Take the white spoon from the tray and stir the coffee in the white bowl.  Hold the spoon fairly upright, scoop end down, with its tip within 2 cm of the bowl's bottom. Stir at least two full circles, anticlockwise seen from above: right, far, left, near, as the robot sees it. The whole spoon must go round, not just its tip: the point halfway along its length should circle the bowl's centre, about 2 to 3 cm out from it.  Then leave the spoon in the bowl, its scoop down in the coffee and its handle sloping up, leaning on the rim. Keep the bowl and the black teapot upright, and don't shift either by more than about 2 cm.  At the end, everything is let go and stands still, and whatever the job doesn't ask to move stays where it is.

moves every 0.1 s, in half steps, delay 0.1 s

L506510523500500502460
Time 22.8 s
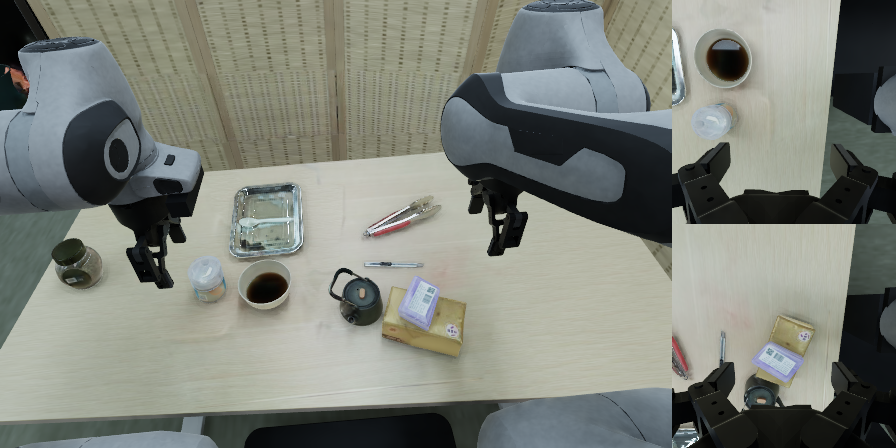C548 R556622353502600498510497401085e569535238 L433623341500600495509495401085e444535227

L511518547499500506460
L523538589499498510460
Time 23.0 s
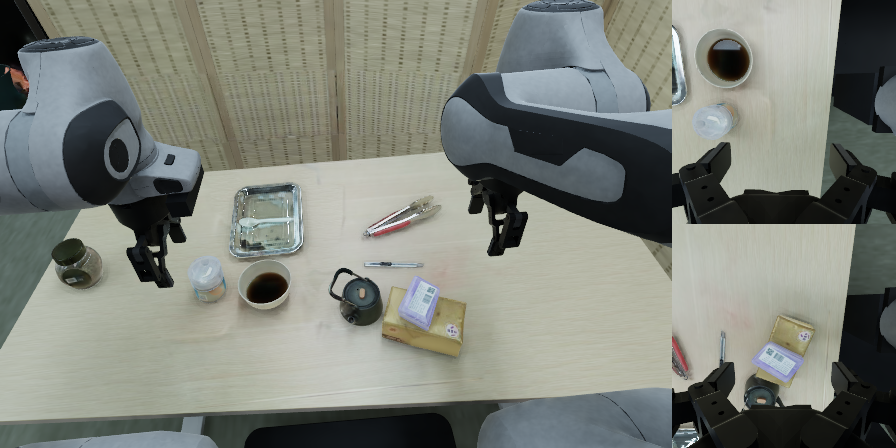C548 R556622353502600498510497401085e569535238 L433623342500600496508496400076e444535227

L533556624496498516469
L540574655494496519484
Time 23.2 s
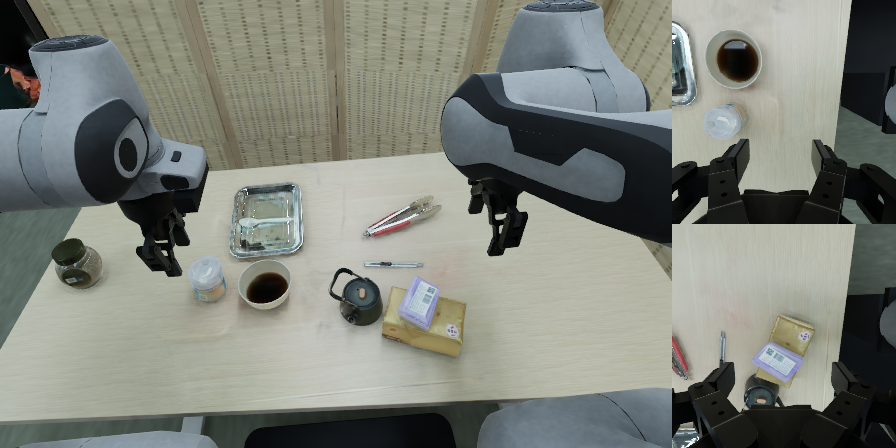C548 R556622353502600498510497401085e569535238 L434624346498600498508498400049e444533231

L544588676490496521495
L545598686490496523500
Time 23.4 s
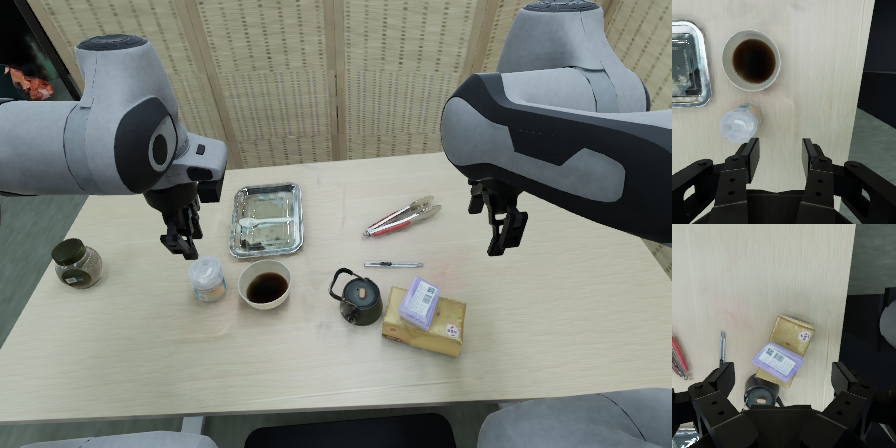C548 R556622353502600498510497401085e569535238 L437628356493600499509500400038e444530242

L544602692490496523500
L542606689491494525500
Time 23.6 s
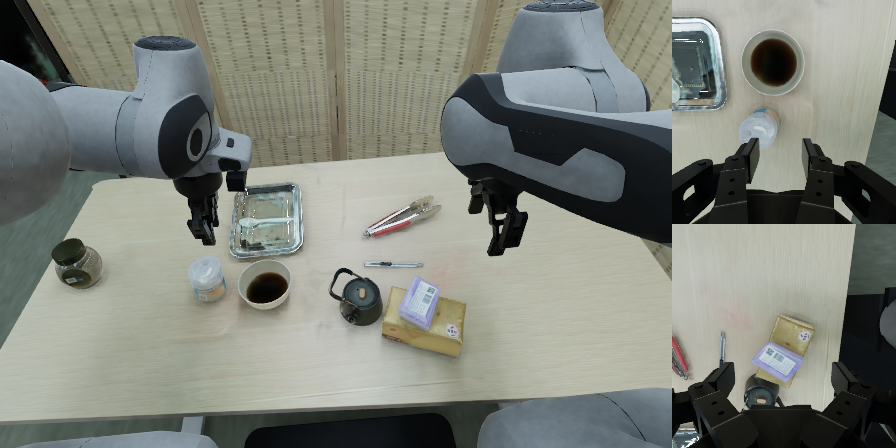C548 R556622353502600498510497401085e569535238 L440634369487599498509499400038e444528259

L543608688493494525500
L543610684495494526500
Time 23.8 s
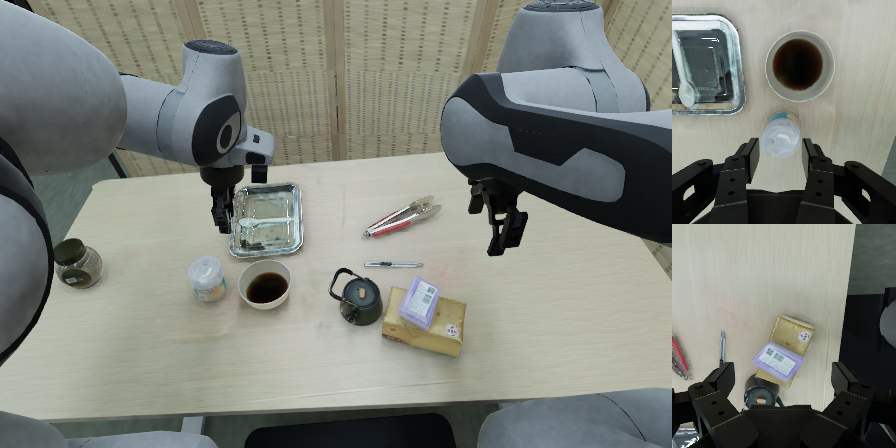C548 R556622353502600498510497401085e569535238 L443641381481598496510498401038e443529276

L545614682497494526500
L544620674497494530500
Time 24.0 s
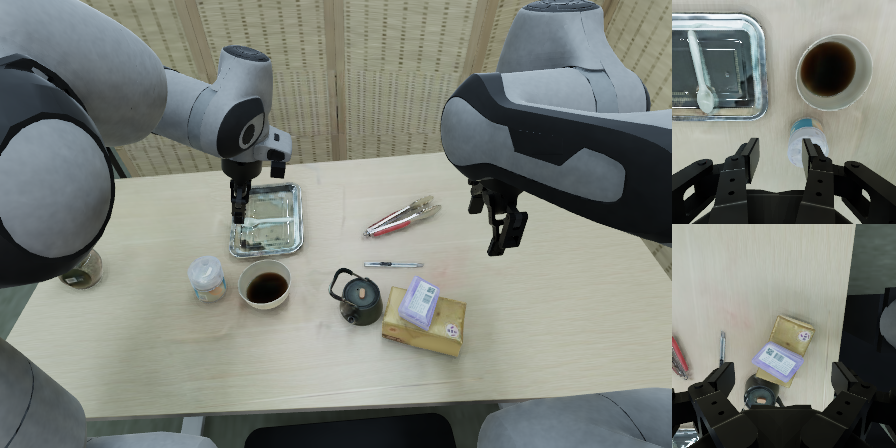C548 R556622353502600498510497401085e569535238 L446648394475597496511498401038e443533291

L541626667496492534500
L535624648496492536500
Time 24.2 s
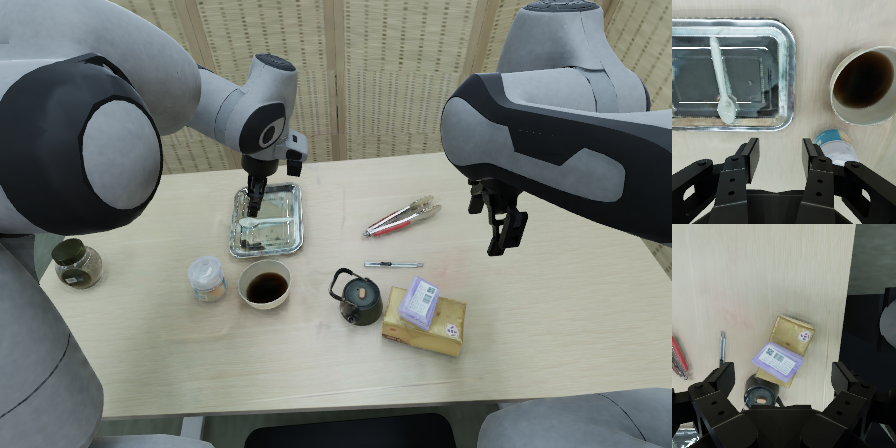C548 R556622353502600498510497401085e569535238 L449656406469595495511499401038e444541305

L526622633496492536500
L519608609497494530500
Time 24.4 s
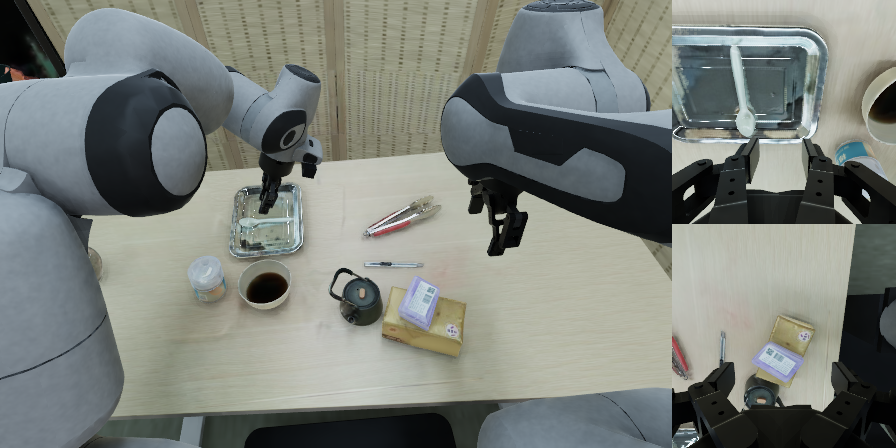C548 R556622353502600498510497401085e569535238 L452665415461592494512499401038e447550317

L511594590499494524500
L503570567500494516500
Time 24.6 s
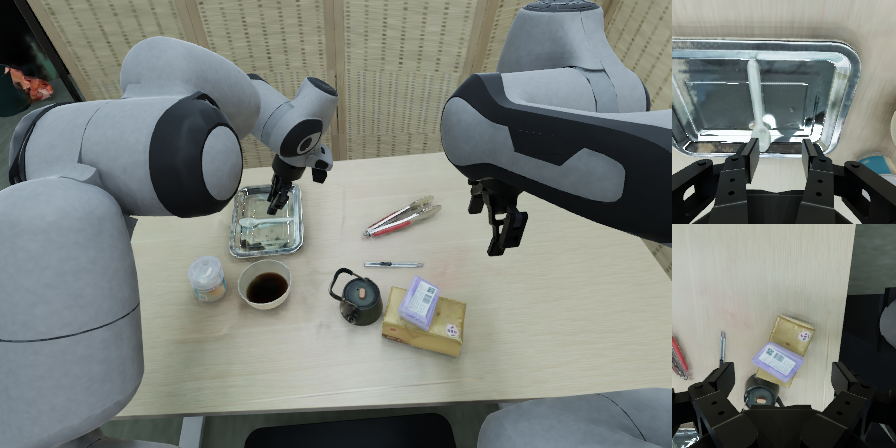C548 R556622353502600498510497401085e569535238 L454673422456589493513498401038e450560326

L499550548501494512500
L494530534501496508500
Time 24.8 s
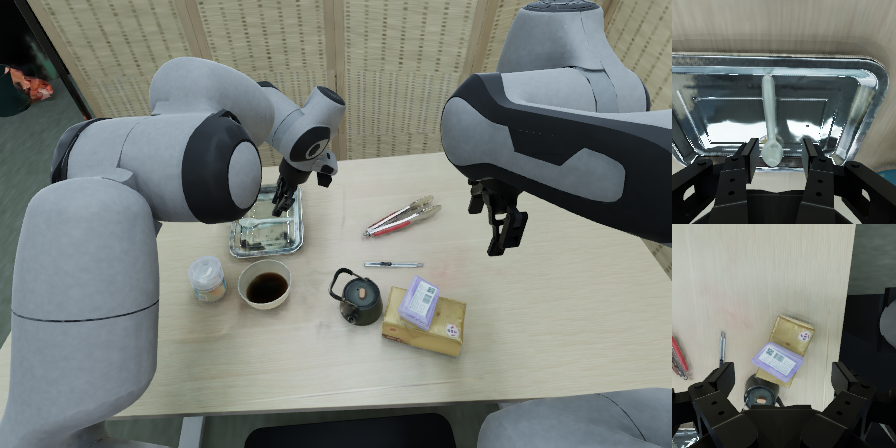C548 R556622353502600498510497401085e569535238 L455679427454588492514498401038e453567330

L496516522501496508500
L495508514501498508500
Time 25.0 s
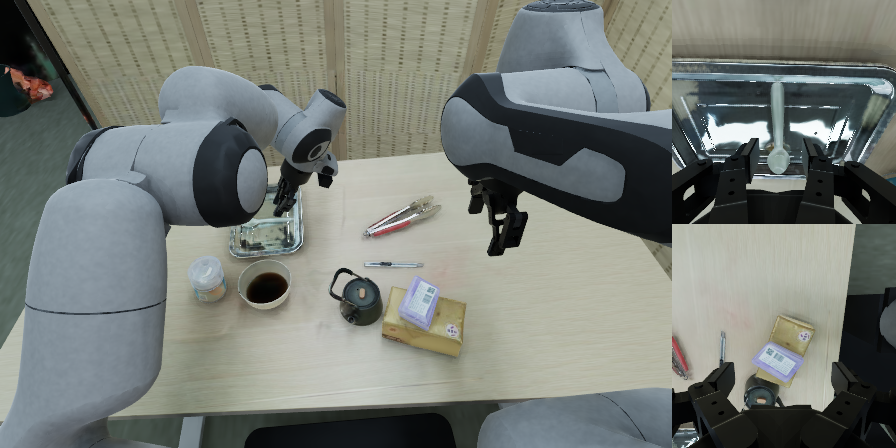C548 R556622353502600498510497401085e569535238 L455681429453588492514499401038e453570332

L497506508501498508500
L497506506501498506500
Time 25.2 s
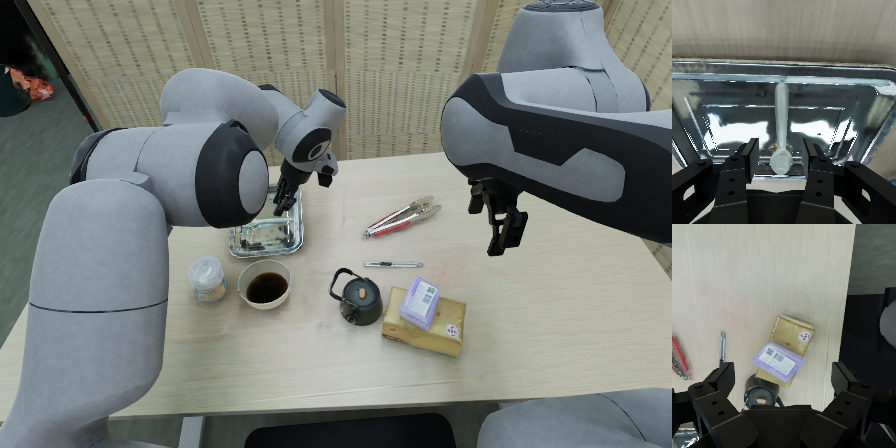C548 R556622353502600498510497401085e569535238 L455682430453588492515499401038e453571332

L498506504501498506500
L496506504501498506500
L496506504501498506500
L498506504501498506500
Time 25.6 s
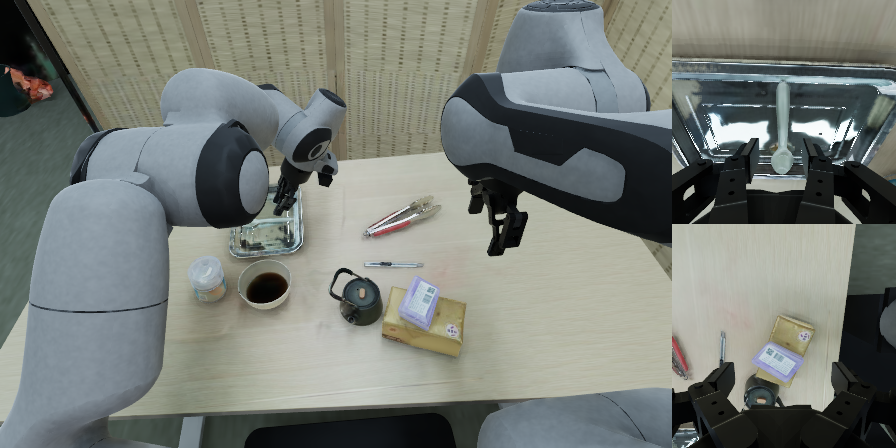C548 R556622353502600498510497401085e569535238 L455681430453588492515499401038e453571333

L500506504
L500506502
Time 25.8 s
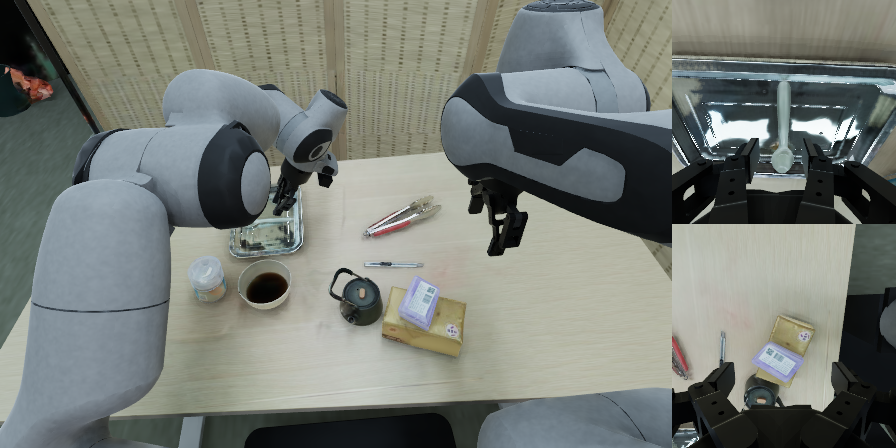C548 R556622353502600498510497401085e569535238 L454682430452587492515500401038e454571333

hold
hold
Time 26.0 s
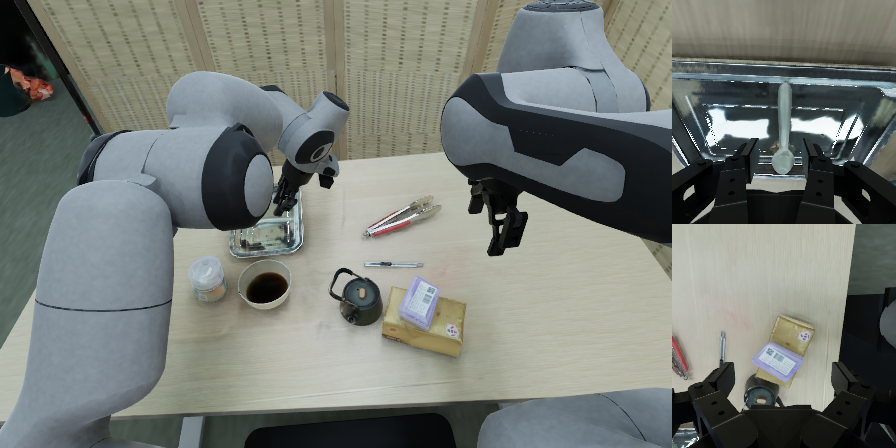C548 R556622353502600498510497401085e569535238 L455682430451587492515500401038e454572333

hold
L498496500
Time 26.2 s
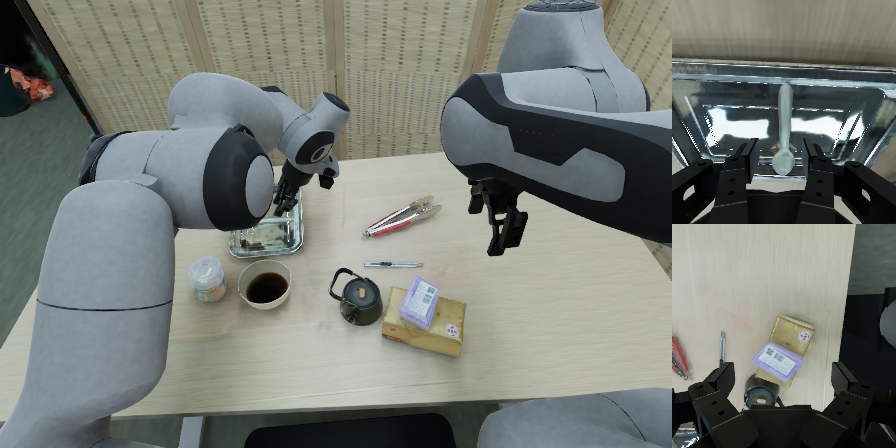C548 R556622353502600498510497401085e569535238 L454683430451587492515500401038e454572333

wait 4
L500504496
L502510496
L503516494
L503522494
L505526492498502500500
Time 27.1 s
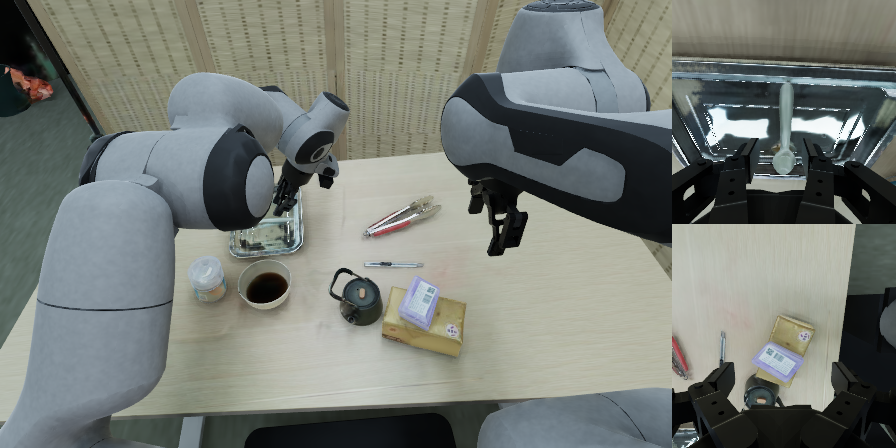C548 R556622353502600498510497401085e569535238 L454683430451587492515500401038e454573333

L505524494
L504524496
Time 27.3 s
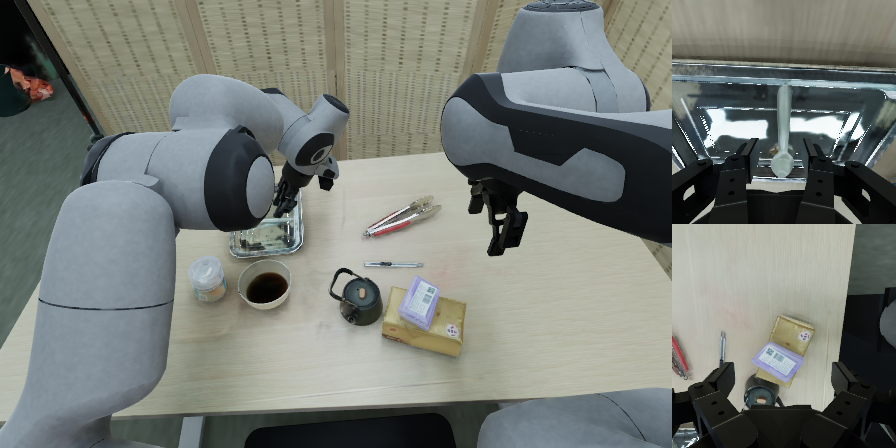C548 R556622353502600498510497401085e569535238 L454684430450586492515499401038e454573334

L506524499
L506526501
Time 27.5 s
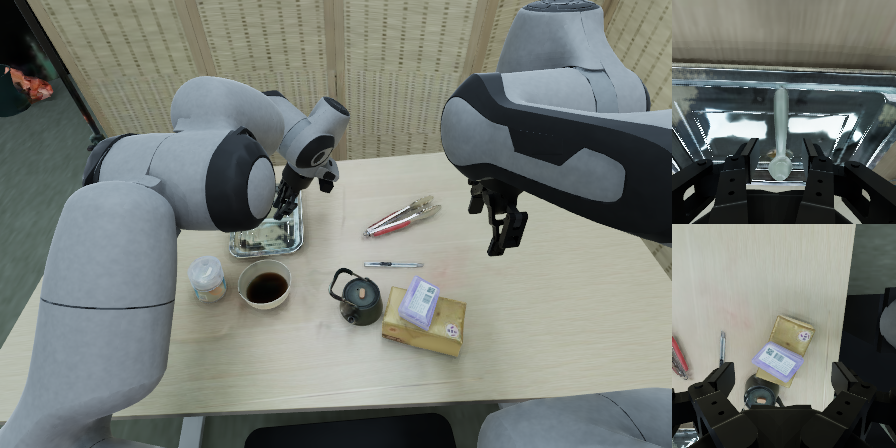C548 R556622353502600498510497401085e569535238 L454686429450586491515499401038e454574334

L506524503
L506526505
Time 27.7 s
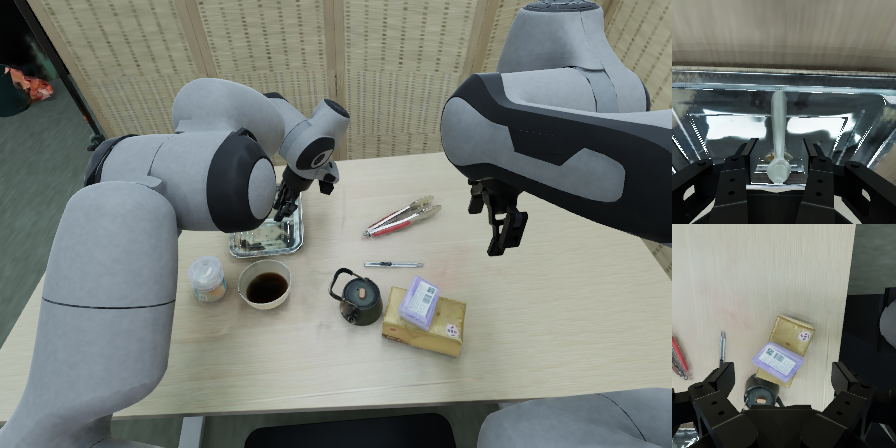C548 R556622353502600498510497401085e569535238 L454687429450586491515498401038e454574334

L505526507
L505524509
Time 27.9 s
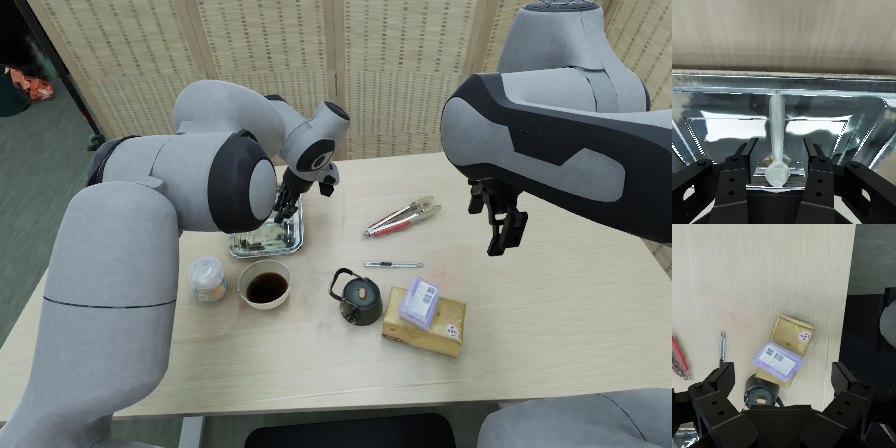C548 R556622353502600498510497401085e569535238 L454688428450586490515498401038e455575334

L505522509
L505518511
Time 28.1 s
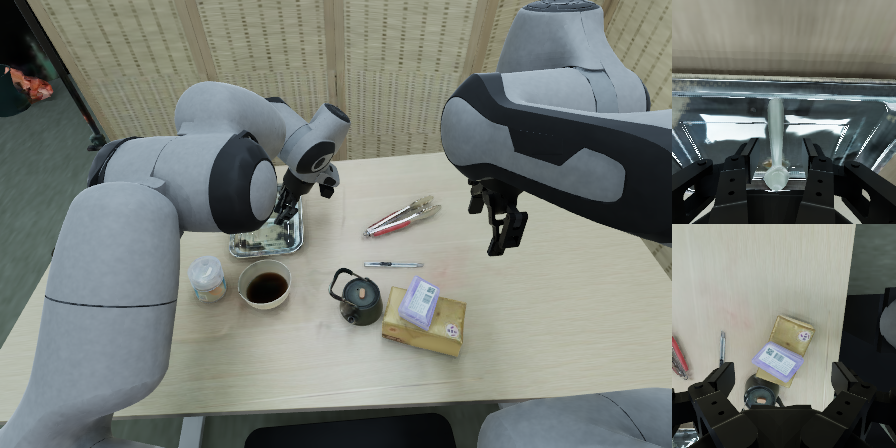C548 R556622353502600498510497401085e569535238 L454689428450586490515498401038e455575335

L505516511
L505512511506502499500
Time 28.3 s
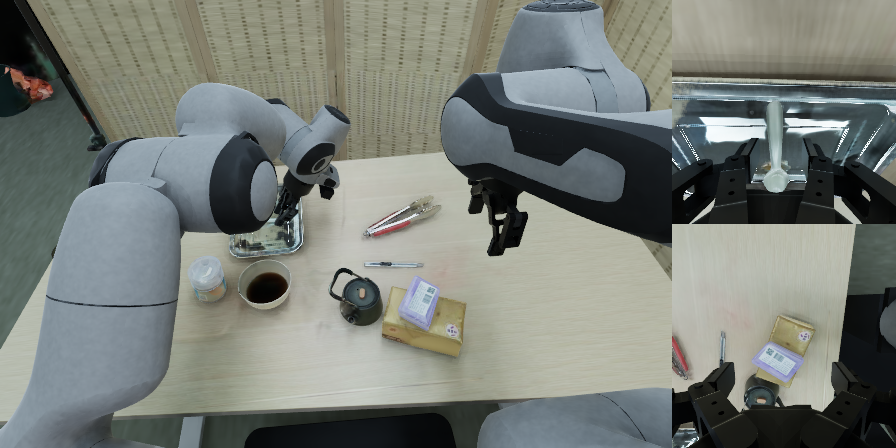C548 R556622353502600498510497401085e569535238 L454690428450586490515498401038e455576335

L505512511506502499500
L505510511
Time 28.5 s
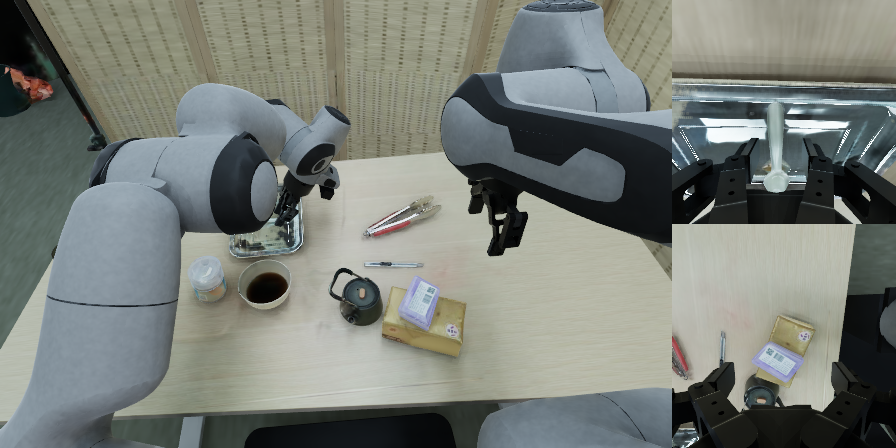C548 R556622353502600498510497401085e569535238 L454690428450586491515498401038e455576335

L503510508
L503510506
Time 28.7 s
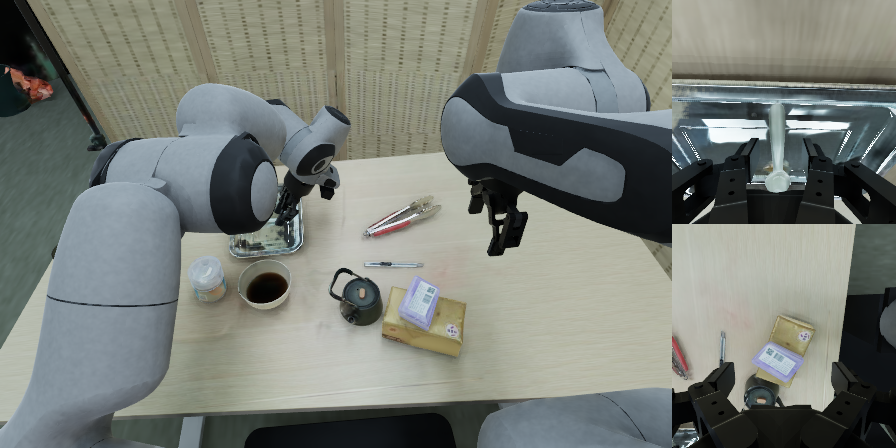C548 R556622353502600498510497401085e569535238 L454690429450586491515498401038e455576335

L503510506
L504510504
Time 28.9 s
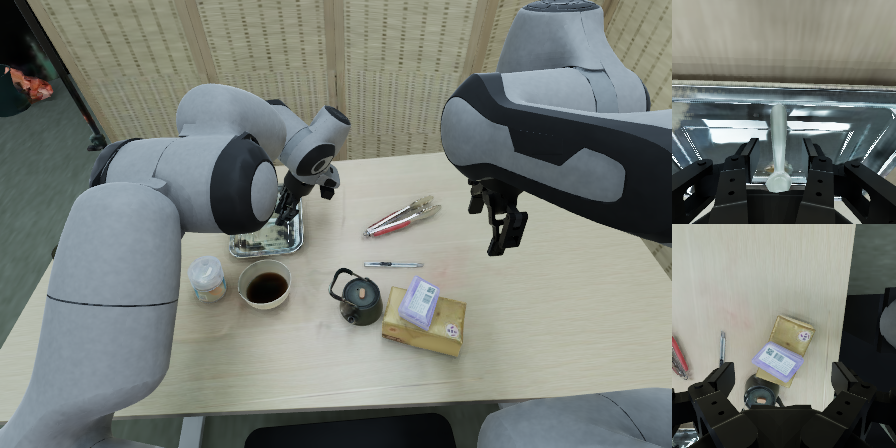C548 R556622353502600498510497401085e569535238 L455690429450586492515499401038e455576335

L502506502
hold
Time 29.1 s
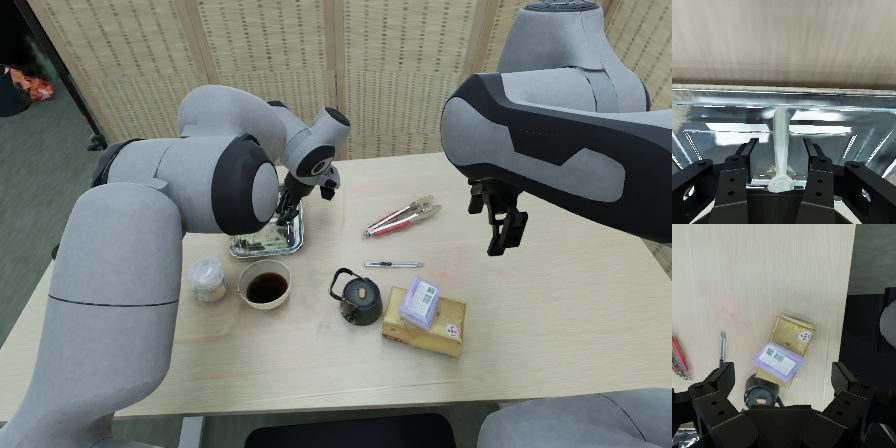C548 R556622353502600498510497401085e569535238 L455691429450587493514500401038e455576335

hold
hold
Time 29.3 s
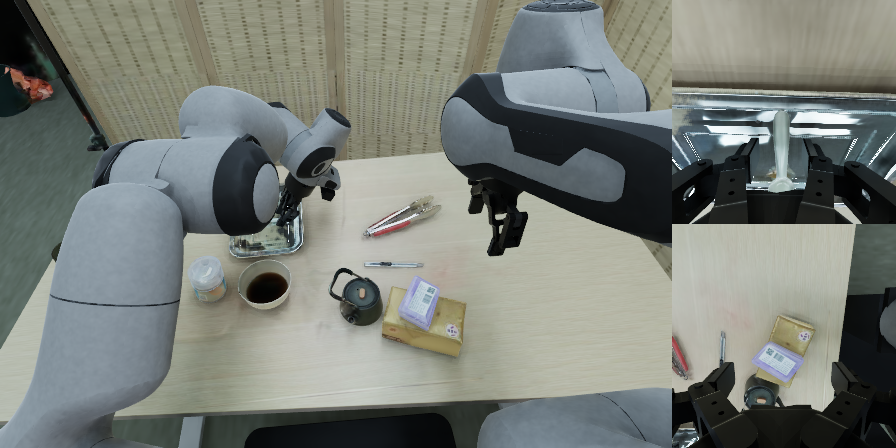C548 R556622353502600498510497401085e569535238 L455692430450587493514500401038e455577335

hold
L500496498500500500462
L500496498500500500462
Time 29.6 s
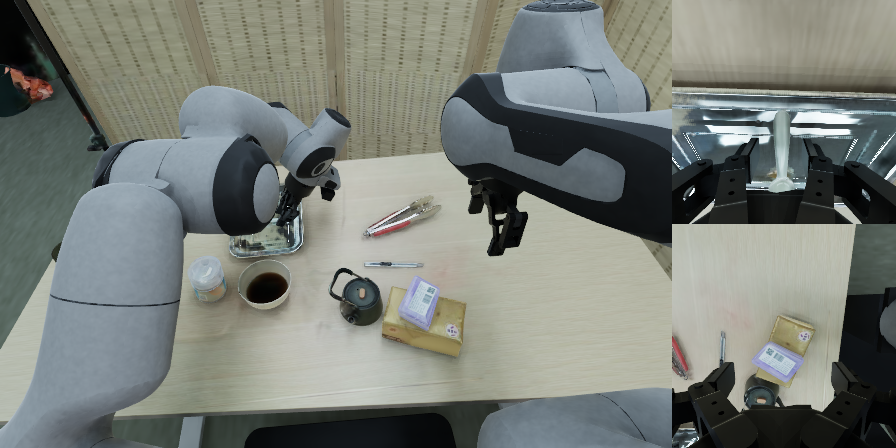C548 R556622353502600498510497401085e569535238 L455692430450587493514500401037e455577335

L500496498500500500463
L500498498498500500478
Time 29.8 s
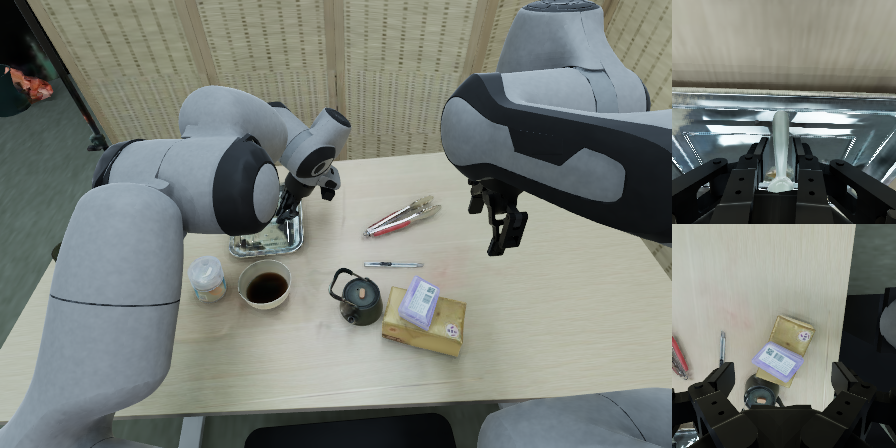C548 R556622353502600498510497401085e569535238 L455692430450587493514500401017e455577335

L500498498498500500487
L500498498498500500487
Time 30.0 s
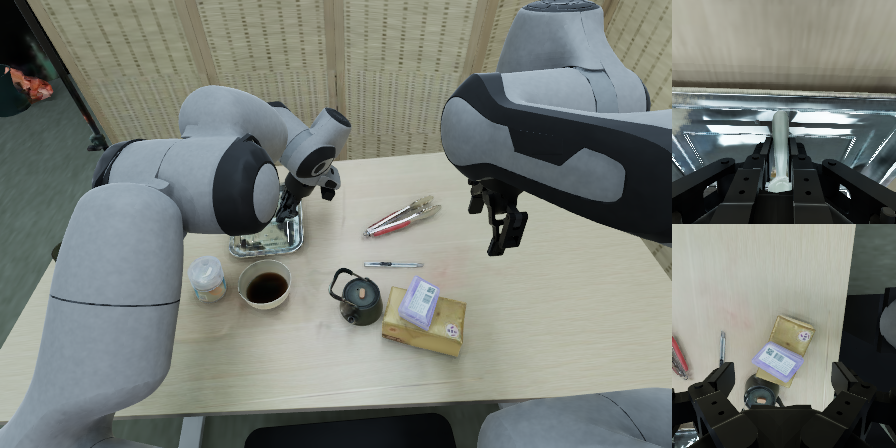C548 R556622353502600498510497401085e569535238 L455691430450587493514500401013e455577335

L500484498498500500487
L500472498
L499438490499502494490
L498406482499502488490
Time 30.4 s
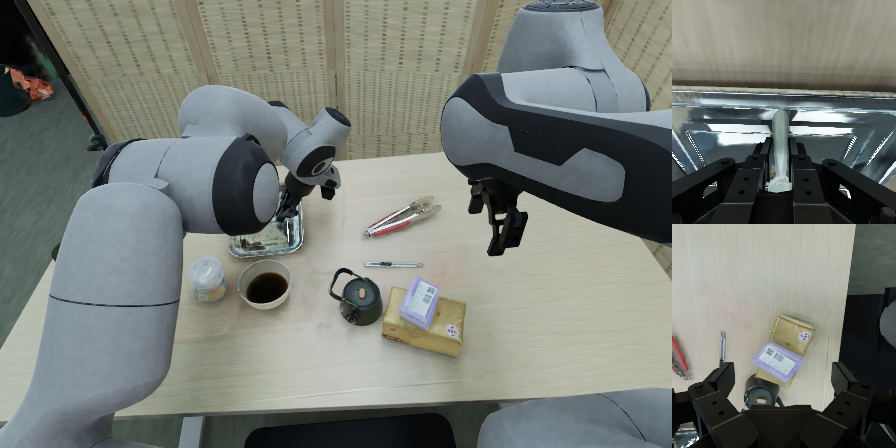C548 R556622353502600498510497401085e569535238 L455690430450587494514501401013e455576335

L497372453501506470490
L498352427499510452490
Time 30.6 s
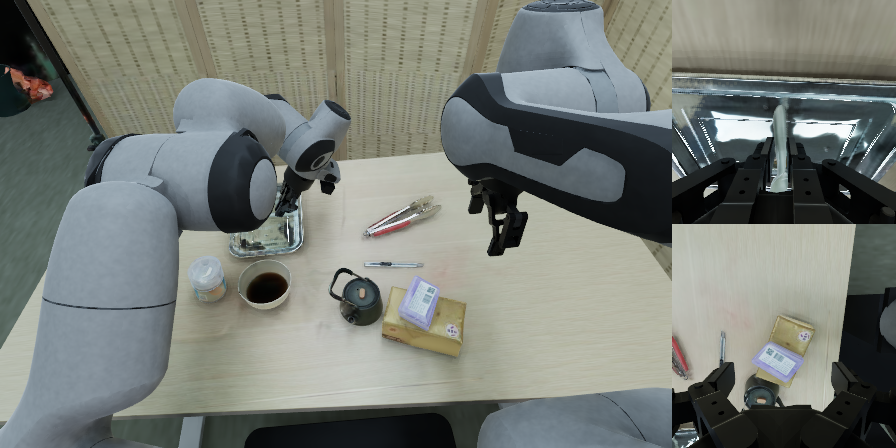C548 R556622353502600498510497401085e569535238 L455685431451587495514503401007e454572333

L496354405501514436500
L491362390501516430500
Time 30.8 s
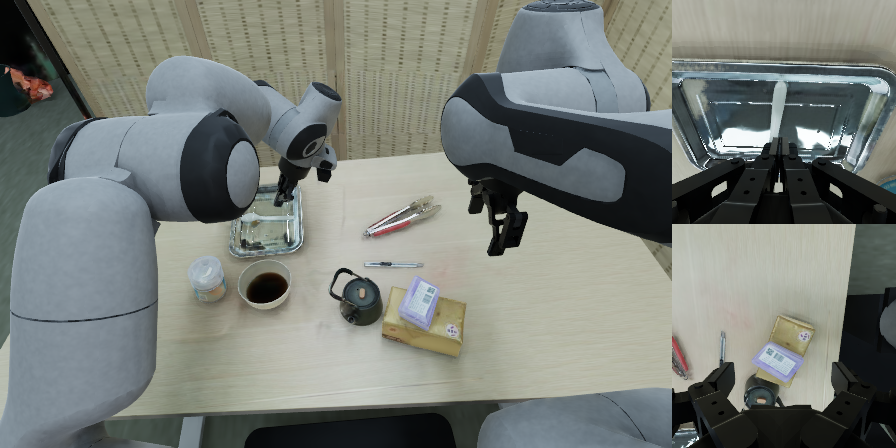C548 R556622353502600498510497401085e569535238 L456675429461592497512502401001e450563328

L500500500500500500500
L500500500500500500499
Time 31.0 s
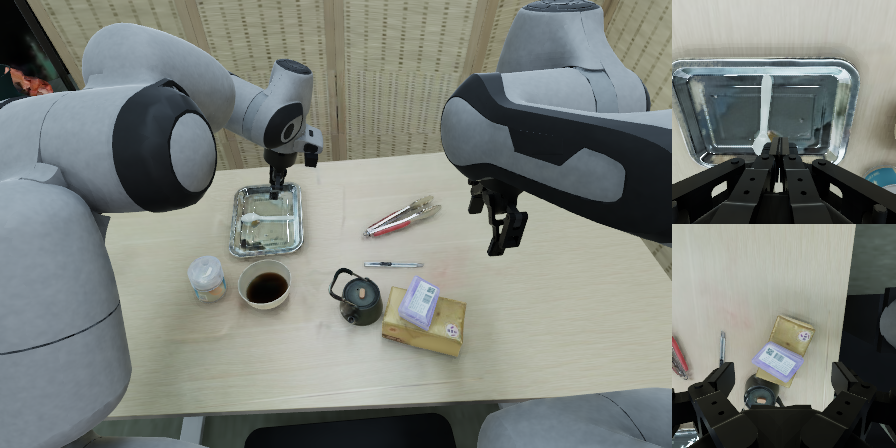C548 R556622353502600498510497401085e569535238 L454664423476597499510501400001e444552320

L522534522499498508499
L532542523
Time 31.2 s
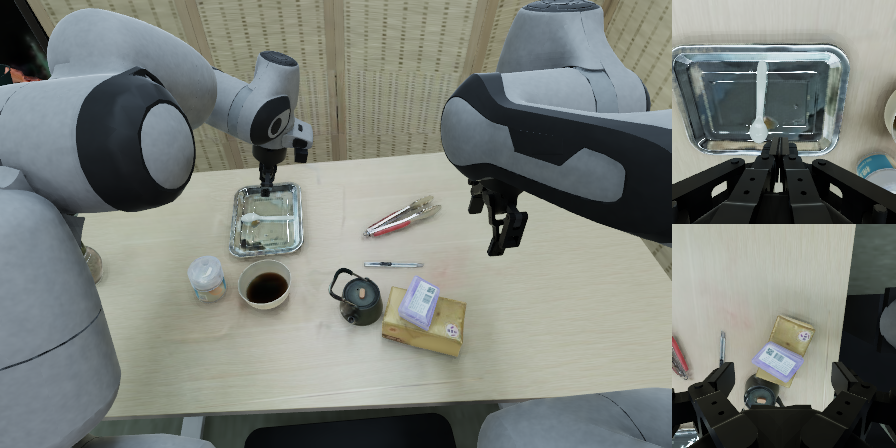C548 R556622353502600498510497401085e569535238 L452662422476597500510502401001e443549317

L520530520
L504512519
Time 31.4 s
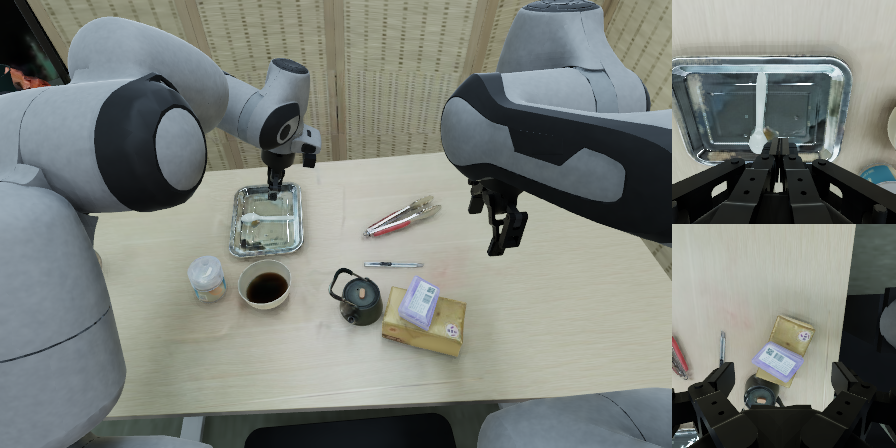C548 R556622353502600498510497401085e569535238 L455666423475597499510502400001e444551319

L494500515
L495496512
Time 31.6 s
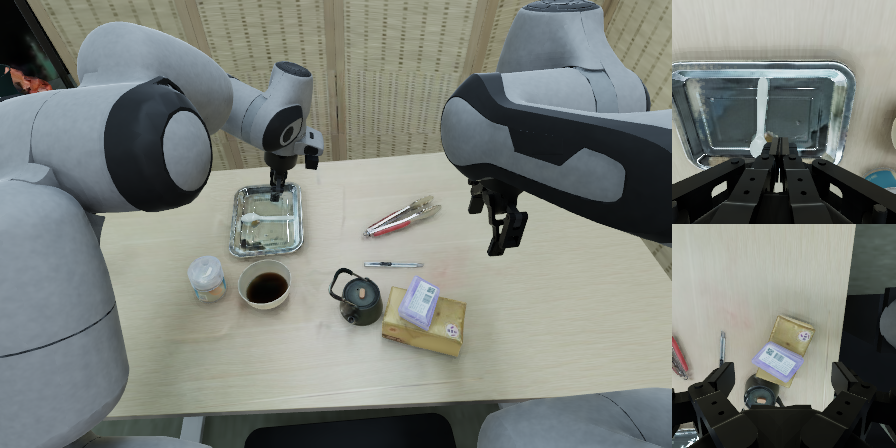C548 R556622353502600498510497401085e569535238 L456667424475597499510502401001e444553320

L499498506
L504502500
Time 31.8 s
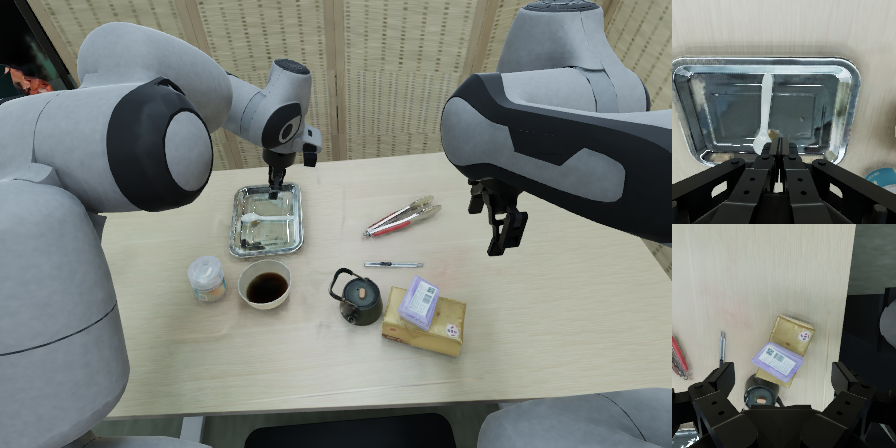C548 R556622353502600498510497401085e569535238 L455666425474597499511502401001e444553321

L506506499
L504506496
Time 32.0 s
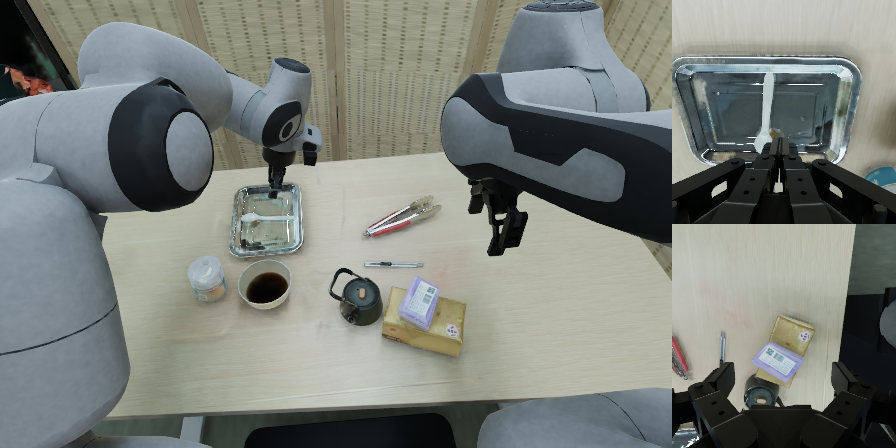C548 R556622353502600498510497401085e569535238 L455666425474597499511502401001e444553321

L502504498
hold
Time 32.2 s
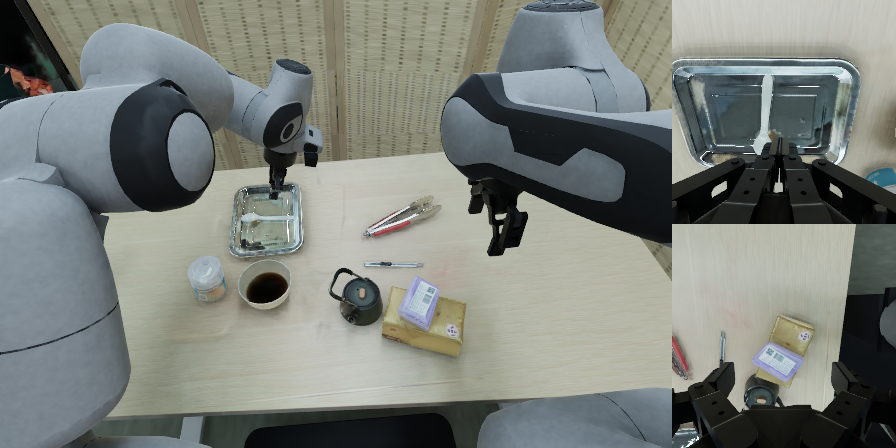C548 R556622353502600498510497401085e569535238 L455666425474597499511501401001e444554321

hold
hold
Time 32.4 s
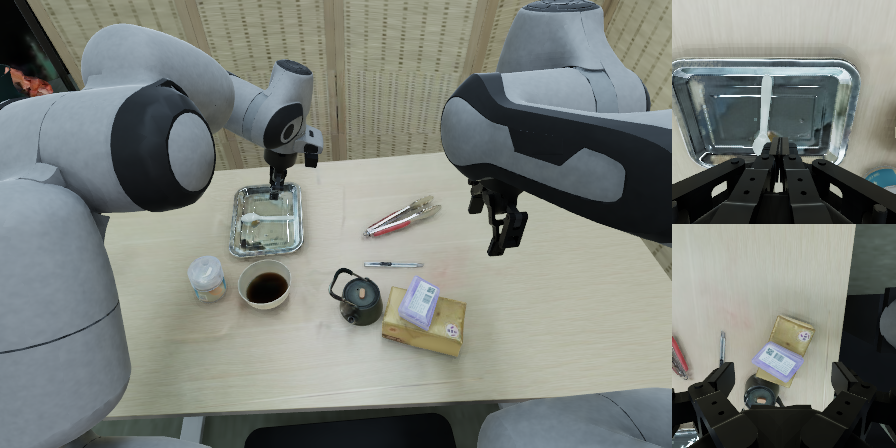C548 R556622353502600498510497401085e569535238 L455667425474597498510501401001e444554321

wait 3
L500508504499504506536
L501518510499506510536
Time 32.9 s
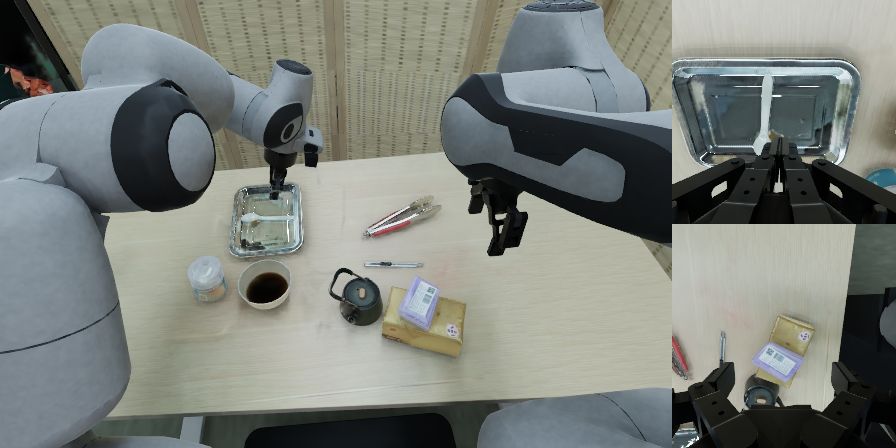C548 R556622353502600498510497401085e569535238 L455667425474596499510501401002e444554322

L502536520498508518536
L505554529497510526523
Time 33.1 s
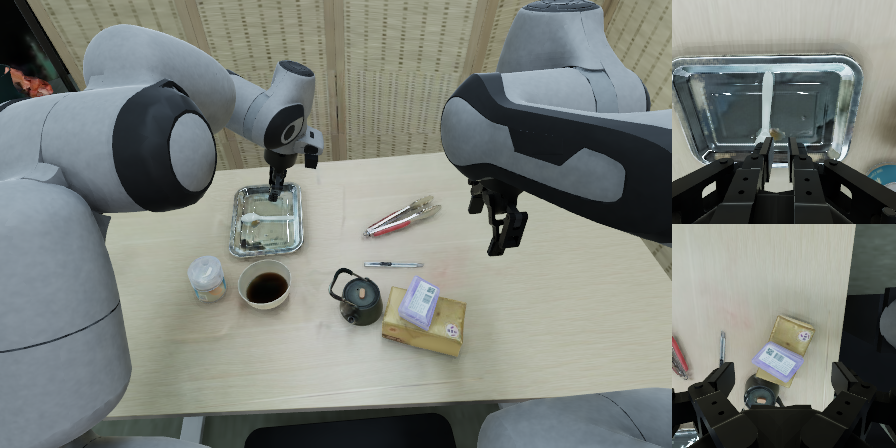C548 R556622353502600498510497401085e569535238 L455667425471596499508501400020e445555322

L507562531497510530512
L509566531497510530500
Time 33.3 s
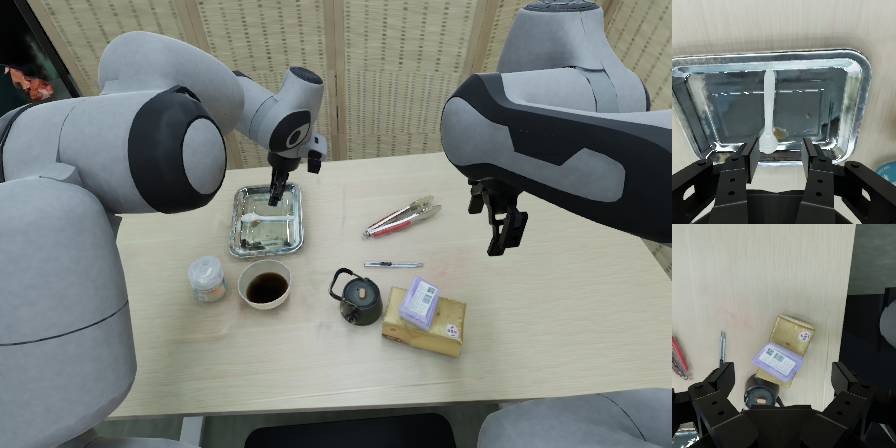C548 R556622353502600498510497401085e569535238 L454670427465594499505501400038e447557324

L507558527497508526500
L502546522498506522500
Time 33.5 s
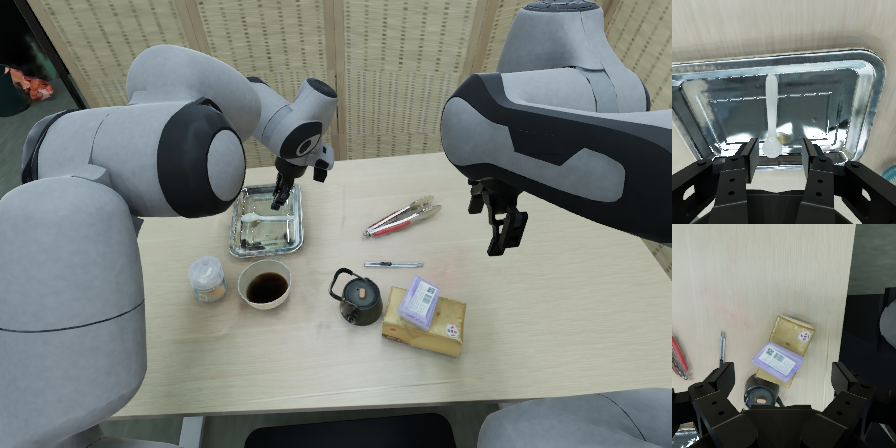C548 R556622353502600498510497401085e569535238 L455675428458591500502500400038e450562327

L498532518499504514500
L494522515499502508500
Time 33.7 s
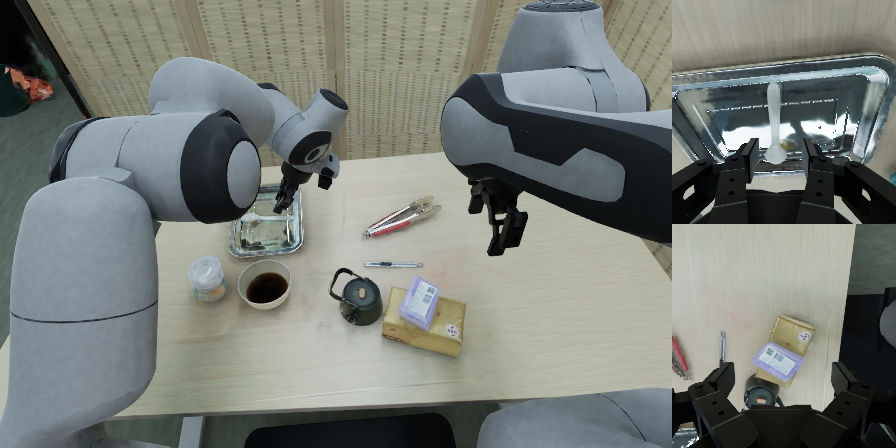C548 R556622353502600498510497401085e569535238 L456679429453588500500500400038e453566330

L495512512
L495506508
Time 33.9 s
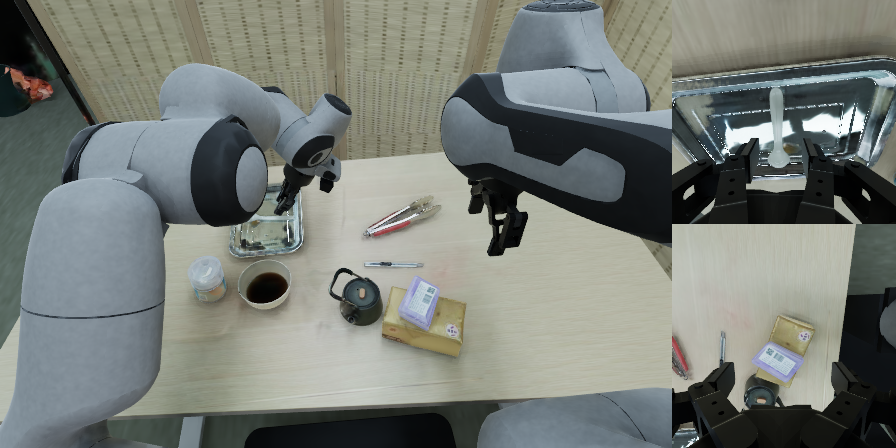C548 R556622353502600498510497401085e569535238 L456681430451587500499499400038e454568331

L495504506
L498502504
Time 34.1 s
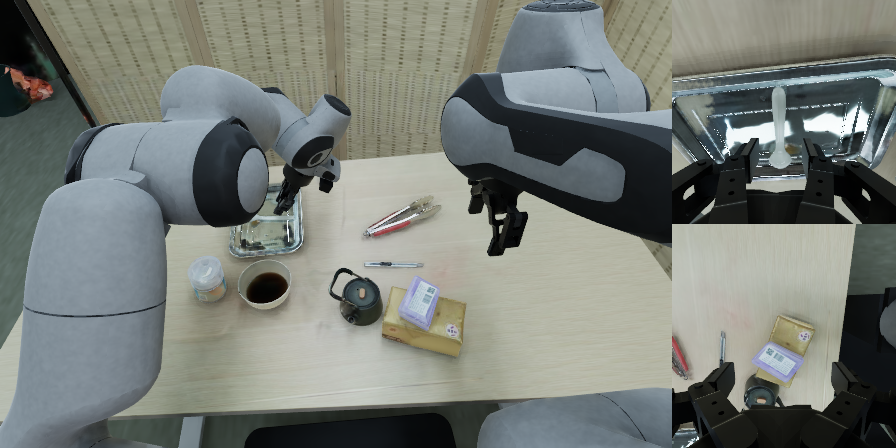C548 R556622353502600498510497401085e569535238 L456682431451587500499499400038e454569331

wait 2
L500508502
L500514500
L502518500
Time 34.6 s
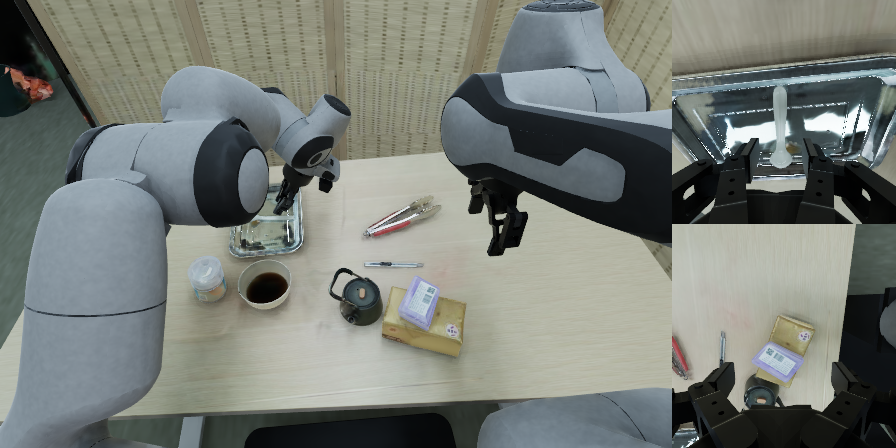C548 R556622353502600498510497401085e569535238 L455682431451587500499499400038e454569331

L502522500
L502522502
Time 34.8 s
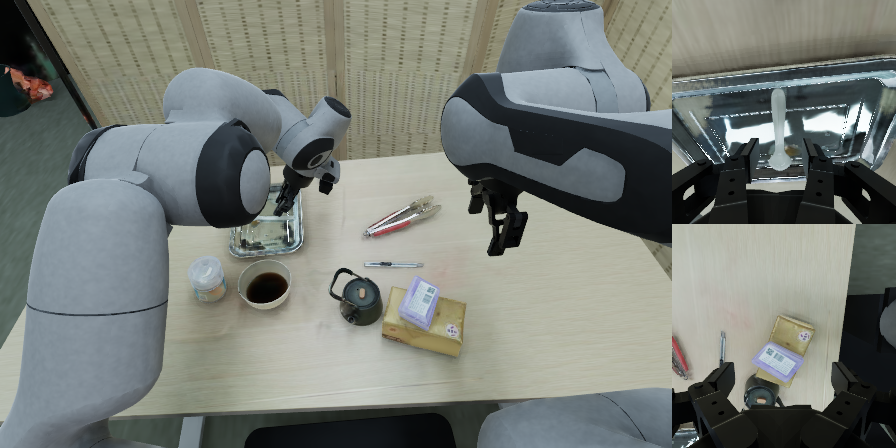C548 R556622353502600498510497401085e569535238 L455683431450587499499499400038e454569332

L502518504
L501518506
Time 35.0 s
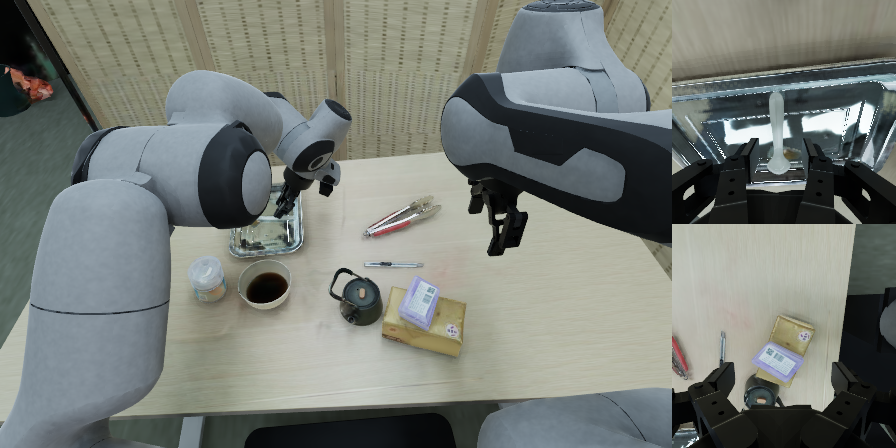C548 R556622353502600498510497401085e569535238 L455685430450587499499498400038e454570332

L503520506
L503522506
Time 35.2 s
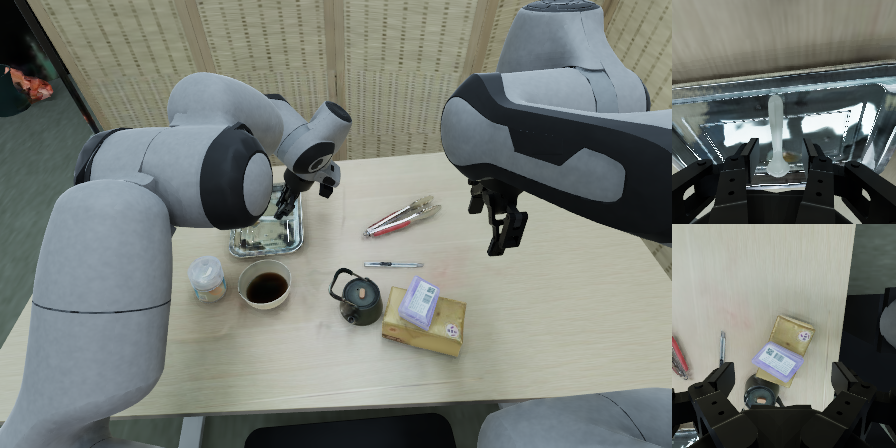C548 R556622353502600498510497401085e569535238 L455686430450587499499498400038e454571332

L503520506
L503522508
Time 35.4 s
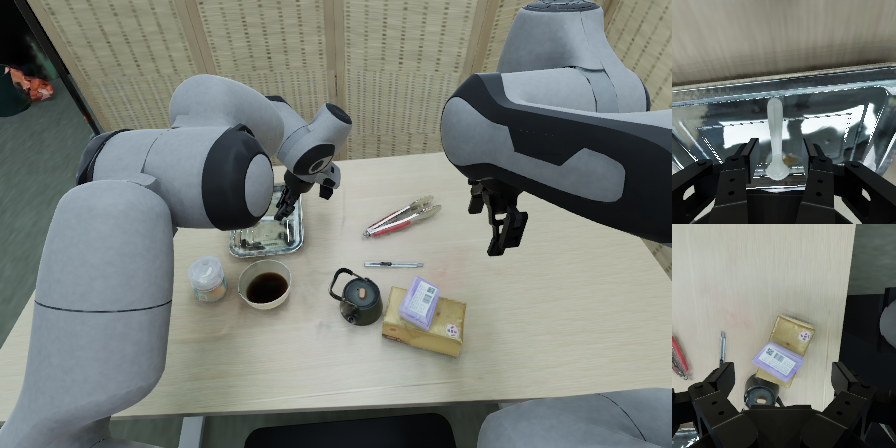C548 R556622353502600498510497401085e569535238 L455687430450586498499498400038e454572333

L503520508
L503518508
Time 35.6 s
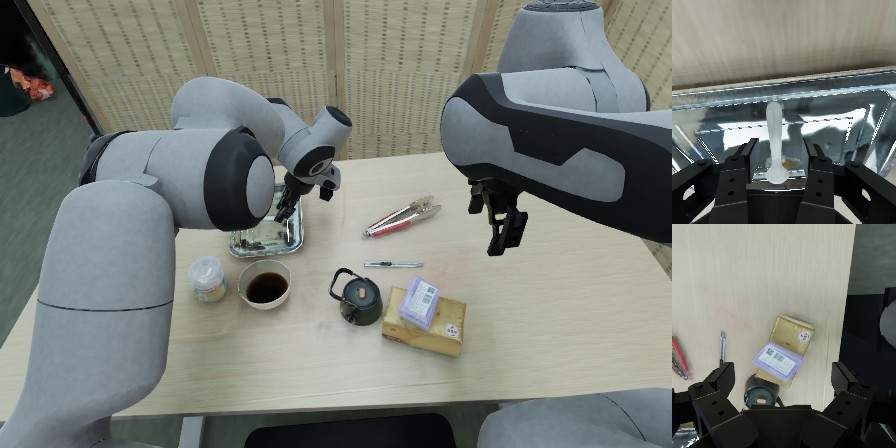C548 R556622353502600498510497401085e569535238 L455688430450586498499497400038e454573333

L505516509
L505514509
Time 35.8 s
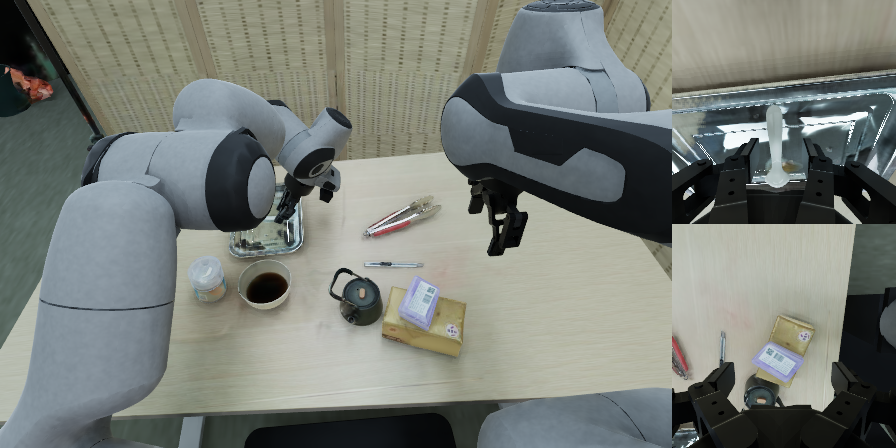C548 R556622353502600498510497401085e569535238 L455689430450586498500497400038e455573334

L505512509
L503508508
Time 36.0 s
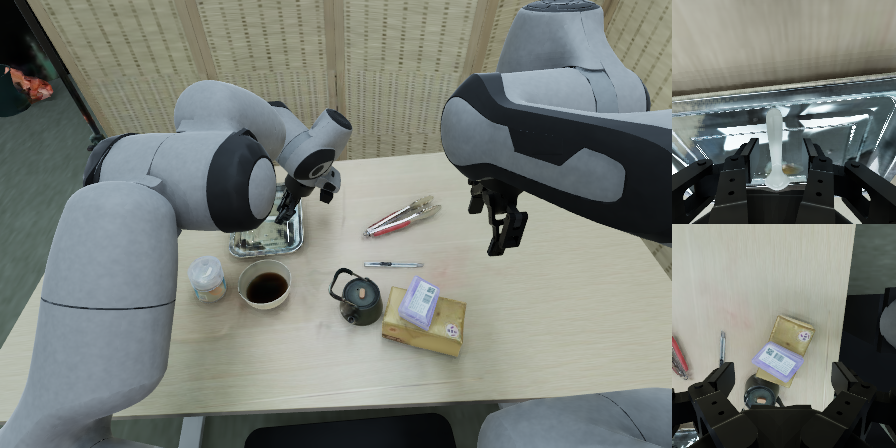C548 R556622353502600498510497401085e569535238 L455690430450586498500497400038e455574334

L503508506
L503506506
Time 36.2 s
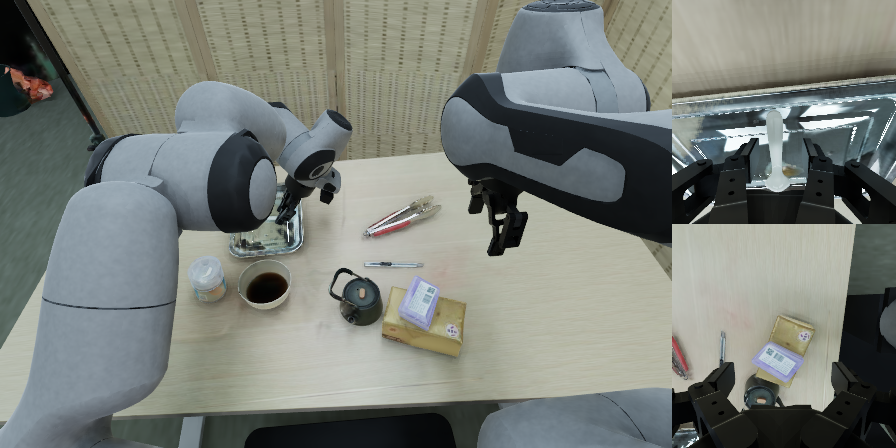C548 R556622353502600498510497401085e569535238 L455691430450586498499497400038e455574334

L503504506
L503504506
L503504506
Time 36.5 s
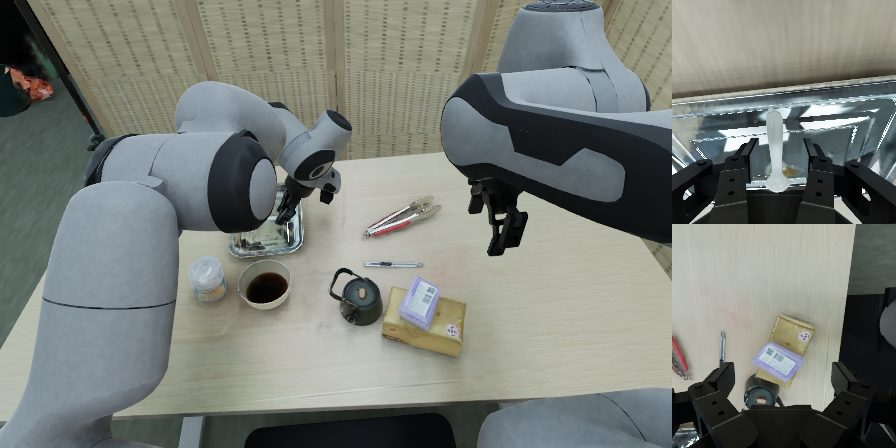C548 R556622353502600498510497401085e569535238 L455691430450586498499498400038e455574334

L504504504
L502504502
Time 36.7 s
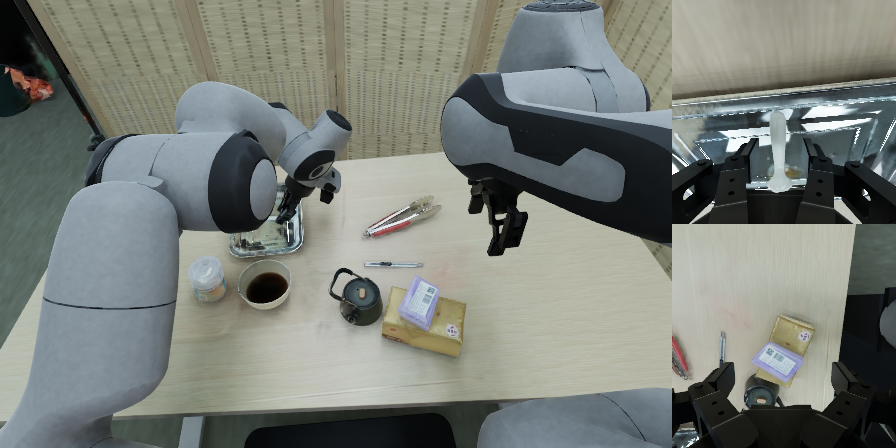C548 R556622353502600498510497401085e569535238 L455691431450587499499499400038e455574334

hold
hold
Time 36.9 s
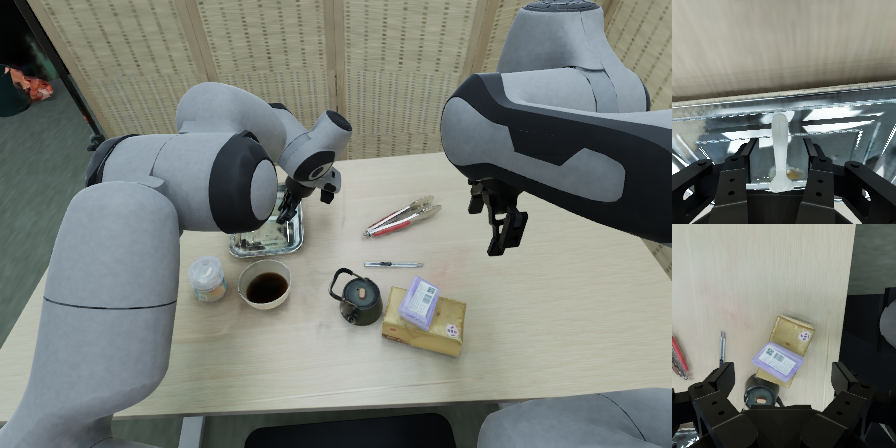C548 R556622353502600498510497401085e569535238 L456691431450587500499499400038e455574334

hold
hold
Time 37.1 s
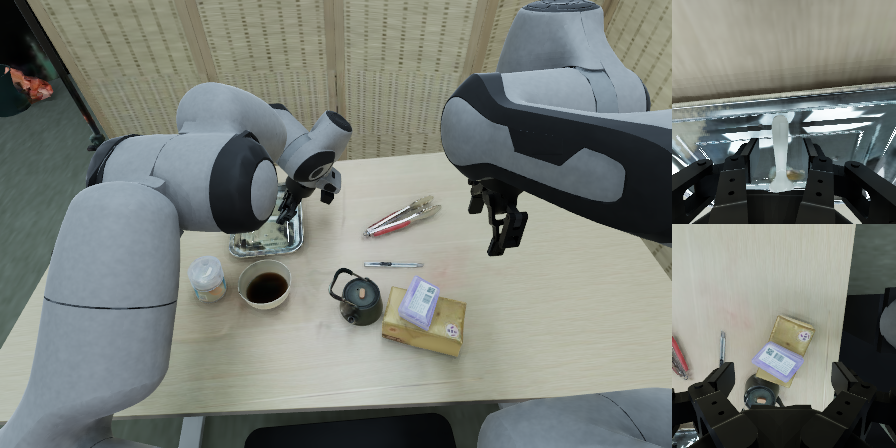C548 R556622353502600498510497401085e569535238 L456691431450587500499499400038e455574334

hold
L500500498500500500462
L500500498500500500462
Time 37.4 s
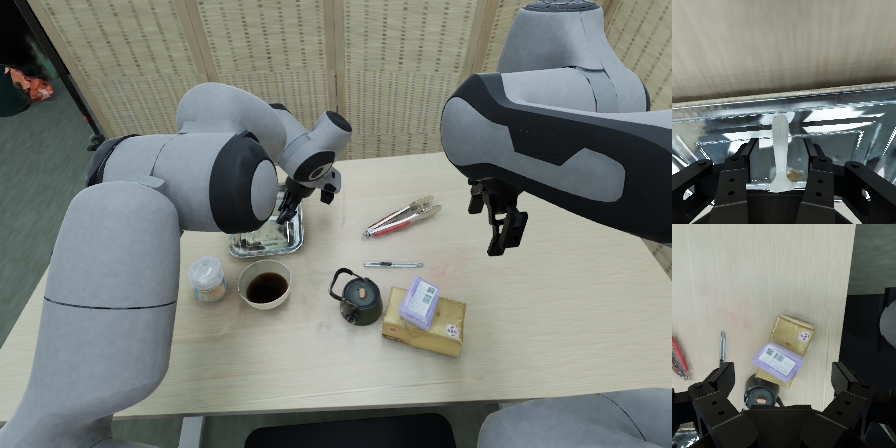C548 R556622353502600498510497401085e569535238 L456691431450587500499499400037e455574334

L500500498500500500463
L500500498500500500478
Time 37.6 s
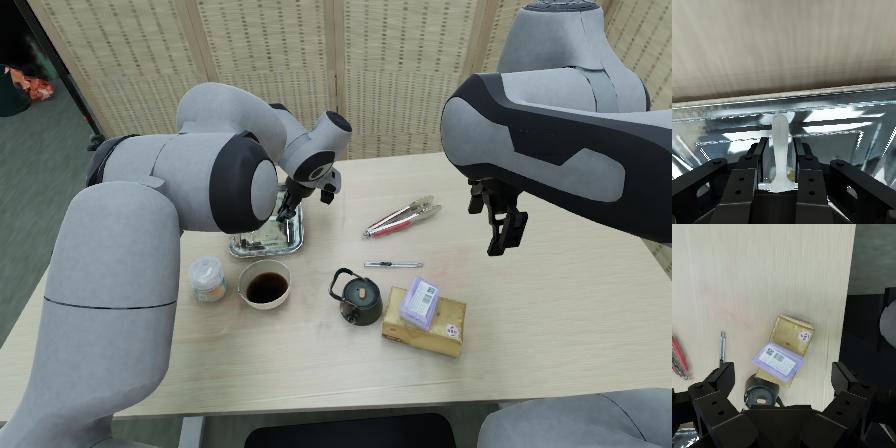C548 R556622353502600498510497401085e569535238 L456691431450587500499499400017e455574334

L500500498500500500487
L500500498500500500487
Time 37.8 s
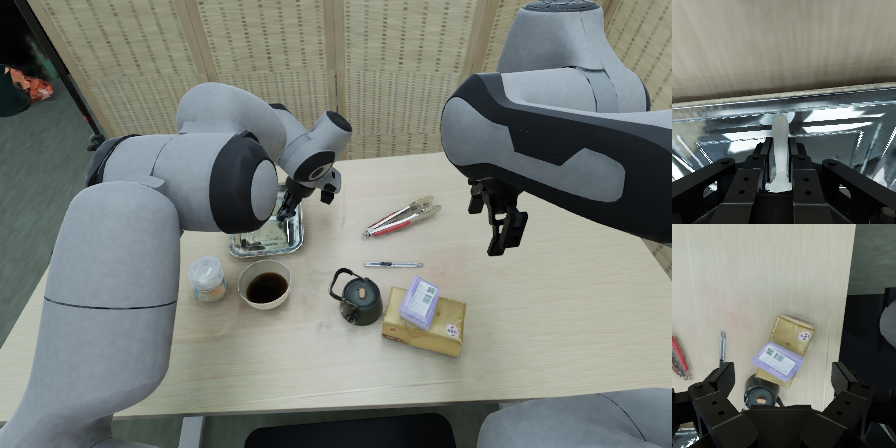C548 R556622353502600498510497401085e569535238 L456691431450587500499500400013e455574334

L500500498500500500487
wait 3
L498496498
L498490498
L498476498
L498464498
L499442494500500498490
L497426486499502494490
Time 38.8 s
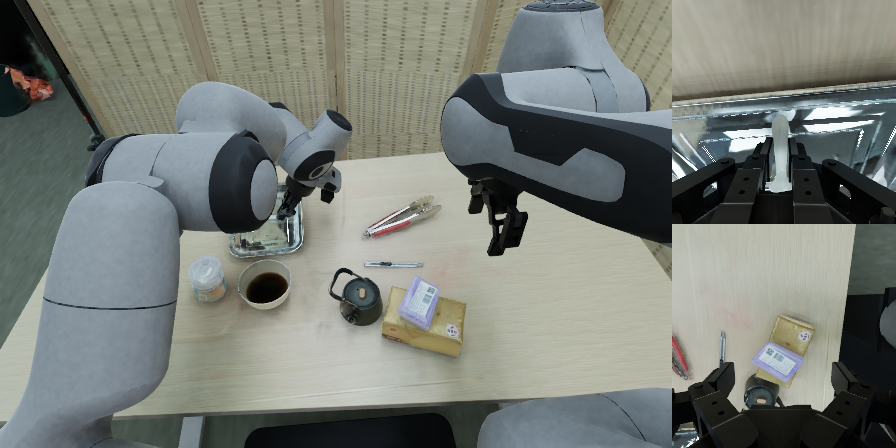C548 R556622353502600498510497401085e569535238 L456690432450587501499500400013e455574334

L497404470498504484490
L497392453495506473490
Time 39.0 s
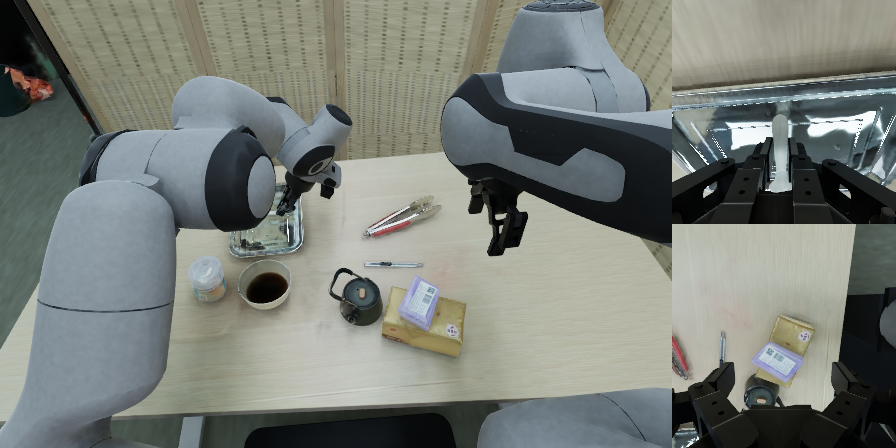C548 R556622353502600498510497401085e569535238 L456686432451587502499502400013e454571332

L497378431492510457490
L495370415492512447490
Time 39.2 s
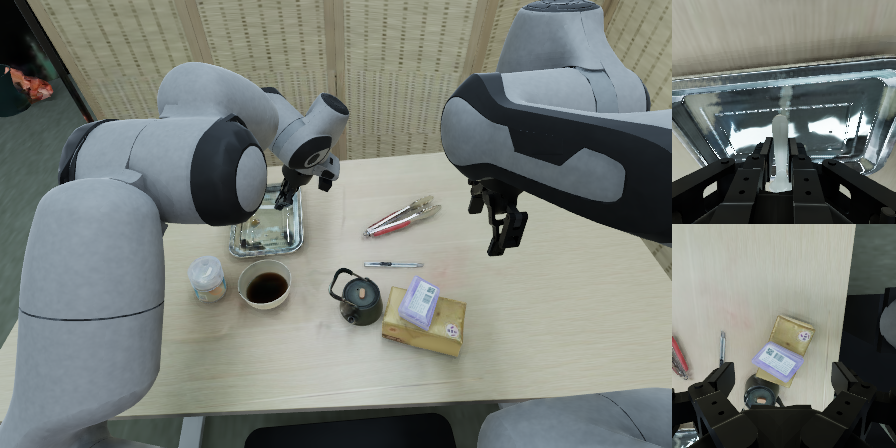C548 R556622353502600498510497401085e569535238 L456679431455589503498502400013e452565329

L492374403490514439490
L491380394493516437490
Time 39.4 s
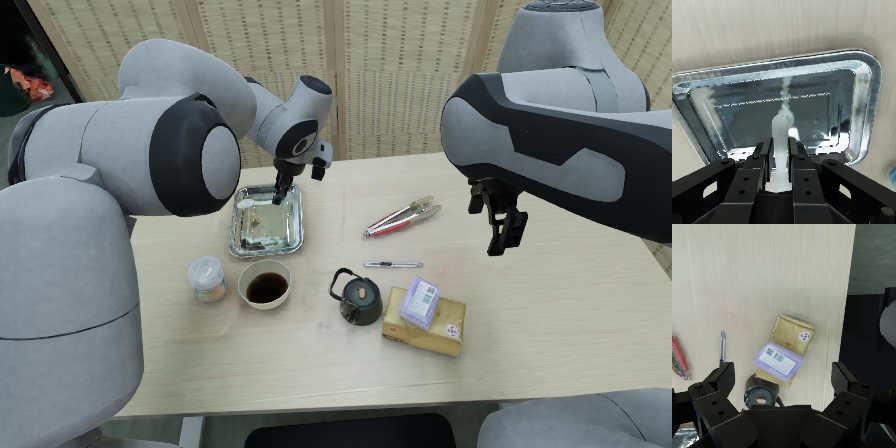C548 R556622353502600498510497401085e569535238 L456670427467594502496501400013e447556323

L493398393493518437490
L497412395492518439490
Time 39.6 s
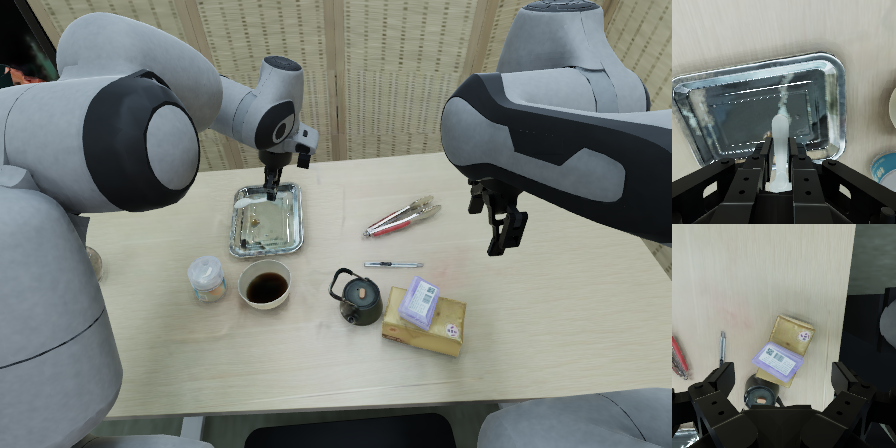C548 R556622353502600498510497401085e569535238 L455661421482598501494500400013e442548315

L503426398492518441490
L506436404492518441490
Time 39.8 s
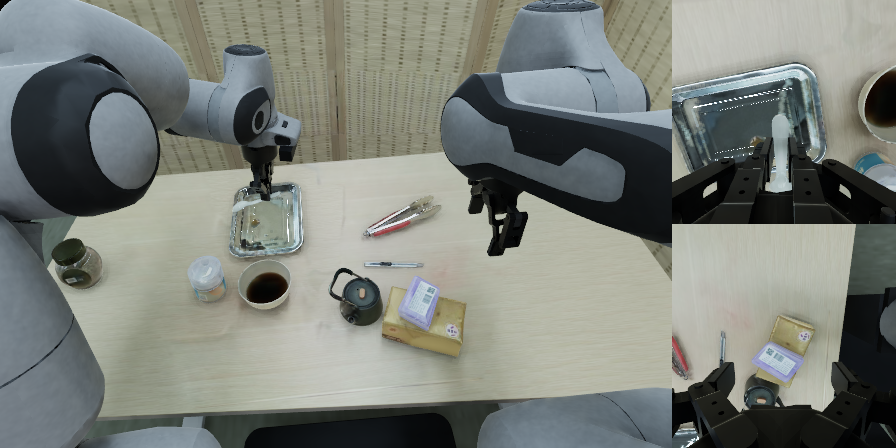C548 R556622353502600498510497401085e569535238 L454655413498600499490499400013e438542307

L508444408492518441490
L508450408492520441490
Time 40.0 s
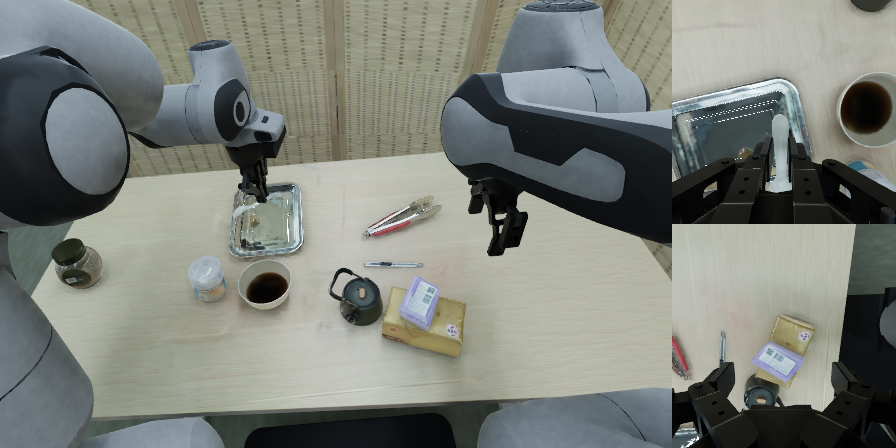C548 R556622353502600498510497401085e569535238 L453651407512599497487499401013e436538301

L510458409490520441490
L511462411490520439490
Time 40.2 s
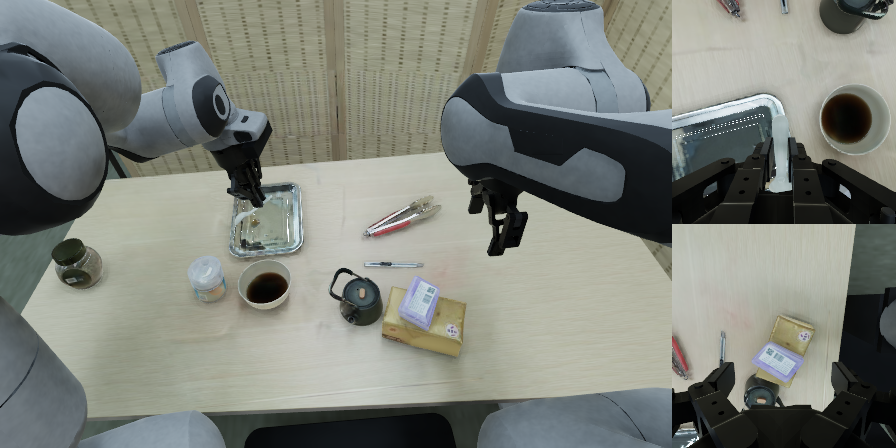C548 R556622353502600498510497401085e569535238 L453648401526596494484498401013e435536297

L513470413490518439490
L515474417491518437490
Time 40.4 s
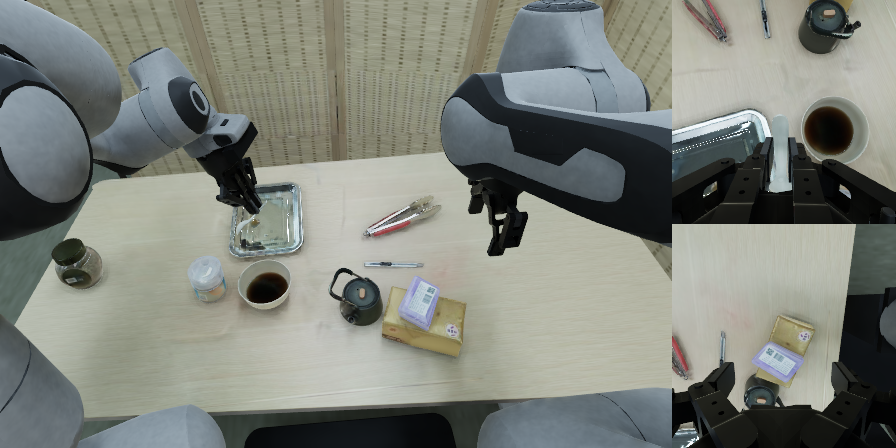C548 R556622353502600498510497401085e569535238 L452647394539591489480497402013e434535294

L515482419491518437490
L514488423491518437490
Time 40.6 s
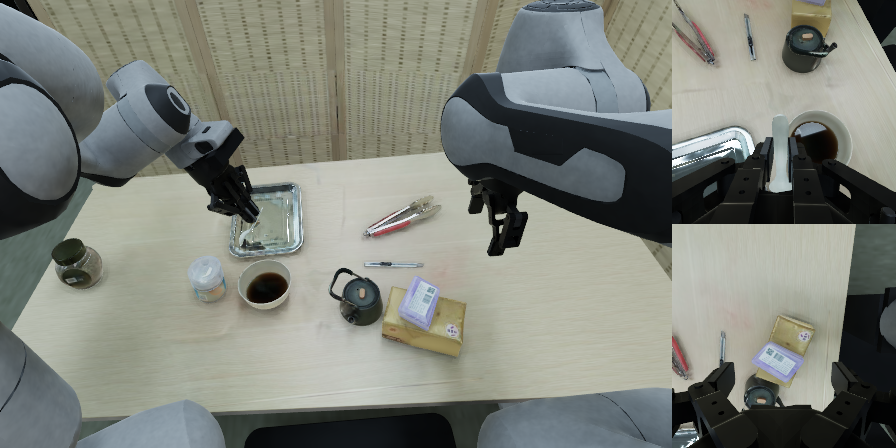C548 R556622353502600498510497401085e569535238 L452647387551584484476496403013e432534293

L513496433492516439490
L514502445492514441490
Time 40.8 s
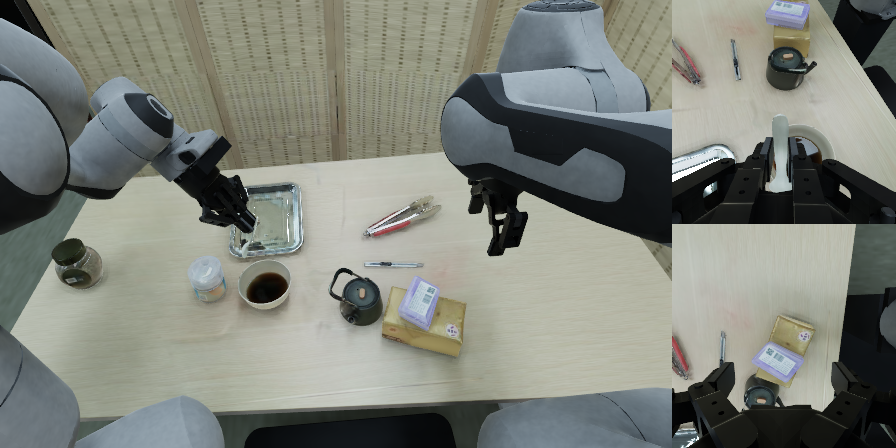C548 R556622353502600498510497401085e569535238 L452647380561576479472495404013e430535293

L514506461495510449490
L515504473497508455490
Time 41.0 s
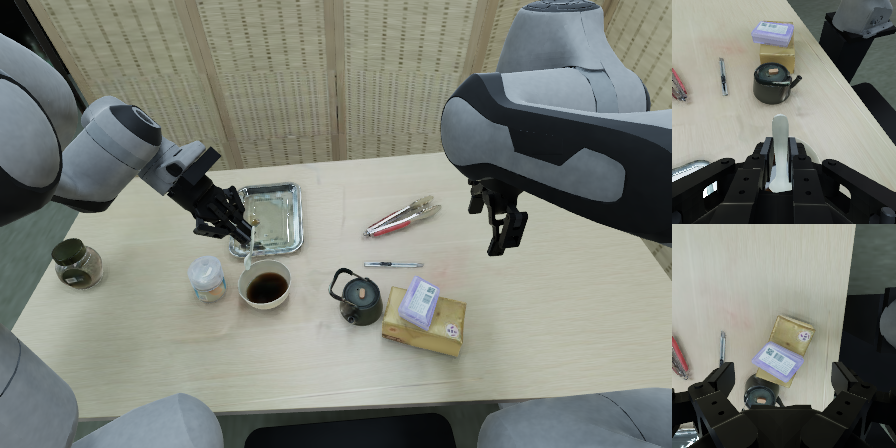C548 R556622353502600498510497401085e569535238 L451648375568568474469495405013e427536295

L515498490500506464490
L516492498503506472490
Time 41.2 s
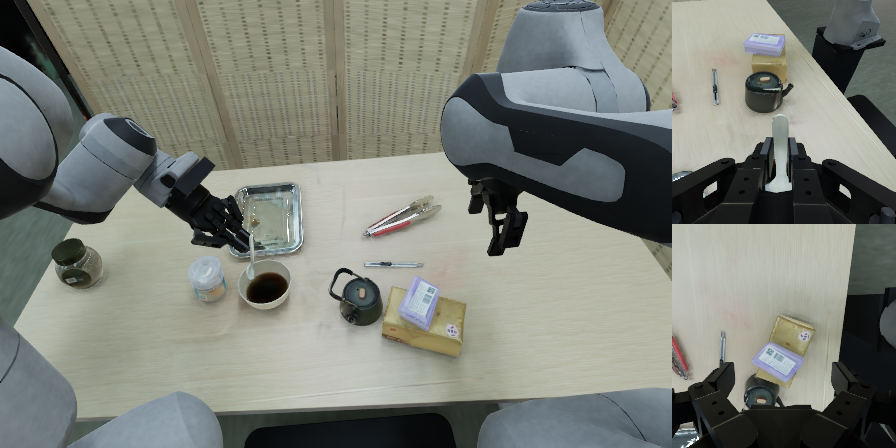C548 R556622353502600498510497401085e569535238 L451650371573562471467494406013e425537297

L515484510506504479490
L514476516508502481490
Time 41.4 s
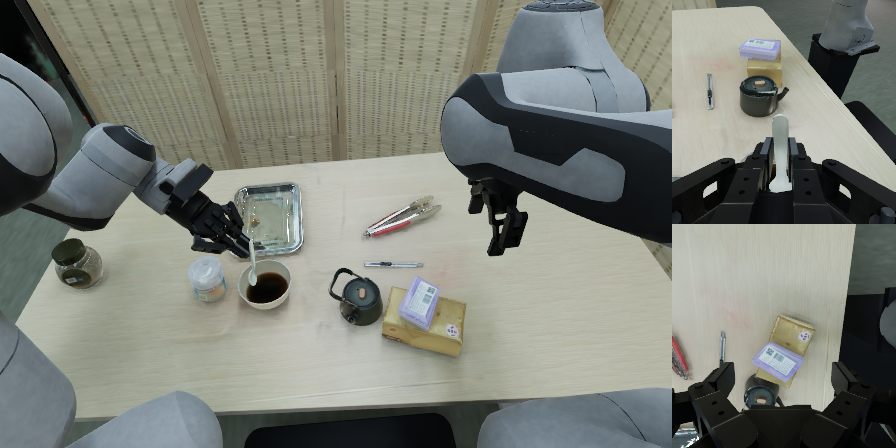C548 R556622353502600498510497401085e569535238 L451652370575559469466494406013e423538298

L514474518508502483490
L512472517508502483490
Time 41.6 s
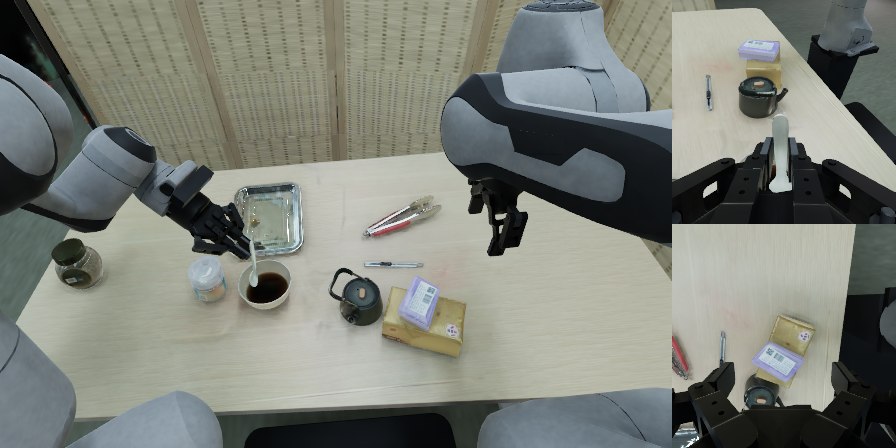C548 R556622353502600498510497401085e569535238 L452652369575558469466494406013e423538298

L512474519508502485490
L512474519508502485490
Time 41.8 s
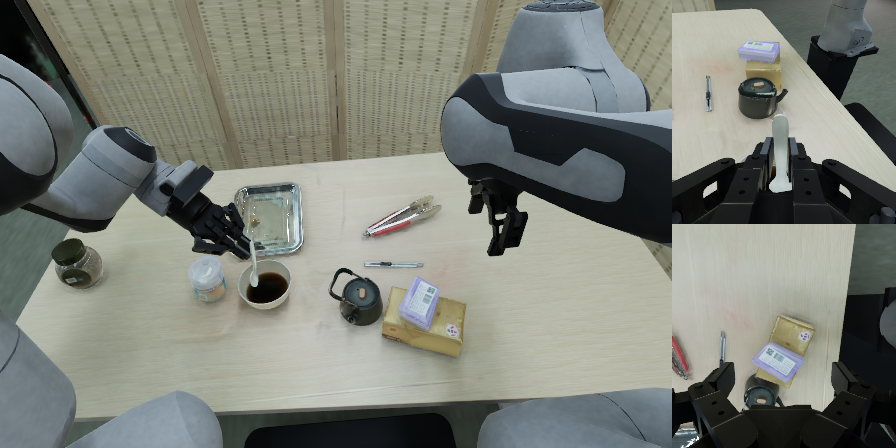C548 R556622353502600498510497401085e569535238 L452652369576558469466495406013e423538298

L508480517507500487490
L505488513505500490490
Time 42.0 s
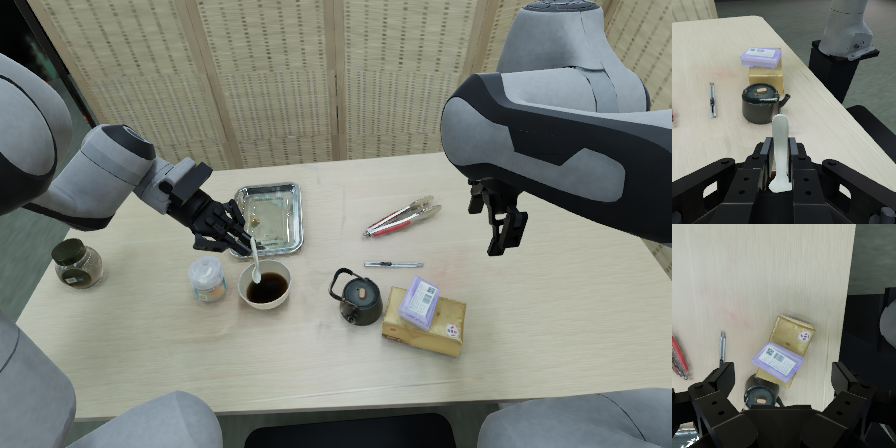C548 R556622353502600498510497401085e569535238 L453650371577556470465497406013e423538298

L501496506
hold
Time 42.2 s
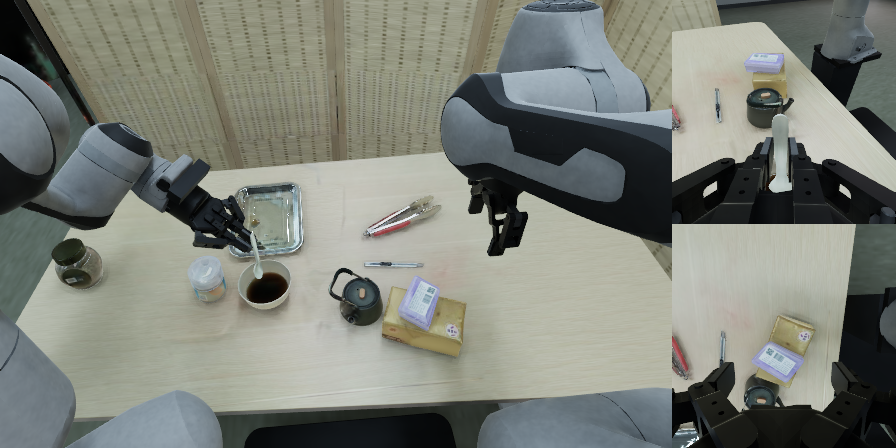C548 R556622353502600498510497401085e569535238 L453649372579555471465500406013e423539299

L504502500
L504500500
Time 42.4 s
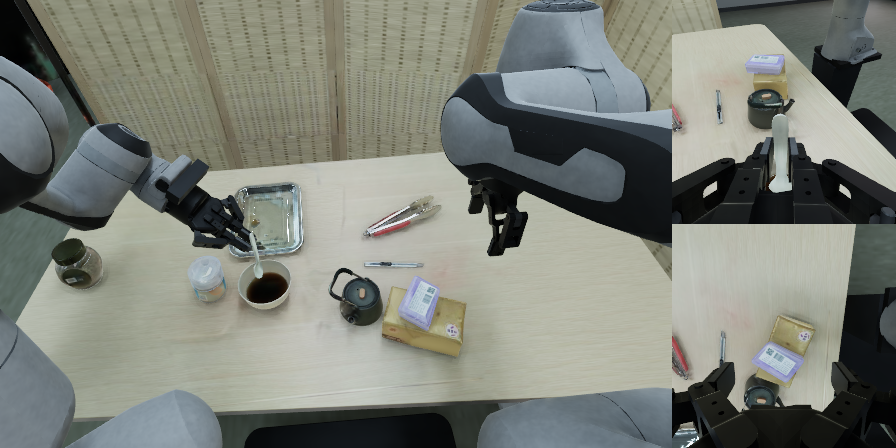C548 R556622353502600498510497401085e569535238 L453649372579554471465500406013e422539299

hold
hold
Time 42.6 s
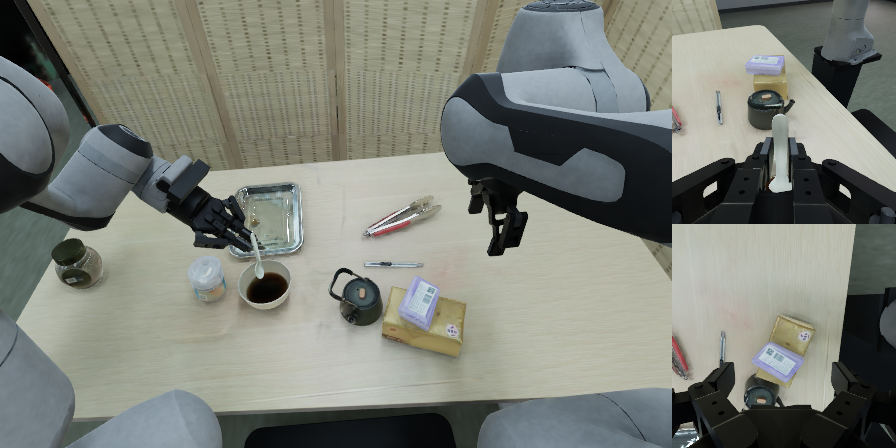C548 R556622353502600498510497401085e569535238 L453649372579553471465500406013e422539299

hold
hold
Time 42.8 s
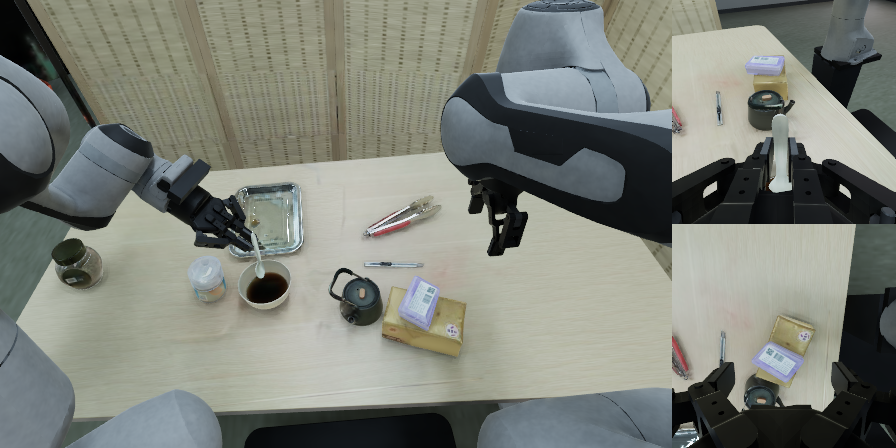C548 R556622353502600498510497401085e569535238 L453649372579553471465500406013e422539299

hold
L512526503
L523552506
L524576521
L524594535
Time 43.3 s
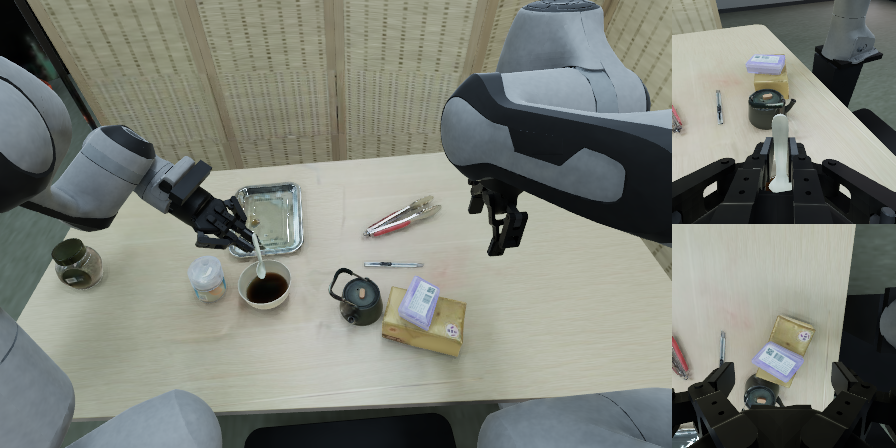C548 R556622353502600498510497401085e569535238 L454651373579554471465500406013e421540300

L506584539
L487566543
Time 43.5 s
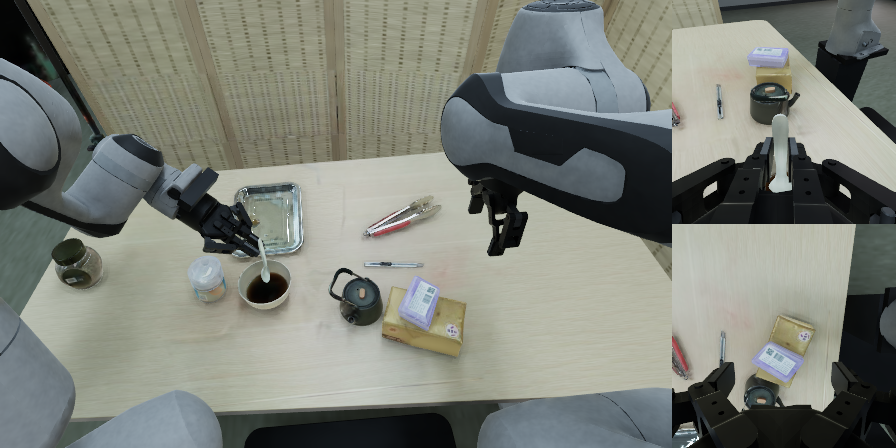C548 R556622353502600498510497401085e569535238 L456657374579553471466500406013e419543304

L467544531
L450530515
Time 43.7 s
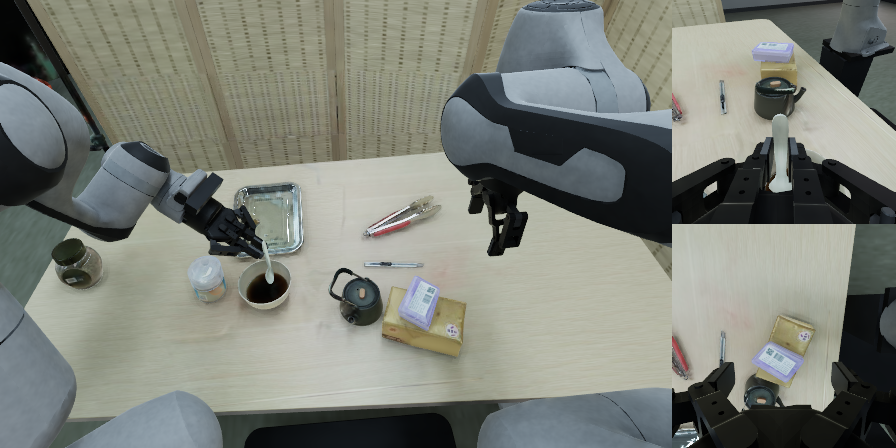C548 R556622353502600498510497401085e569535238 L456661377581552472467500406013e417546307

L445520490501504506490
L445514470501506506490
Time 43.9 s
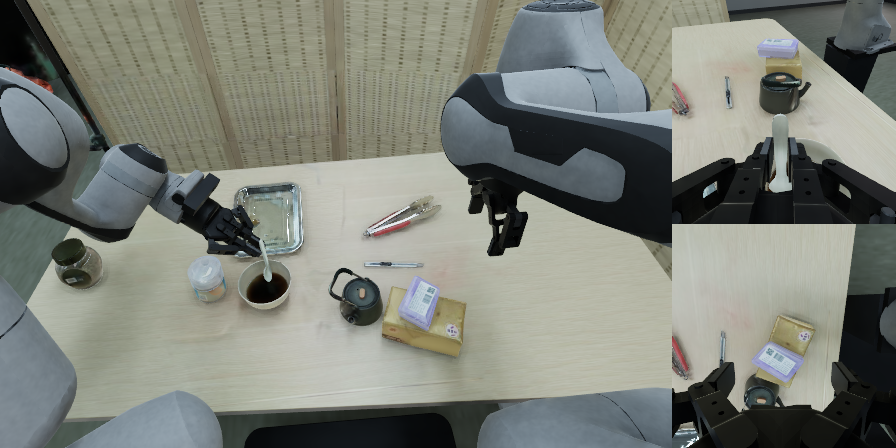C548 R556622353502600498510497401085e569535238 L453662379581552473468500405013e416548309

L455510453499508506490
L466508442499508506490
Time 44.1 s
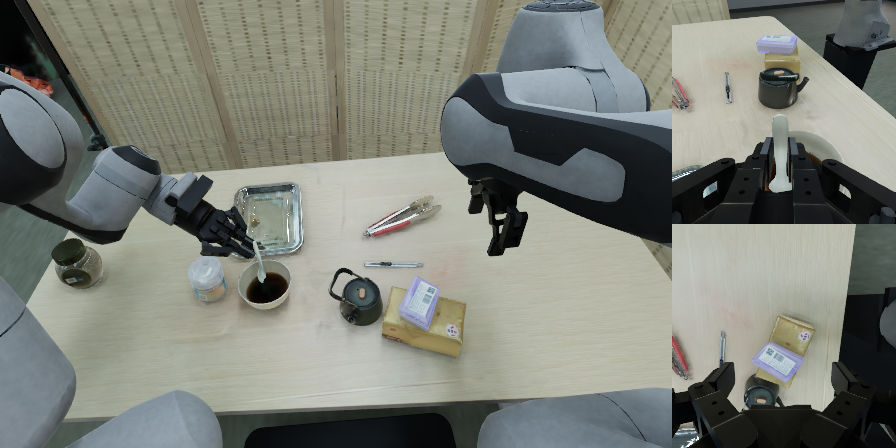C548 R556622353502600498510497401085e569535238 L450663378581552473468501405013e415548309

L483508432499508506490
L498506425499508506490
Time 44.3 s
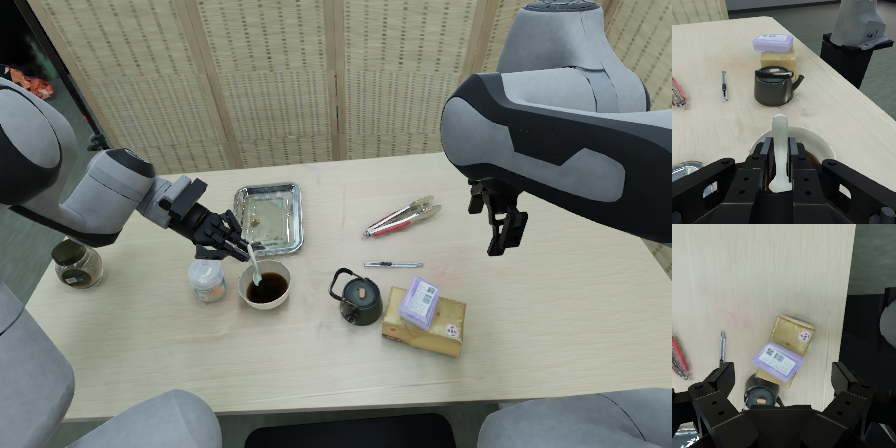C548 R556622353502600498510497401085e569535238 L448664376581551473468501405013e414548308

L512502429501508508490
L523498434501506508490
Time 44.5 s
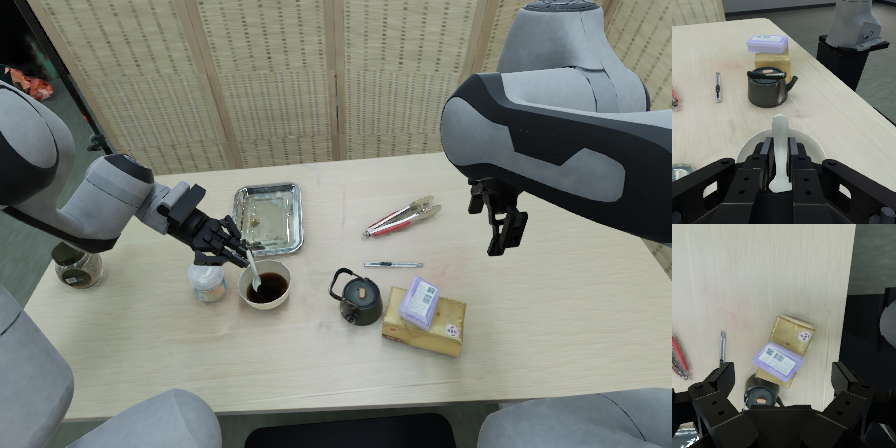C548 R556622353502600498510497401085e569535238 L448664372582551472467500406013e414547307

L532498449503504508490
L542500464503502508490
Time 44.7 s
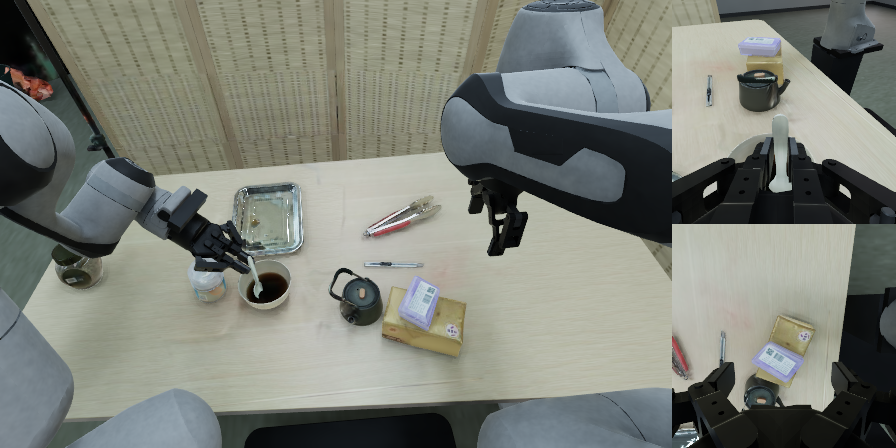C548 R556622353502600498510497401085e569535238 L450664368581550470466500406013e415545306

L550502485503502508490
L552504499503502508490
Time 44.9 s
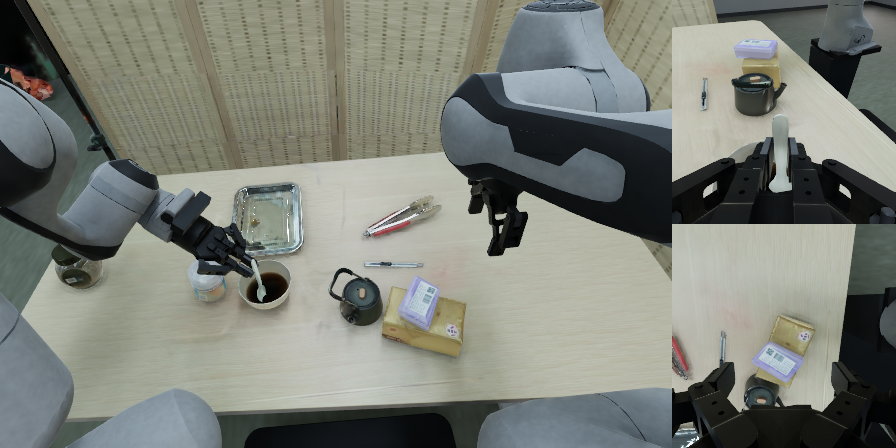C548 R556622353502600498510497401085e569535238 L453664367581550470466500406013e417544305

L544504517503500508490
L537504528503500508490
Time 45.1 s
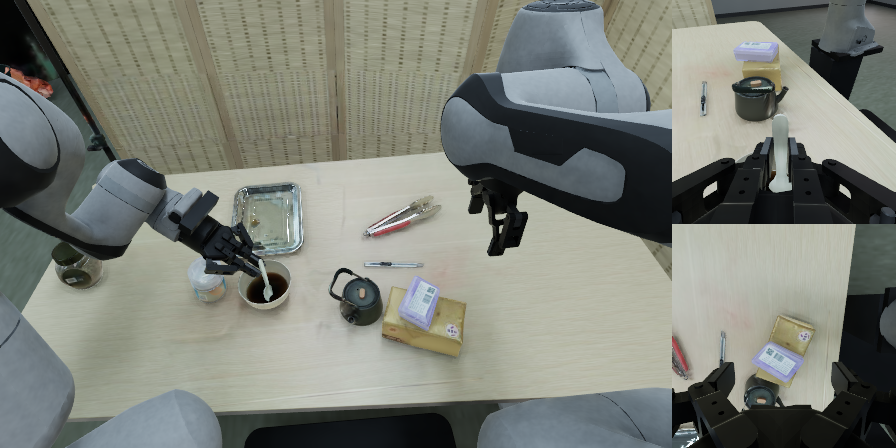C548 R556622353502600498510497401085e569535238 L456663367581551470465500406013e418544305

L520506538501498508490
L509506547499498508490
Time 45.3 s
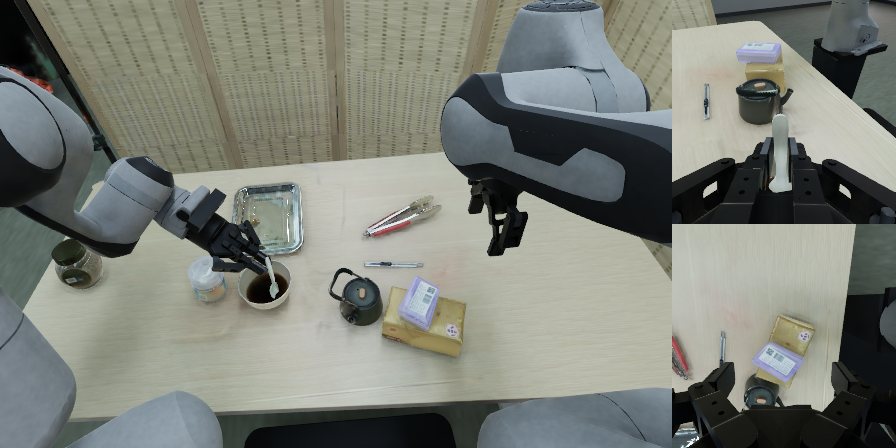C548 R556622353502600498510497401085e569535238 L459663369580551470464501407013e419544305

L492508553497498508490
L482512552497498506490
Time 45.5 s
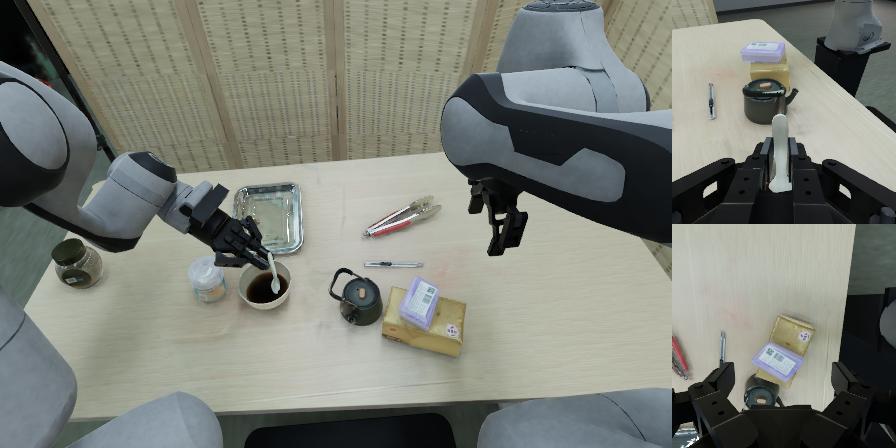C548 R556622353502600498510497401085e569535238 L459662372580552471464502407013e419544306

L469516543495498506490
L458518532495500506490
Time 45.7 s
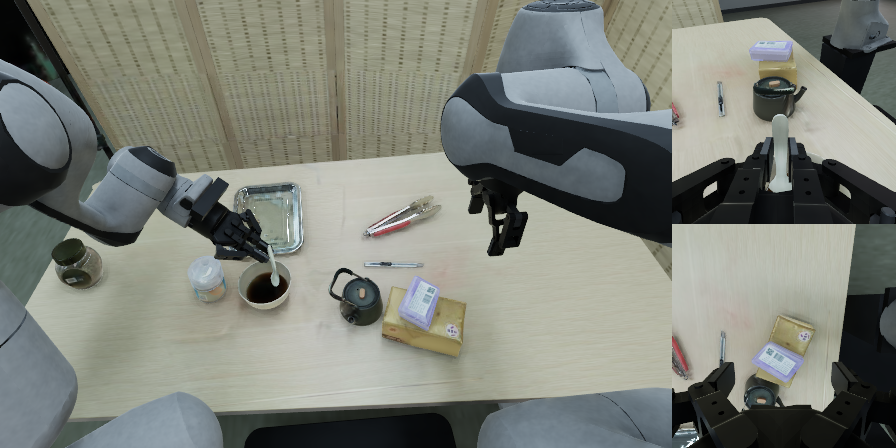C548 R556622353502600498510497401085e569535238 L459662376580553472466503406013e419545307

L448516513493502505490
L440514496493504505490
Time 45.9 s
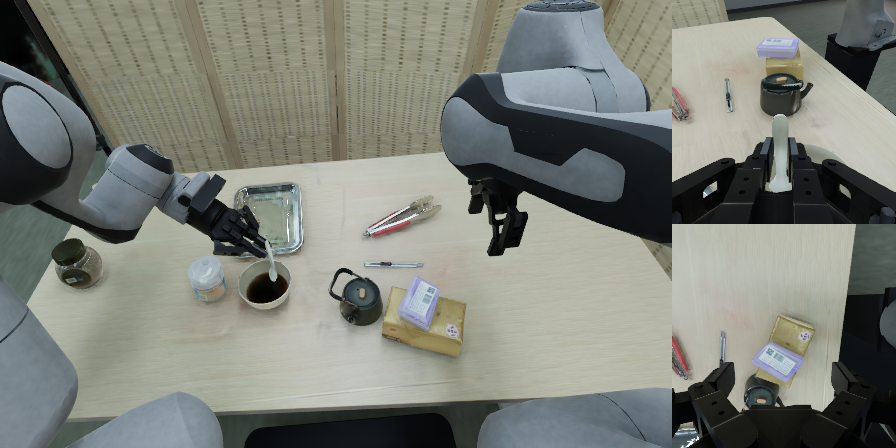C548 R556622353502600498510497401085e569535238 L456663379581553474467503406013e417547309

L442512480493504505490
L445510466495506506490
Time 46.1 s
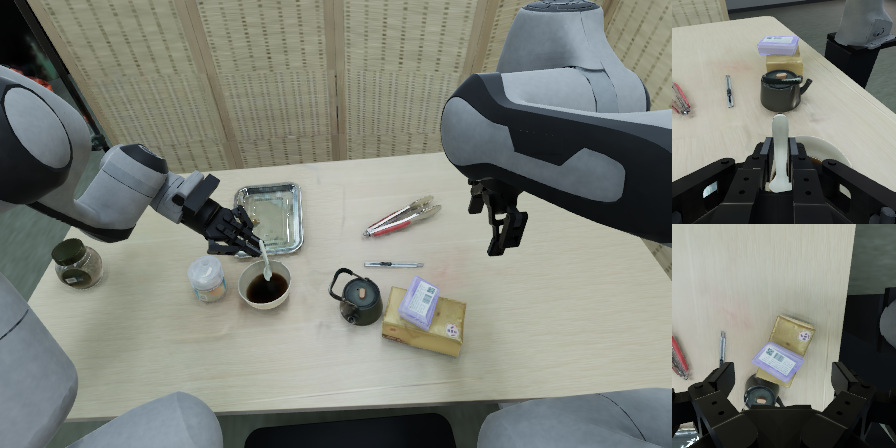C548 R556622353502600498510497401085e569535238 L453663379581553473467502405013e416547309

L457510453495506506490
L468508444497506506490
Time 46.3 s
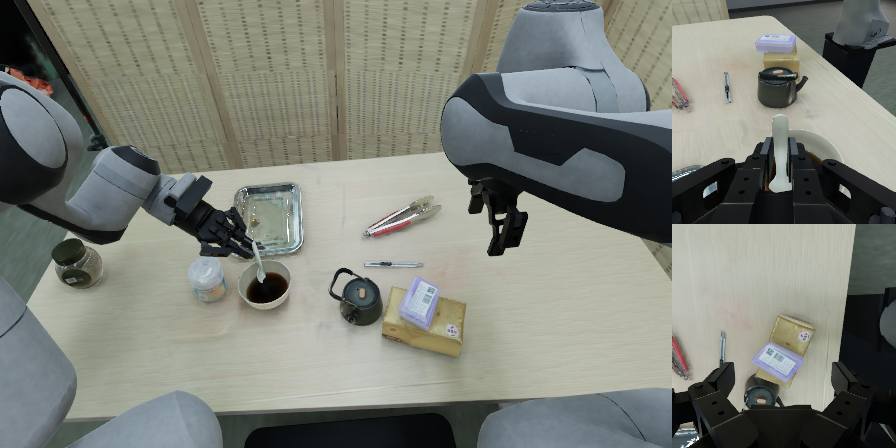C548 R556622353502600498510497401085e569535238 L449663378581552473468501405013e415548309

L485508436499506506490
L498506427499508506490
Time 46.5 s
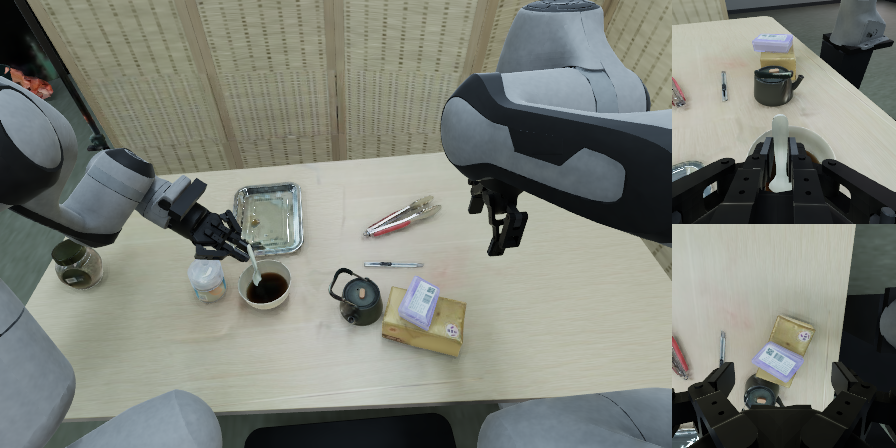C548 R556622353502600498510497401085e569535238 L448664376581552473468501405013e414548308

L514502429499508508490
L523500434501506508490
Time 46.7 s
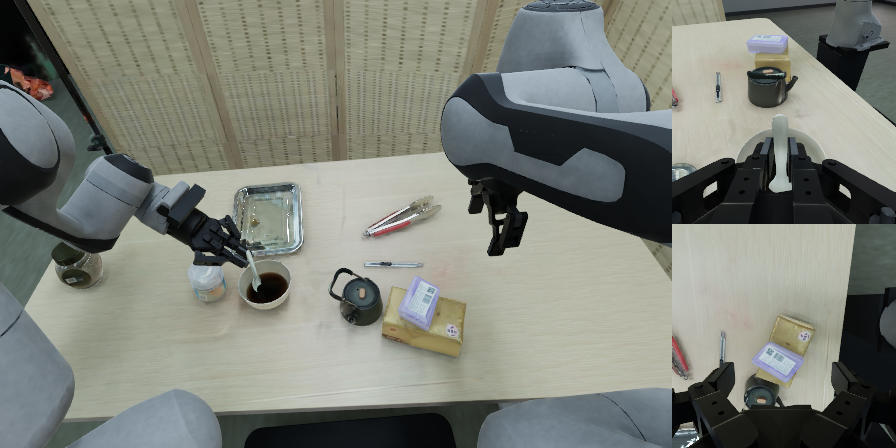C548 R556622353502600498510497401085e569535238 L448664372582551472467500405013e414547307

L534498449503504508490
L544500464503504508490
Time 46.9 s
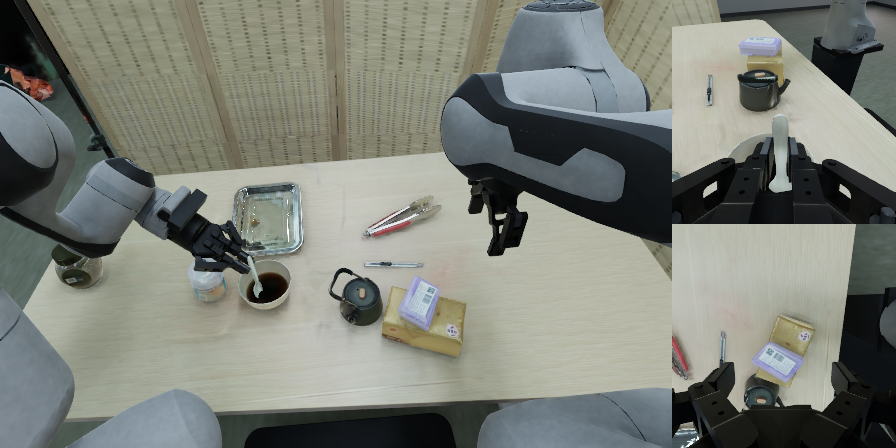C548 R556622353502600498510497401085e569535238 L450664368581550471466499406013e416545306

L550500485505502509490
L552502499505502509490
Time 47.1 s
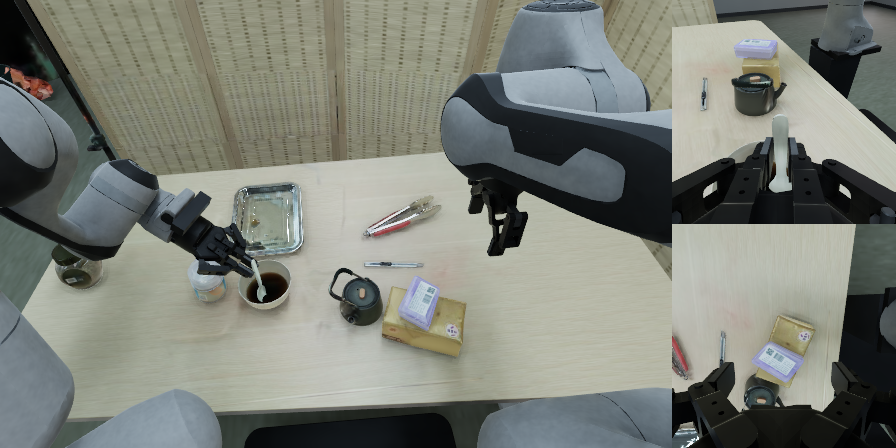C548 R556622353502600498510497401085e569535238 L453664367581550470466499406013e417544305

L544504517503500508490
L535504526501500508490
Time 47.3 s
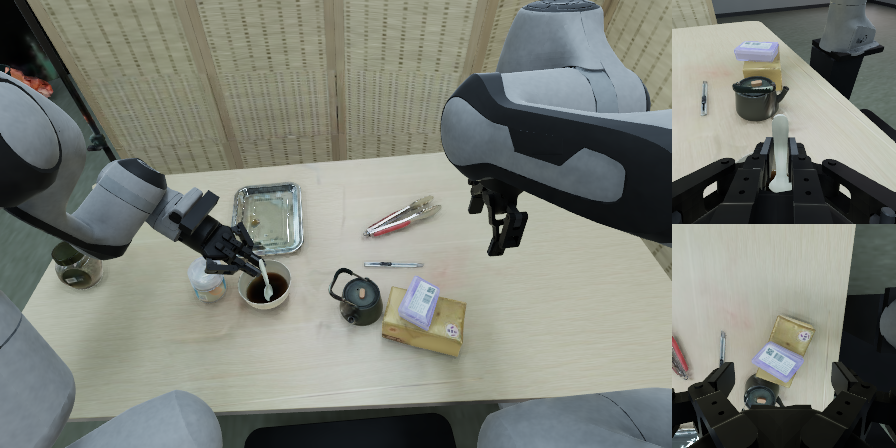C548 R556622353502600498510497401085e569535238 L456663367581551470465501406013e418544305

L520506536501498508490
L507506547499498508490
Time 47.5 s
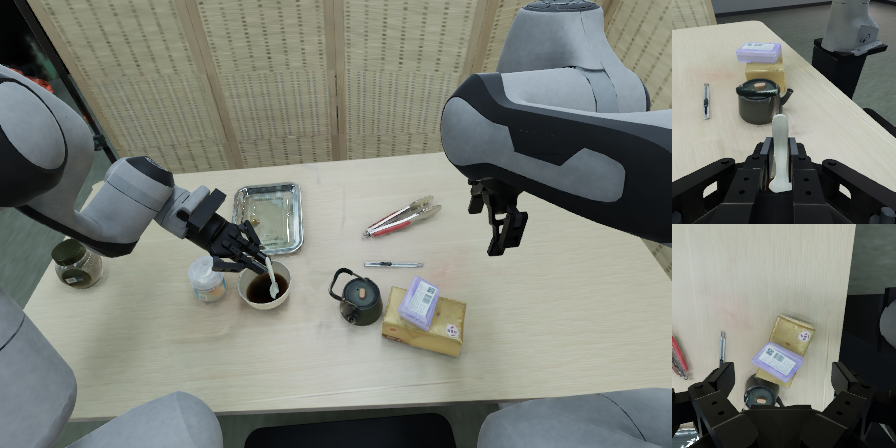C548 R556622353502600498510497401085e569535238 L459663369580551470464501407013e419544305

L492508553499498508490
L482512554497498506490
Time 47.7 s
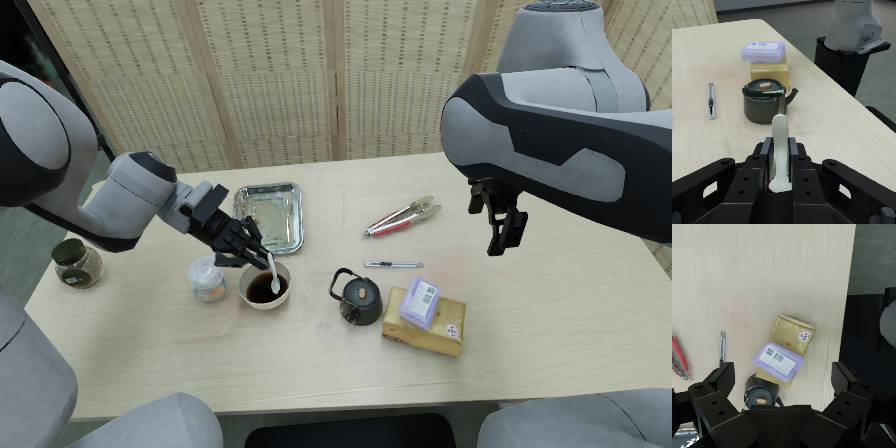C548 R556622353502600498510497401085e569535238 L459662372580552471464502407013e420544306

L469516543495498506490
L458518532495500506490
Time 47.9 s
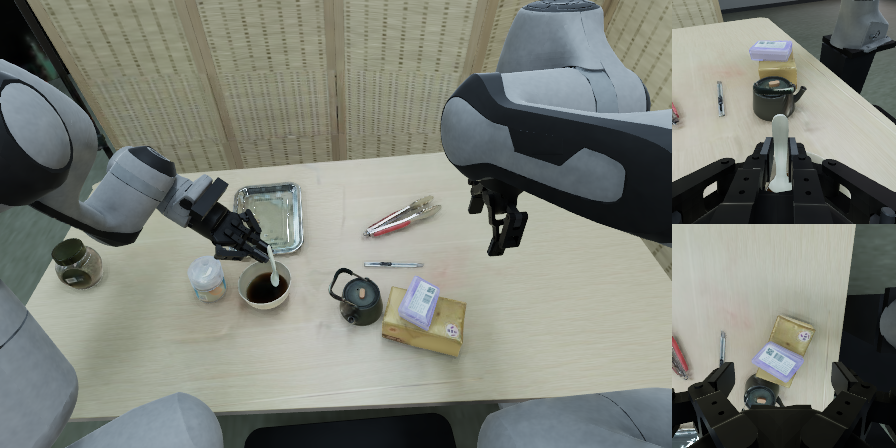C548 R556622353502600498510497401085e569535238 L458662376580553472466503406013e419545307

L448518513493502505490
L442514498493504505490
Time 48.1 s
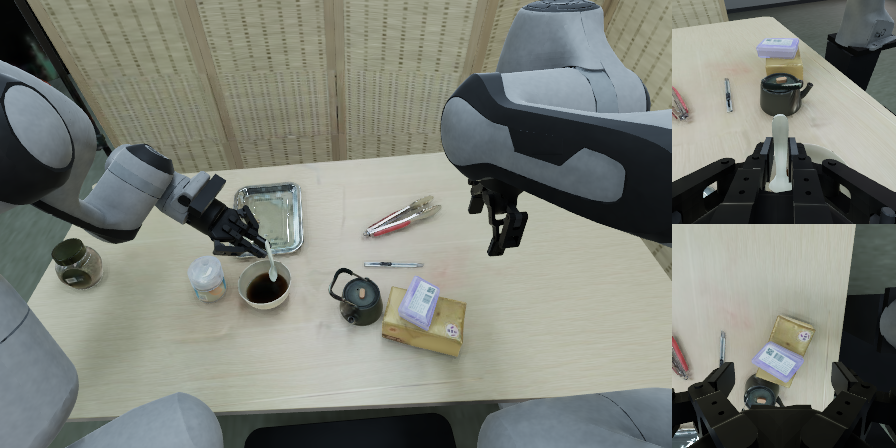C548 R556622353502600498510497401085e569535238 L456662379581553474467503406013e418546309

L442512480493504505490
L445510466495506506490
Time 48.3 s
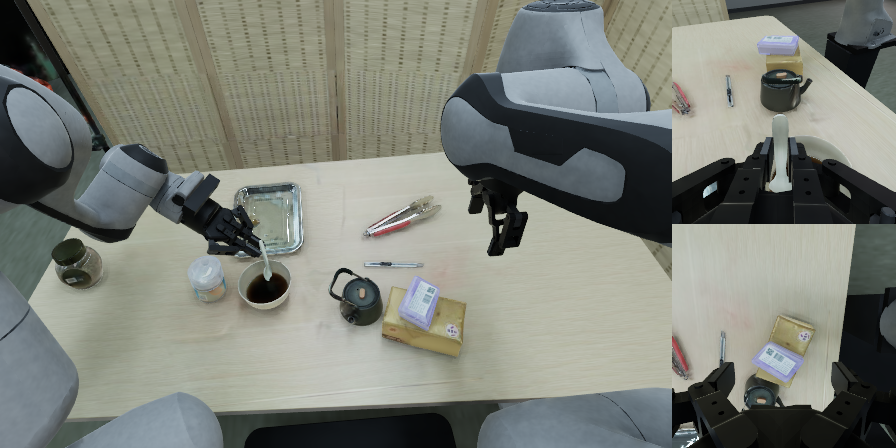C548 R556622353502600498510497401085e569535238 L453663379581553473467502405013e416547309

L457510453495506506490
L468508444497506506490
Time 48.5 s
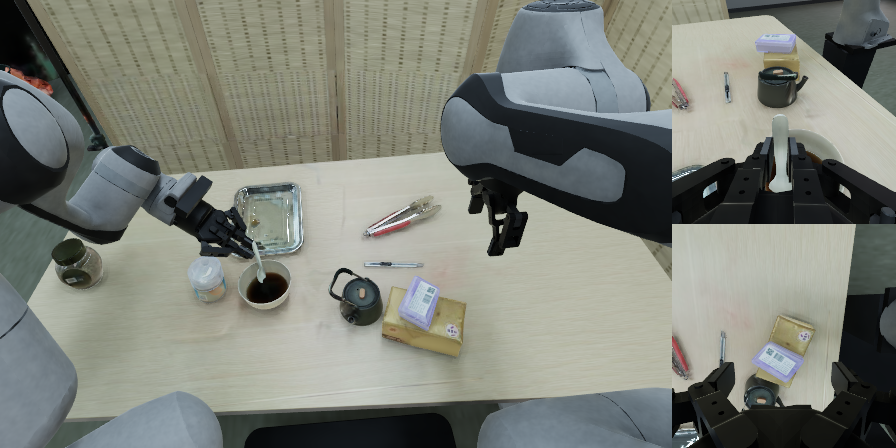C548 R556622353502600498510497401085e569535238 L449663378581552473468501405013e415548309

L487508434499506510490
L504504426503508514490
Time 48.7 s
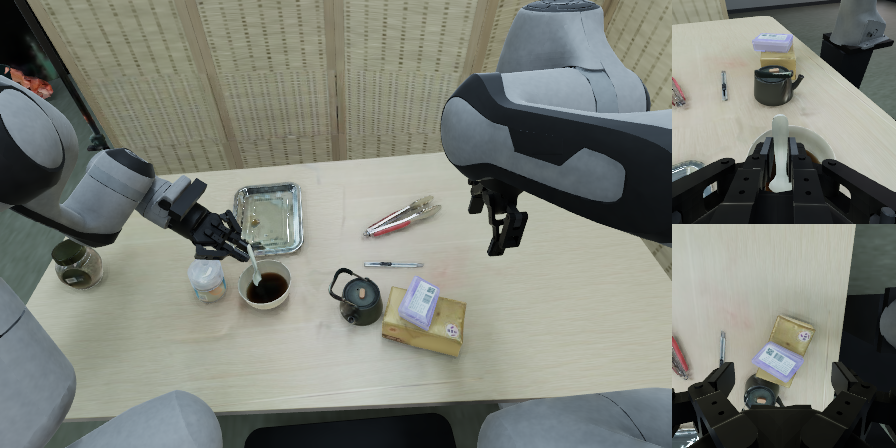C548 R556622353502600498510497401085e569535238 L448664376581552473468501405013e415547308

L524502426507508525490
L538500430512506535490
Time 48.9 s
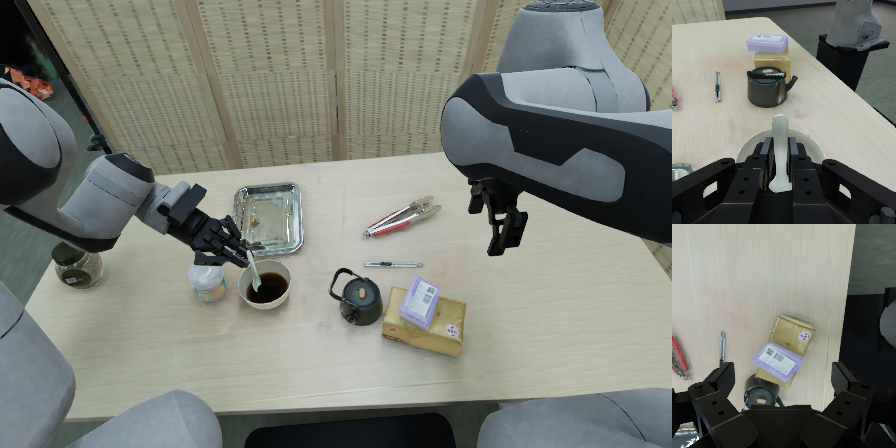C548 R556622353502600498510497401085e569535238 L448664372581552472468500405013e416546307

L552502443515506546490
L561500454519504552490
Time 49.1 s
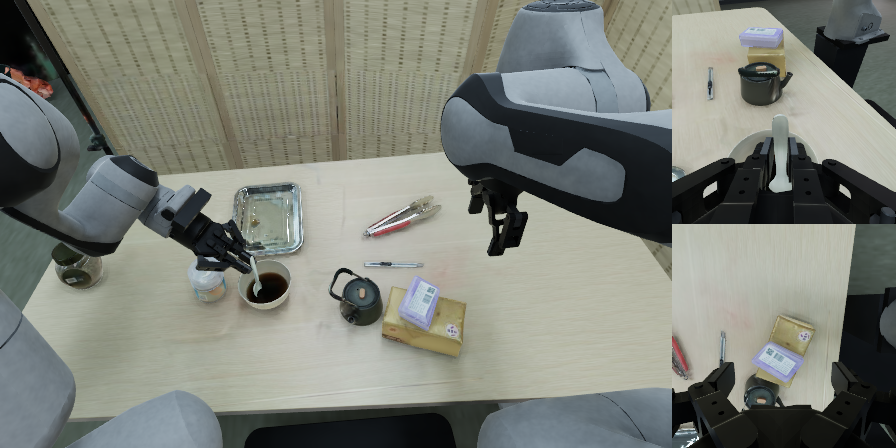C548 R556622353502600498510497401085e569535238 L451665369577557473467500406013e419543304

L562502468518502558490
L557504478520500558490
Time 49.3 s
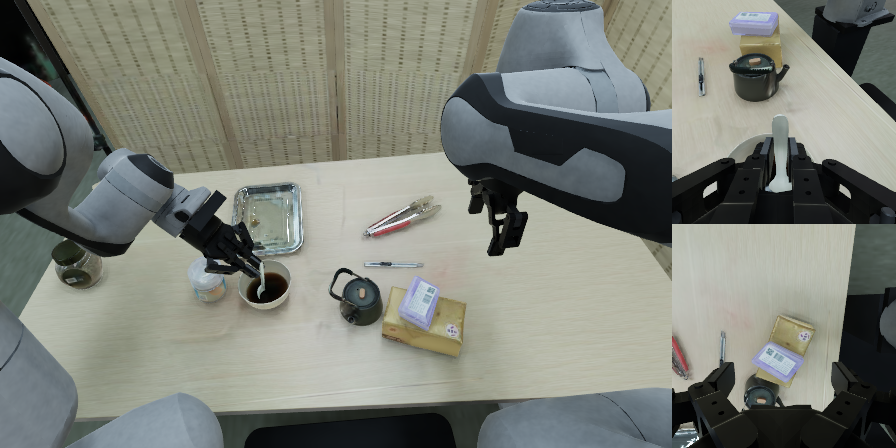C548 R556622353502600498510497401085e569535238 L456665367570567474465501406013e425538299

L548510485520498558490
L537514488520498558490
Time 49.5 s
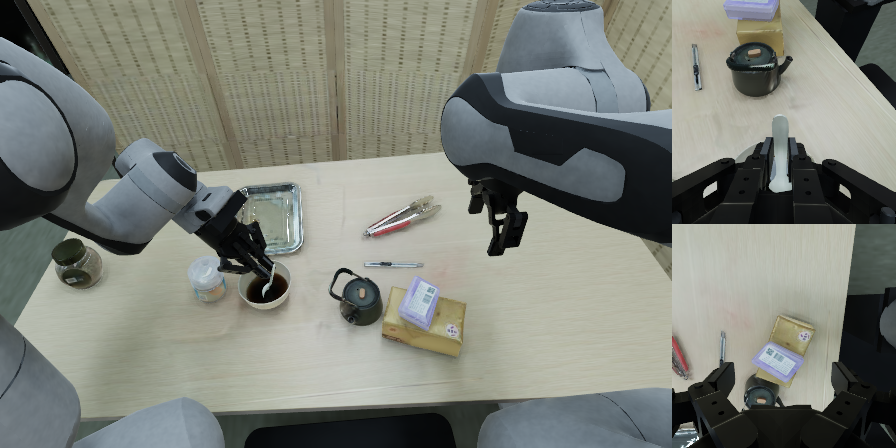C548 R556622353502600498510497401085e569535238 L461666367561576478465501406013e432535295

L523522488520498560490
L515526490520500560490
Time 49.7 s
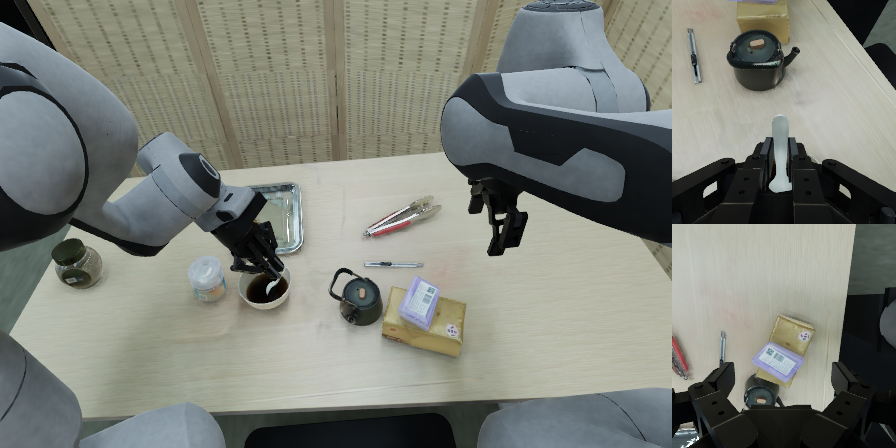C548 R556622353502600498510497401085e569535238 L465667367550584482465501406013e436533291

L503518490515500546490
L501516490514500540490
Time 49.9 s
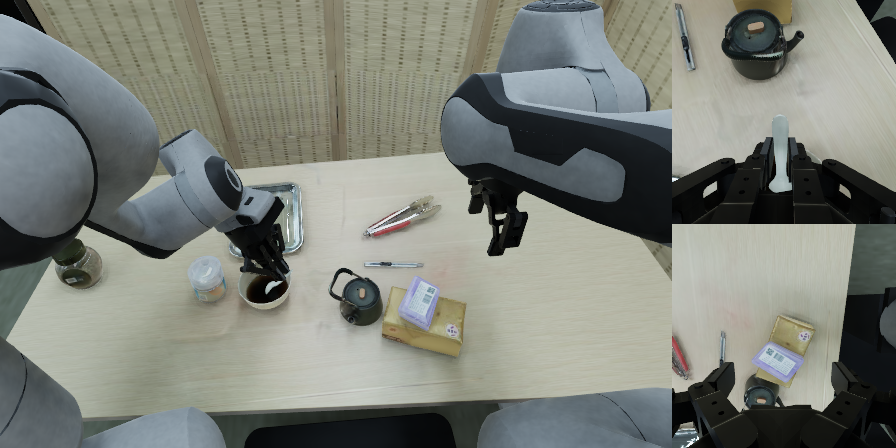C548 R556622353502600498510497401085e569535238 L467669367539591485465500406013e440532289

L495516489514500536490
L493516491514500536490
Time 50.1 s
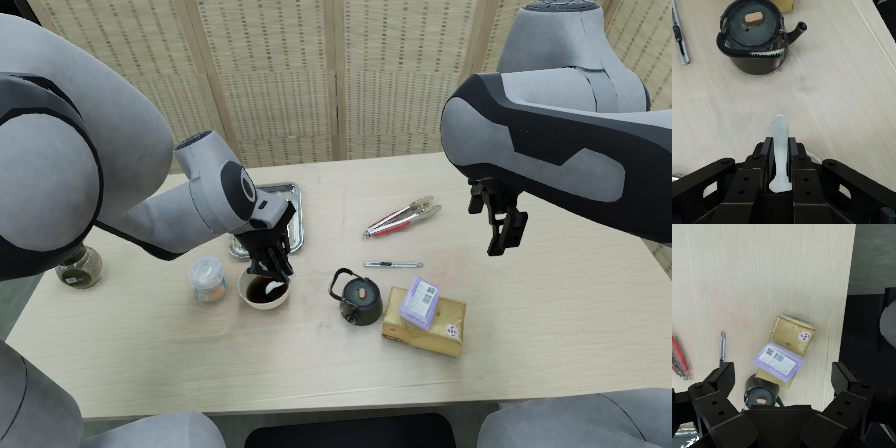C548 R556622353502600498510497401085e569535238 L468670367531594488465499406013e441532288

L497514490513500530490
L499512490511502527490
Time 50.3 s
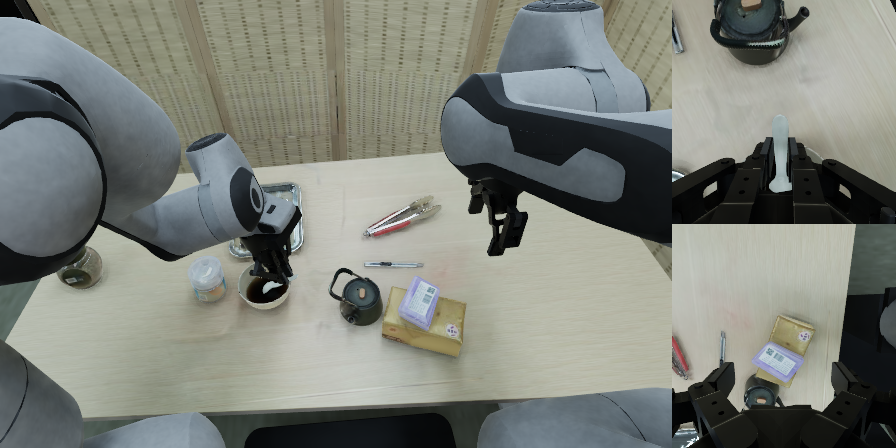C548 R556622353502600498510497401085e569535238 L468672367524596490466499406013e442532288

L497512492511502525490
L499512492511502525490
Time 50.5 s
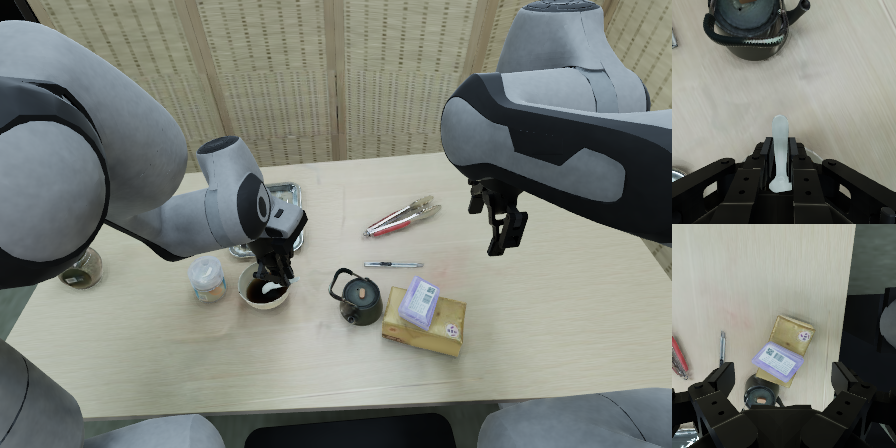C548 R556622353502600498510497401085e569535238 L469673367519598492465499406013e443532288

L499510492512500521490
L501508494508500515490
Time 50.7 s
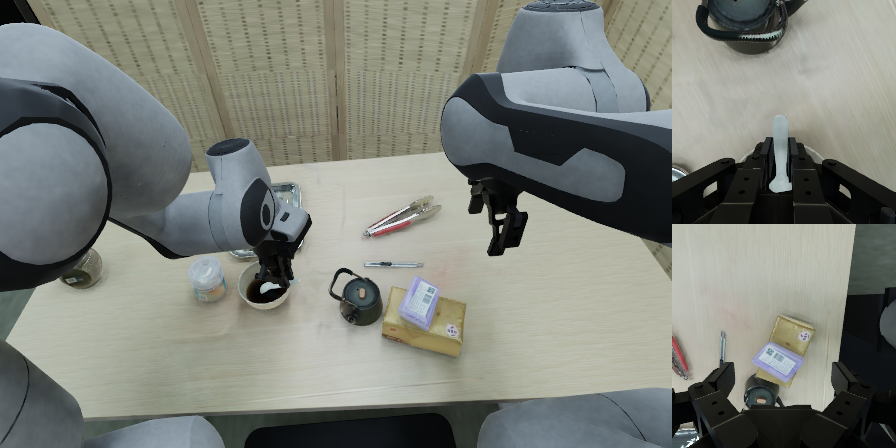C548 R556622353502600498510497401085e569535238 L469674367514599493465498406013e443532288

L499504494507500509490
L496502496505502507490
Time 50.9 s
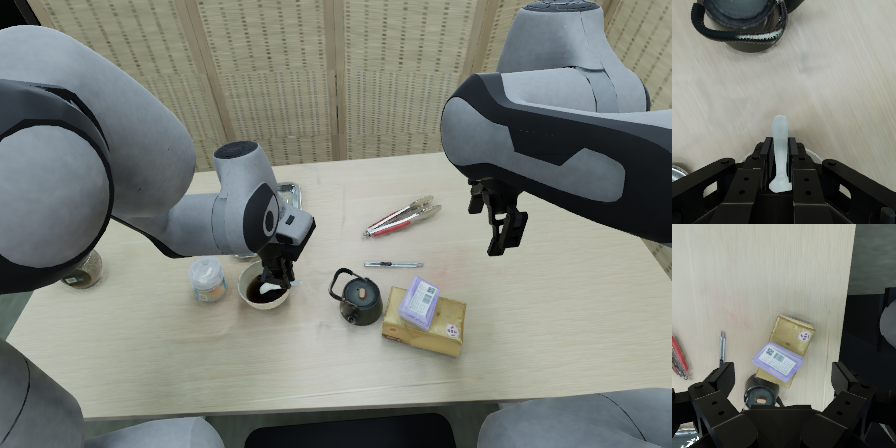C548 R556622353502600498510497401085e569535238 L469675366512599494466499406013e443532288

L494502497505502507490
L496500498505502507490
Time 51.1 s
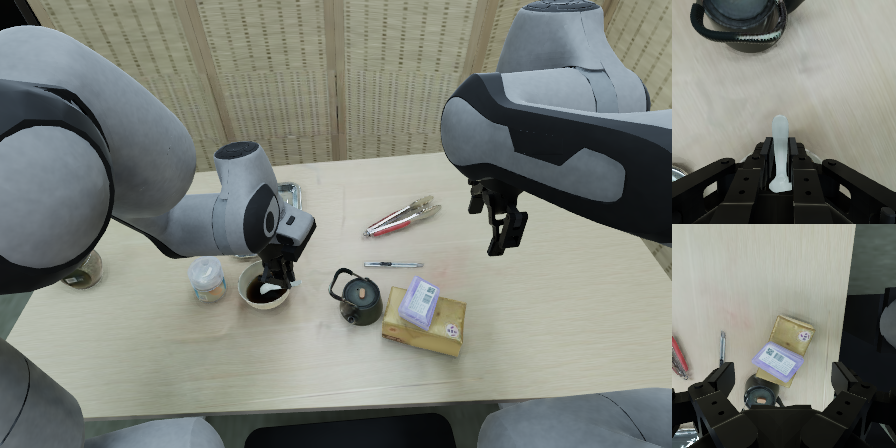C548 R556622353502600498510497401085e569535238 L469675366511599495465499406013e443532288

L496500496504500504490
L498498496
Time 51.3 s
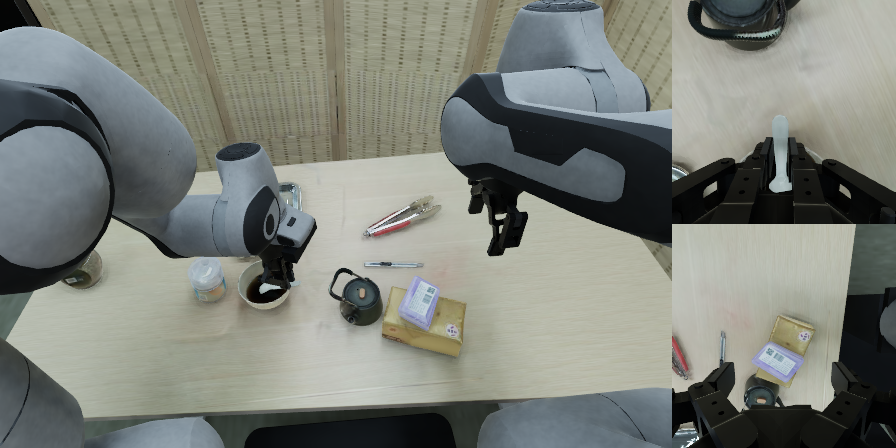C548 R556622353502600498510497401085e569535238 L469675366510599495465499406013e444532288

L496498498
L494496499
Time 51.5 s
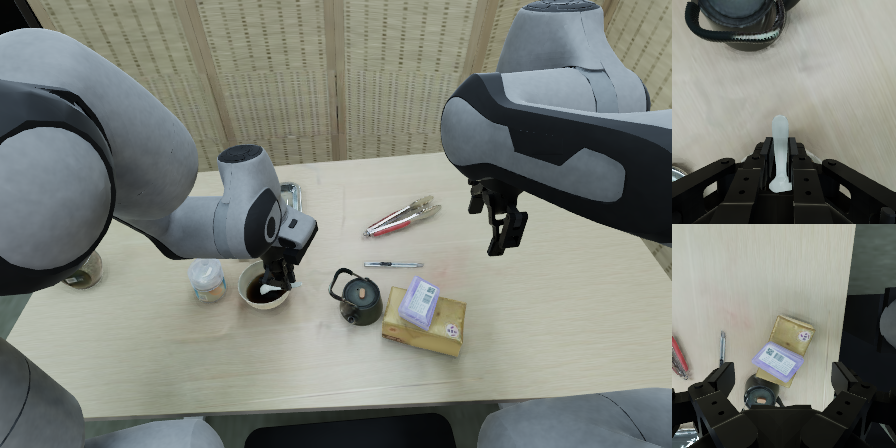C548 R556622353502600498510497401085e569535238 L469675366510599496465499406013e444532288

L496494500
L496494500
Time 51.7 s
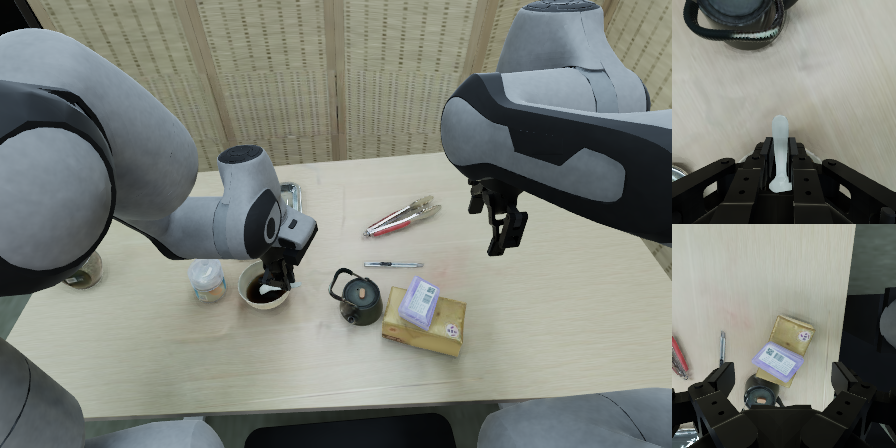C548 R556622353502600498510497401085e569535238 L469675366509599496465500406013e444532288

L498496500
hold
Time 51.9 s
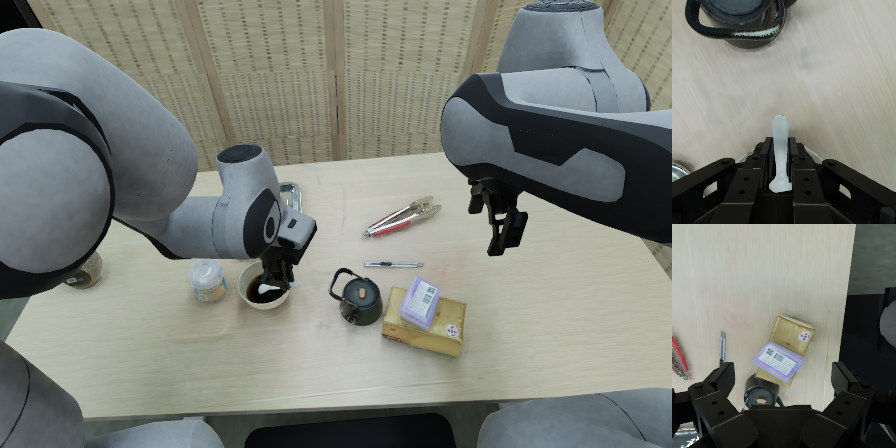C548 R556622353502600498510497401085e569535238 L469675366509600497465500406013e444532287

hold
hold
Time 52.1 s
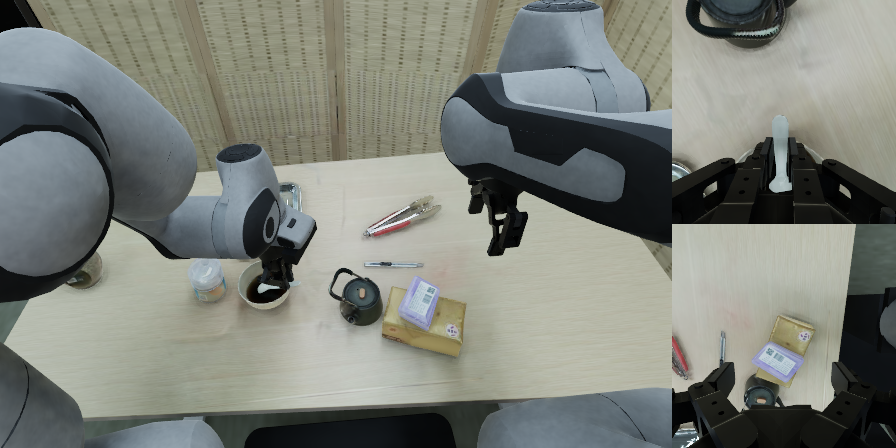C548 R556622353502600498510497401085e569535238 L468675366509600497465500406013e444532287

hold
L502502498500500500538
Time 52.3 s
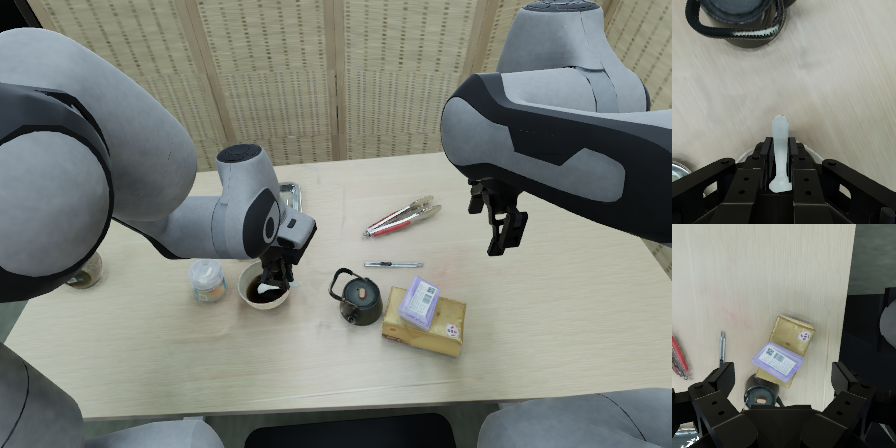C548 R556622353502600498510497401085e569535238 L468675366509600497465500406013e444532287

L502502498500500500538
L502502498500500500538
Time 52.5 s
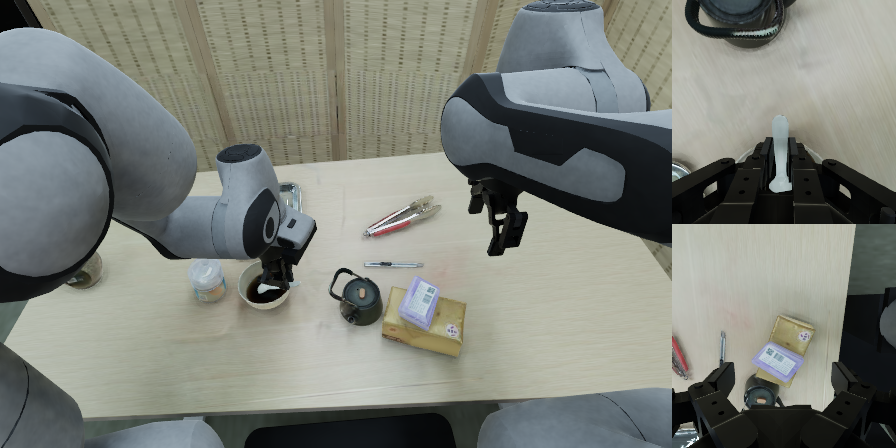C548 R556622353502600498510497401085e569535238 L468675366509600497465500406018e444532287

L502500500500500500527
L502500500500500500515
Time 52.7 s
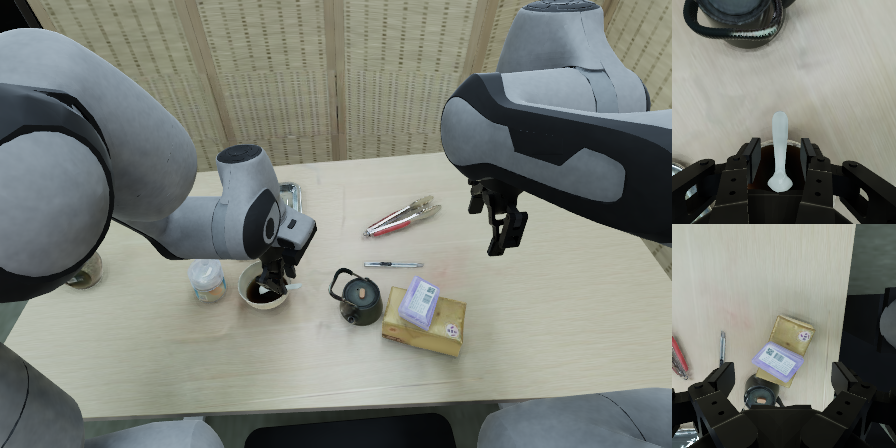C548 R556622353502600498510497401085e569535238 L468675366509600497465500406041e444532287

hold
hold
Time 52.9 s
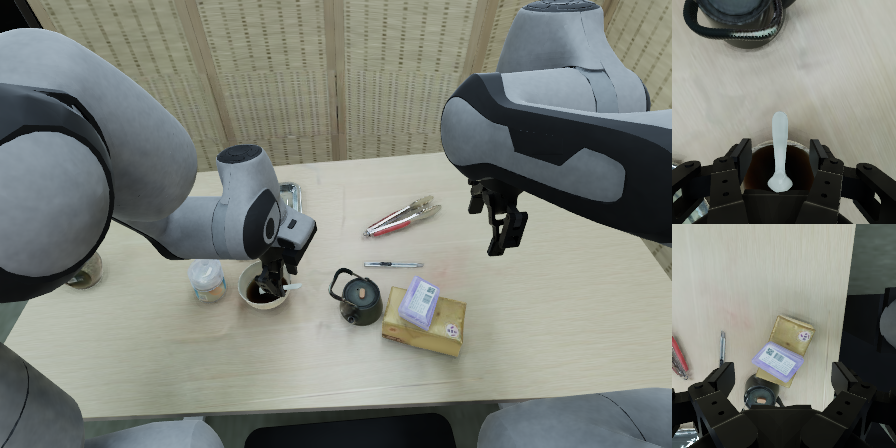C548 R556622353502600498510497401085e569535238 L468675366509600497465500406050e444532287

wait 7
L500498502
L500488502
L500476502
L500448502
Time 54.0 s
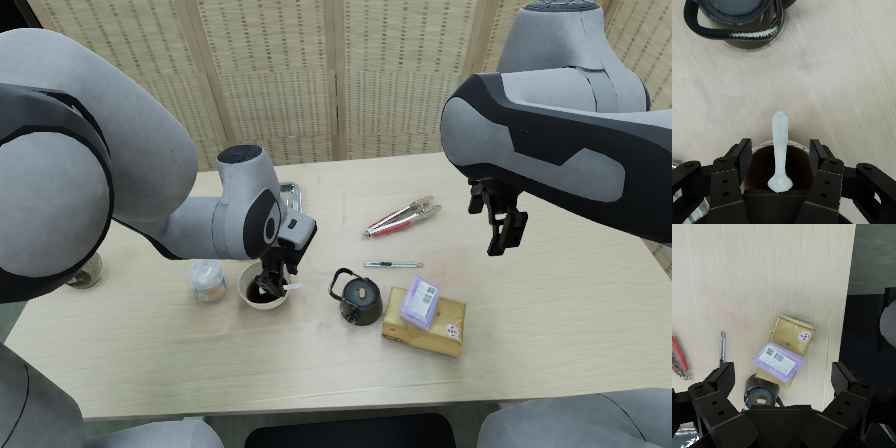C548 R556622353502600498510497401085e569535238 L469675366509600497465500406050e444531287

L500424500
L502400498
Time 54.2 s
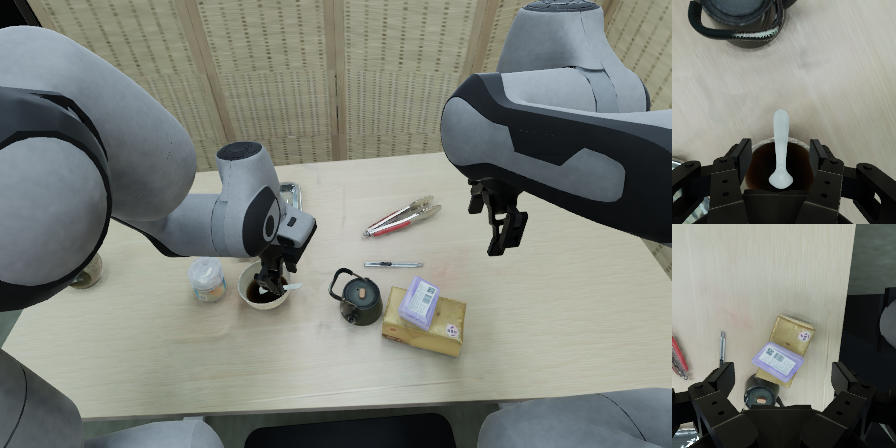C548 R556622353502600498510497401085e569535238 L468672366508600497465500406050e445531284

L504386498
L508392497
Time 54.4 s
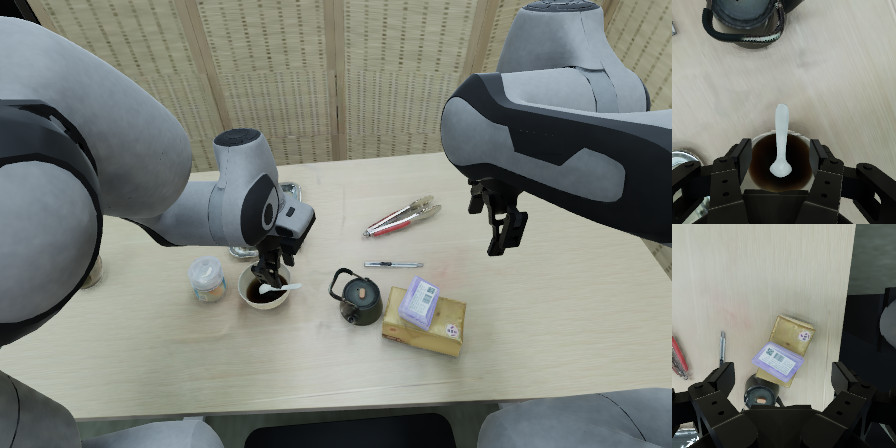C548 R556622353502600498510497401085e569535238 L468666367507600497466499406050e446530279

L509404495501504494500
L509430495499504494500
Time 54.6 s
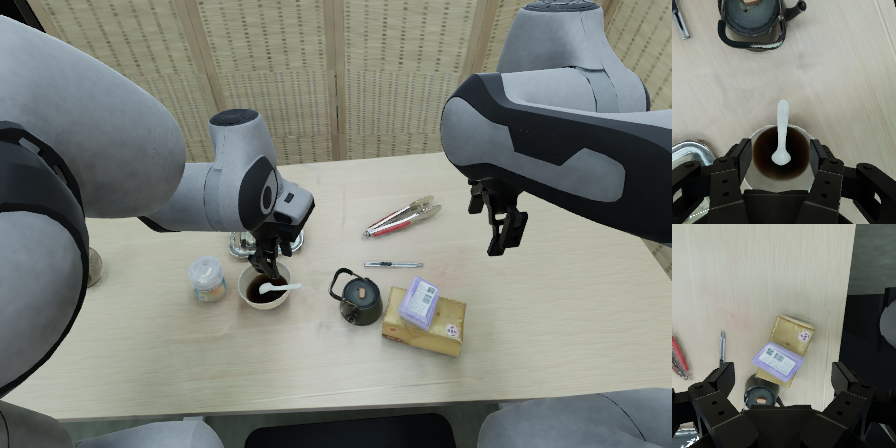C548 R556622353502600498510497401085e569535238 L467658367506600497467499406050e448528272

L509452495499504492500
L508474497497504492500
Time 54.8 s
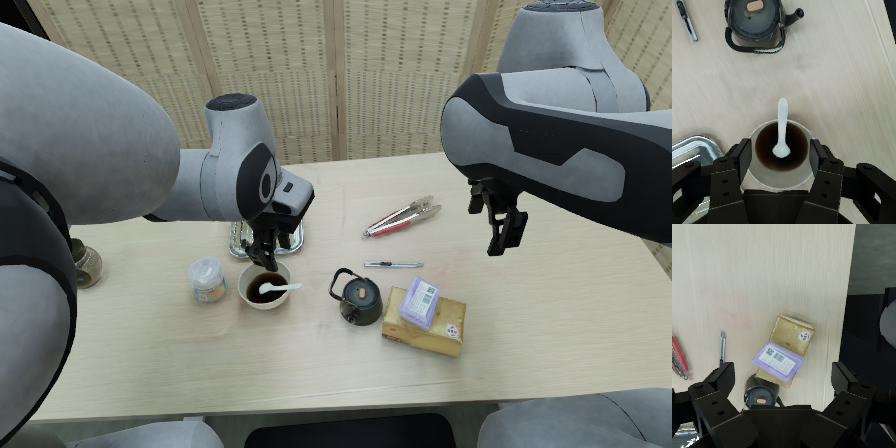C548 R556622353502600498510497401085e569535238 L467652366505600498467500406050e449528267

L510488497497504490500
L510496499495504489500
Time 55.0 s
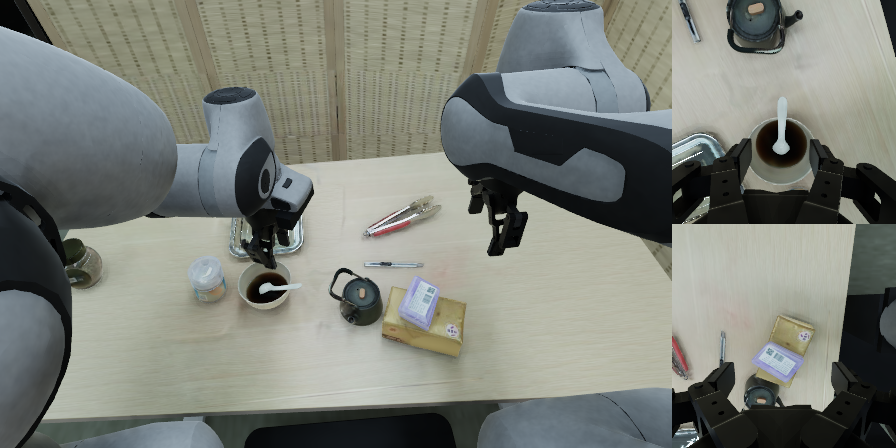C548 R556622353502600498510497401085e569535238 L467650366505600498467500406050e449528266

L510496499497504490500
L510496499497504492500
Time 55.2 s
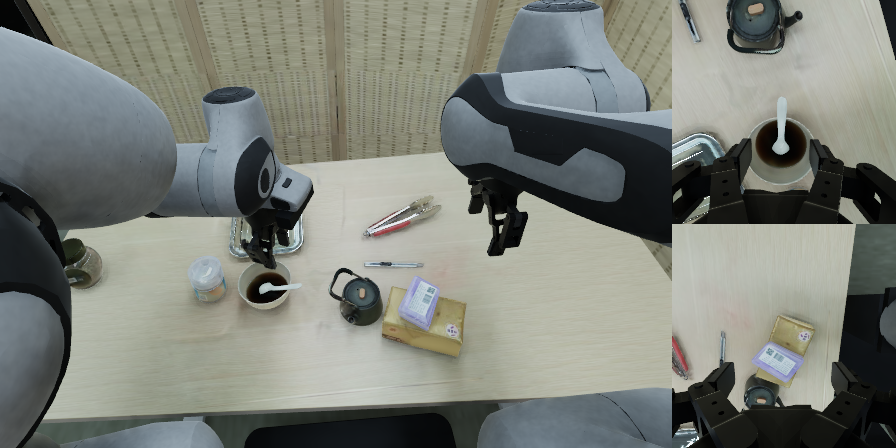C548 R556622353502600498510497401085e569535238 L467650366505600498467500406050e449528265

L512496499497506492500
L510496501497504492500
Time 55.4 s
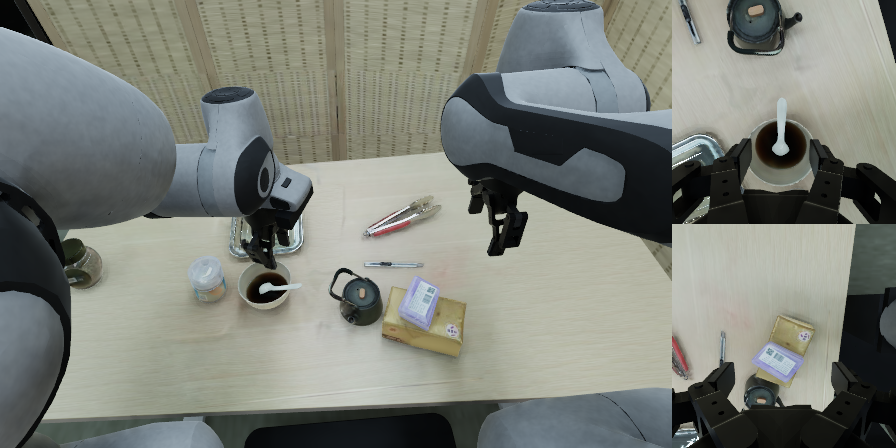C548 R556622353502600498510497401085e569535238 L468650366506600498467500406050e449528265

L506498501499504494500
hold
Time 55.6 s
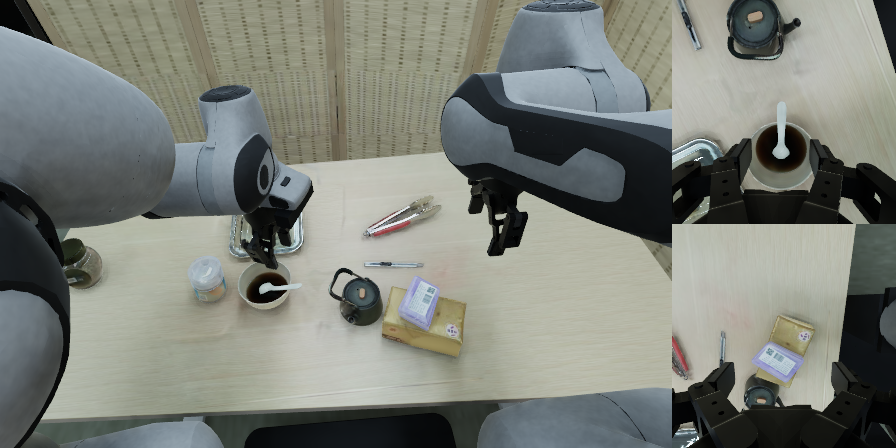C548 R556622353502600498510497401085e569535238 L468650366508600497466500406050e449528265

hold
hold
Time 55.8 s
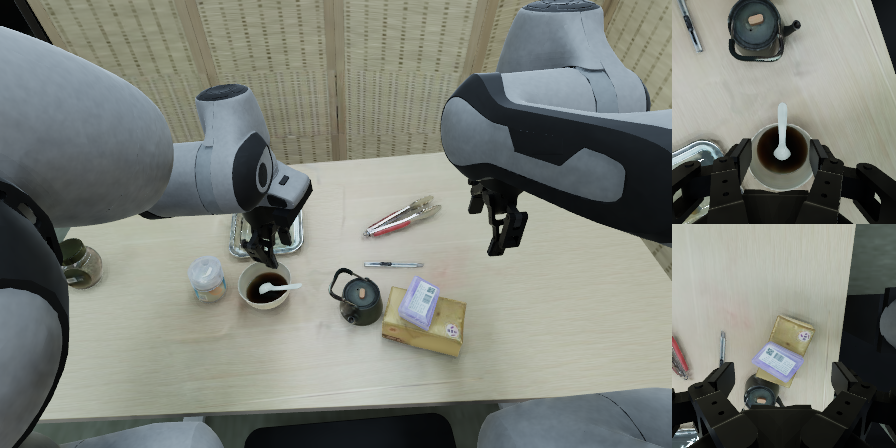C548 R556622353502600498510497401085e569535238 L468649366509600497465500406050e449528265

hold
hold
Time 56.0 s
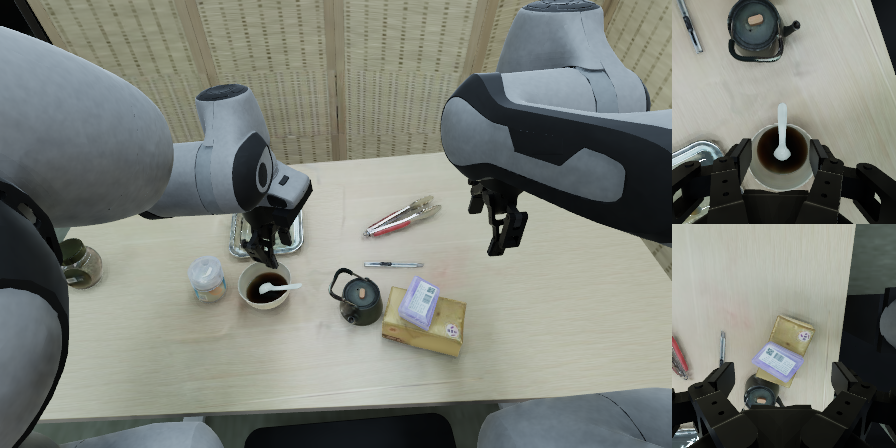C548 R556622353502600498510497401085e569535238 L468649366509600497465500406050e449528265

hold
hold
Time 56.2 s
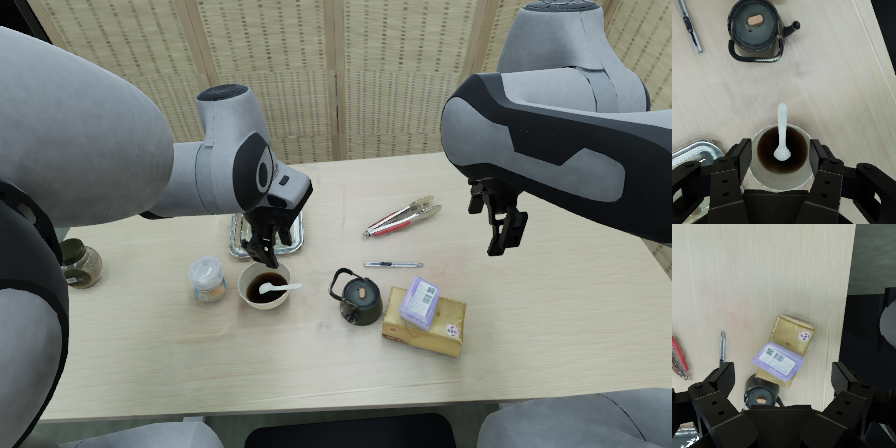C548 R556622353502600498510497401085e569535238 L468649366509600497465500406050e449528265

hold
hold
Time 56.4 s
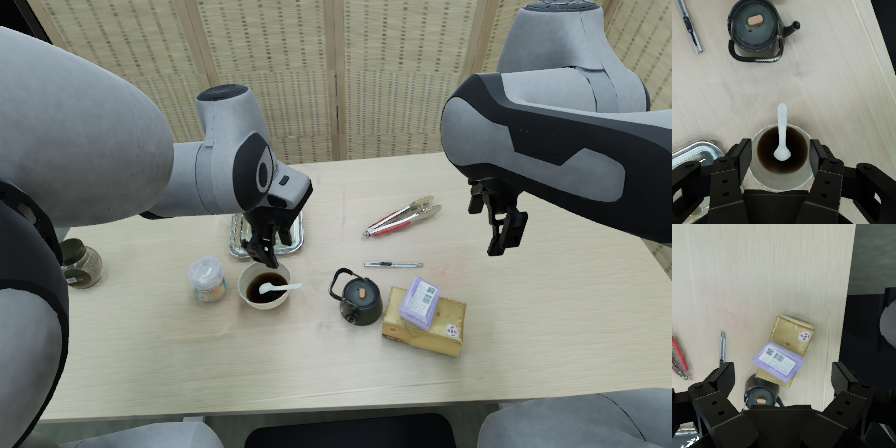C548 R556622353502600498510497401085e569535238 L468649366509600497465500406050e449528265

hold
hold
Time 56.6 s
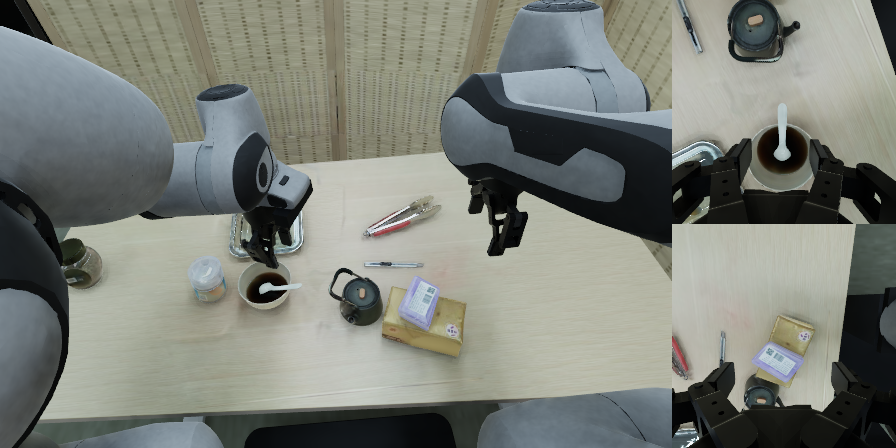C548 R556622353502600498510497401085e569535238 L468649366509600497465500406050e449528265

hold
hold
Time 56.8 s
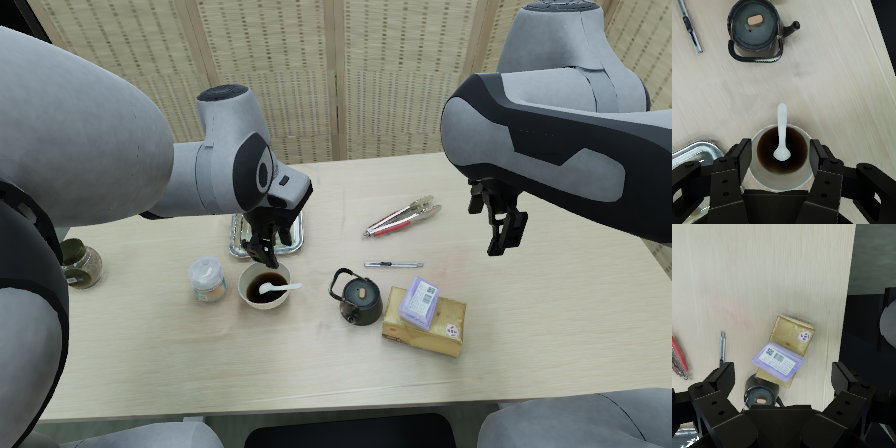C548 R556622353502600498510497401085e569535238 L469650366509600497465500406050e449528266

hold
hold
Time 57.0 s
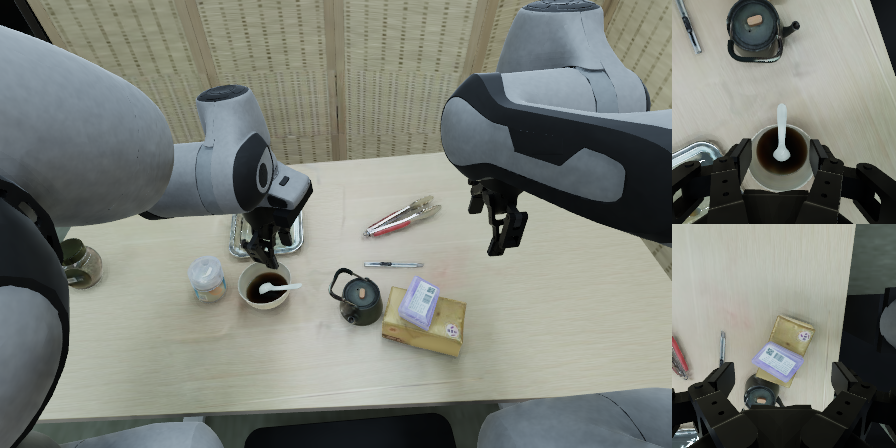C548 R556622353502600498510497401085e569535238 L469650366509600497465500406050e449528266

done
